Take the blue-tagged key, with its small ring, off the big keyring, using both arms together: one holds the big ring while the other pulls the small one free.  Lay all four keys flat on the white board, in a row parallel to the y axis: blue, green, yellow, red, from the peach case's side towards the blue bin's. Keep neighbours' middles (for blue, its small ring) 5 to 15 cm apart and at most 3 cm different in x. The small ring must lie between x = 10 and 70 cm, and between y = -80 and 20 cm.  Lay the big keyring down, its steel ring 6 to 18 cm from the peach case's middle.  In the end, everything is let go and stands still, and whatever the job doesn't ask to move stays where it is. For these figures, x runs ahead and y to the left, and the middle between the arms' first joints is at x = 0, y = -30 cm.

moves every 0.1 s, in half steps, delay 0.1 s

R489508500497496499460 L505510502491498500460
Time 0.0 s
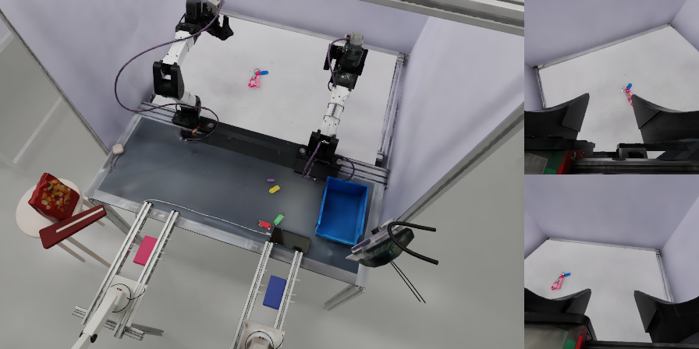C563 R576757504511536593599506486086 L456765564567535566571496430085

R481516502496492500460 L512518503484496498460
R464530503493484499460 L523538507469490499469
R449544503490478498478 L534546507457486497500
R440554503489472496483 L539546509453480497500
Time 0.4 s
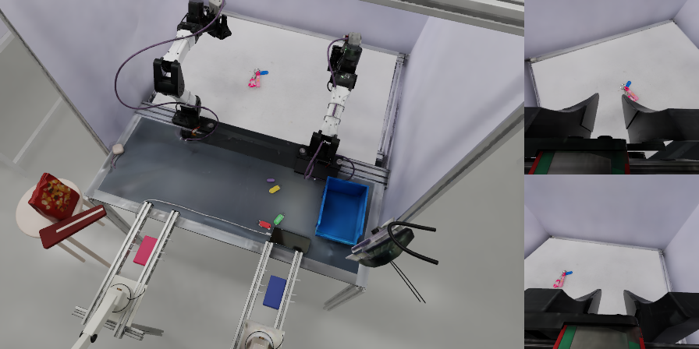C563 R574759504507538592599506490039 L458770564565541563572490432045

R437552502489472496493 L537546510450476496500
R440550503492472497500 L535546509448470497500
R441544505496472495500 L535548509448468497500
R441544505498472496500 L536548508449466499500
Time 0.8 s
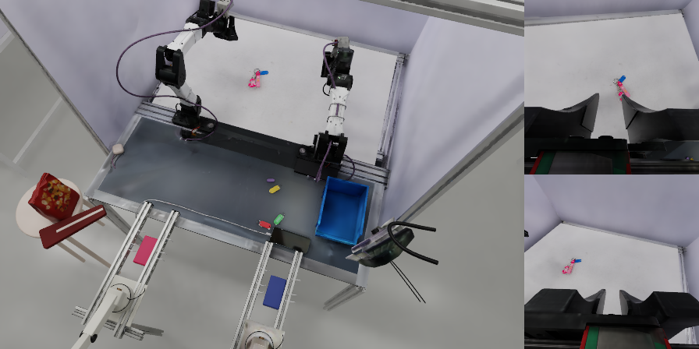C563 R564769505493546589600506505026 L464780565560557556578475443045

R441538509503470497500 L536548508450464501500
R440532512507470497500 L536548508452462500500
R438528513510468498500 L535548509452462502500
R431528513511466500500 L535548509453460503500
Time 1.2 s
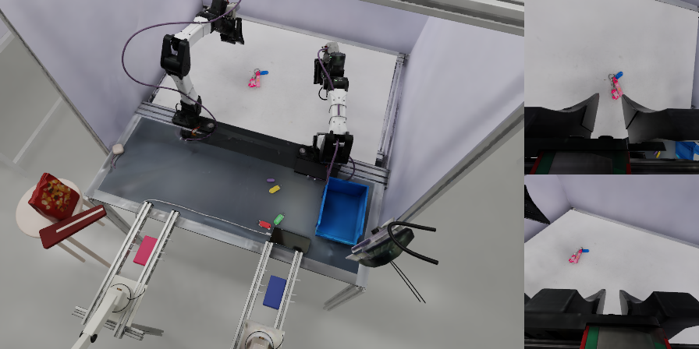C563 R556778505482551584598505518026 L470789567551571548585464462045

R430526514513466501500 L536548508454458505500
R428524515514464502500 L538548507454458505500
R428524515515464504500 L537550503455456507500
R428524515518464505500 L535552504456454509500
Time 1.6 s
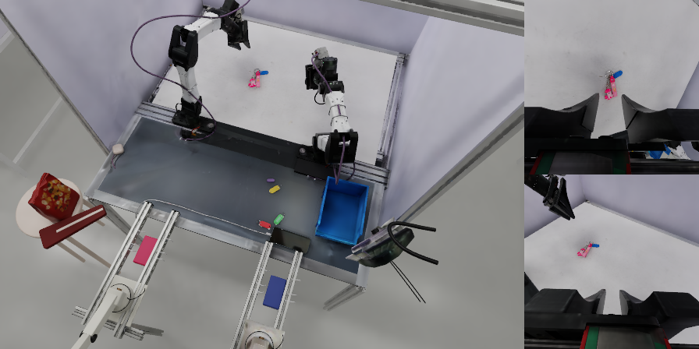C563 R547785505470551581595505532026 L476798568541583538591461485045

R425526514519464507500 L535552504458454510500
R423526515519464507500 L534552502459452512500
R423522515521464508500 L533552500460452514500
R424518517524464509500 L529554500462450517500
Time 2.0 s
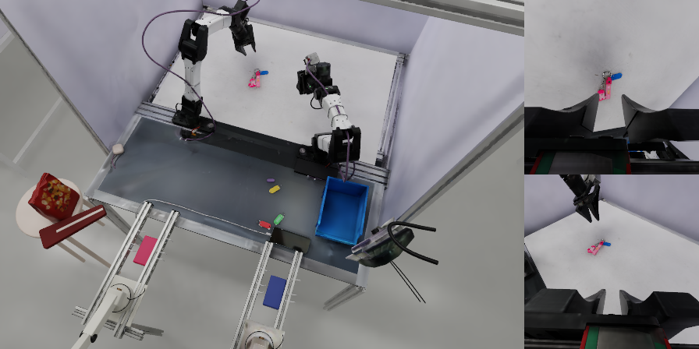C563 R538793506458548577589505546026 L482807570531591527593465511045

R423518515524464509500 L525556497461450520500
R427514513526466510500 L517556494463452521500
R431504513526468510500 L509552491467456519500
R440498512526472510500 L501544488473462519500
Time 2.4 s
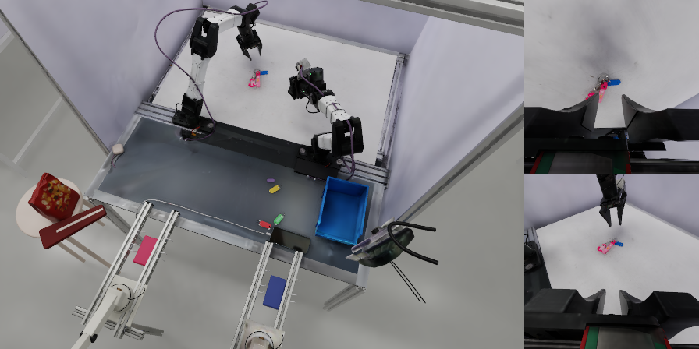C563 R529802506447545571582505558026 L487817571519597516591476535045

R455486512522480510500 L496524486481472515500
R460484509521482508500 L497516488486476513500
R466484507519484509500 L498514490488480512500
R466492502517484508500 L498516490488482512500
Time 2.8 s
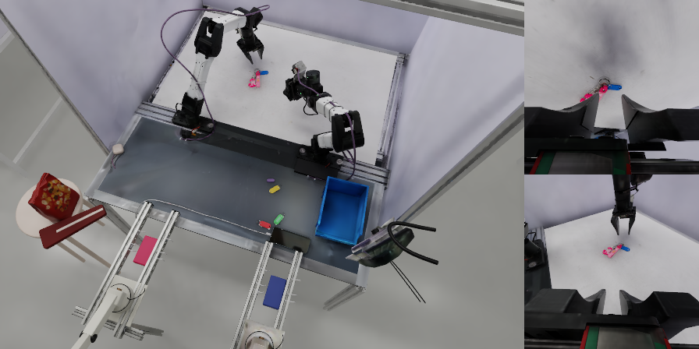C563 R524803508441540570577503564026 L488822571513599510586484548045

R467498500514484507500 L496520491488484512500
R467496500514484507500 L495520489488484512500
R468494501514484507500 L495518489488486512500
R470492501514484507500 L496516491490486511500
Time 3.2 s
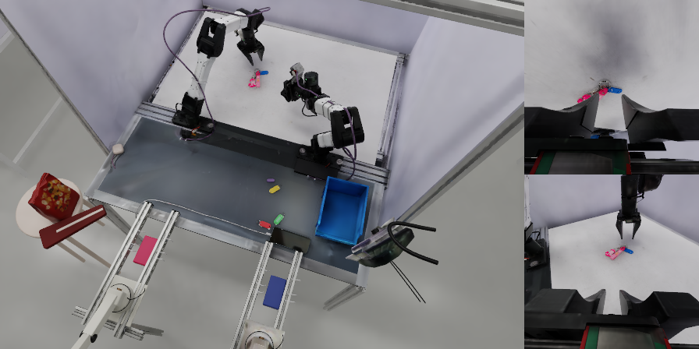C563 R521805508437537569575503567026 L488825571509599506583489554045

R473490499513486505500 L496510491492488510500
R477486497511488504500 L495506489493492510500
R480486496511490504500 L495500489494494507500
R485488496508492503500 L496498491496496506500
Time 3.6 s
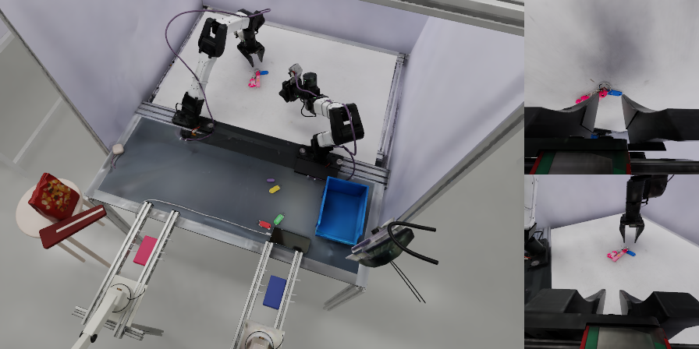C563 R519806509435535568573502569026 L488827571507600504581492558045

R487488495508492503500 L496500491496496506500
R487490495506492504500 L496500491496498506500
R489492496506492504500 L496500491496498506500
R492494497503494503500 L497500493
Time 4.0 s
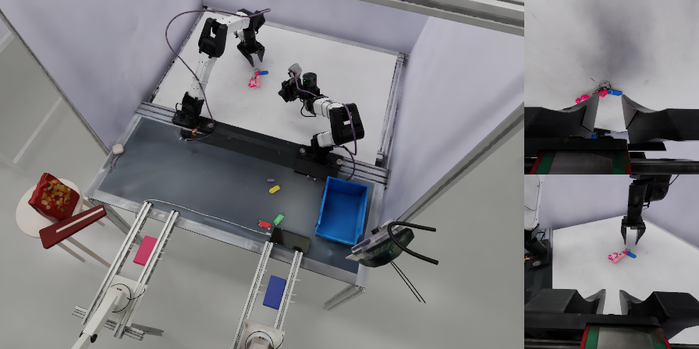C563 R518805509434533567572501570026 L488827570506600503580493559045

R495496498 L496502495
hold
hold
hold
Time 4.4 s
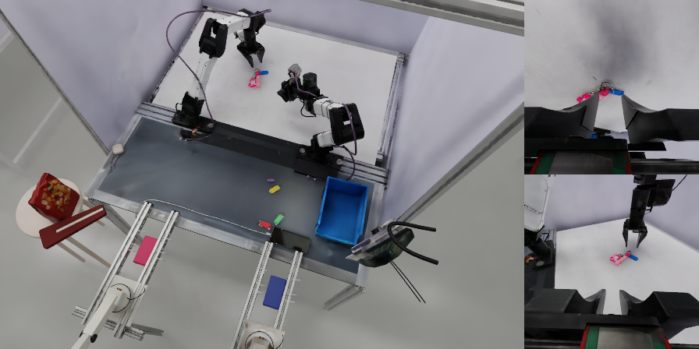C563 R517804508432531566570501572026 L488827569504600502580496560045

hold
L498514490500498500500
L498526481500494500500
L497536473500492500500
L499524478503494497500
L506510495508496494500
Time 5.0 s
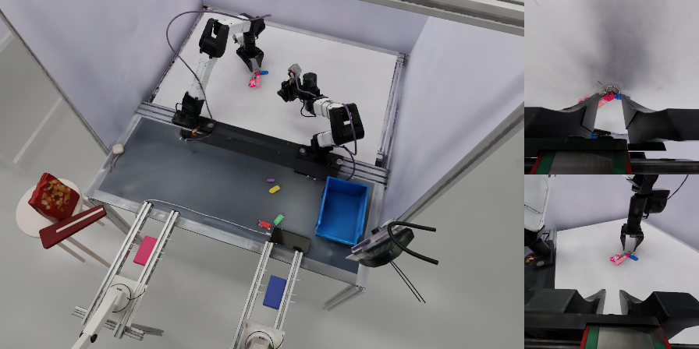C563 R517804508432531566570501572026 L486833566501600498579501561045

L510496508511498491500
L509492511511498491500
L509492509509498491500
L507498506508500494500
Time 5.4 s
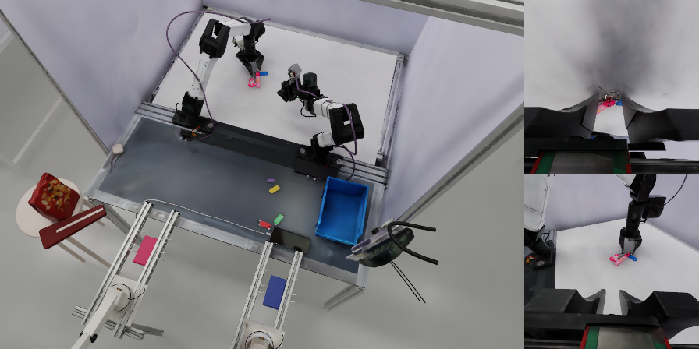C563 R517804508432531566570501572026 L486836565501600499578500562045

L504504505506500495500
L503510503506500495500
L503510503506500495500
L503510503505500496500
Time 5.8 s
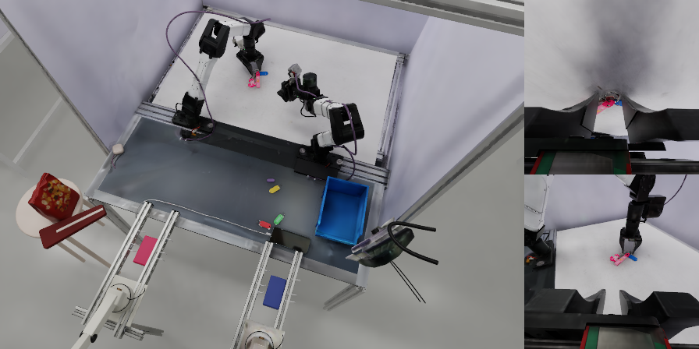C563 R517804508432531566570501572026 L487836565502600500578499562045

L503512503
L503510503
L503510503
L503510503
L503512503
L503510503
L503510503
L503506503505500496495
L505502502505500496495
L505504502505500496494
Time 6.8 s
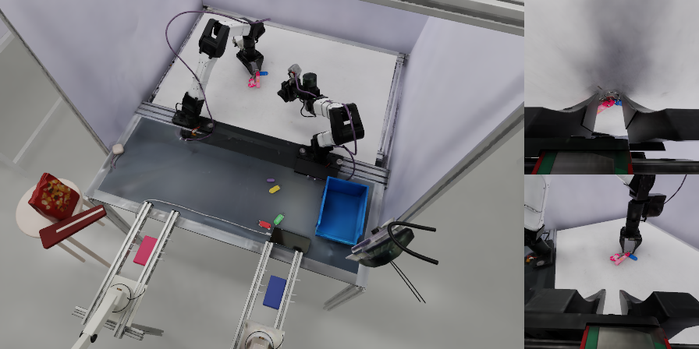C563 R517805508432532566570501572026 L486836565502600500578498562042

L506504504505500496494
L506504504505500496495
L506504504505500496494
L503504503505500496494
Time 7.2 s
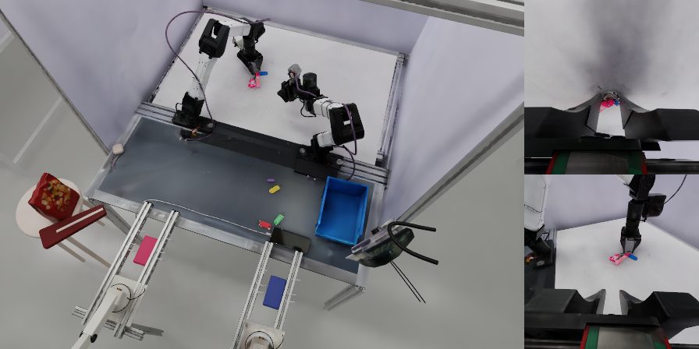C563 R517805508432532566570501572026 L487836565502600500578498563035

L505504502505500496495
L506504504505500496495
L506504504503500497507
L506504504
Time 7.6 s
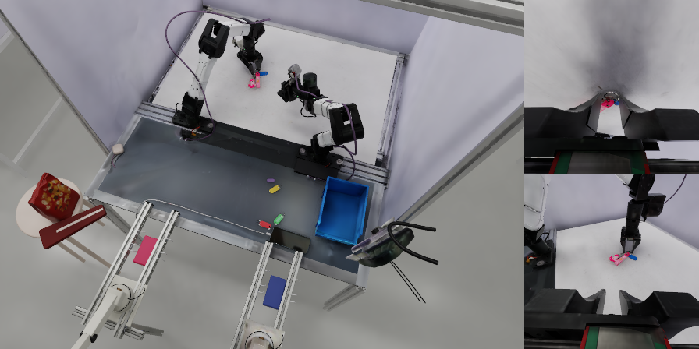C563 R517805508432532566570501572026 L486836565502600500578498563034

L502498505503500497514
L497494508
L496496506
L489498500501500502494
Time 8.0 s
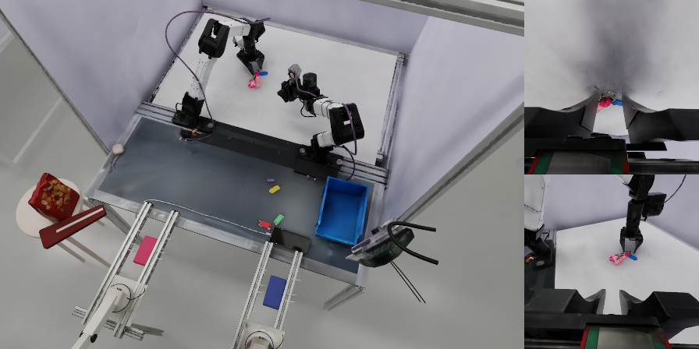C563 R517805508432532566570501571026 L488836566505600502578495563047

L490502498501500502494
L490504498501500502494
L491504500
L491504500
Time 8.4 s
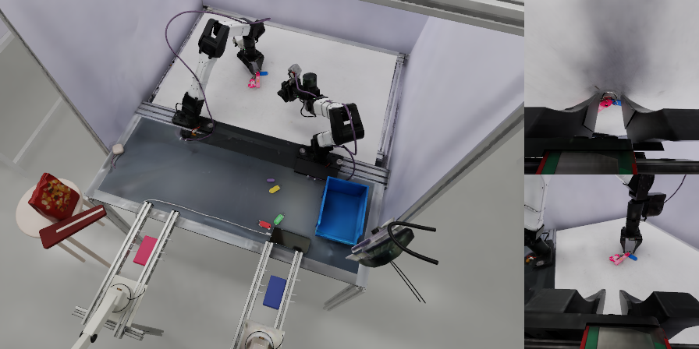C563 R517805508432532566570501571026 L487836566504600502578496563041

L491504500
L491504500
L491504500
L491504500
L491504500
L489504500
L493502503501500502495
L495500504501500502495
L495500504501500502490
L495500504500500500490
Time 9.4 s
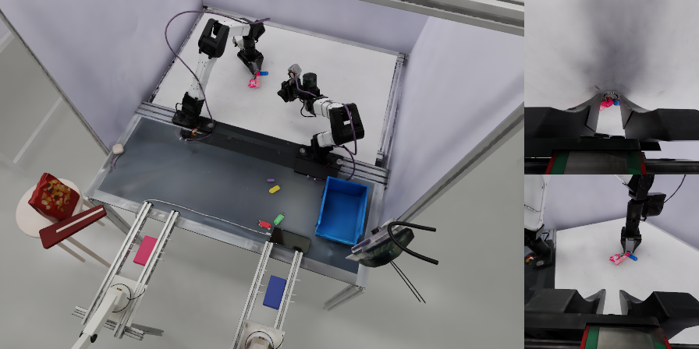C563 R517805508432532566570501571026 L487836566504600502578496563035

L497500503500500500490
L497500503500500500490
L496500502500500500495
L498500501500500500495
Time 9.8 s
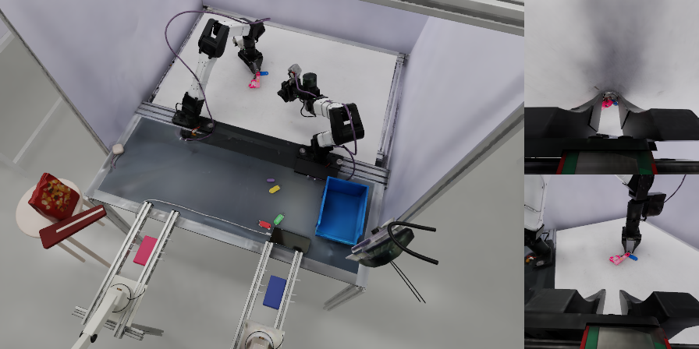C563 R517805508432532566570501571026 L488836566504600502578495563030

R494500507 L497488499498498501471
R488502512 L498474495498498501471
R478504523502496499500 L495450485498494501472
R469500534 L493426475497490503490
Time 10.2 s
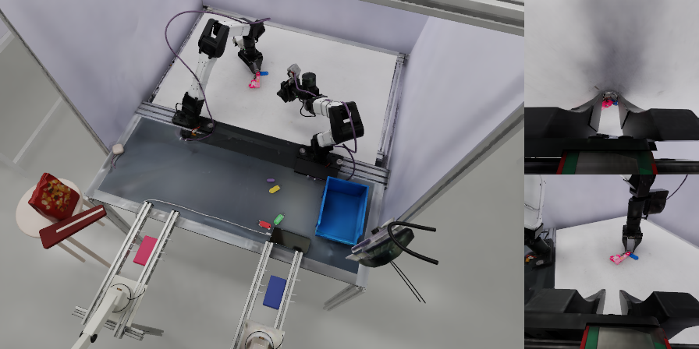C563 R516806509432534565570502572026 L487835566504600502578496563029

R464494542507496501500 L490406463499486503490
R461490546511496504500 L489386457500484500490
R462486548511496504500 L490382443502484499490
R462486548511496506500 L484394430500484500490
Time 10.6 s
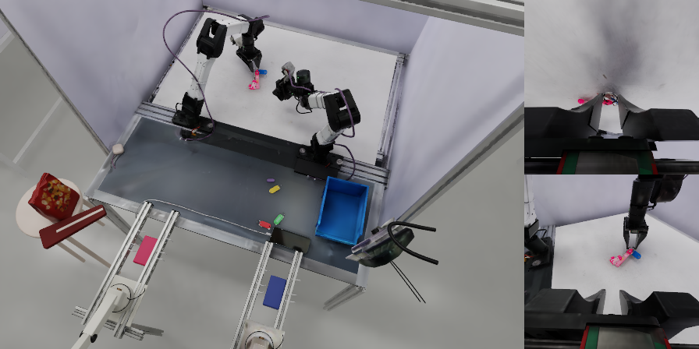C563 R511809513431536562567502574026 L486827563502600501574498567029

R460486547511494504500 L477420416497482503490
R460486547511494504500 L471438408494482505490
R471486533509496505500 L475458430494486505490
R474488529509496505500 L477464434495488504490
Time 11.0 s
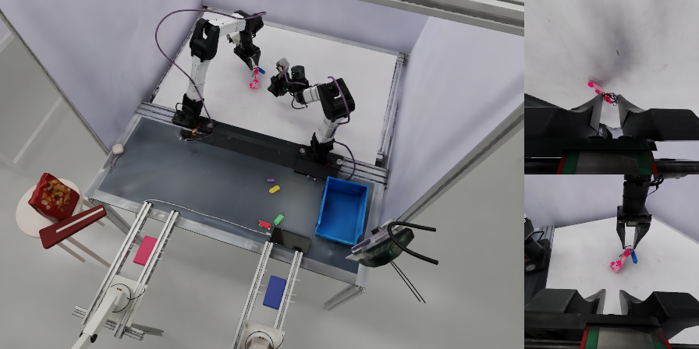C563 R505810520429535561565502576026 L484816553503600502570497572029

R478488525509498505500 L477470440495488504490
R475490527508496503500 L478472436495488504490
R481488522508498503500 L482474446497492503490
R484488518508498503500 L484476455497492503490
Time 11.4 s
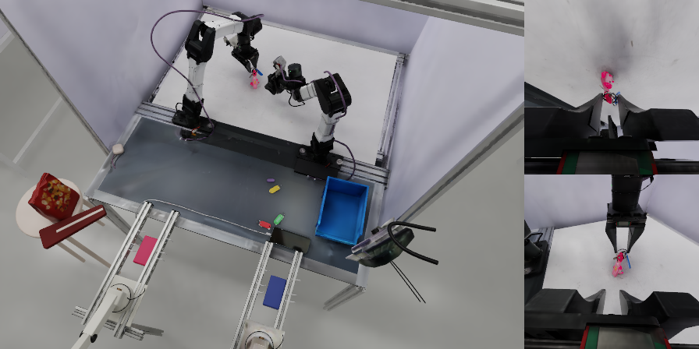C563 R502811523428535560564502577026 L483813546502600501566498575029

R486488517506498504500 L483478462496492502490
R486492517506498504500 L483478462496492502490
R488492517506498504500 L483476462498494501490
R488492512506498504500 L485476463
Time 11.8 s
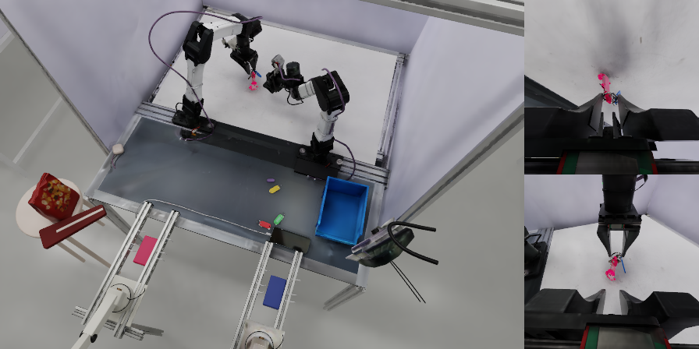C563 R500811525427534559564502577026 L482812543501600500564499577029

R488490512506498504500 L485476463498496501490
R486488513506498504500 L486476465
R488488512506498504500 L487480466497494503490
R491488509506498504500 L487482471
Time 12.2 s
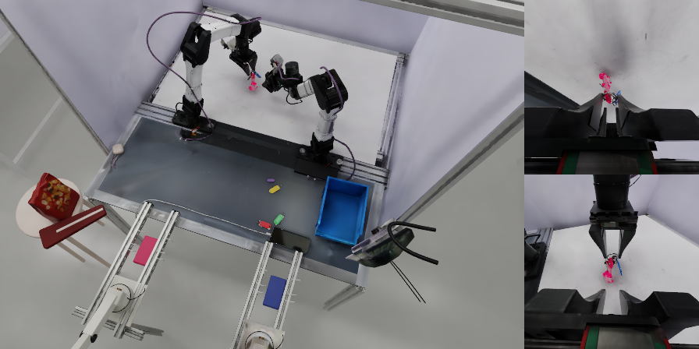C563 R499811527427534559563502577026 L481811540501600501563499578029

R494490505505498502500 L487484475
R495488504505498502500 L486486480
R495490504505498502500 L487486482
R495490502 L487486482
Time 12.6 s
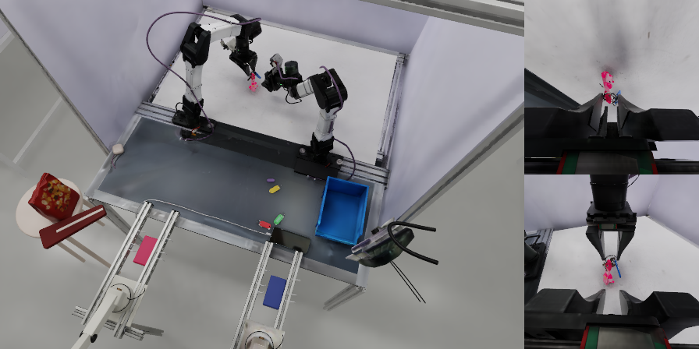C563 R499811527427534559563501577026 L481810539500600500562500579029

R496492502 L488488483
R496494502 L492492488
R498496501 L498498495
hold
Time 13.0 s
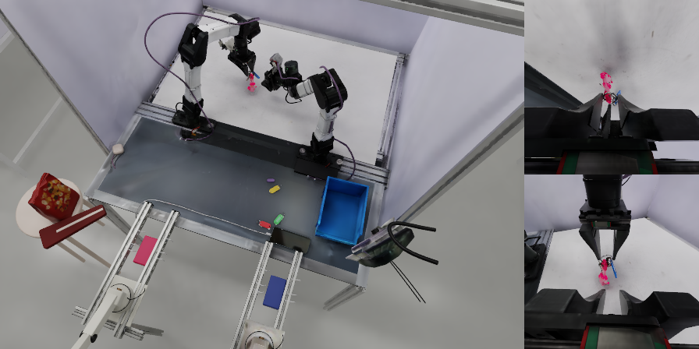C563 R498810528426532560563501578026 L479808536500600500561500579029

L501504502
L501504502
L501504502
L501504502
L501504502
L501504502
L501504502
L501504502
L501504502
L503502503
L503502503
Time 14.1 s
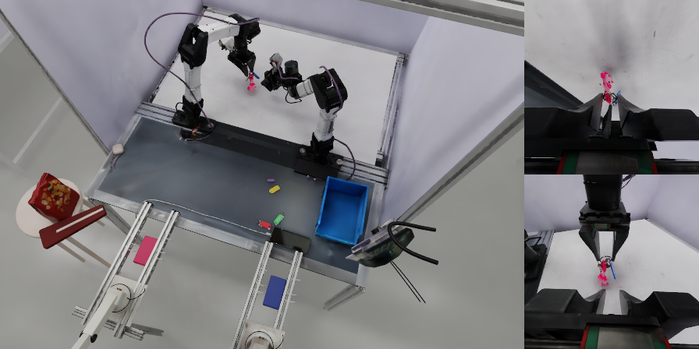C563 R498810528426532559563500578026 L479808536499600499561501579029

L503502503
L503502503
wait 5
R490492507502496505500
R480484514507492510500
R470474520508488514500
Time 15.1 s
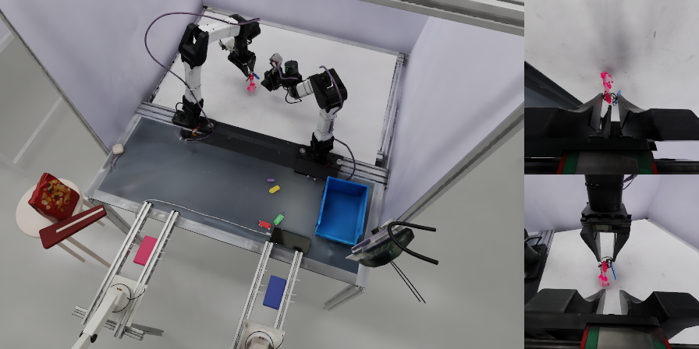C563 R498810528425531559562501579026 L479809536499600499561501579029

R464462527515488518500
R464460527514492516500
R469470523510494513500
R473480519504498509500
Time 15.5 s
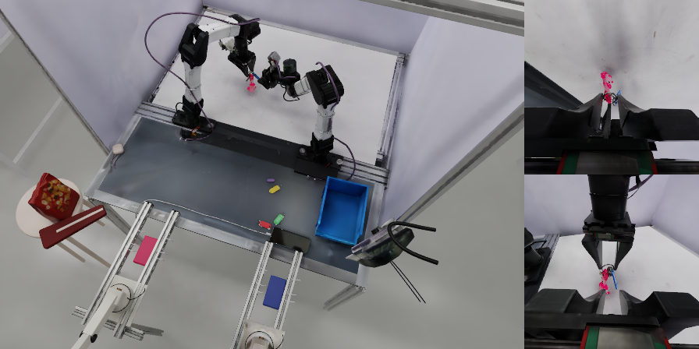C563 R493809531421526556558500582026 L479809536499600499561501579029

R473484514503498507500
R477486513
R477488513
R480490514
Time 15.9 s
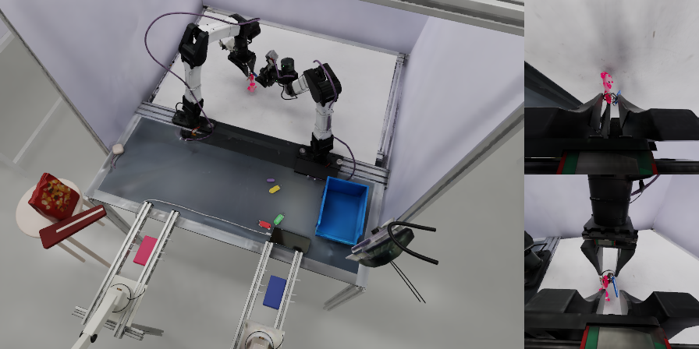C563 R490808533420524555556500583026 L480809536499600499561501579029

R483490512
R490490511
R495488509
R495488509
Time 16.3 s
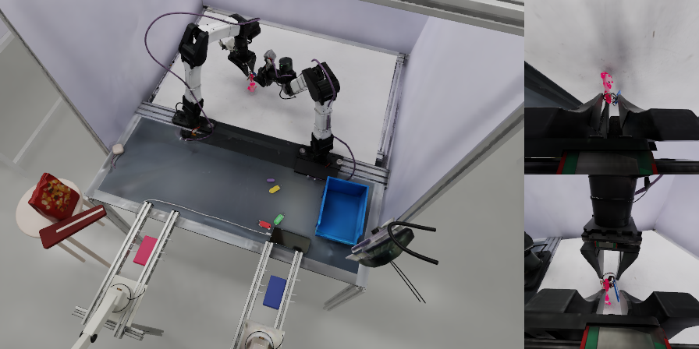C563 R488809534419523554555500583026 L480809536500600499561501579029

R497488508
R497488508
R497490508
R498494505
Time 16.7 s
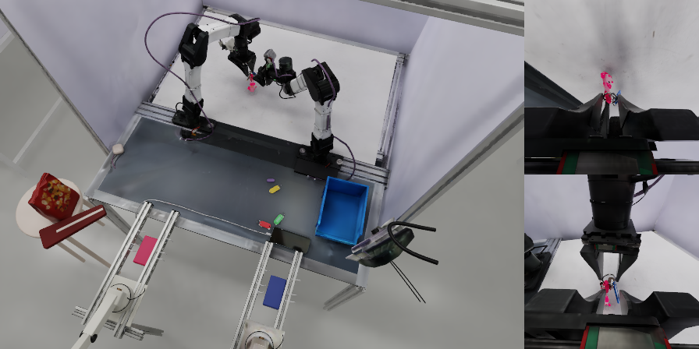C563 R488808534419522554556500583026 L480809536500600499561501579029

R500498504
hold
hold
R502502499499502498474
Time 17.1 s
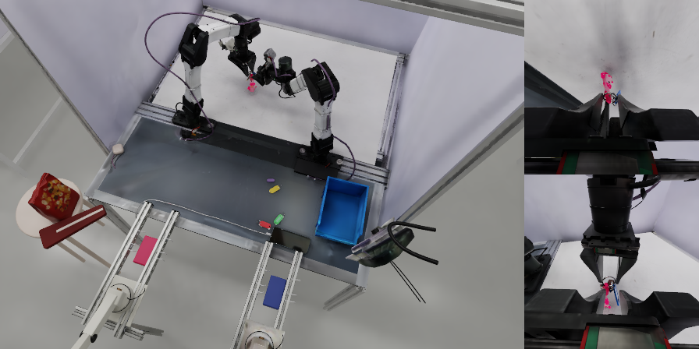C563 R487807535419521555556501583026 L480809536500600499561501579029

R502502499499500498474
R502500499499500498483
R502500499499500498489 L500500496
R502500499499500498489 L500500496
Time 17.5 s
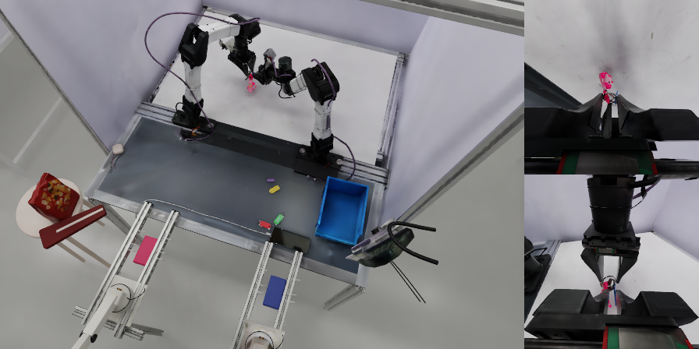C563 R487807535419521555556501583012 L479809537499600501561500579029

R502502499499500498489
hold
hold
hold
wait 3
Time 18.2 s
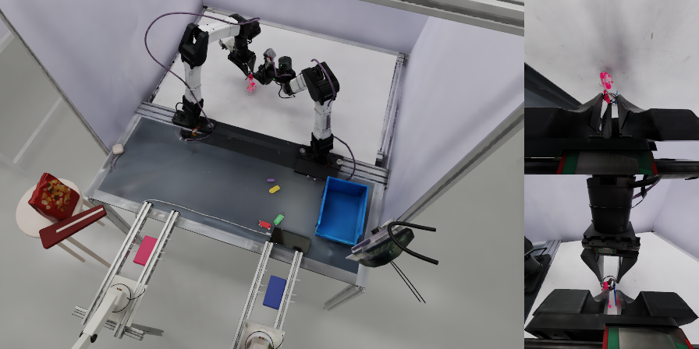C563 R487807535419522555556501583012 L479809537499600501561500579029

L500500496
hold
R510500493 L494500501
R517502490 L488500503
R529502482 L480500509
R537502475 L473500512
R547504468 L463500521
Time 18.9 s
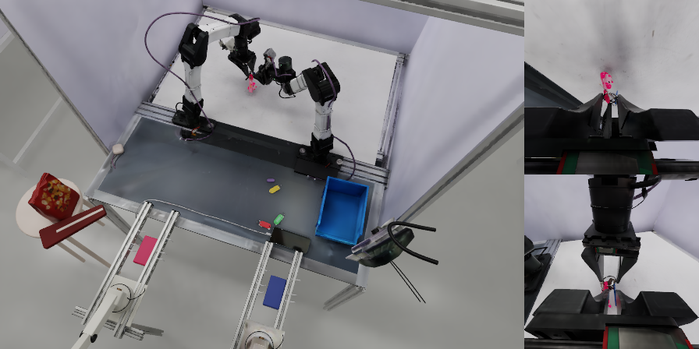C563 R488807534419522555556500583012 L480808536501600498562501578029

R552506465 L450502529504500505490
R555510466 L437506541509498511490
R556514468 L424510550515494518490
R549512473 L424510545513494518490
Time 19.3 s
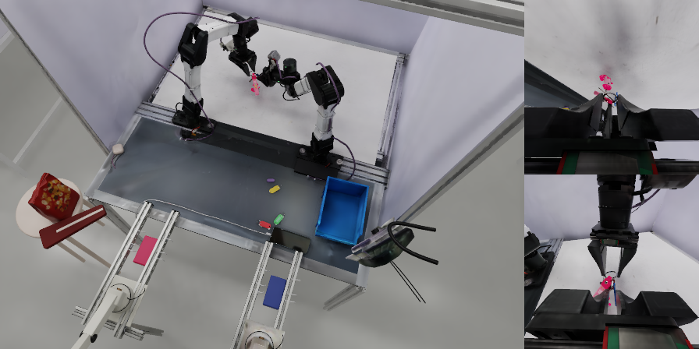C563 R494806530420522556557500582012 L480808537507600494563500578029

R524502476 L451504522510500513490
R513500475502492504490 L463498515509502509490
R513502475502492504490 L465498514508502507490
R517504475500494504490 L463498515508502507490
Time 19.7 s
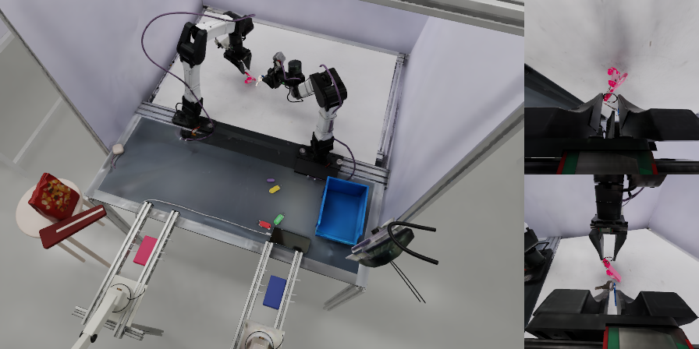C563 R498807529421523557559500581012 L475809540504600496562501579029

R520500476502494504490 L461498515508500507490
R518496477502494504490 L463498515508500507490
R514496478503494503490 L466496513508500507490
R509500481502494504490 L470496511508500507490
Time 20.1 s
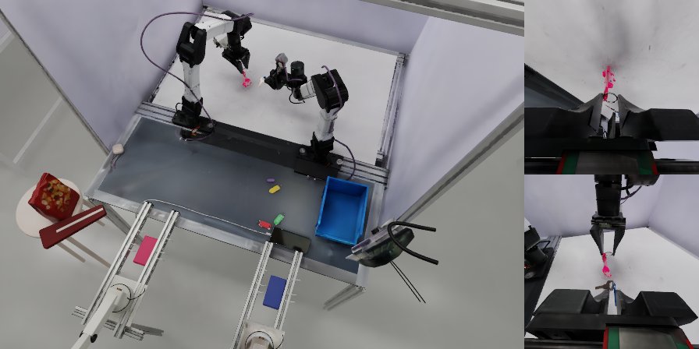C563 R501807527421523557559501581012 L473809542503600496562501578029

R505504482502494504490 L473496508508500507490
R503506483499494503490 L475496507508500507490
R502504486501494502490 L475496507508500507490
R502502486502494504490 L479496507507500506490
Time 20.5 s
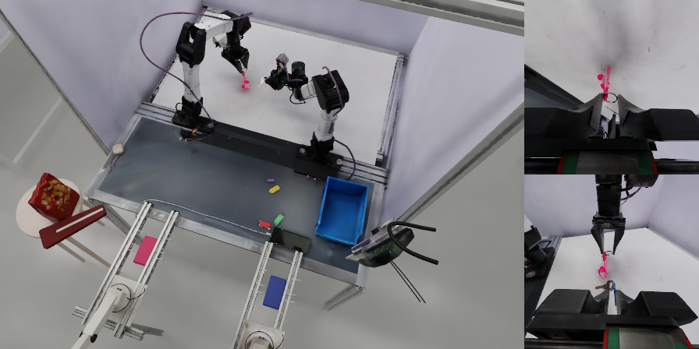C563 R501807526421523557558501581012 L472809542503600497562501578029

R501500488 L485498505504500505490
R501496493 L493502503
R497488499506498504490 L497504499
R497488503
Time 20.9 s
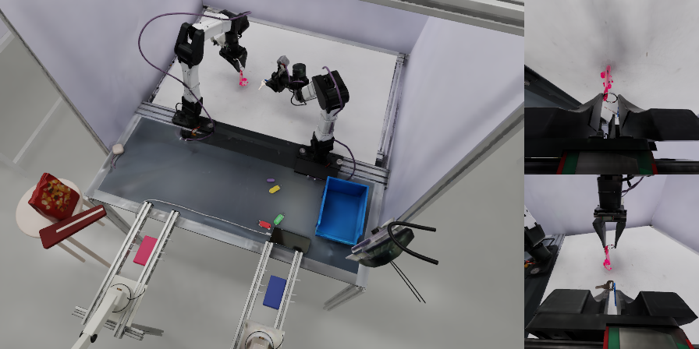C563 R502808524419523555556502583012 L469808543500600500562500578029

R499492503
R499496503
hold
hold
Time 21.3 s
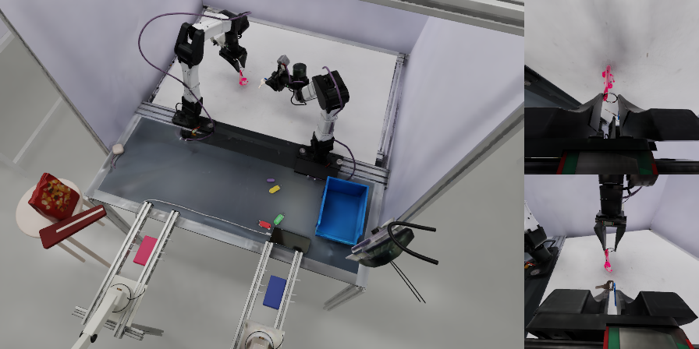C563 R502807525419521555556500583012 L469808543500600500562500578029

hold
hold
hold
hold
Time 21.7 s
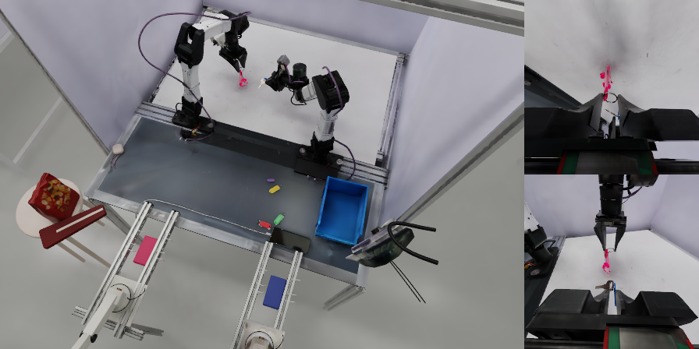C563 R502807525419521555556500583012 L469808543500600500562500578029

hold
hold
hold
hold
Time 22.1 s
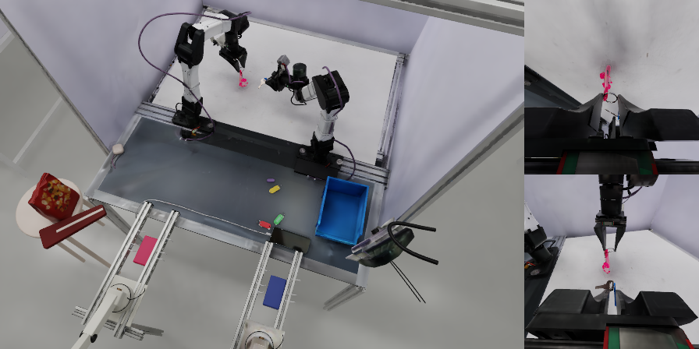C563 R502807525419521555556500583011 L469808543500600500562500578029

hold
hold
hold
hold
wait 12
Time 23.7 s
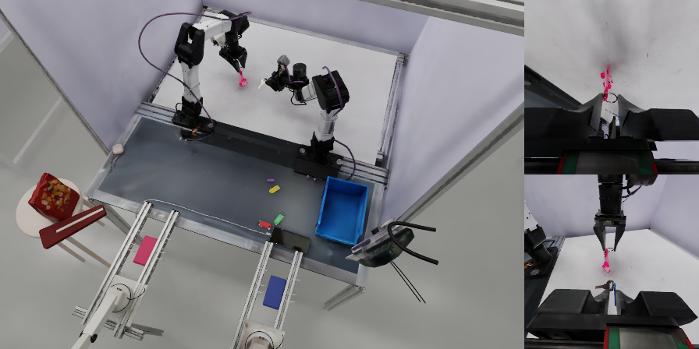C563 R502807525419521555557500582011 L469809543500600500562500578029

R494502496492502501490 L485498500500492500490
R490506492486506504490 L471496498500486500490
R480510485473512508490 L443494495500472500490
R470512478466516511490 L421484494504460498490
R462514473458518514490 L410472495507450497490
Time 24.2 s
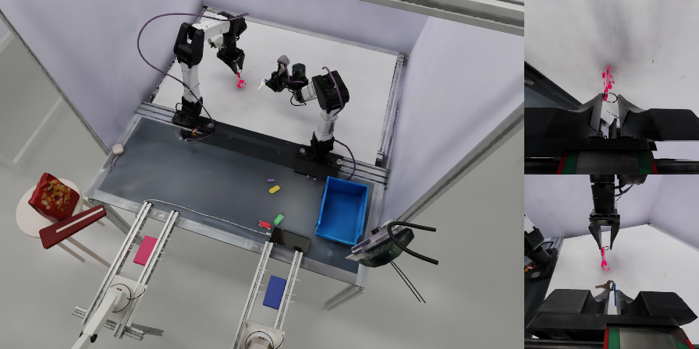C563 R500809523421525556560510579011 L462811541498600496555505583029

R462516473455522516490 L410466495509448496490
R465516476455526516490 L412472494507448497490
R466514478455530516490 L410480490504448498490
R465510481455532518490 L409482488502448499490
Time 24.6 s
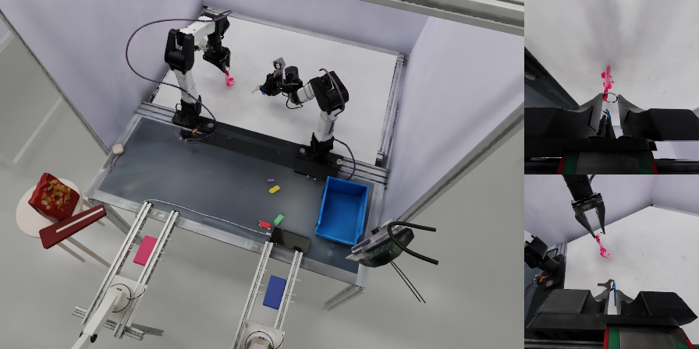C563 R495813518424532557565528571011 L450807541500600499536501593029

R466508483458532519490 L410482486502450499490
R465506485459534521490 L411482483504450498490
R463504486462536522490 L411482479502450499490
R463506486462536522490 L412484474502450499490
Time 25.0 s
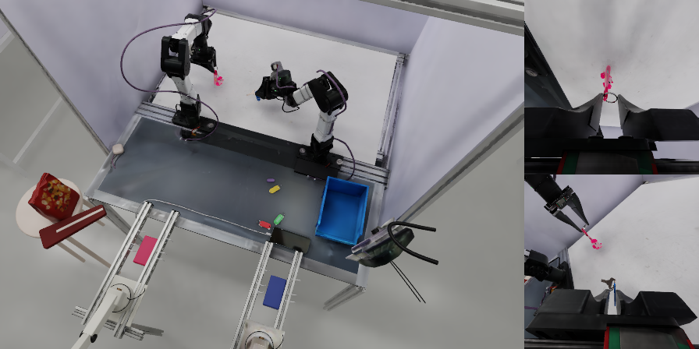C563 R489816513430540559571548551011 L434806539500600499508501600029

R463510486462538522490 L412484474502450499490
R464514488462538522490 L414488469502452499490
R464518488461540520490 L415488468502452499490
R463522486461540520490 L418488464500454500490
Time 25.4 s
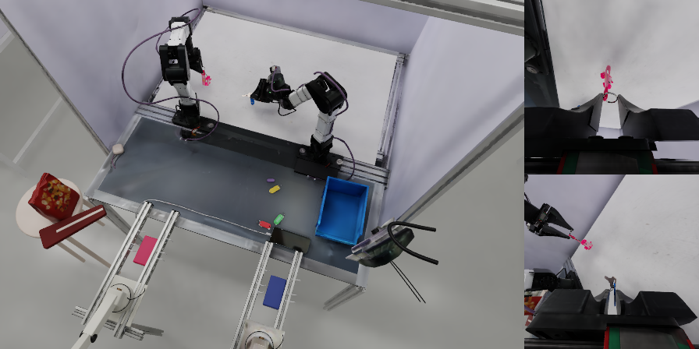C563 R485817509435544562572561533011 L421804536500600500484500599029

R465524485461542520490 L419488462500456500490
R465526485463544521490 L419490457500456500490
R467528486465544520490 L421490452500458500490
R478520495475534513490 L449492464501474502490
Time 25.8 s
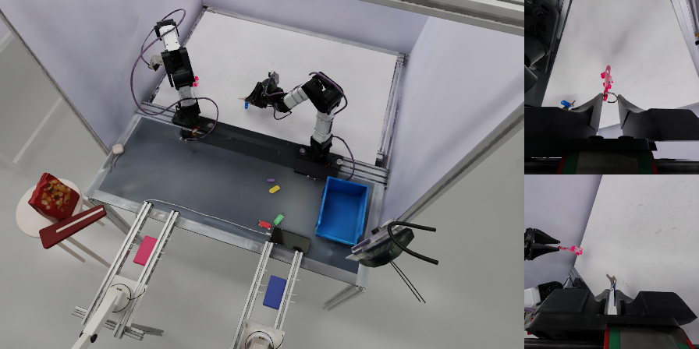C563 R479820505441550564569572508011 L408803531501600500458501591029

R482522499478534514490 L458494464501478502490
R486520502482532513490 L463496466501480502490
R482524499482530513490 L458496464500478500490
R485520500486522508490 L468496473501484502490
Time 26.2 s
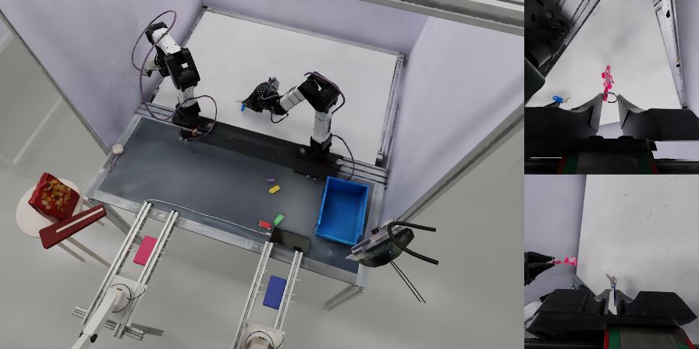C563 R476823503447553566564576490011 L400802526501600500444501583029

R488520503494516505490 L478496475501488502490
R492522506496510502490 L481496478501490502490
R491528504500506500490 L479496477503488501490
R488524503 L481496478501490502490
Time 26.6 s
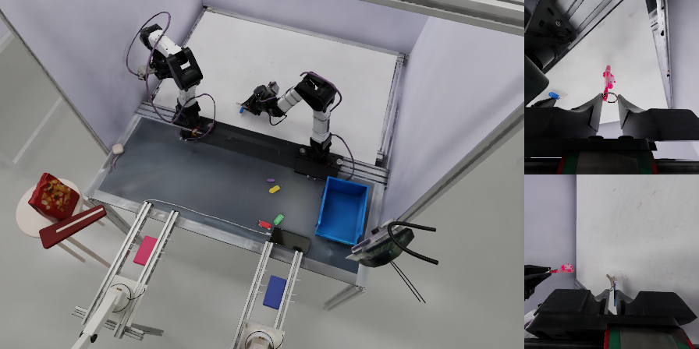C563 R475826502450556566561577481011 L395802523501600500437501578029

R486518504 L485498481501492502490
R486514502505502502490 L487498482501494502490
R487514501505502502490 L487496482501494502490
R489516500 L487496482501492502490
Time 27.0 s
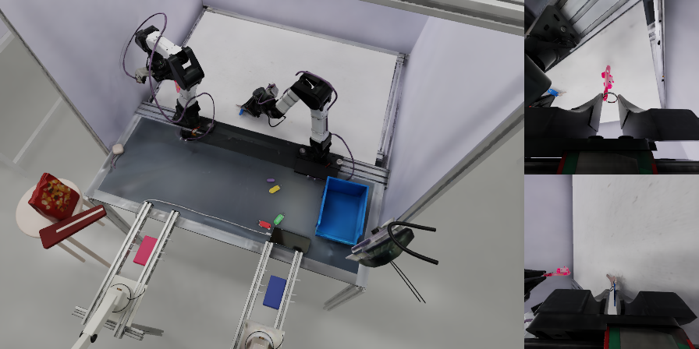C563 R474829502451557566561576480011 L393802521501600500433501574029

R492512501 L492496486
R495510502 L496496491
R496506502 L499496494
R496506502 L500496496
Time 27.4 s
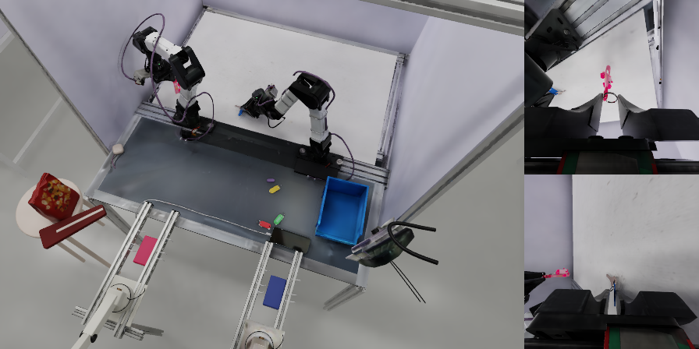C563 R474830502451556566561577480011 L391802520502600499430502572029

R498508501 L500496496
R497508499 L500496496
R497508499 L498498496
R500506500 L498500496
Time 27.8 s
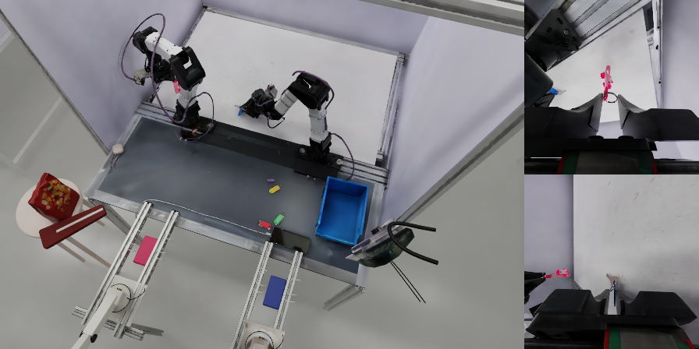C563 R473831502451555567560577481011 L391801520501600500430501572029

hold
hold
R504502498
R504504498
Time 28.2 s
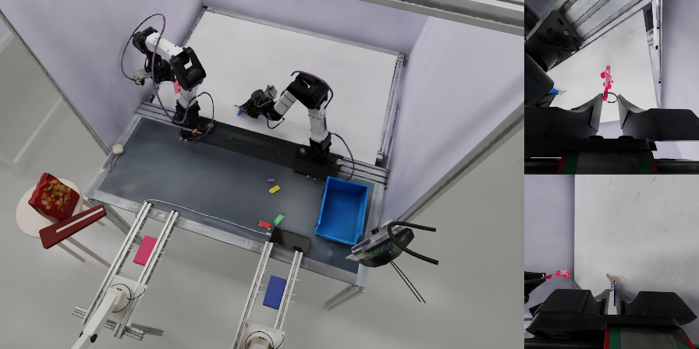C563 R473831502451554568560578481011 L391801519501600500431500572029

R504506498
R504504498
R502504499
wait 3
R502502499500500500535 L490500493501496502490
R502500499500500500535 L483500488501492502490
R504496494500500500531 L471498476501484502490
R510498489 L462498469501480502490
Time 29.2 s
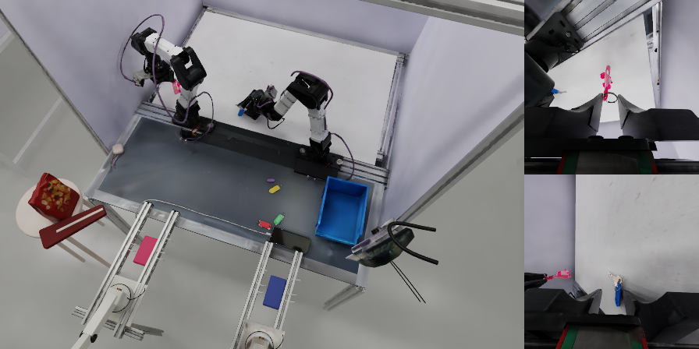C563 R473830502450554568559578482043 L390801518501600500428501569029

R520492476 L457498462501476502490
R529482463 L458498460501476502490
R529482456500496489500 L458496460501478502490
R520482456502492484500 L458498460501478502490
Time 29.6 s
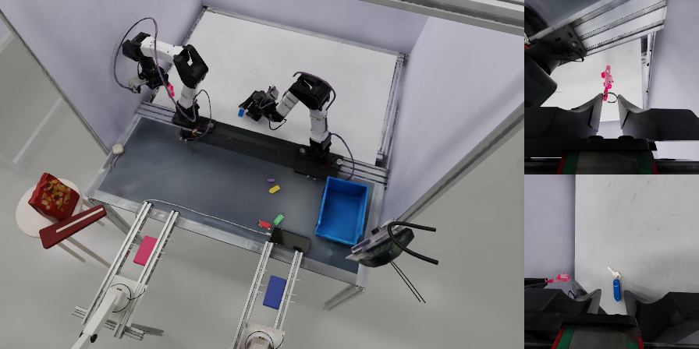C563 R475830500451554568560578482044 L384801511501600500418501558029

R516484449506484473500 L460498459501478502490
R522492437509478461500 L459496457501478502490
R528496426512472453500 L459496457502478504490
R534498423513470450500 L460494455500478504490
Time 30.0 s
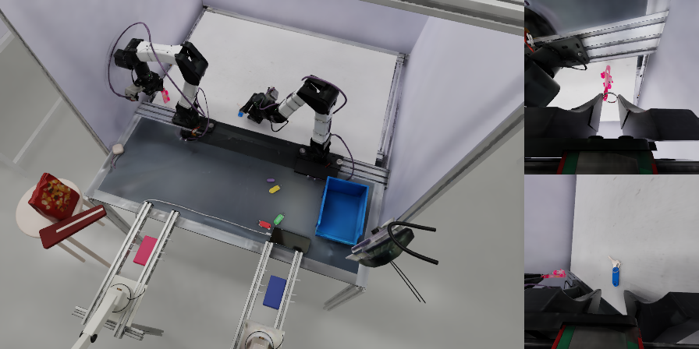C563 R476827492450557565569572489044 L379802504503600500410502544029

R538504424512468449500 L462494454501478506490
R543506426513468446500 L463494451501476506490
R541504426513466446500 L465494448501476508490
R540500427513466446500 L467494447499476507490
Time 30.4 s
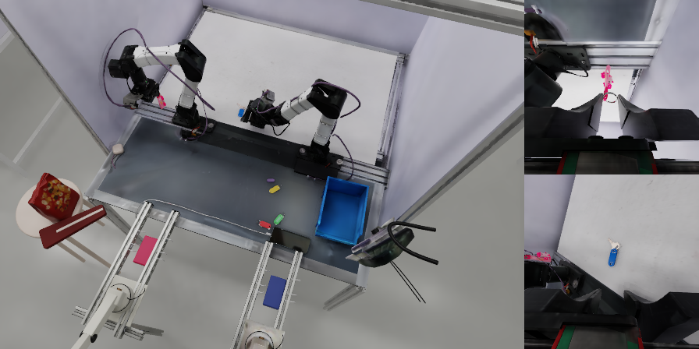C563 R479827480453564560583556506044 L376803495504600501405503530029

R537492431513466450500 L471496445499478507490
R531484433514466452500 L473500444499478507490
R532480435513464455500 L476506443493486508490
R532480435513464455500 L481510443486492508490
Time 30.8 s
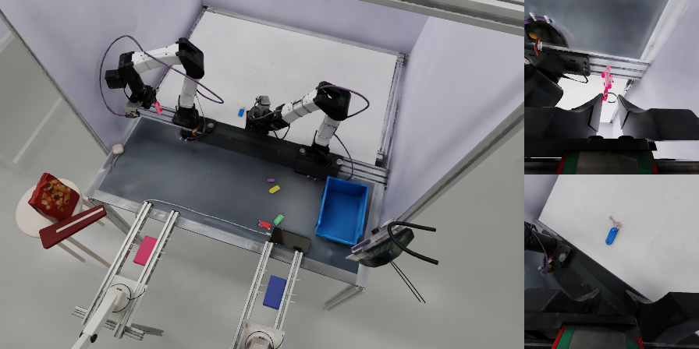C563 R483828467457572555590535525044 L374803487503600501401503515029

R534482434513462455500 L488520444482500508490
R536482433513462457500 L497528444479502507490
R537482435512462457500 L503526439475504507490
R537480435512462457500 L502520436474506510490
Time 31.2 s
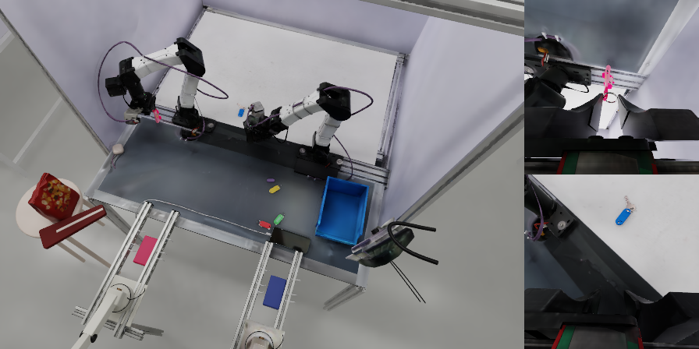C563 R486828456461578549588516545045 L374807479502600494401503512029

R536480438512460459500 L498512433472506511490
R535482436511460460500 L497510429474504510490
R539488436510458458500 L497508429479504507490
R540492438511458456500 L496506427485504507490
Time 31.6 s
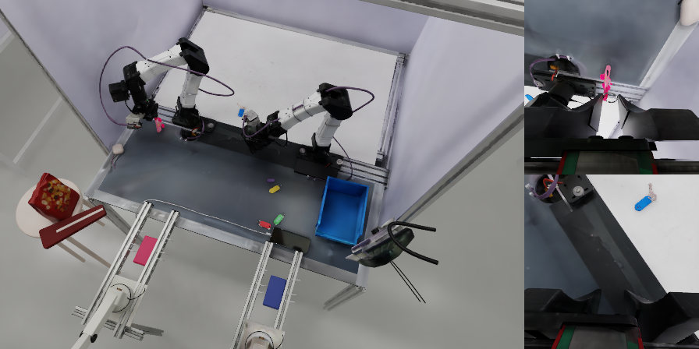C563 R489826444464582544578501563045 L376809470501599484401502512029

R539490436510456458500 L496506427490506507490
R538490433508456459500 L495506430494508505490
R539488432506454460500 L491508432495510504490
R539488430504454461500 L489508432495510504490
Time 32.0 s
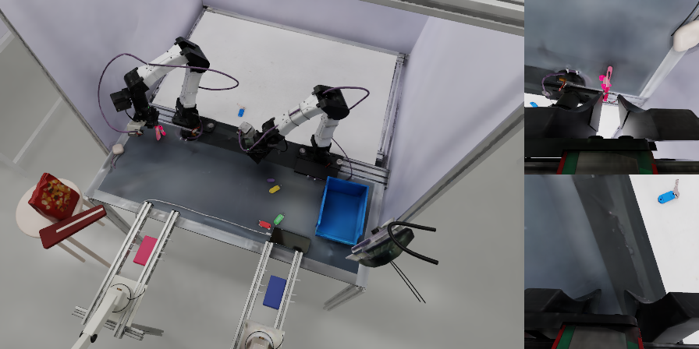C563 R492825434469586540560486578045 L378810460500598481400502509029

R540490429501454462500 L483506433496510506490
R540490427500452461500 L476504427494510507490
R541490426498452461500 L465506417491508509490
R539490425498450461500 L456506408488506512490
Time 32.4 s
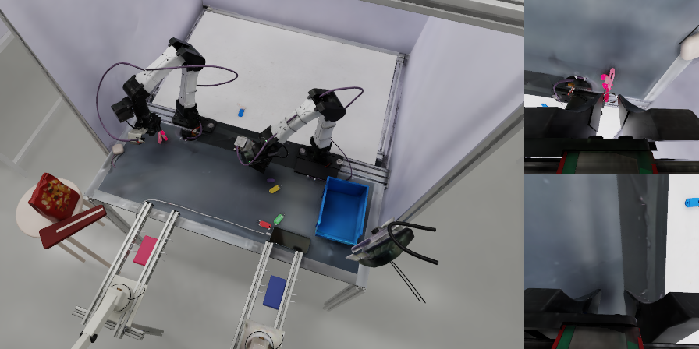C563 R495825423473590535537477590045 L381812454504599486401505512029

R541488426499450463500 L447506401483504516490
R541488426499450463500 L437504395480502520490
R541488426498450466500 L425506391479502521490
R542488428498450466500 L416508387476502524490
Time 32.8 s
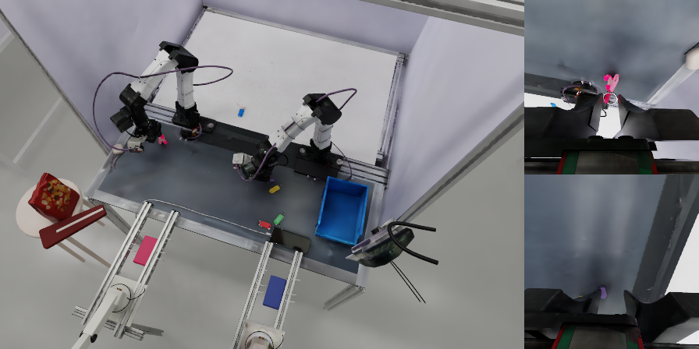C563 R498825411477593528510474596045 L382813448508599490401509514030

R542488428496448467500 L410510389476502524490
R542488428496448467500 L413512394478500523490
R542488428494448468500 L416512406480500520490
R542488428495446469500 L426512419484500514490
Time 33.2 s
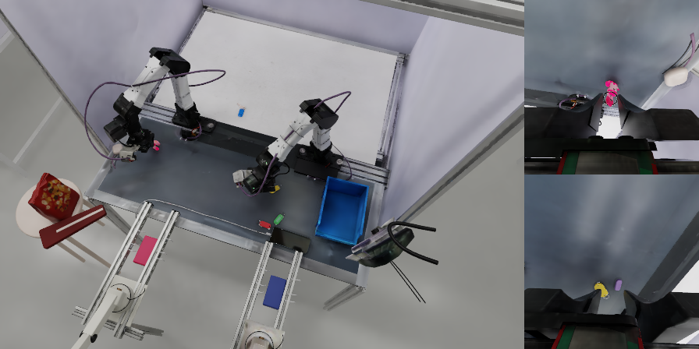C563 R501825400481596521483476595045 L374816437503599486401505514029

R542488428495446469500 L429516431488502512490
R540488429495446469500 L432522443491502509490
R540488429493446470500 L435526453493502508490
R540488429494444472500 L434530462494500505490
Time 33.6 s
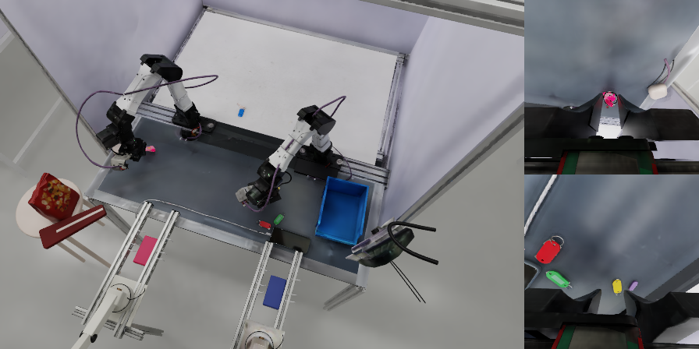C563 R504826388486598514456481588045 L366819428500598482401502513029

R543486430492444473500 L434530466494500505490
R542486428493444475500 L430530470493500508490
R536486453495460478500 L440516474491500509490
R534486458495462480500 L443512475491498509490
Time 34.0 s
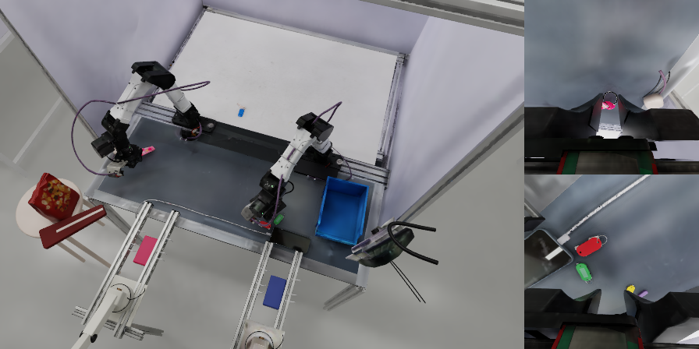C563 R507826376491599508433488574045 L361826425501599484401504515029

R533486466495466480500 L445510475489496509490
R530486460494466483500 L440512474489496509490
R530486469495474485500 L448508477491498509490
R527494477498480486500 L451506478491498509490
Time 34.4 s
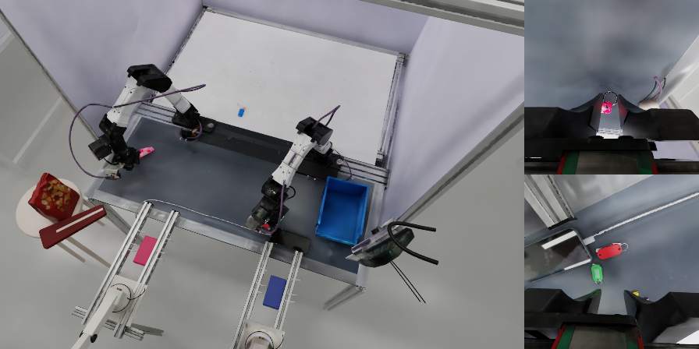C563 R509826370494600504422493562045 L357829424501599484401504515029

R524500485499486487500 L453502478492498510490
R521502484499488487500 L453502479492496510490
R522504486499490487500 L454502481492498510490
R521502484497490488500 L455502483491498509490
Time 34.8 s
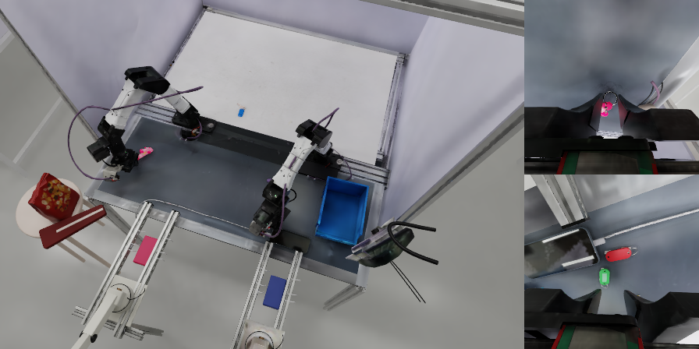C563 R510828369496600504418495557045 L356831423501599483401504514029

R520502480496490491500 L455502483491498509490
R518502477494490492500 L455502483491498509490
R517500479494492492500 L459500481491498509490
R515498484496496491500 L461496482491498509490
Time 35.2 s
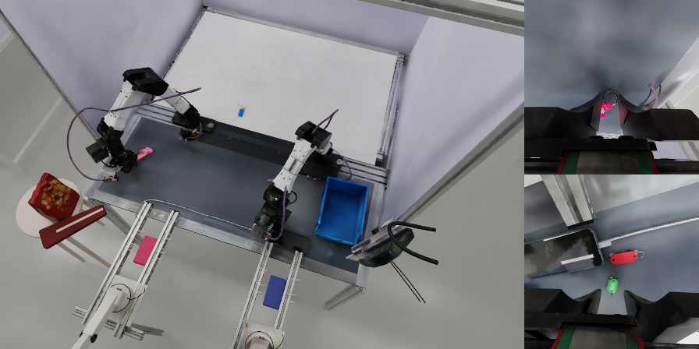C563 R511829367497600503415496553045 L354833423501599483401504515029

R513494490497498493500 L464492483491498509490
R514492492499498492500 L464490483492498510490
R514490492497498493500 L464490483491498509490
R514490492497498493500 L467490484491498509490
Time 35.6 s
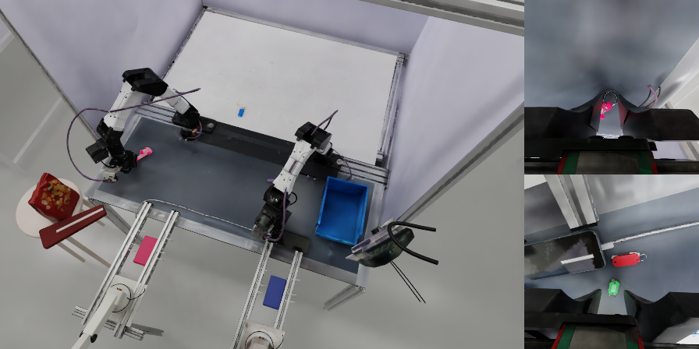C563 R511830367498600503415497553045 L353834423501599483401504514029

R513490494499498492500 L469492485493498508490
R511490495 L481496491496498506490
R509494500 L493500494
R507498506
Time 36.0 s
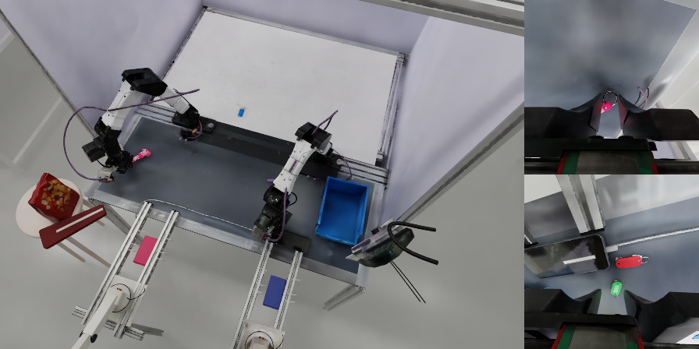C563 R512829364499600500415499552045 L349832421498598480401500514029

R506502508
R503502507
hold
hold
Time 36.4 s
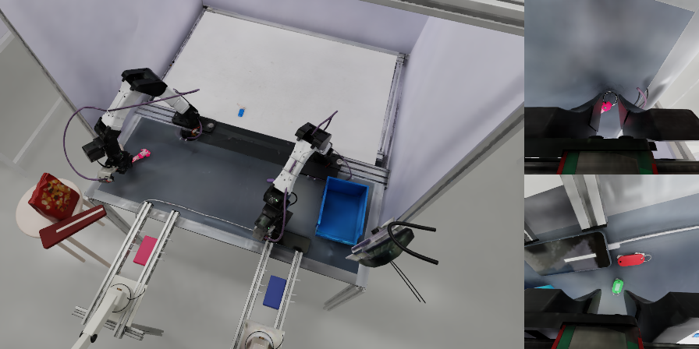C563 R513829365501600501414500552045 L349832421497598479401500513029

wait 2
R497508519501512502500
R499514531501522502500
R499520542501528502500
R495510533497526503500
R484504514493520508500
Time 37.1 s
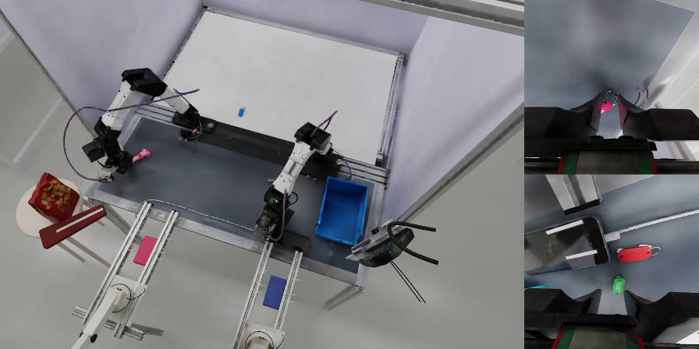C563 R516833371505600507418500557045 L349832421497598479401500513029

R481500497489514509500
R486506493489510509500
R488504497493508508500
R488506499493508508500
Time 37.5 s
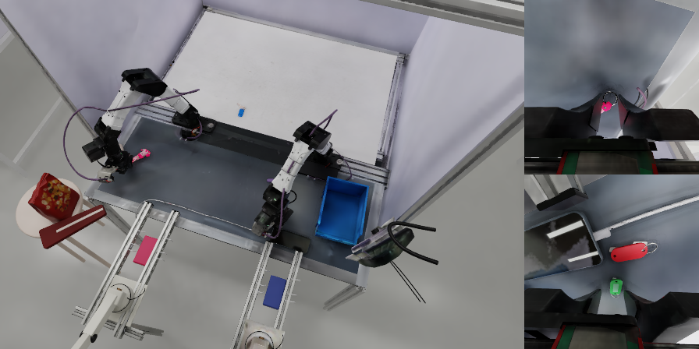C563 R515835371504600505419500559045 L349832421497598479401500513029

R488506497493508508500
R488512499494508507500
R489510500494508505500
R489510500494508505500
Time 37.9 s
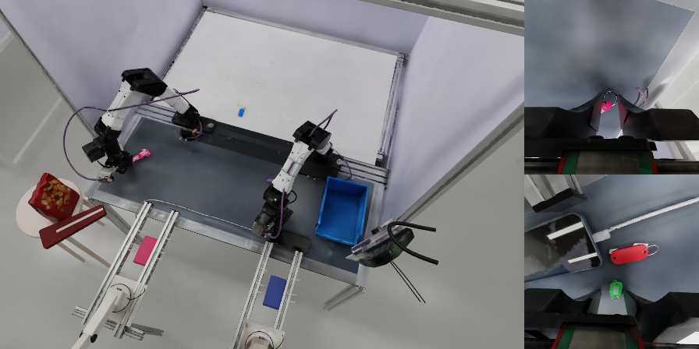C563 R515836371503600504419500559045 L349832421497598480401500513029

R491510500495508504500
R491510500495508504500
R491510500495508504500
R489510500495508504500
R489510500495508504500
R489510500495508504500
R491510500495508504500
R496504500495508504460
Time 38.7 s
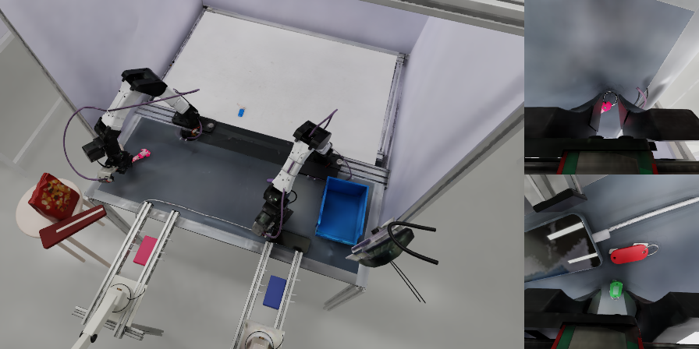C563 R515836371503600504419500559045 L349832421497598480401500513029

R500500500495508504460
R502500499495506504467
R502500499495506504479
R498500501495508504479
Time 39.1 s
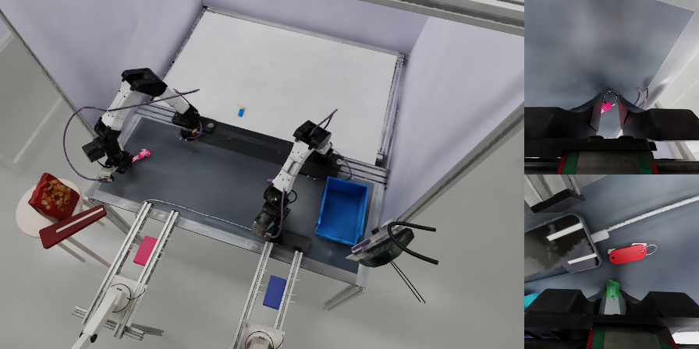C563 R515836371502600504420499560022 L349832421497598480401500513029

R498500501495508502479
R498500501495506502490
R497486503495506502490 L500500500500500500518
R497470503496504502490 L500500500500500500518
R495452522498500501490 L500500500500500500517
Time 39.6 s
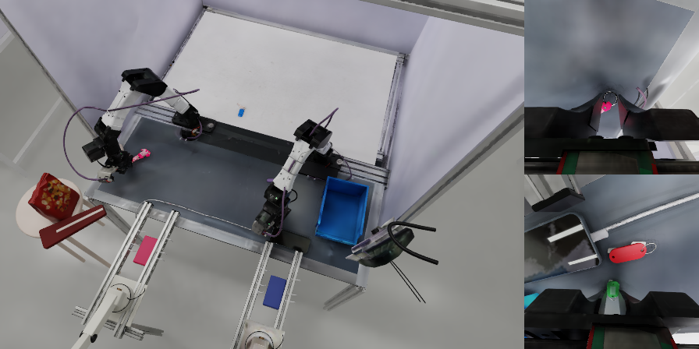C563 R515836371502600503420500561022 L349832421497598480401500513037

R490432537498496501490
R484434562496494502490 L500490500
R481448585498492501490 L500480500
R486470601502490499490 L500460500
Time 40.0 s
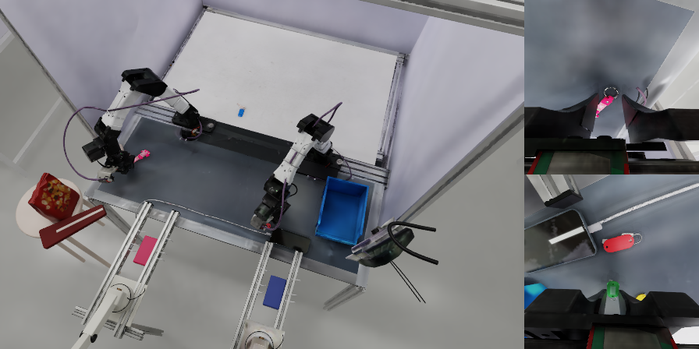C563 R513829375500600500421500561022 L349832421497598480401500513046

R489484606505486498490 L500442500
R488488600504484498490 L500424500
R484486597502482499490 L503410501
R482484596500484500490 L504404505
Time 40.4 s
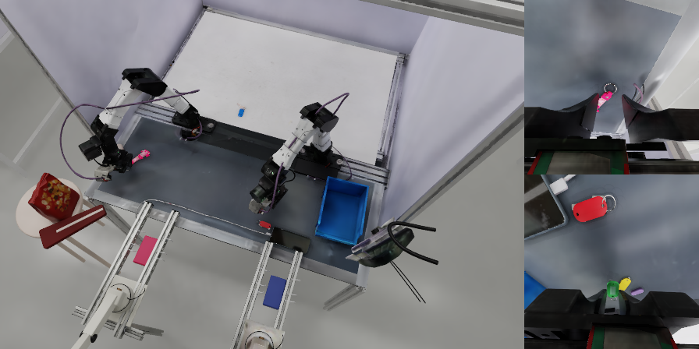C563 R511827391501600501420500559022 L348827420498598481401501513046

R479484595500482500490 L507406506
R481486594500482500490 L509420509
R483488593500482500490 L511434510
R485490594502480499490 L511450510
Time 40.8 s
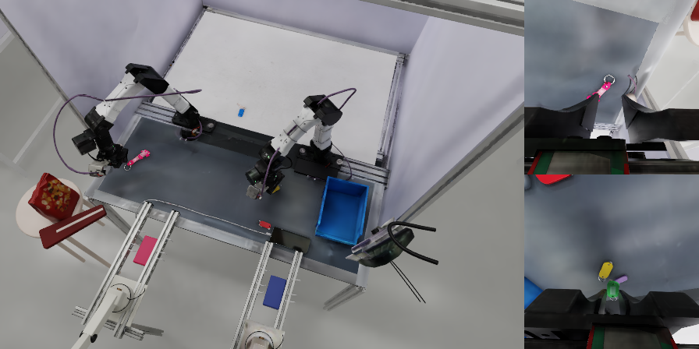C563 R508825405500600501418500557022 L347816420497598480401500513046

R485490594502480499490 L510460508
R485492594501480497490 L507466506
R486492596501480497490 L506470504
R489492597501480497490 L503472501495500504500
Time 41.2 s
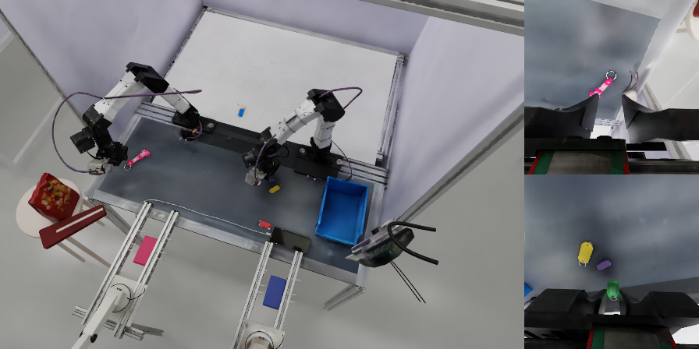C563 R505825419500600501416500554022 L349813421499598481401501513046

R490492594501480497490 L503474501495500504500
R492494594501478497490 L500474500495500504500
R490494594501478497490 L500474500494500505500
R492496594501478497490 L500476500494500505500
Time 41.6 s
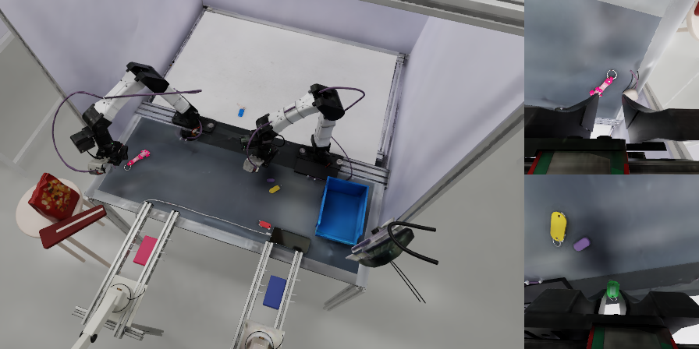C563 R502824434500600501414499551022 L349813421499598481401502513046

R489496593501478497490 L499484498
R488496591501478497490 L501496497
R486498592501478497490 L502508499
R480498592501478497490 L502510499
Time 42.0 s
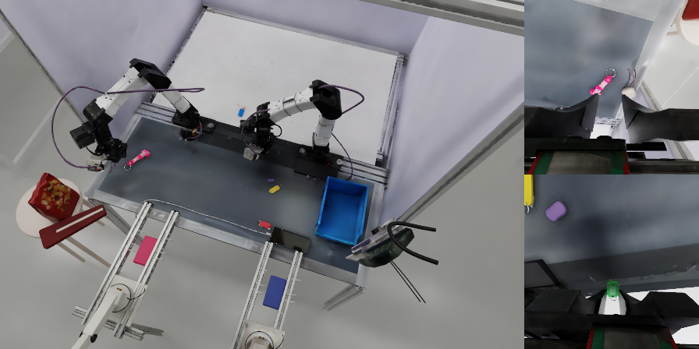C563 R501824448500600501412500547022 L349809421496598479401499513046

R474498593501478497490 L503510501
R470496595500478500490 L503510501
R470496595500480500490 L503510501
R471498596500480500490 L503510501
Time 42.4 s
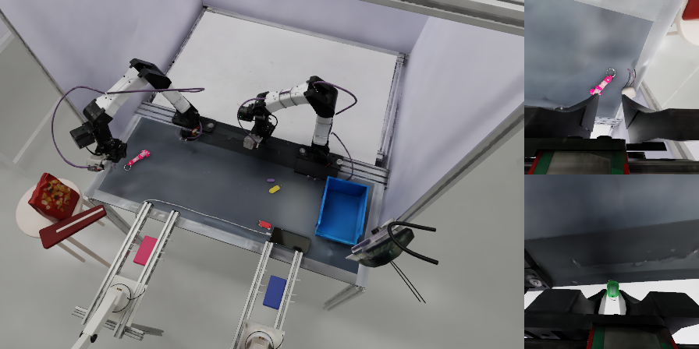C563 R500825462501600500410501543022 L349809421496598479401499513046

R470498595500480500490 L503510501
R470498595502480499490 L503510501
R473498596502480499490 L503510501
R476498597502480499490 L503510501
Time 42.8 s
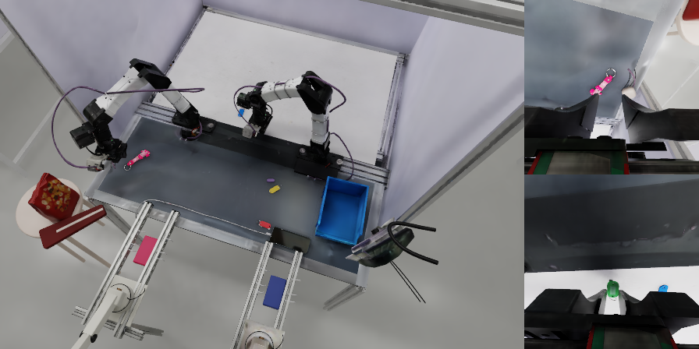C563 R496826476501600500408501539022 L349809421496598479401499513046

R478500598501482497490 L503508501
R486498570501484497490 L503504501
R490508560500486496490
R494516549500486496490
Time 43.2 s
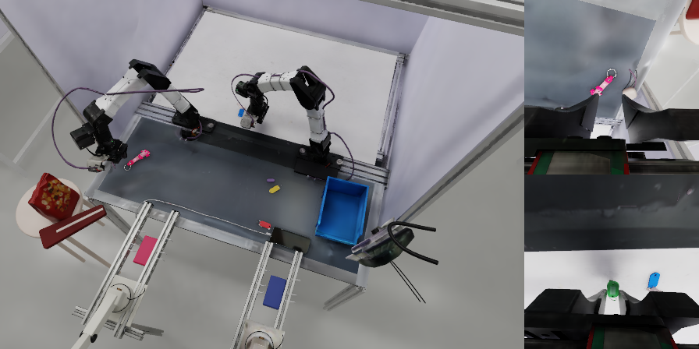C563 R493827489500600501406499535022 L349810421497598479401500513046

R493520552500488496490
R496516544501492497490
R493516534502492499490
R490516526503494501490
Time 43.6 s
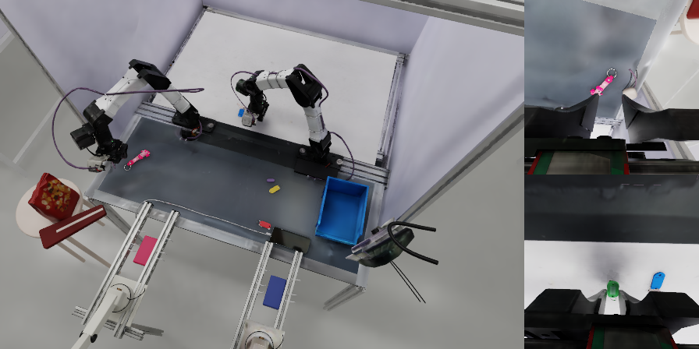C563 R493830493502600499405502531022 L349810421497598479401500513046

R489520525
R493522523
R495520522
R497520519
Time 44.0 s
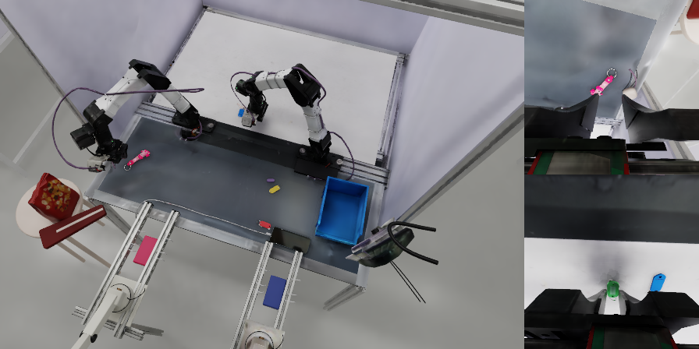C563 R492833495501600499405501530022 L349810421497598479401500513046

R498522516
R500524515
R503520512
R507516510
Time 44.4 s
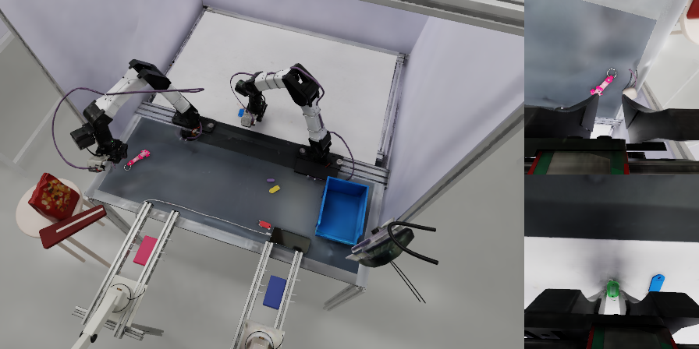C563 R491835496500600500405500530022 L349810421497598479401500513046

R508512507
R510510507
R510510507
R511510506
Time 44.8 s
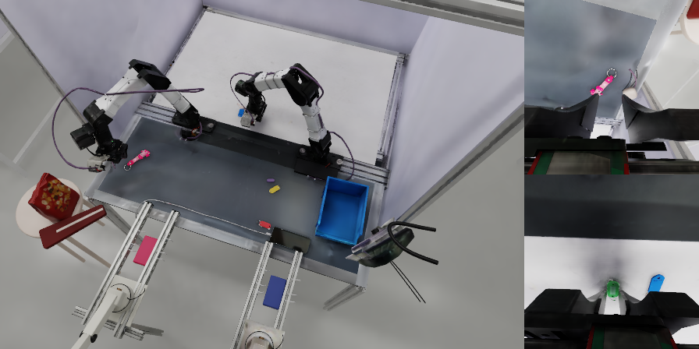C563 R491835497499600500405499530022 L349810421497598479401500513046

R509510505
R508508503
R507508501
R505508502
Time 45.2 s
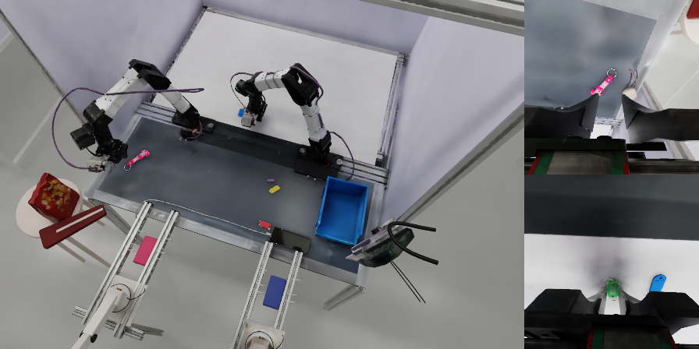C563 R491836497500600500404500529022 L349810421497598479401500513046

R505508502
R504508500
R503506501
R503506501
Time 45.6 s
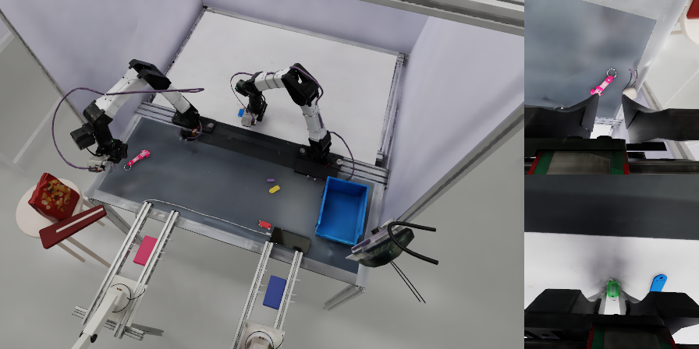C563 R491836498500600501404500529022 L349810421497598479401500513046

R503500501499500498517
R503494501499502498517
R502482499499504498516
R498468496498506501500
R500448476498512501500
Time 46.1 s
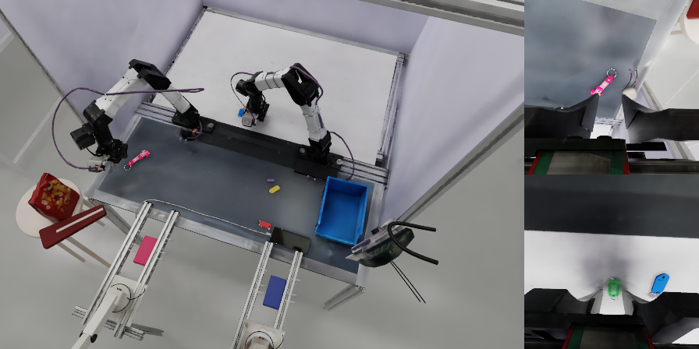C563 R492836498501600501404501529038 L349810421497598479401500513046

R502428460498516501500
R504428435501520502500
R502428418502522505500
R502438403503522507500
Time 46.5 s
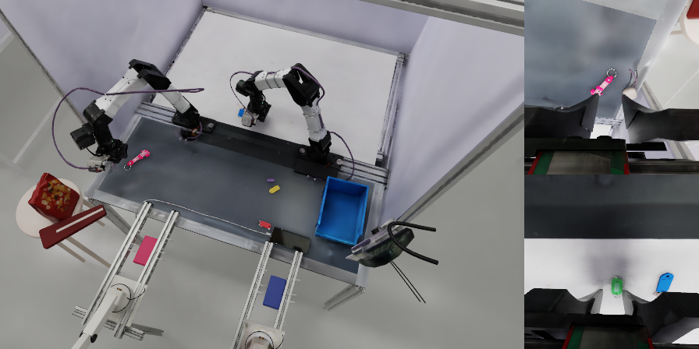C563 R494832494504600499406504535038 L349810421497598479401500513046

R514458395502524504500
R519470395499528503500
R518472398500528504500
R514470399501528506500
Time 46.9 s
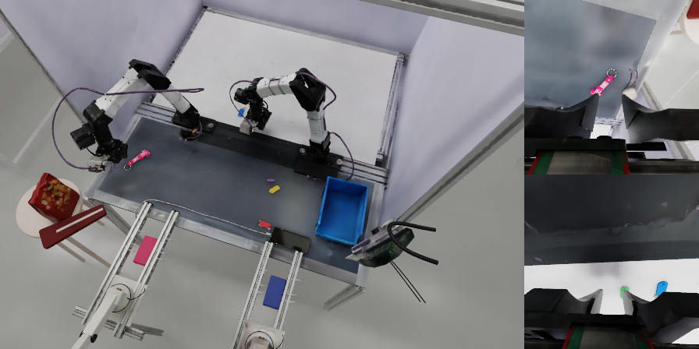C563 R495828480504600500409504542038 L349810421497598479401500513046

R514470399501528506500
R512472400501530506500
R514474399501530506500
R516476399501530506500
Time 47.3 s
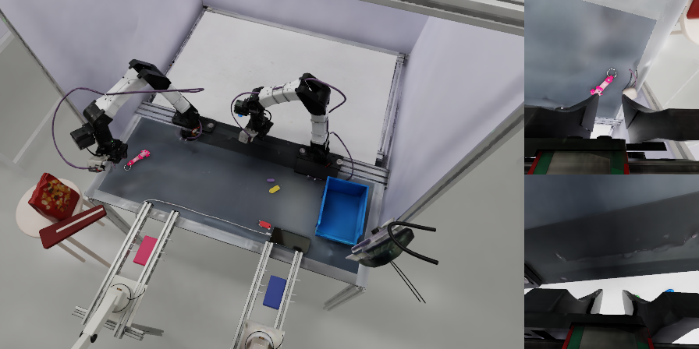C563 R497827466504600501413503550038 L349810421497598479401500513046

R518476398501530506500
R518478398500530504500
R518478400498532505500
R521480401498532505500
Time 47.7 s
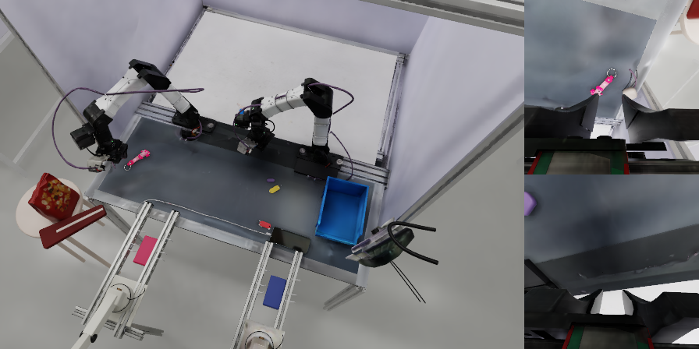C563 R498826452503600501418502557038 L349810421497598479401500513046

R523480400498532505500
R523480400498532505500
R523482400498532505500
R523484400497532503500
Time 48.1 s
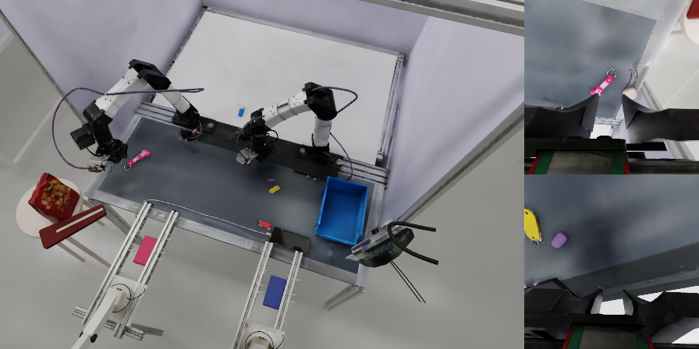C563 R500825438503600502424501565038 L349810421497598479401500513046

R523484400497532503500
R523484400497532503500
R520484399495532504500
R518484398495532504500
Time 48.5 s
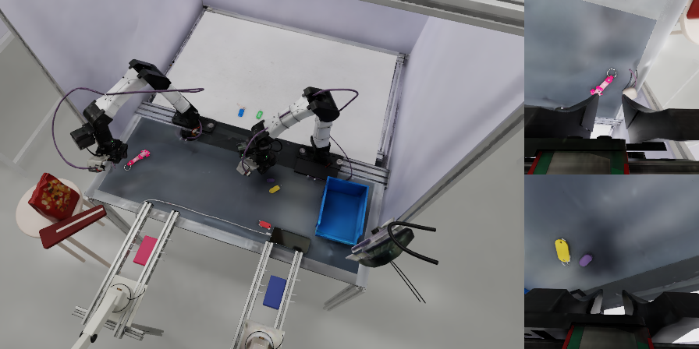C563 R504825424503600503431500572038 L349810421497598479401500513046

R512484396496532506500
R504482421496526506500
R502482427494524505500
R502482436494522505500
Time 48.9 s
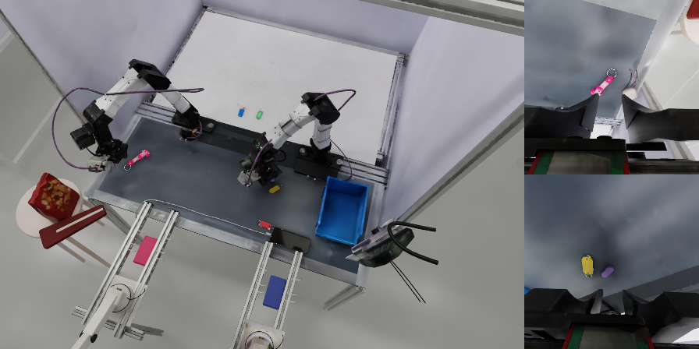C563 R507826412503600503438499578038 L349810421497598479401500513046

R502482431494520505500
R503482439495514504500
R503490448495512504500
R501494458495512504500
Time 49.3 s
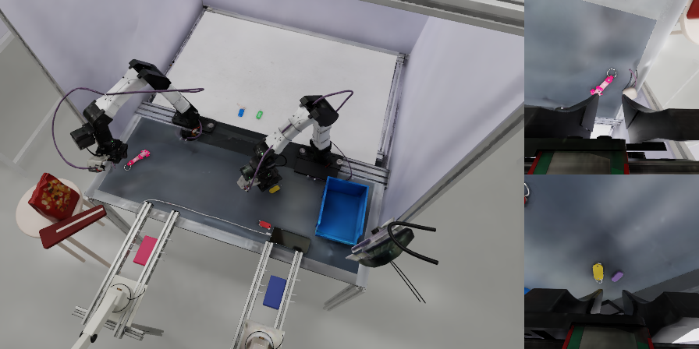C563 R507826405503600503443499582038 L349810421497598479401500513046

R501498462494510505500
R497500464494508505500
R495500465494506505500
R494502463492504506500
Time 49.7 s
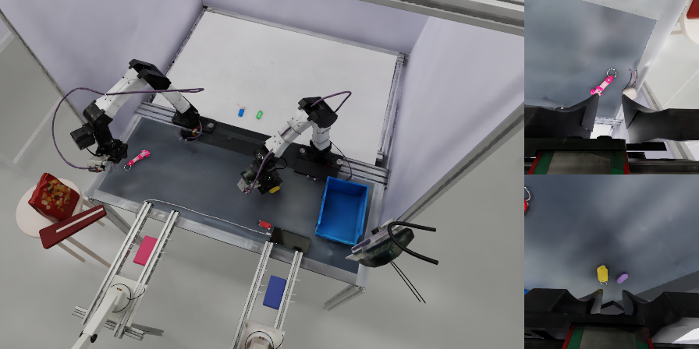C563 R509827403504600505447498585038 L349810421497598479401500513046

R496502462492504506500
R494498463493504508500
R495496469492504506500
R497494473492502506500
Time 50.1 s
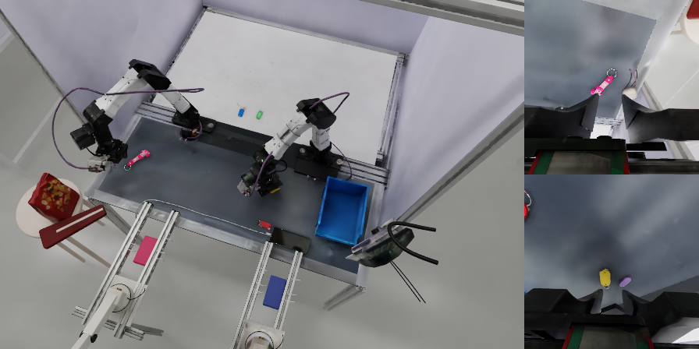C563 R509829401504600504448498585038 L349810421497598479401500513046

R496492476492502506500
R496490477492502506500
R496490477494502505500
R497490479494500505500
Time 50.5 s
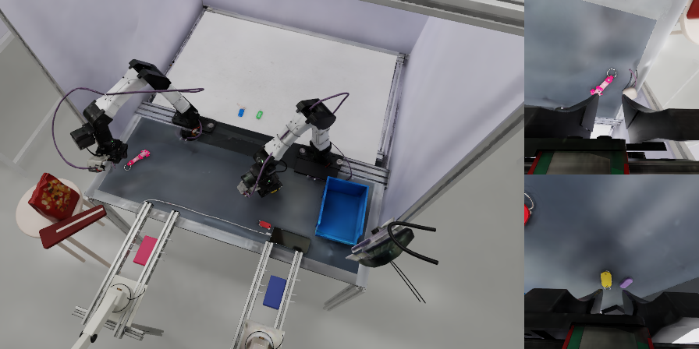C563 R508829400503600504448498585038 L349810421497598479401500513046

R497490484495500504500
R495490489495500504500
R493490494
R492490497
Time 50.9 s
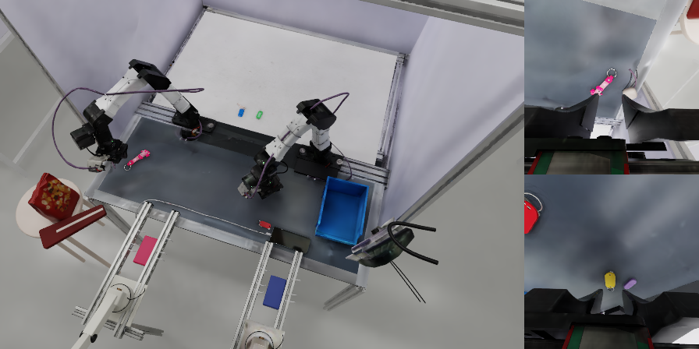C563 R509829399503600502448500586038 L349810421497598479401500513046

R492490497
R495492498
R496496500
hold
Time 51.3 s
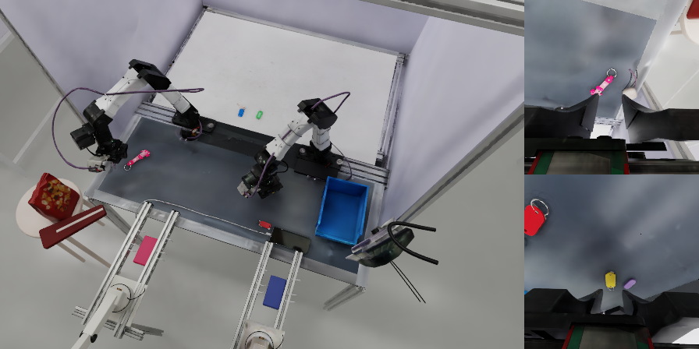C563 R508828398501600501448500586038 L349810421497598479401500513046

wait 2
R492510493
R488518483
R485520481500498500500
R491532484
R500538491
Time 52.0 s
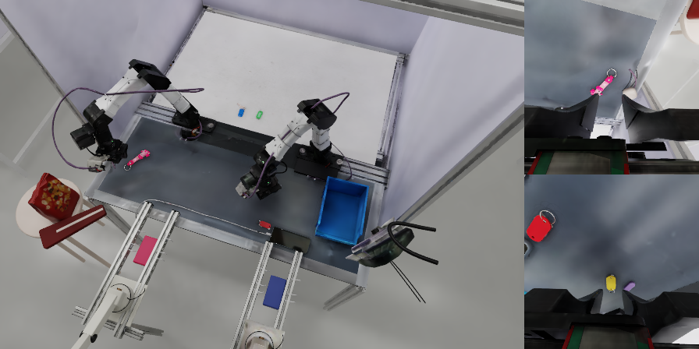C563 R506828396499600500448500585038 L349810421497598479401500513046

R505538496
R506536499505498496500
R510538502506500493500
R514542507506500493500
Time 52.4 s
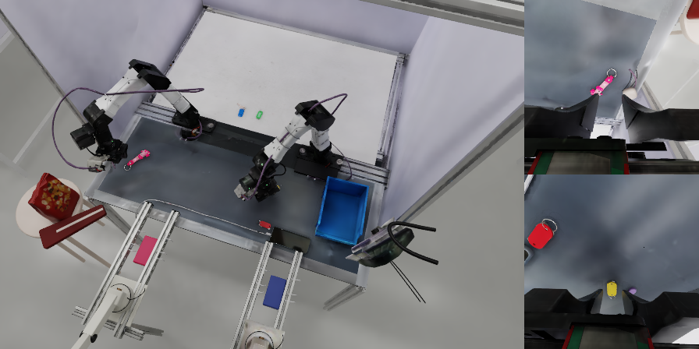C563 R504830394498600499448500585038 L349810421497598479401500513046

R517544508506500493500
R518542510506500493500
R519536509507500490500
R519532509507500490500
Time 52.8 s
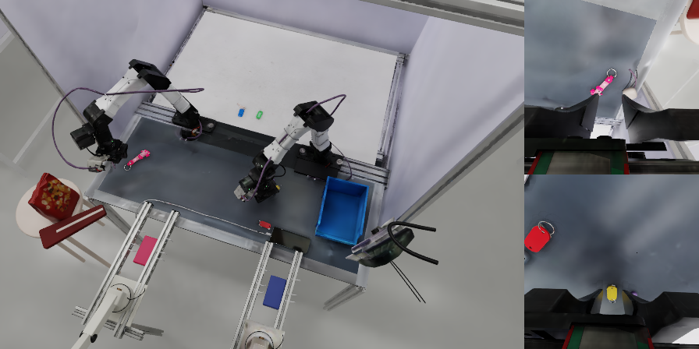C563 R504832394497600498448500585038 L349810421497598479401500513046

R520530511507500490500
R519526509507500492500
R519526509507500492500
R519524509507500492500
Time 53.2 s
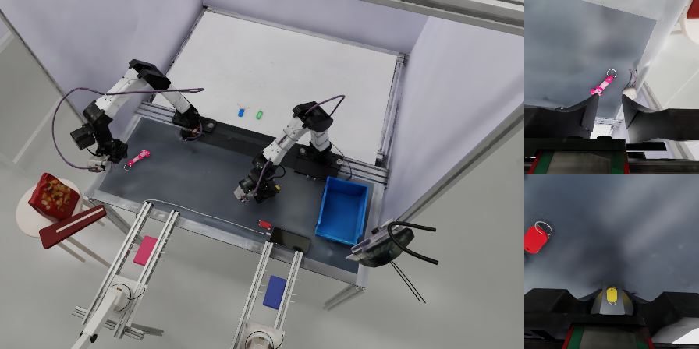C563 R504834394498600499448500585038 L349810421497598479401500513046

R515516509504500494500
R505506506
R504504505
R504504505
R503502503502500499462
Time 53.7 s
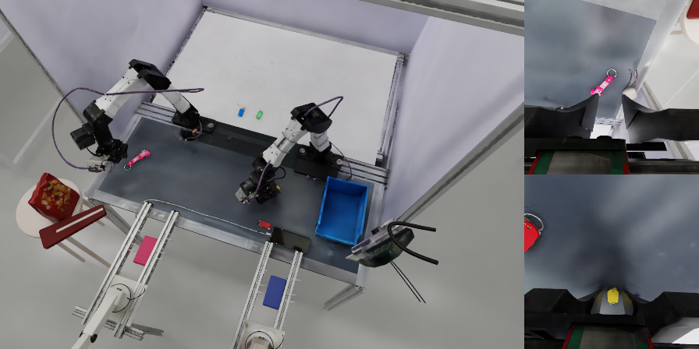C563 R506835395500600501447500585038 L349810421497598479401500513046

R500500500502500499462
R502500499501500497475
R501500497499500498480
R501500497499500498480
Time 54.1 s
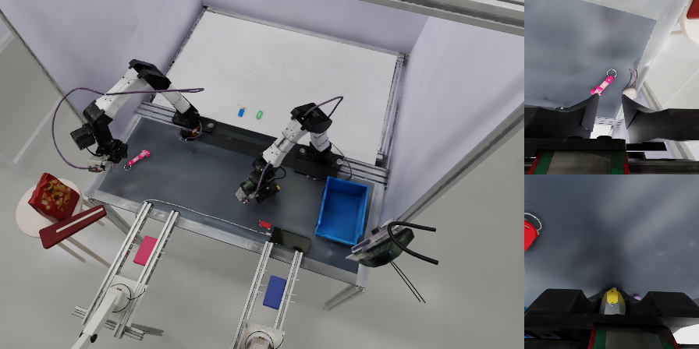C563 R506835395500600501447499585021 L349810421497598479401500513046

R501500497499500498480
R500484500501496497490
R501470502501494497490
R501450522499488498490
R499430538499482498490
R495430562496478502490
R492432580495476504490
R494448593495474504490
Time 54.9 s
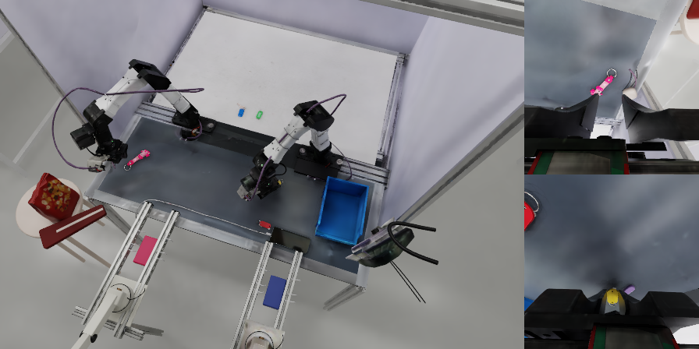C563 R506831400502600502442499582021 L349810421497598479401500513046

R505466603500472500490
R509476603501468497490
R508476600499468498490
R505476599498466501490
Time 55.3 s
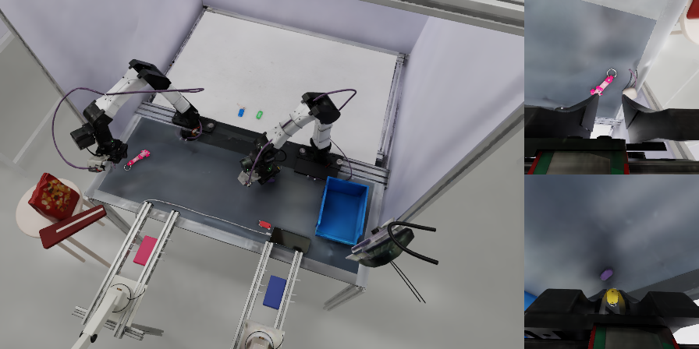C563 R506827414501600501436500577021 L349810421497598479401500513046

R504474597498466501490
R504478597498466501490
R504480597500466500490
R507482598500466500490
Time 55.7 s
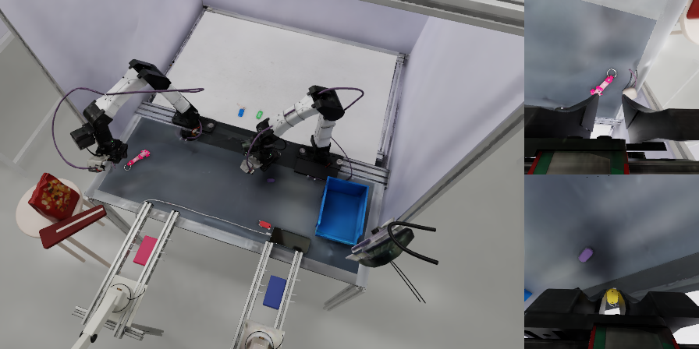C563 R506826429501600501429500570021 L349810421497598479401500513046

R509482597500464500490
R507482598498464501490
R507484598500464500490
R506486596500464500490
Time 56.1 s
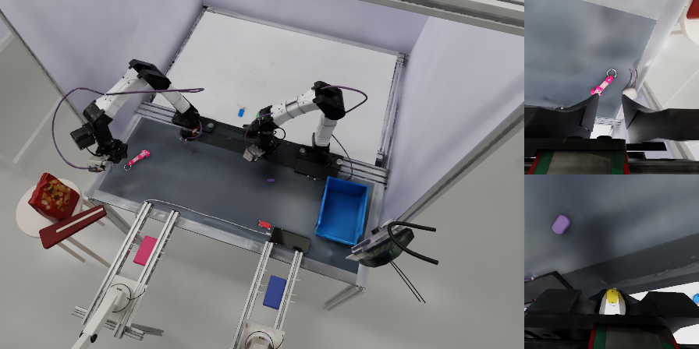C563 R506825446501600501421500562021 L349810421497598479401500513046

R507488593500462500490
R507490593500462500490
R506492596500462500490
R503494595500464500490
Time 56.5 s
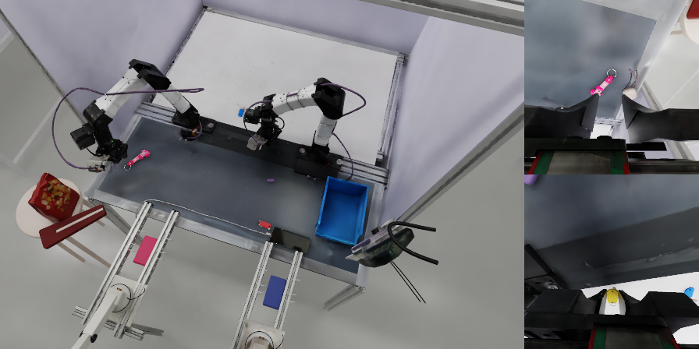C563 R508825459501600501416501554021 L349810421497598479401500513046

R500496597500464500490
R493494597501464502490
R484488601502464504490
R479484575503470507490
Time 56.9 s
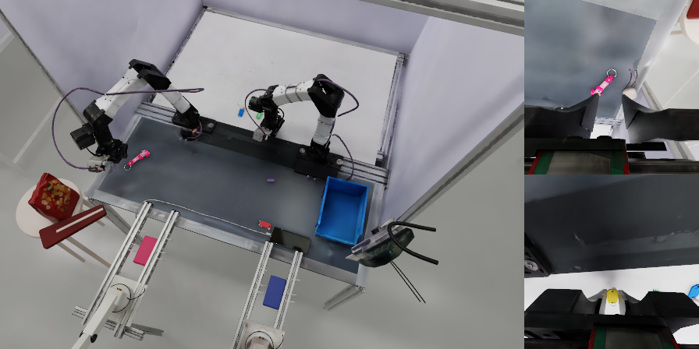C563 R511828472505600499411505544021 L349810421497598479401500513046

R480492568503472507490
R483500560502474505490
R486506561502478505490
R485500550502484505490
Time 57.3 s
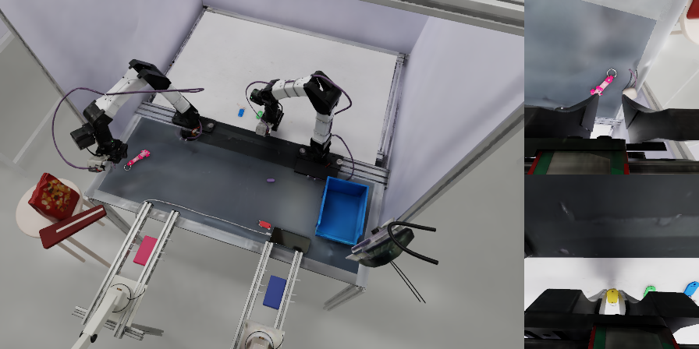C563 R511830480504600498406505535021 L349810421497598479401500513046

R482502539505486506490
R480502529505490506490
R484506527505494506490
R489508525504496505490
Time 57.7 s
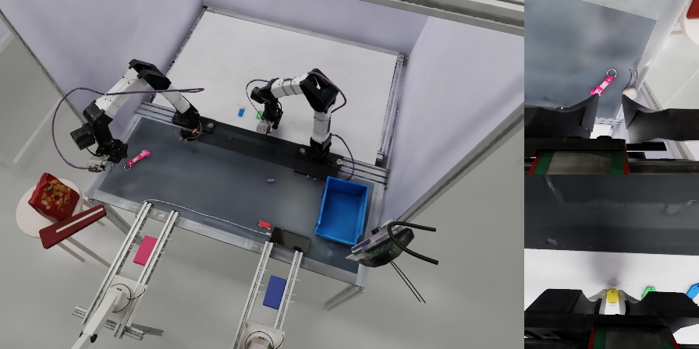C563 R509833484503600499405504531021 L349810421497598479401500513046

R493508523504496505490
R497510519
R502512514
R504512514
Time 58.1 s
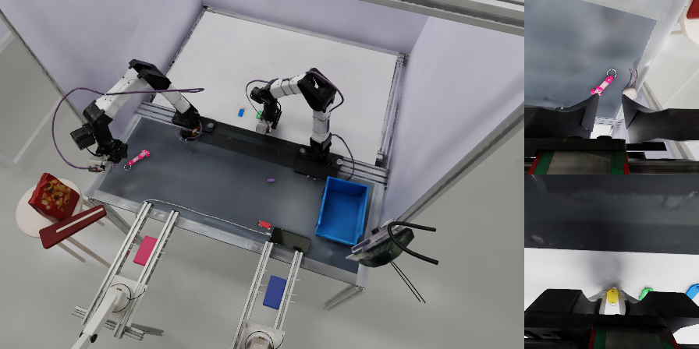C563 R508835486502600500405502530021 L349810421497598479401500513046

R503506512
R503502512
R503502512
R503502512
R503502512
R503502512
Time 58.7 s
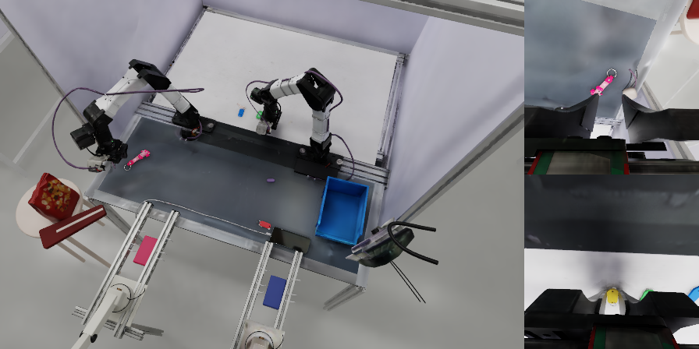C563 R508836486501600500404501529021 L349810421497598479401500513046

R504502509
R504502505
R504502505
R504502505
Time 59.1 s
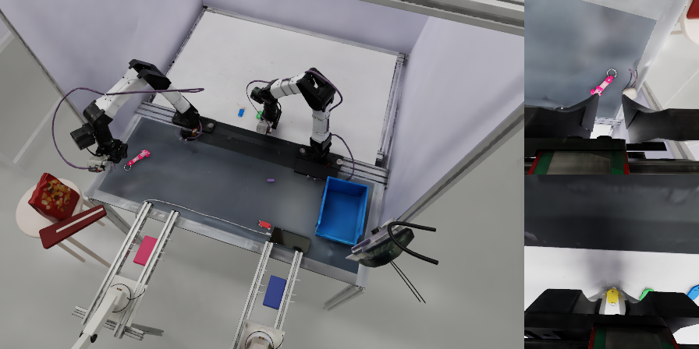C563 R508836487501600500404501529021 L349810421497598479401500513046

R504498505499500498518
R504496505499502498518
R505482502499506498517
R502468499497510499500
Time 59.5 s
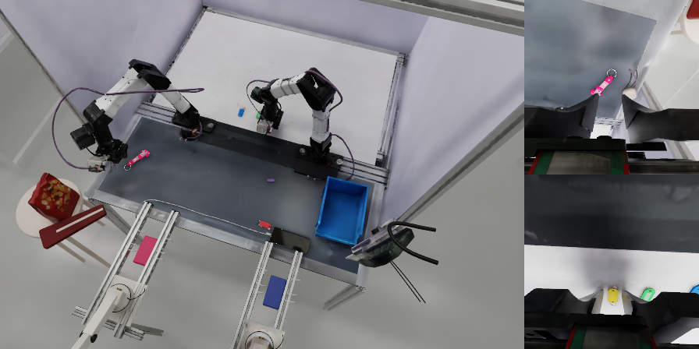C563 R508836488501600501404501529037 L349810421497598479401500513046

R500448480499520498500
R496430462500528500500
R494430437501536502500
R492436418501538502500
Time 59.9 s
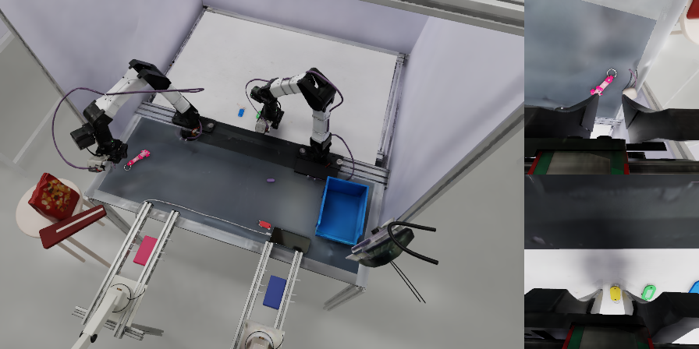C563 R509833485502600500407502536038 L349810421497598479401500513046

R494450408501540502500
R498466404500544500500
R504474402497546499500
R510478401497548499500
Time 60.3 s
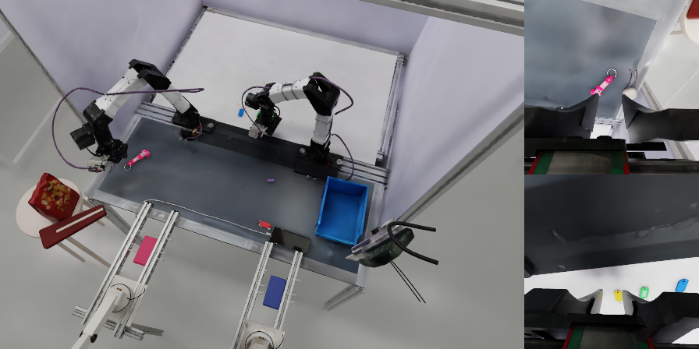C563 R505828473501600501412500548038 L349810421497598479401500513046

R510478401497548499500
R508476402498548501500
R508476400498548501500
R508478400498548501500
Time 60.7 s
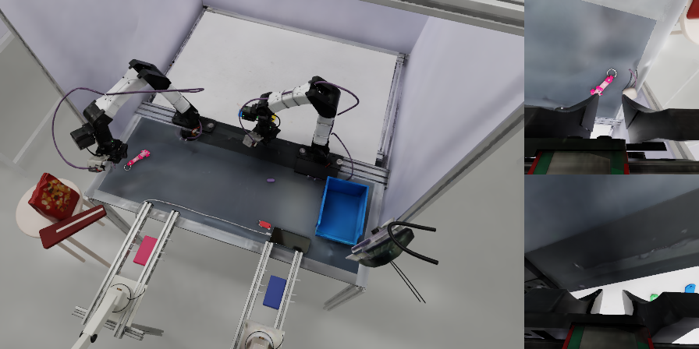C563 R504827459501600501422500562038 L349810421497598479401500513046

R508480402497548499500
R508480402497548499500
R507478403498550501500
R502478403498550501500
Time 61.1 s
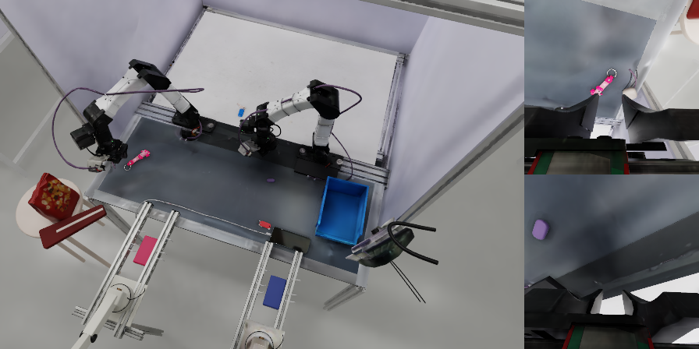C563 R504826445502600501434500575038 L349810421497598479401500513046

R498476402498548501500
R491476403499548503500
R488476400499548503500
R490478399498548501500
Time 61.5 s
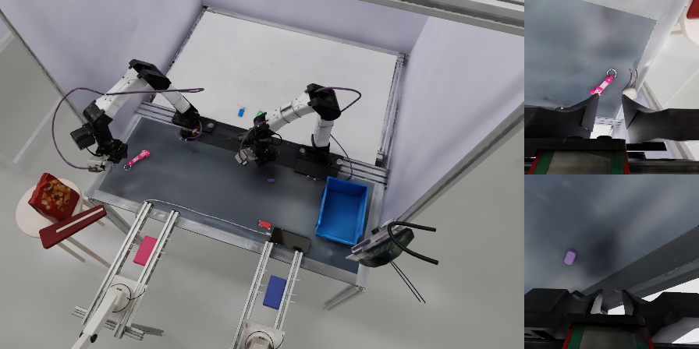C563 R504826431502600502448500585038 L349810421497598479401500513046

R491478401498548501500
R491478401498548501500
R492478400499548503500
R492478400497548503500
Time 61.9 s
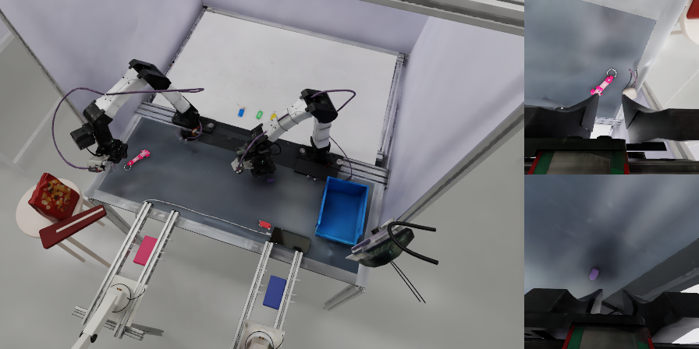C563 R503826417502600502464499593038 L349810421497598479401500513046

R492478400496548502500
R491480401498548501500
R490480399498546501500
R493480398498546501500
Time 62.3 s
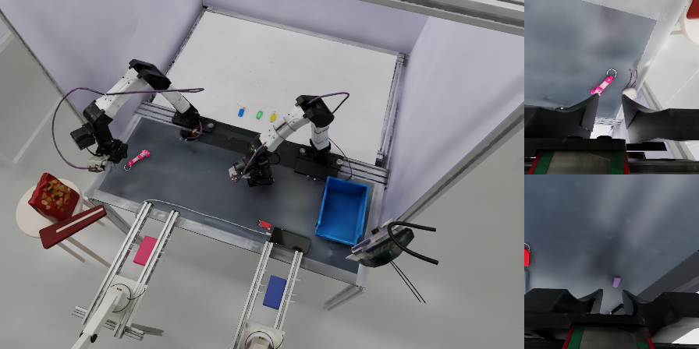C563 R502826403501600502481499598038 L349810421497598479401500513046

R496478399498544501500
R495478401498546501500
R494478400498544501500
R495480401498544501500
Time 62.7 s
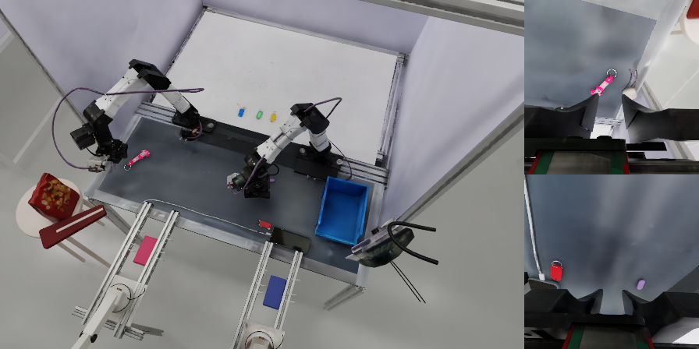C563 R500826388501600501499499600038 L349810421497598479401500513046

R497480401498544501500
R498478404500544500500
R499478430499534498500
R501478438499532498500
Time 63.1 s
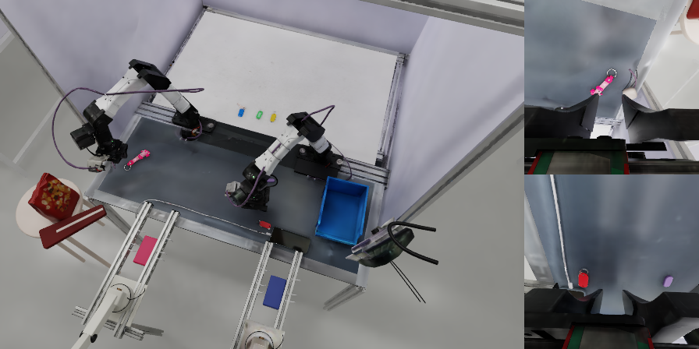C563 R499827374500600501516499599038 L349810421497598479401500513046

R502478446499528498500
R501478445500526500500
R504478450500520500500
R507486462500516500500
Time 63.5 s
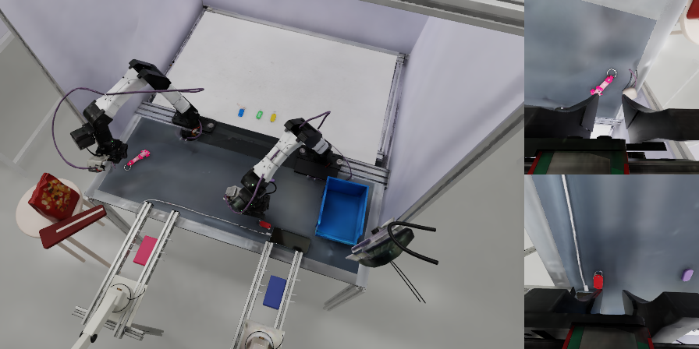C563 R498827366500600501527499596038 L349810421497598479401500513046

R506490473500514500500
R505494476500512500500
R502494475500510500500
R500494471498508501500
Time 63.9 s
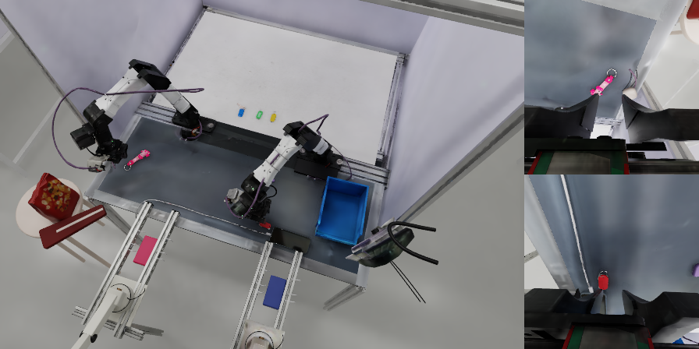C563 R499828364501600502533498594038 L349810421497598479401500513046

R498492470497506503500
R498492470497506503500
R497488473495504504500
R496484476495504504500
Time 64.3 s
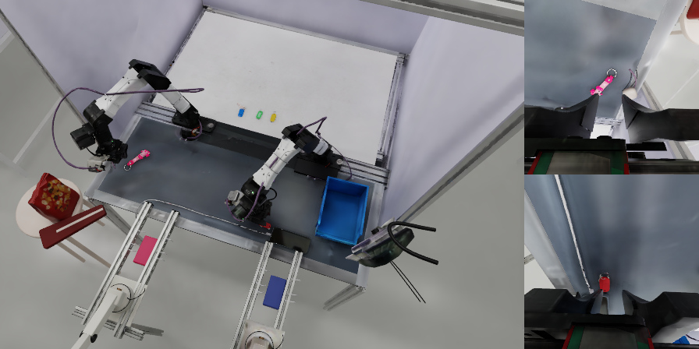C563 R499831362503600503535496593038 L349810421497598479401500513046

R495480480495502504500
R495480480495502504500
R495480480
R495480480
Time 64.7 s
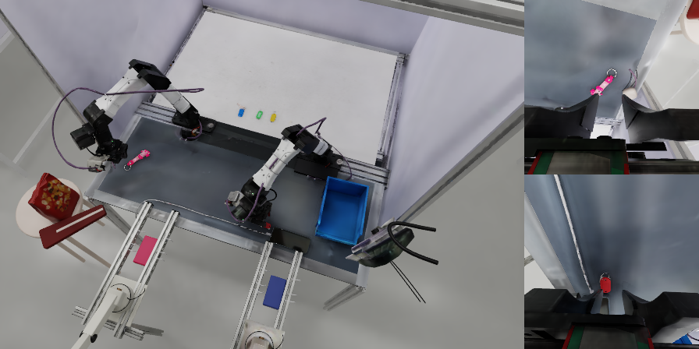C563 R499831362503600503536496593038 L349810421497598479401500513046

R497482484
R501488493
R504494498
R503496501
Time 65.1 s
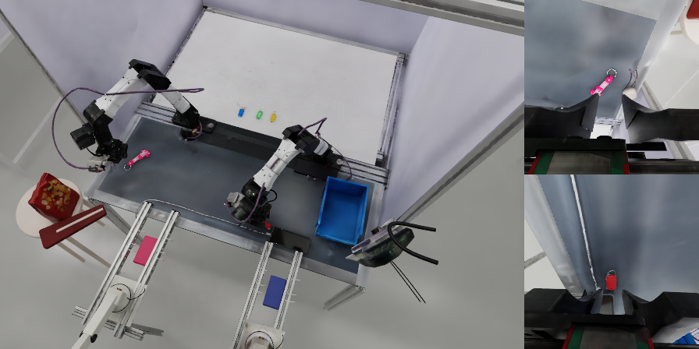C563 R498829359500600501537499593038 L349810421497598479401500513046

R501496502
R501496502
R503496501
R503496501
R503496501
R501496502
hold
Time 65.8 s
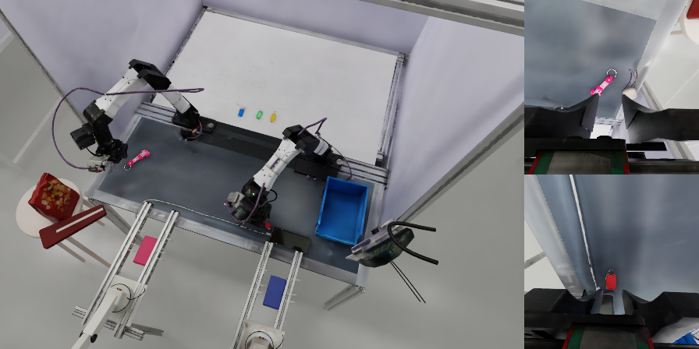C563 R499829359501600501537499593038 L349810421497598479401500513046

hold
R501510497
R500520496
R501528493500502500500
R502534495
R502540495
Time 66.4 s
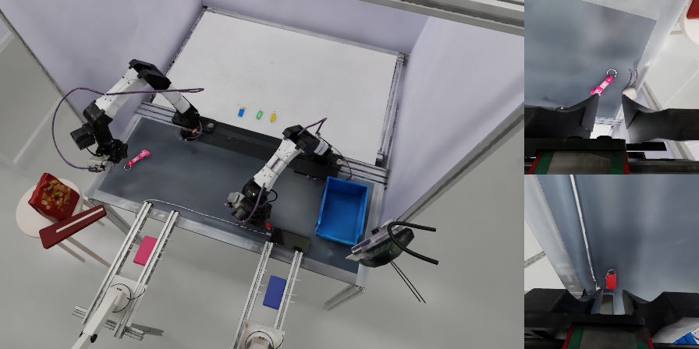C563 R499829359501600501537499593038 L349810421497598479401500513046

R502540499
R503544503
R505546506
R505548506
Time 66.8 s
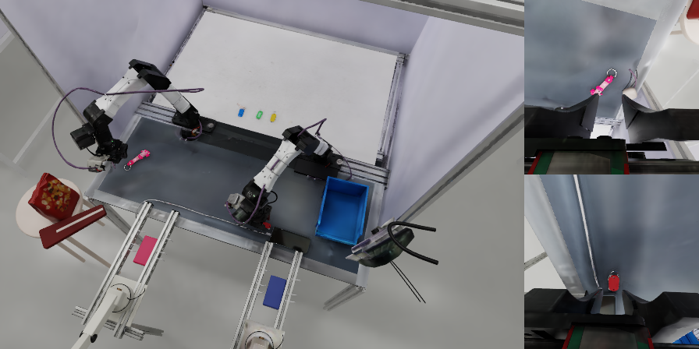C563 R499830358500600500537500593038 L349810421497598479401500513046

R505548506
R504542505
R504536505
R504532505
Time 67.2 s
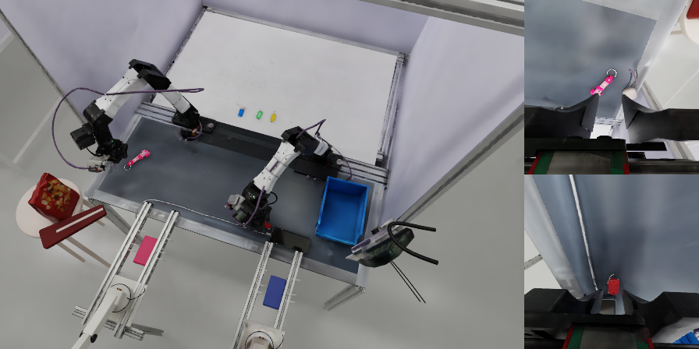C563 R499833358500600500537500593038 L349810421497598479401500513046

R507530506
R507530506
R507530506
R505526506
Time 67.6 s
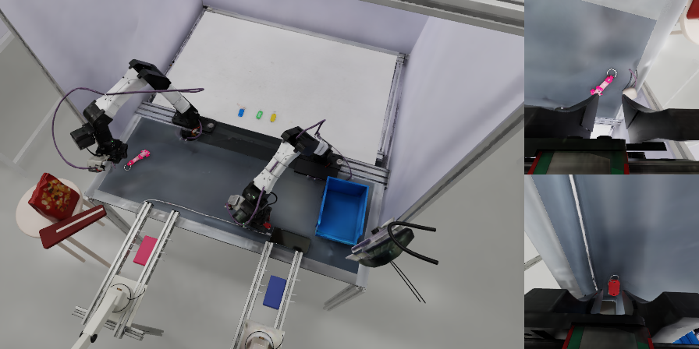C563 R499834358500600500537500593038 L349810421497598479401500513046

R504518505
R501508502
R501508502
R501504502500500500462
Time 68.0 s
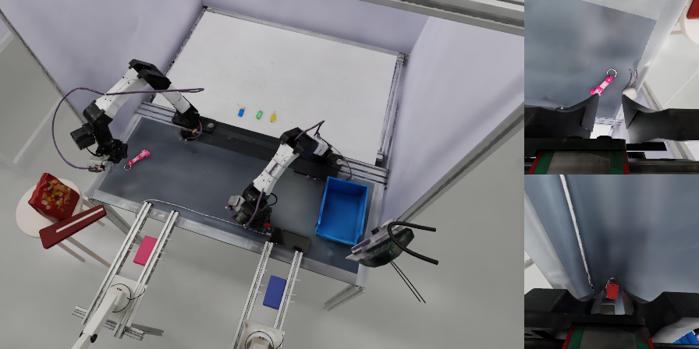C563 R499835358501600501538499593038 L349810421497598479401500513046

R500500500500500500462
R501500502500500500475
R502500504502500499478
R502500504502500499478
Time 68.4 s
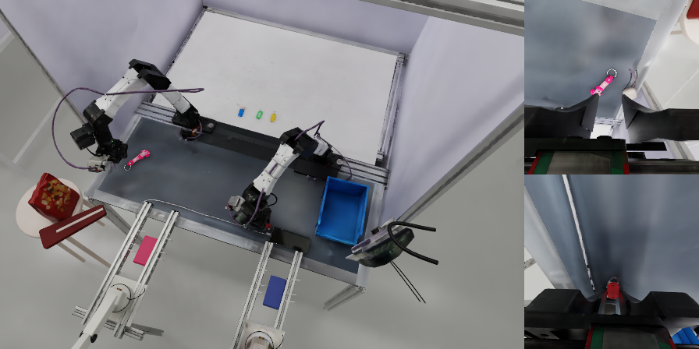C563 R499836357501600500538500593023 L349810421497598479401500513046

R502500504502500499478
R502500504
R502500504
R502500504
hold
R500486504502504499490
R501472506500510500490
R503452525500518500490
R504432542501524502490
R505432566499530503490
R505434583497532503490
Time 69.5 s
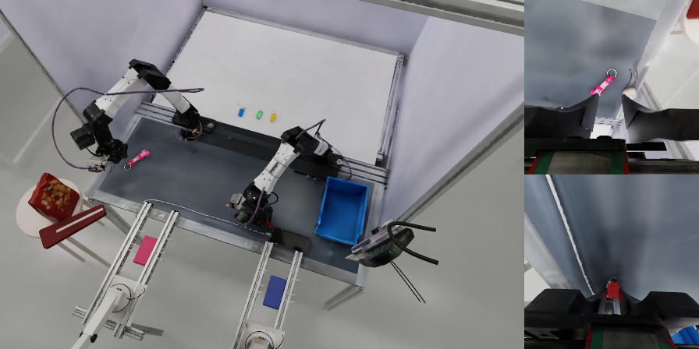C563 R501834360503600502543497590023 L349810421497598479401500513046

R502450596497536503490
R501466598497534503490
R502474591496534506490
R499476586494532507490
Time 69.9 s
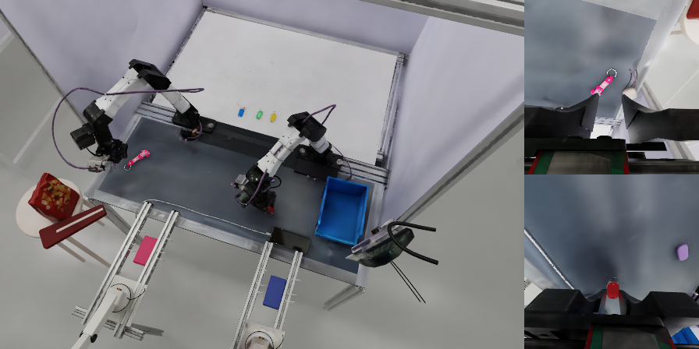C563 R504829375505600503557494582023 L349810421497598479401500513046

R495474581493532510490
R490474581493532510490
R493478582493532510490
R496480583495530509490
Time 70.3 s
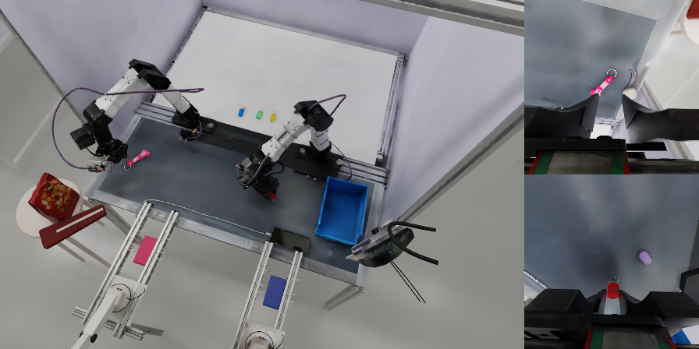C563 R506827389505600503569495572023 L349810421497598479401500513046

R498480584495530509490
R499480586495530509490
R500482588495530509490
R502484587497528508490
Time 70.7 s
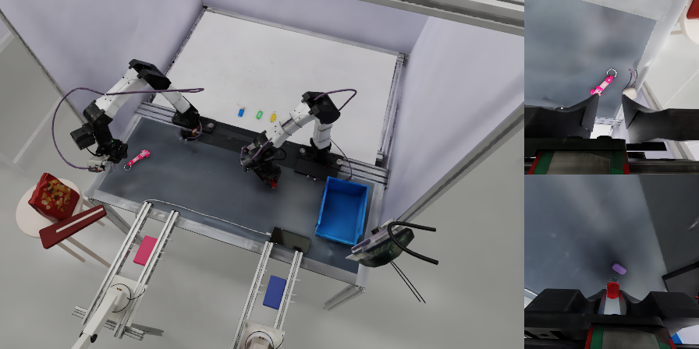C563 R507826402505600502580495559023 L349810421497598479401500513046

R502486587497526508490
R505486588499524507490
R507486589499522507490
R508486591499522507490
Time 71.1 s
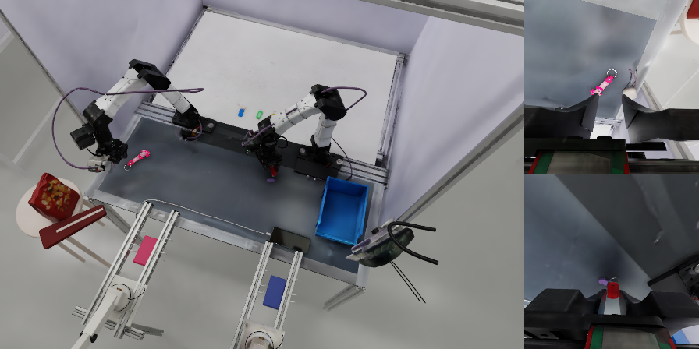C563 R508825416503600500590497544023 L349810421497598479401500513046

R510488590498522505490
R512490591500520504490
R515490592499520503490
R519490590501520502490
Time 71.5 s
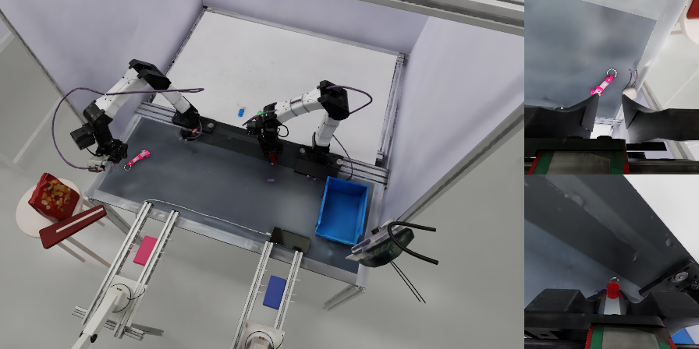C563 R508824430501600499596499529023 L349810421497598479401500513046

R521488589501520502490
R524490588501518502490
R529490588501518502490
R531492587501520502490
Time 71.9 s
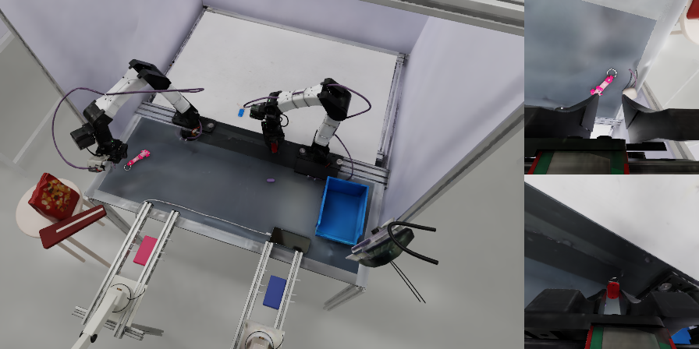C563 R510824444501600499599499514023 L349810421497598479401500513046

R534494586501520502490
R538494584501520502490
R538496584501518502490
R538498584503518501490
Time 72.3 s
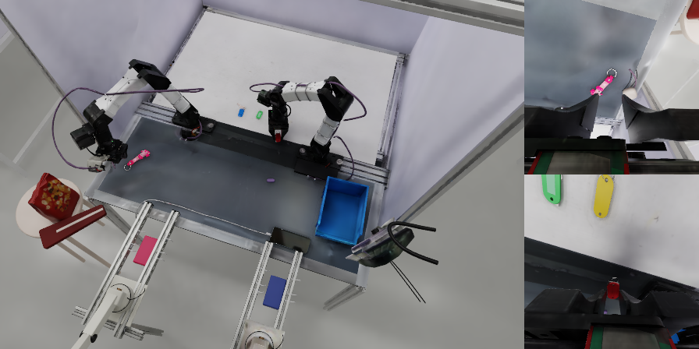C563 R516824459501600498600499497023 L349810421497598479401500513046

R536500585503518501490
R531498589503520503490
R528496597506520504490
R526494600507520506490
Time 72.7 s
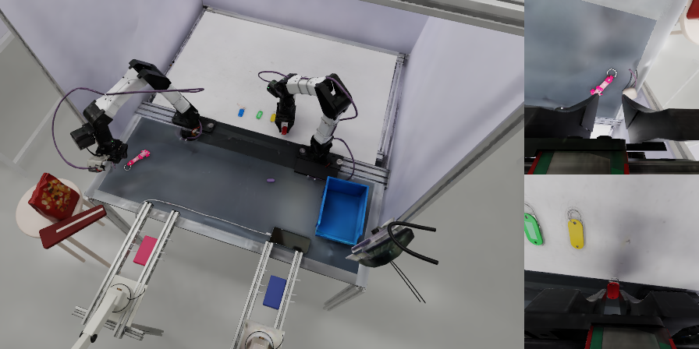C563 R522826468503600495599496484023 L349810421497598479401500513046

R515492577509512505490
R512502569509510505490
R510508561511508504490
R512514565509508505490
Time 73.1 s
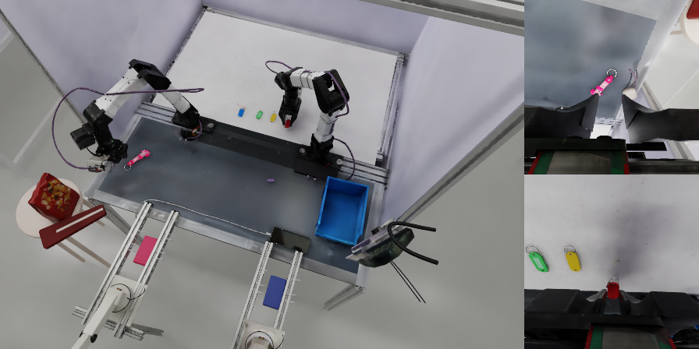C563 R526827477502600494597496474023 L349810421497598479401500513046

R508508558511506504490
R502510548511502504490
R496510539513498505490
R497514537511498504490
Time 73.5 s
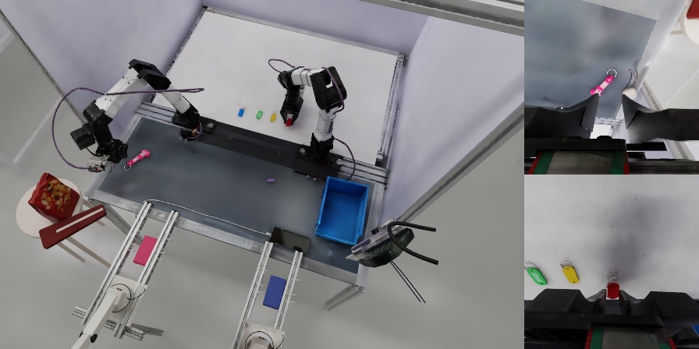C563 R528830481502600494595496470023 L349810421497598479401500513046

R500514533511498504490
R503516527508498503490
R506516524507498501490
R508518518
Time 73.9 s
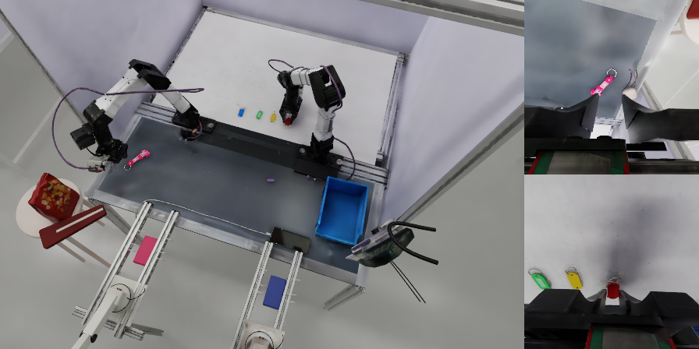C563 R527833484500600496596499471023 L349810421497598479401500513046

R509520516
R508514514
R508508514
R507502515
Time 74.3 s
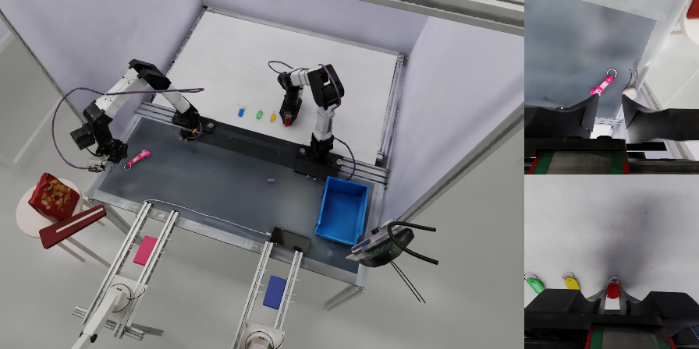C563 R527835484500600496596498471023 L349810421497598479401500513046

R508500514
R508500512
R508500512
R507500510
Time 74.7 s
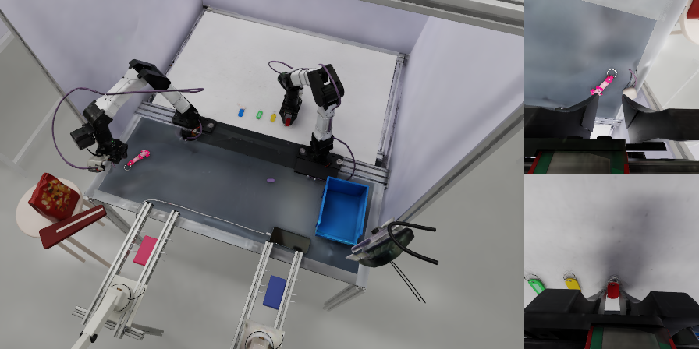C563 R527835485500600497596499471023 L349810421497598479401500513046

R505500506
R504500505
R503500503
hold
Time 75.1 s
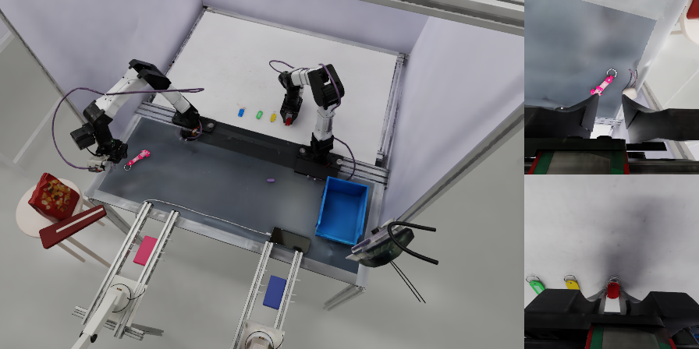C563 R528835486500600498596499471023 L349810421497598479401500513046

hold
R500498500500502500524
R499496498500502500524
R499476498500502500522
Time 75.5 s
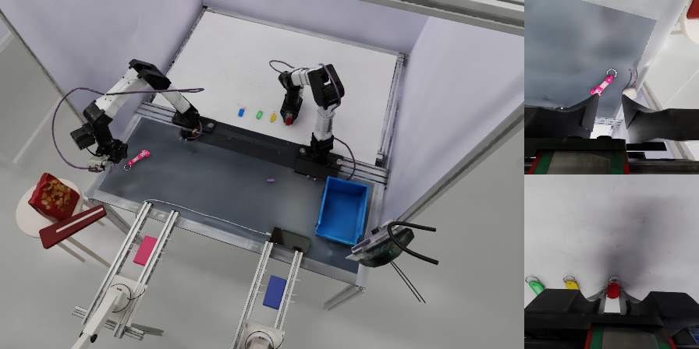C563 R528835486500600498596499472033 L349810421497598479401500513046

R499456498
R500428500
R498402505
R494386507
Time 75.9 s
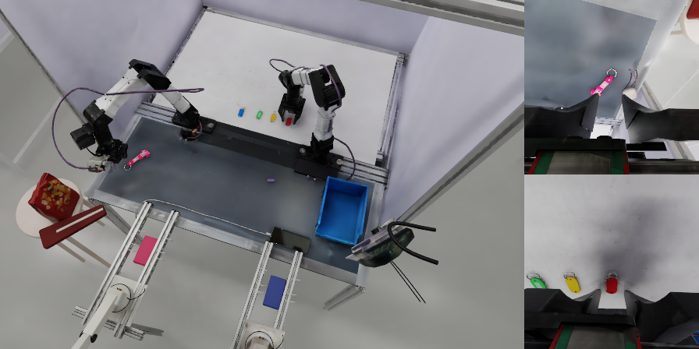C563 R528832486501600498596499472046 L349810421497598479401500513046

R500384500
R504418489
R506448484
R508474483495500498500
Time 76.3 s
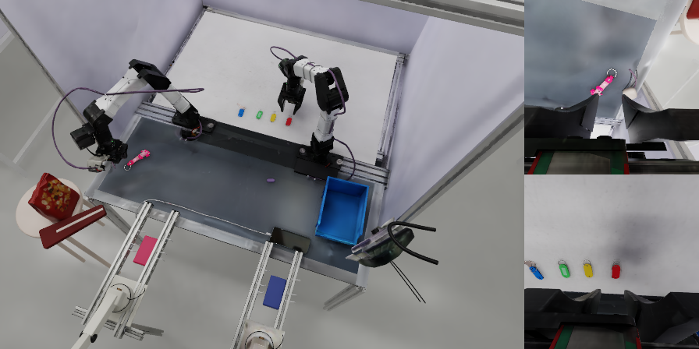C563 R527818488499600501596501471046 L349810421497598479401500513046

R504482489
R501482497
R499482498
R498482501
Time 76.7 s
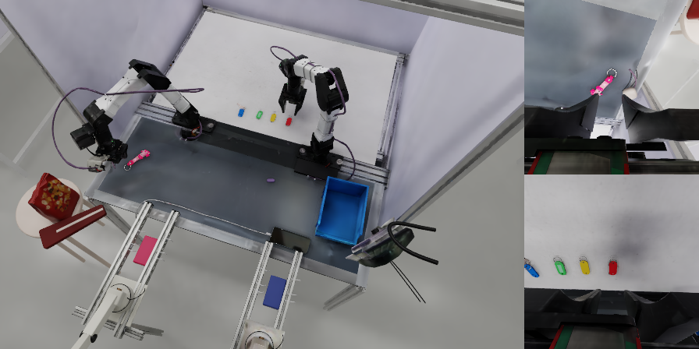C563 R528818486501600498596499472046 L349810421497598479401500513046

R495484504
R495490504
hold
hold
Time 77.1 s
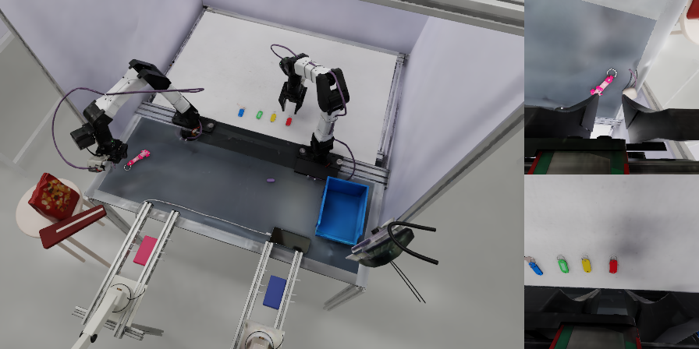C563 R528815487500600499596500471046 L349810421497598479401500513046

hold
hold
hold
hold
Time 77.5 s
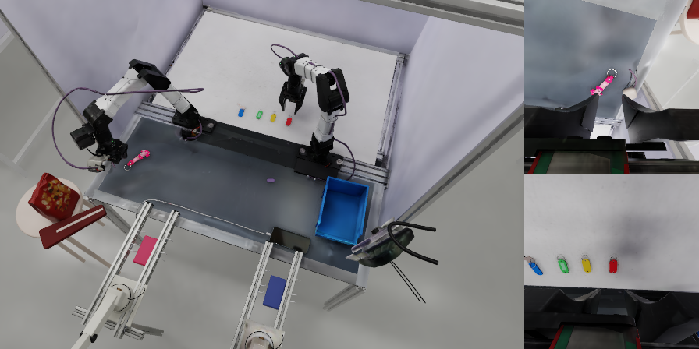C563 R528815487500600499596500471046 L349810421497598479401500513046

hold
hold
hold
hold
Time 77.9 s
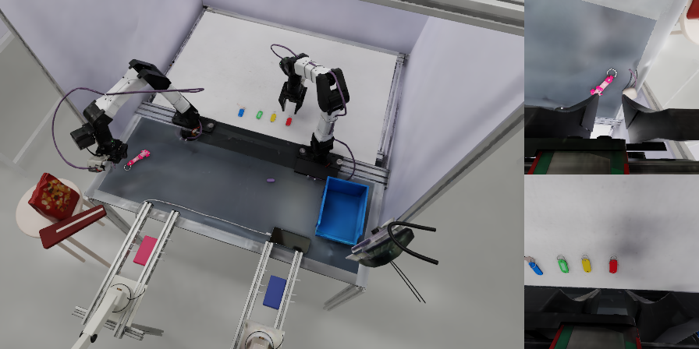C563 R528815487500600499596500471046 L349810421497598479401500513046

hold
hold
hold
hold
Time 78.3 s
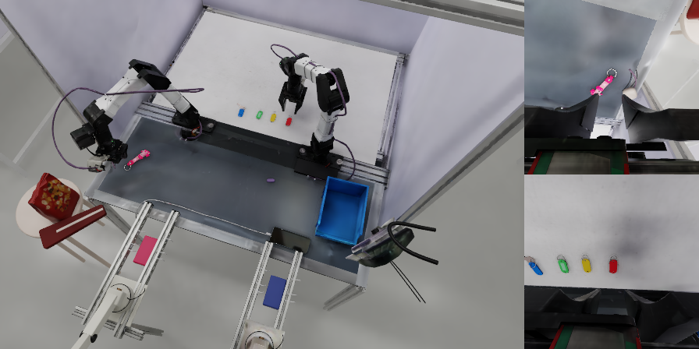C563 R528815487500600499596500471046 L349810421497598479401500513046

done
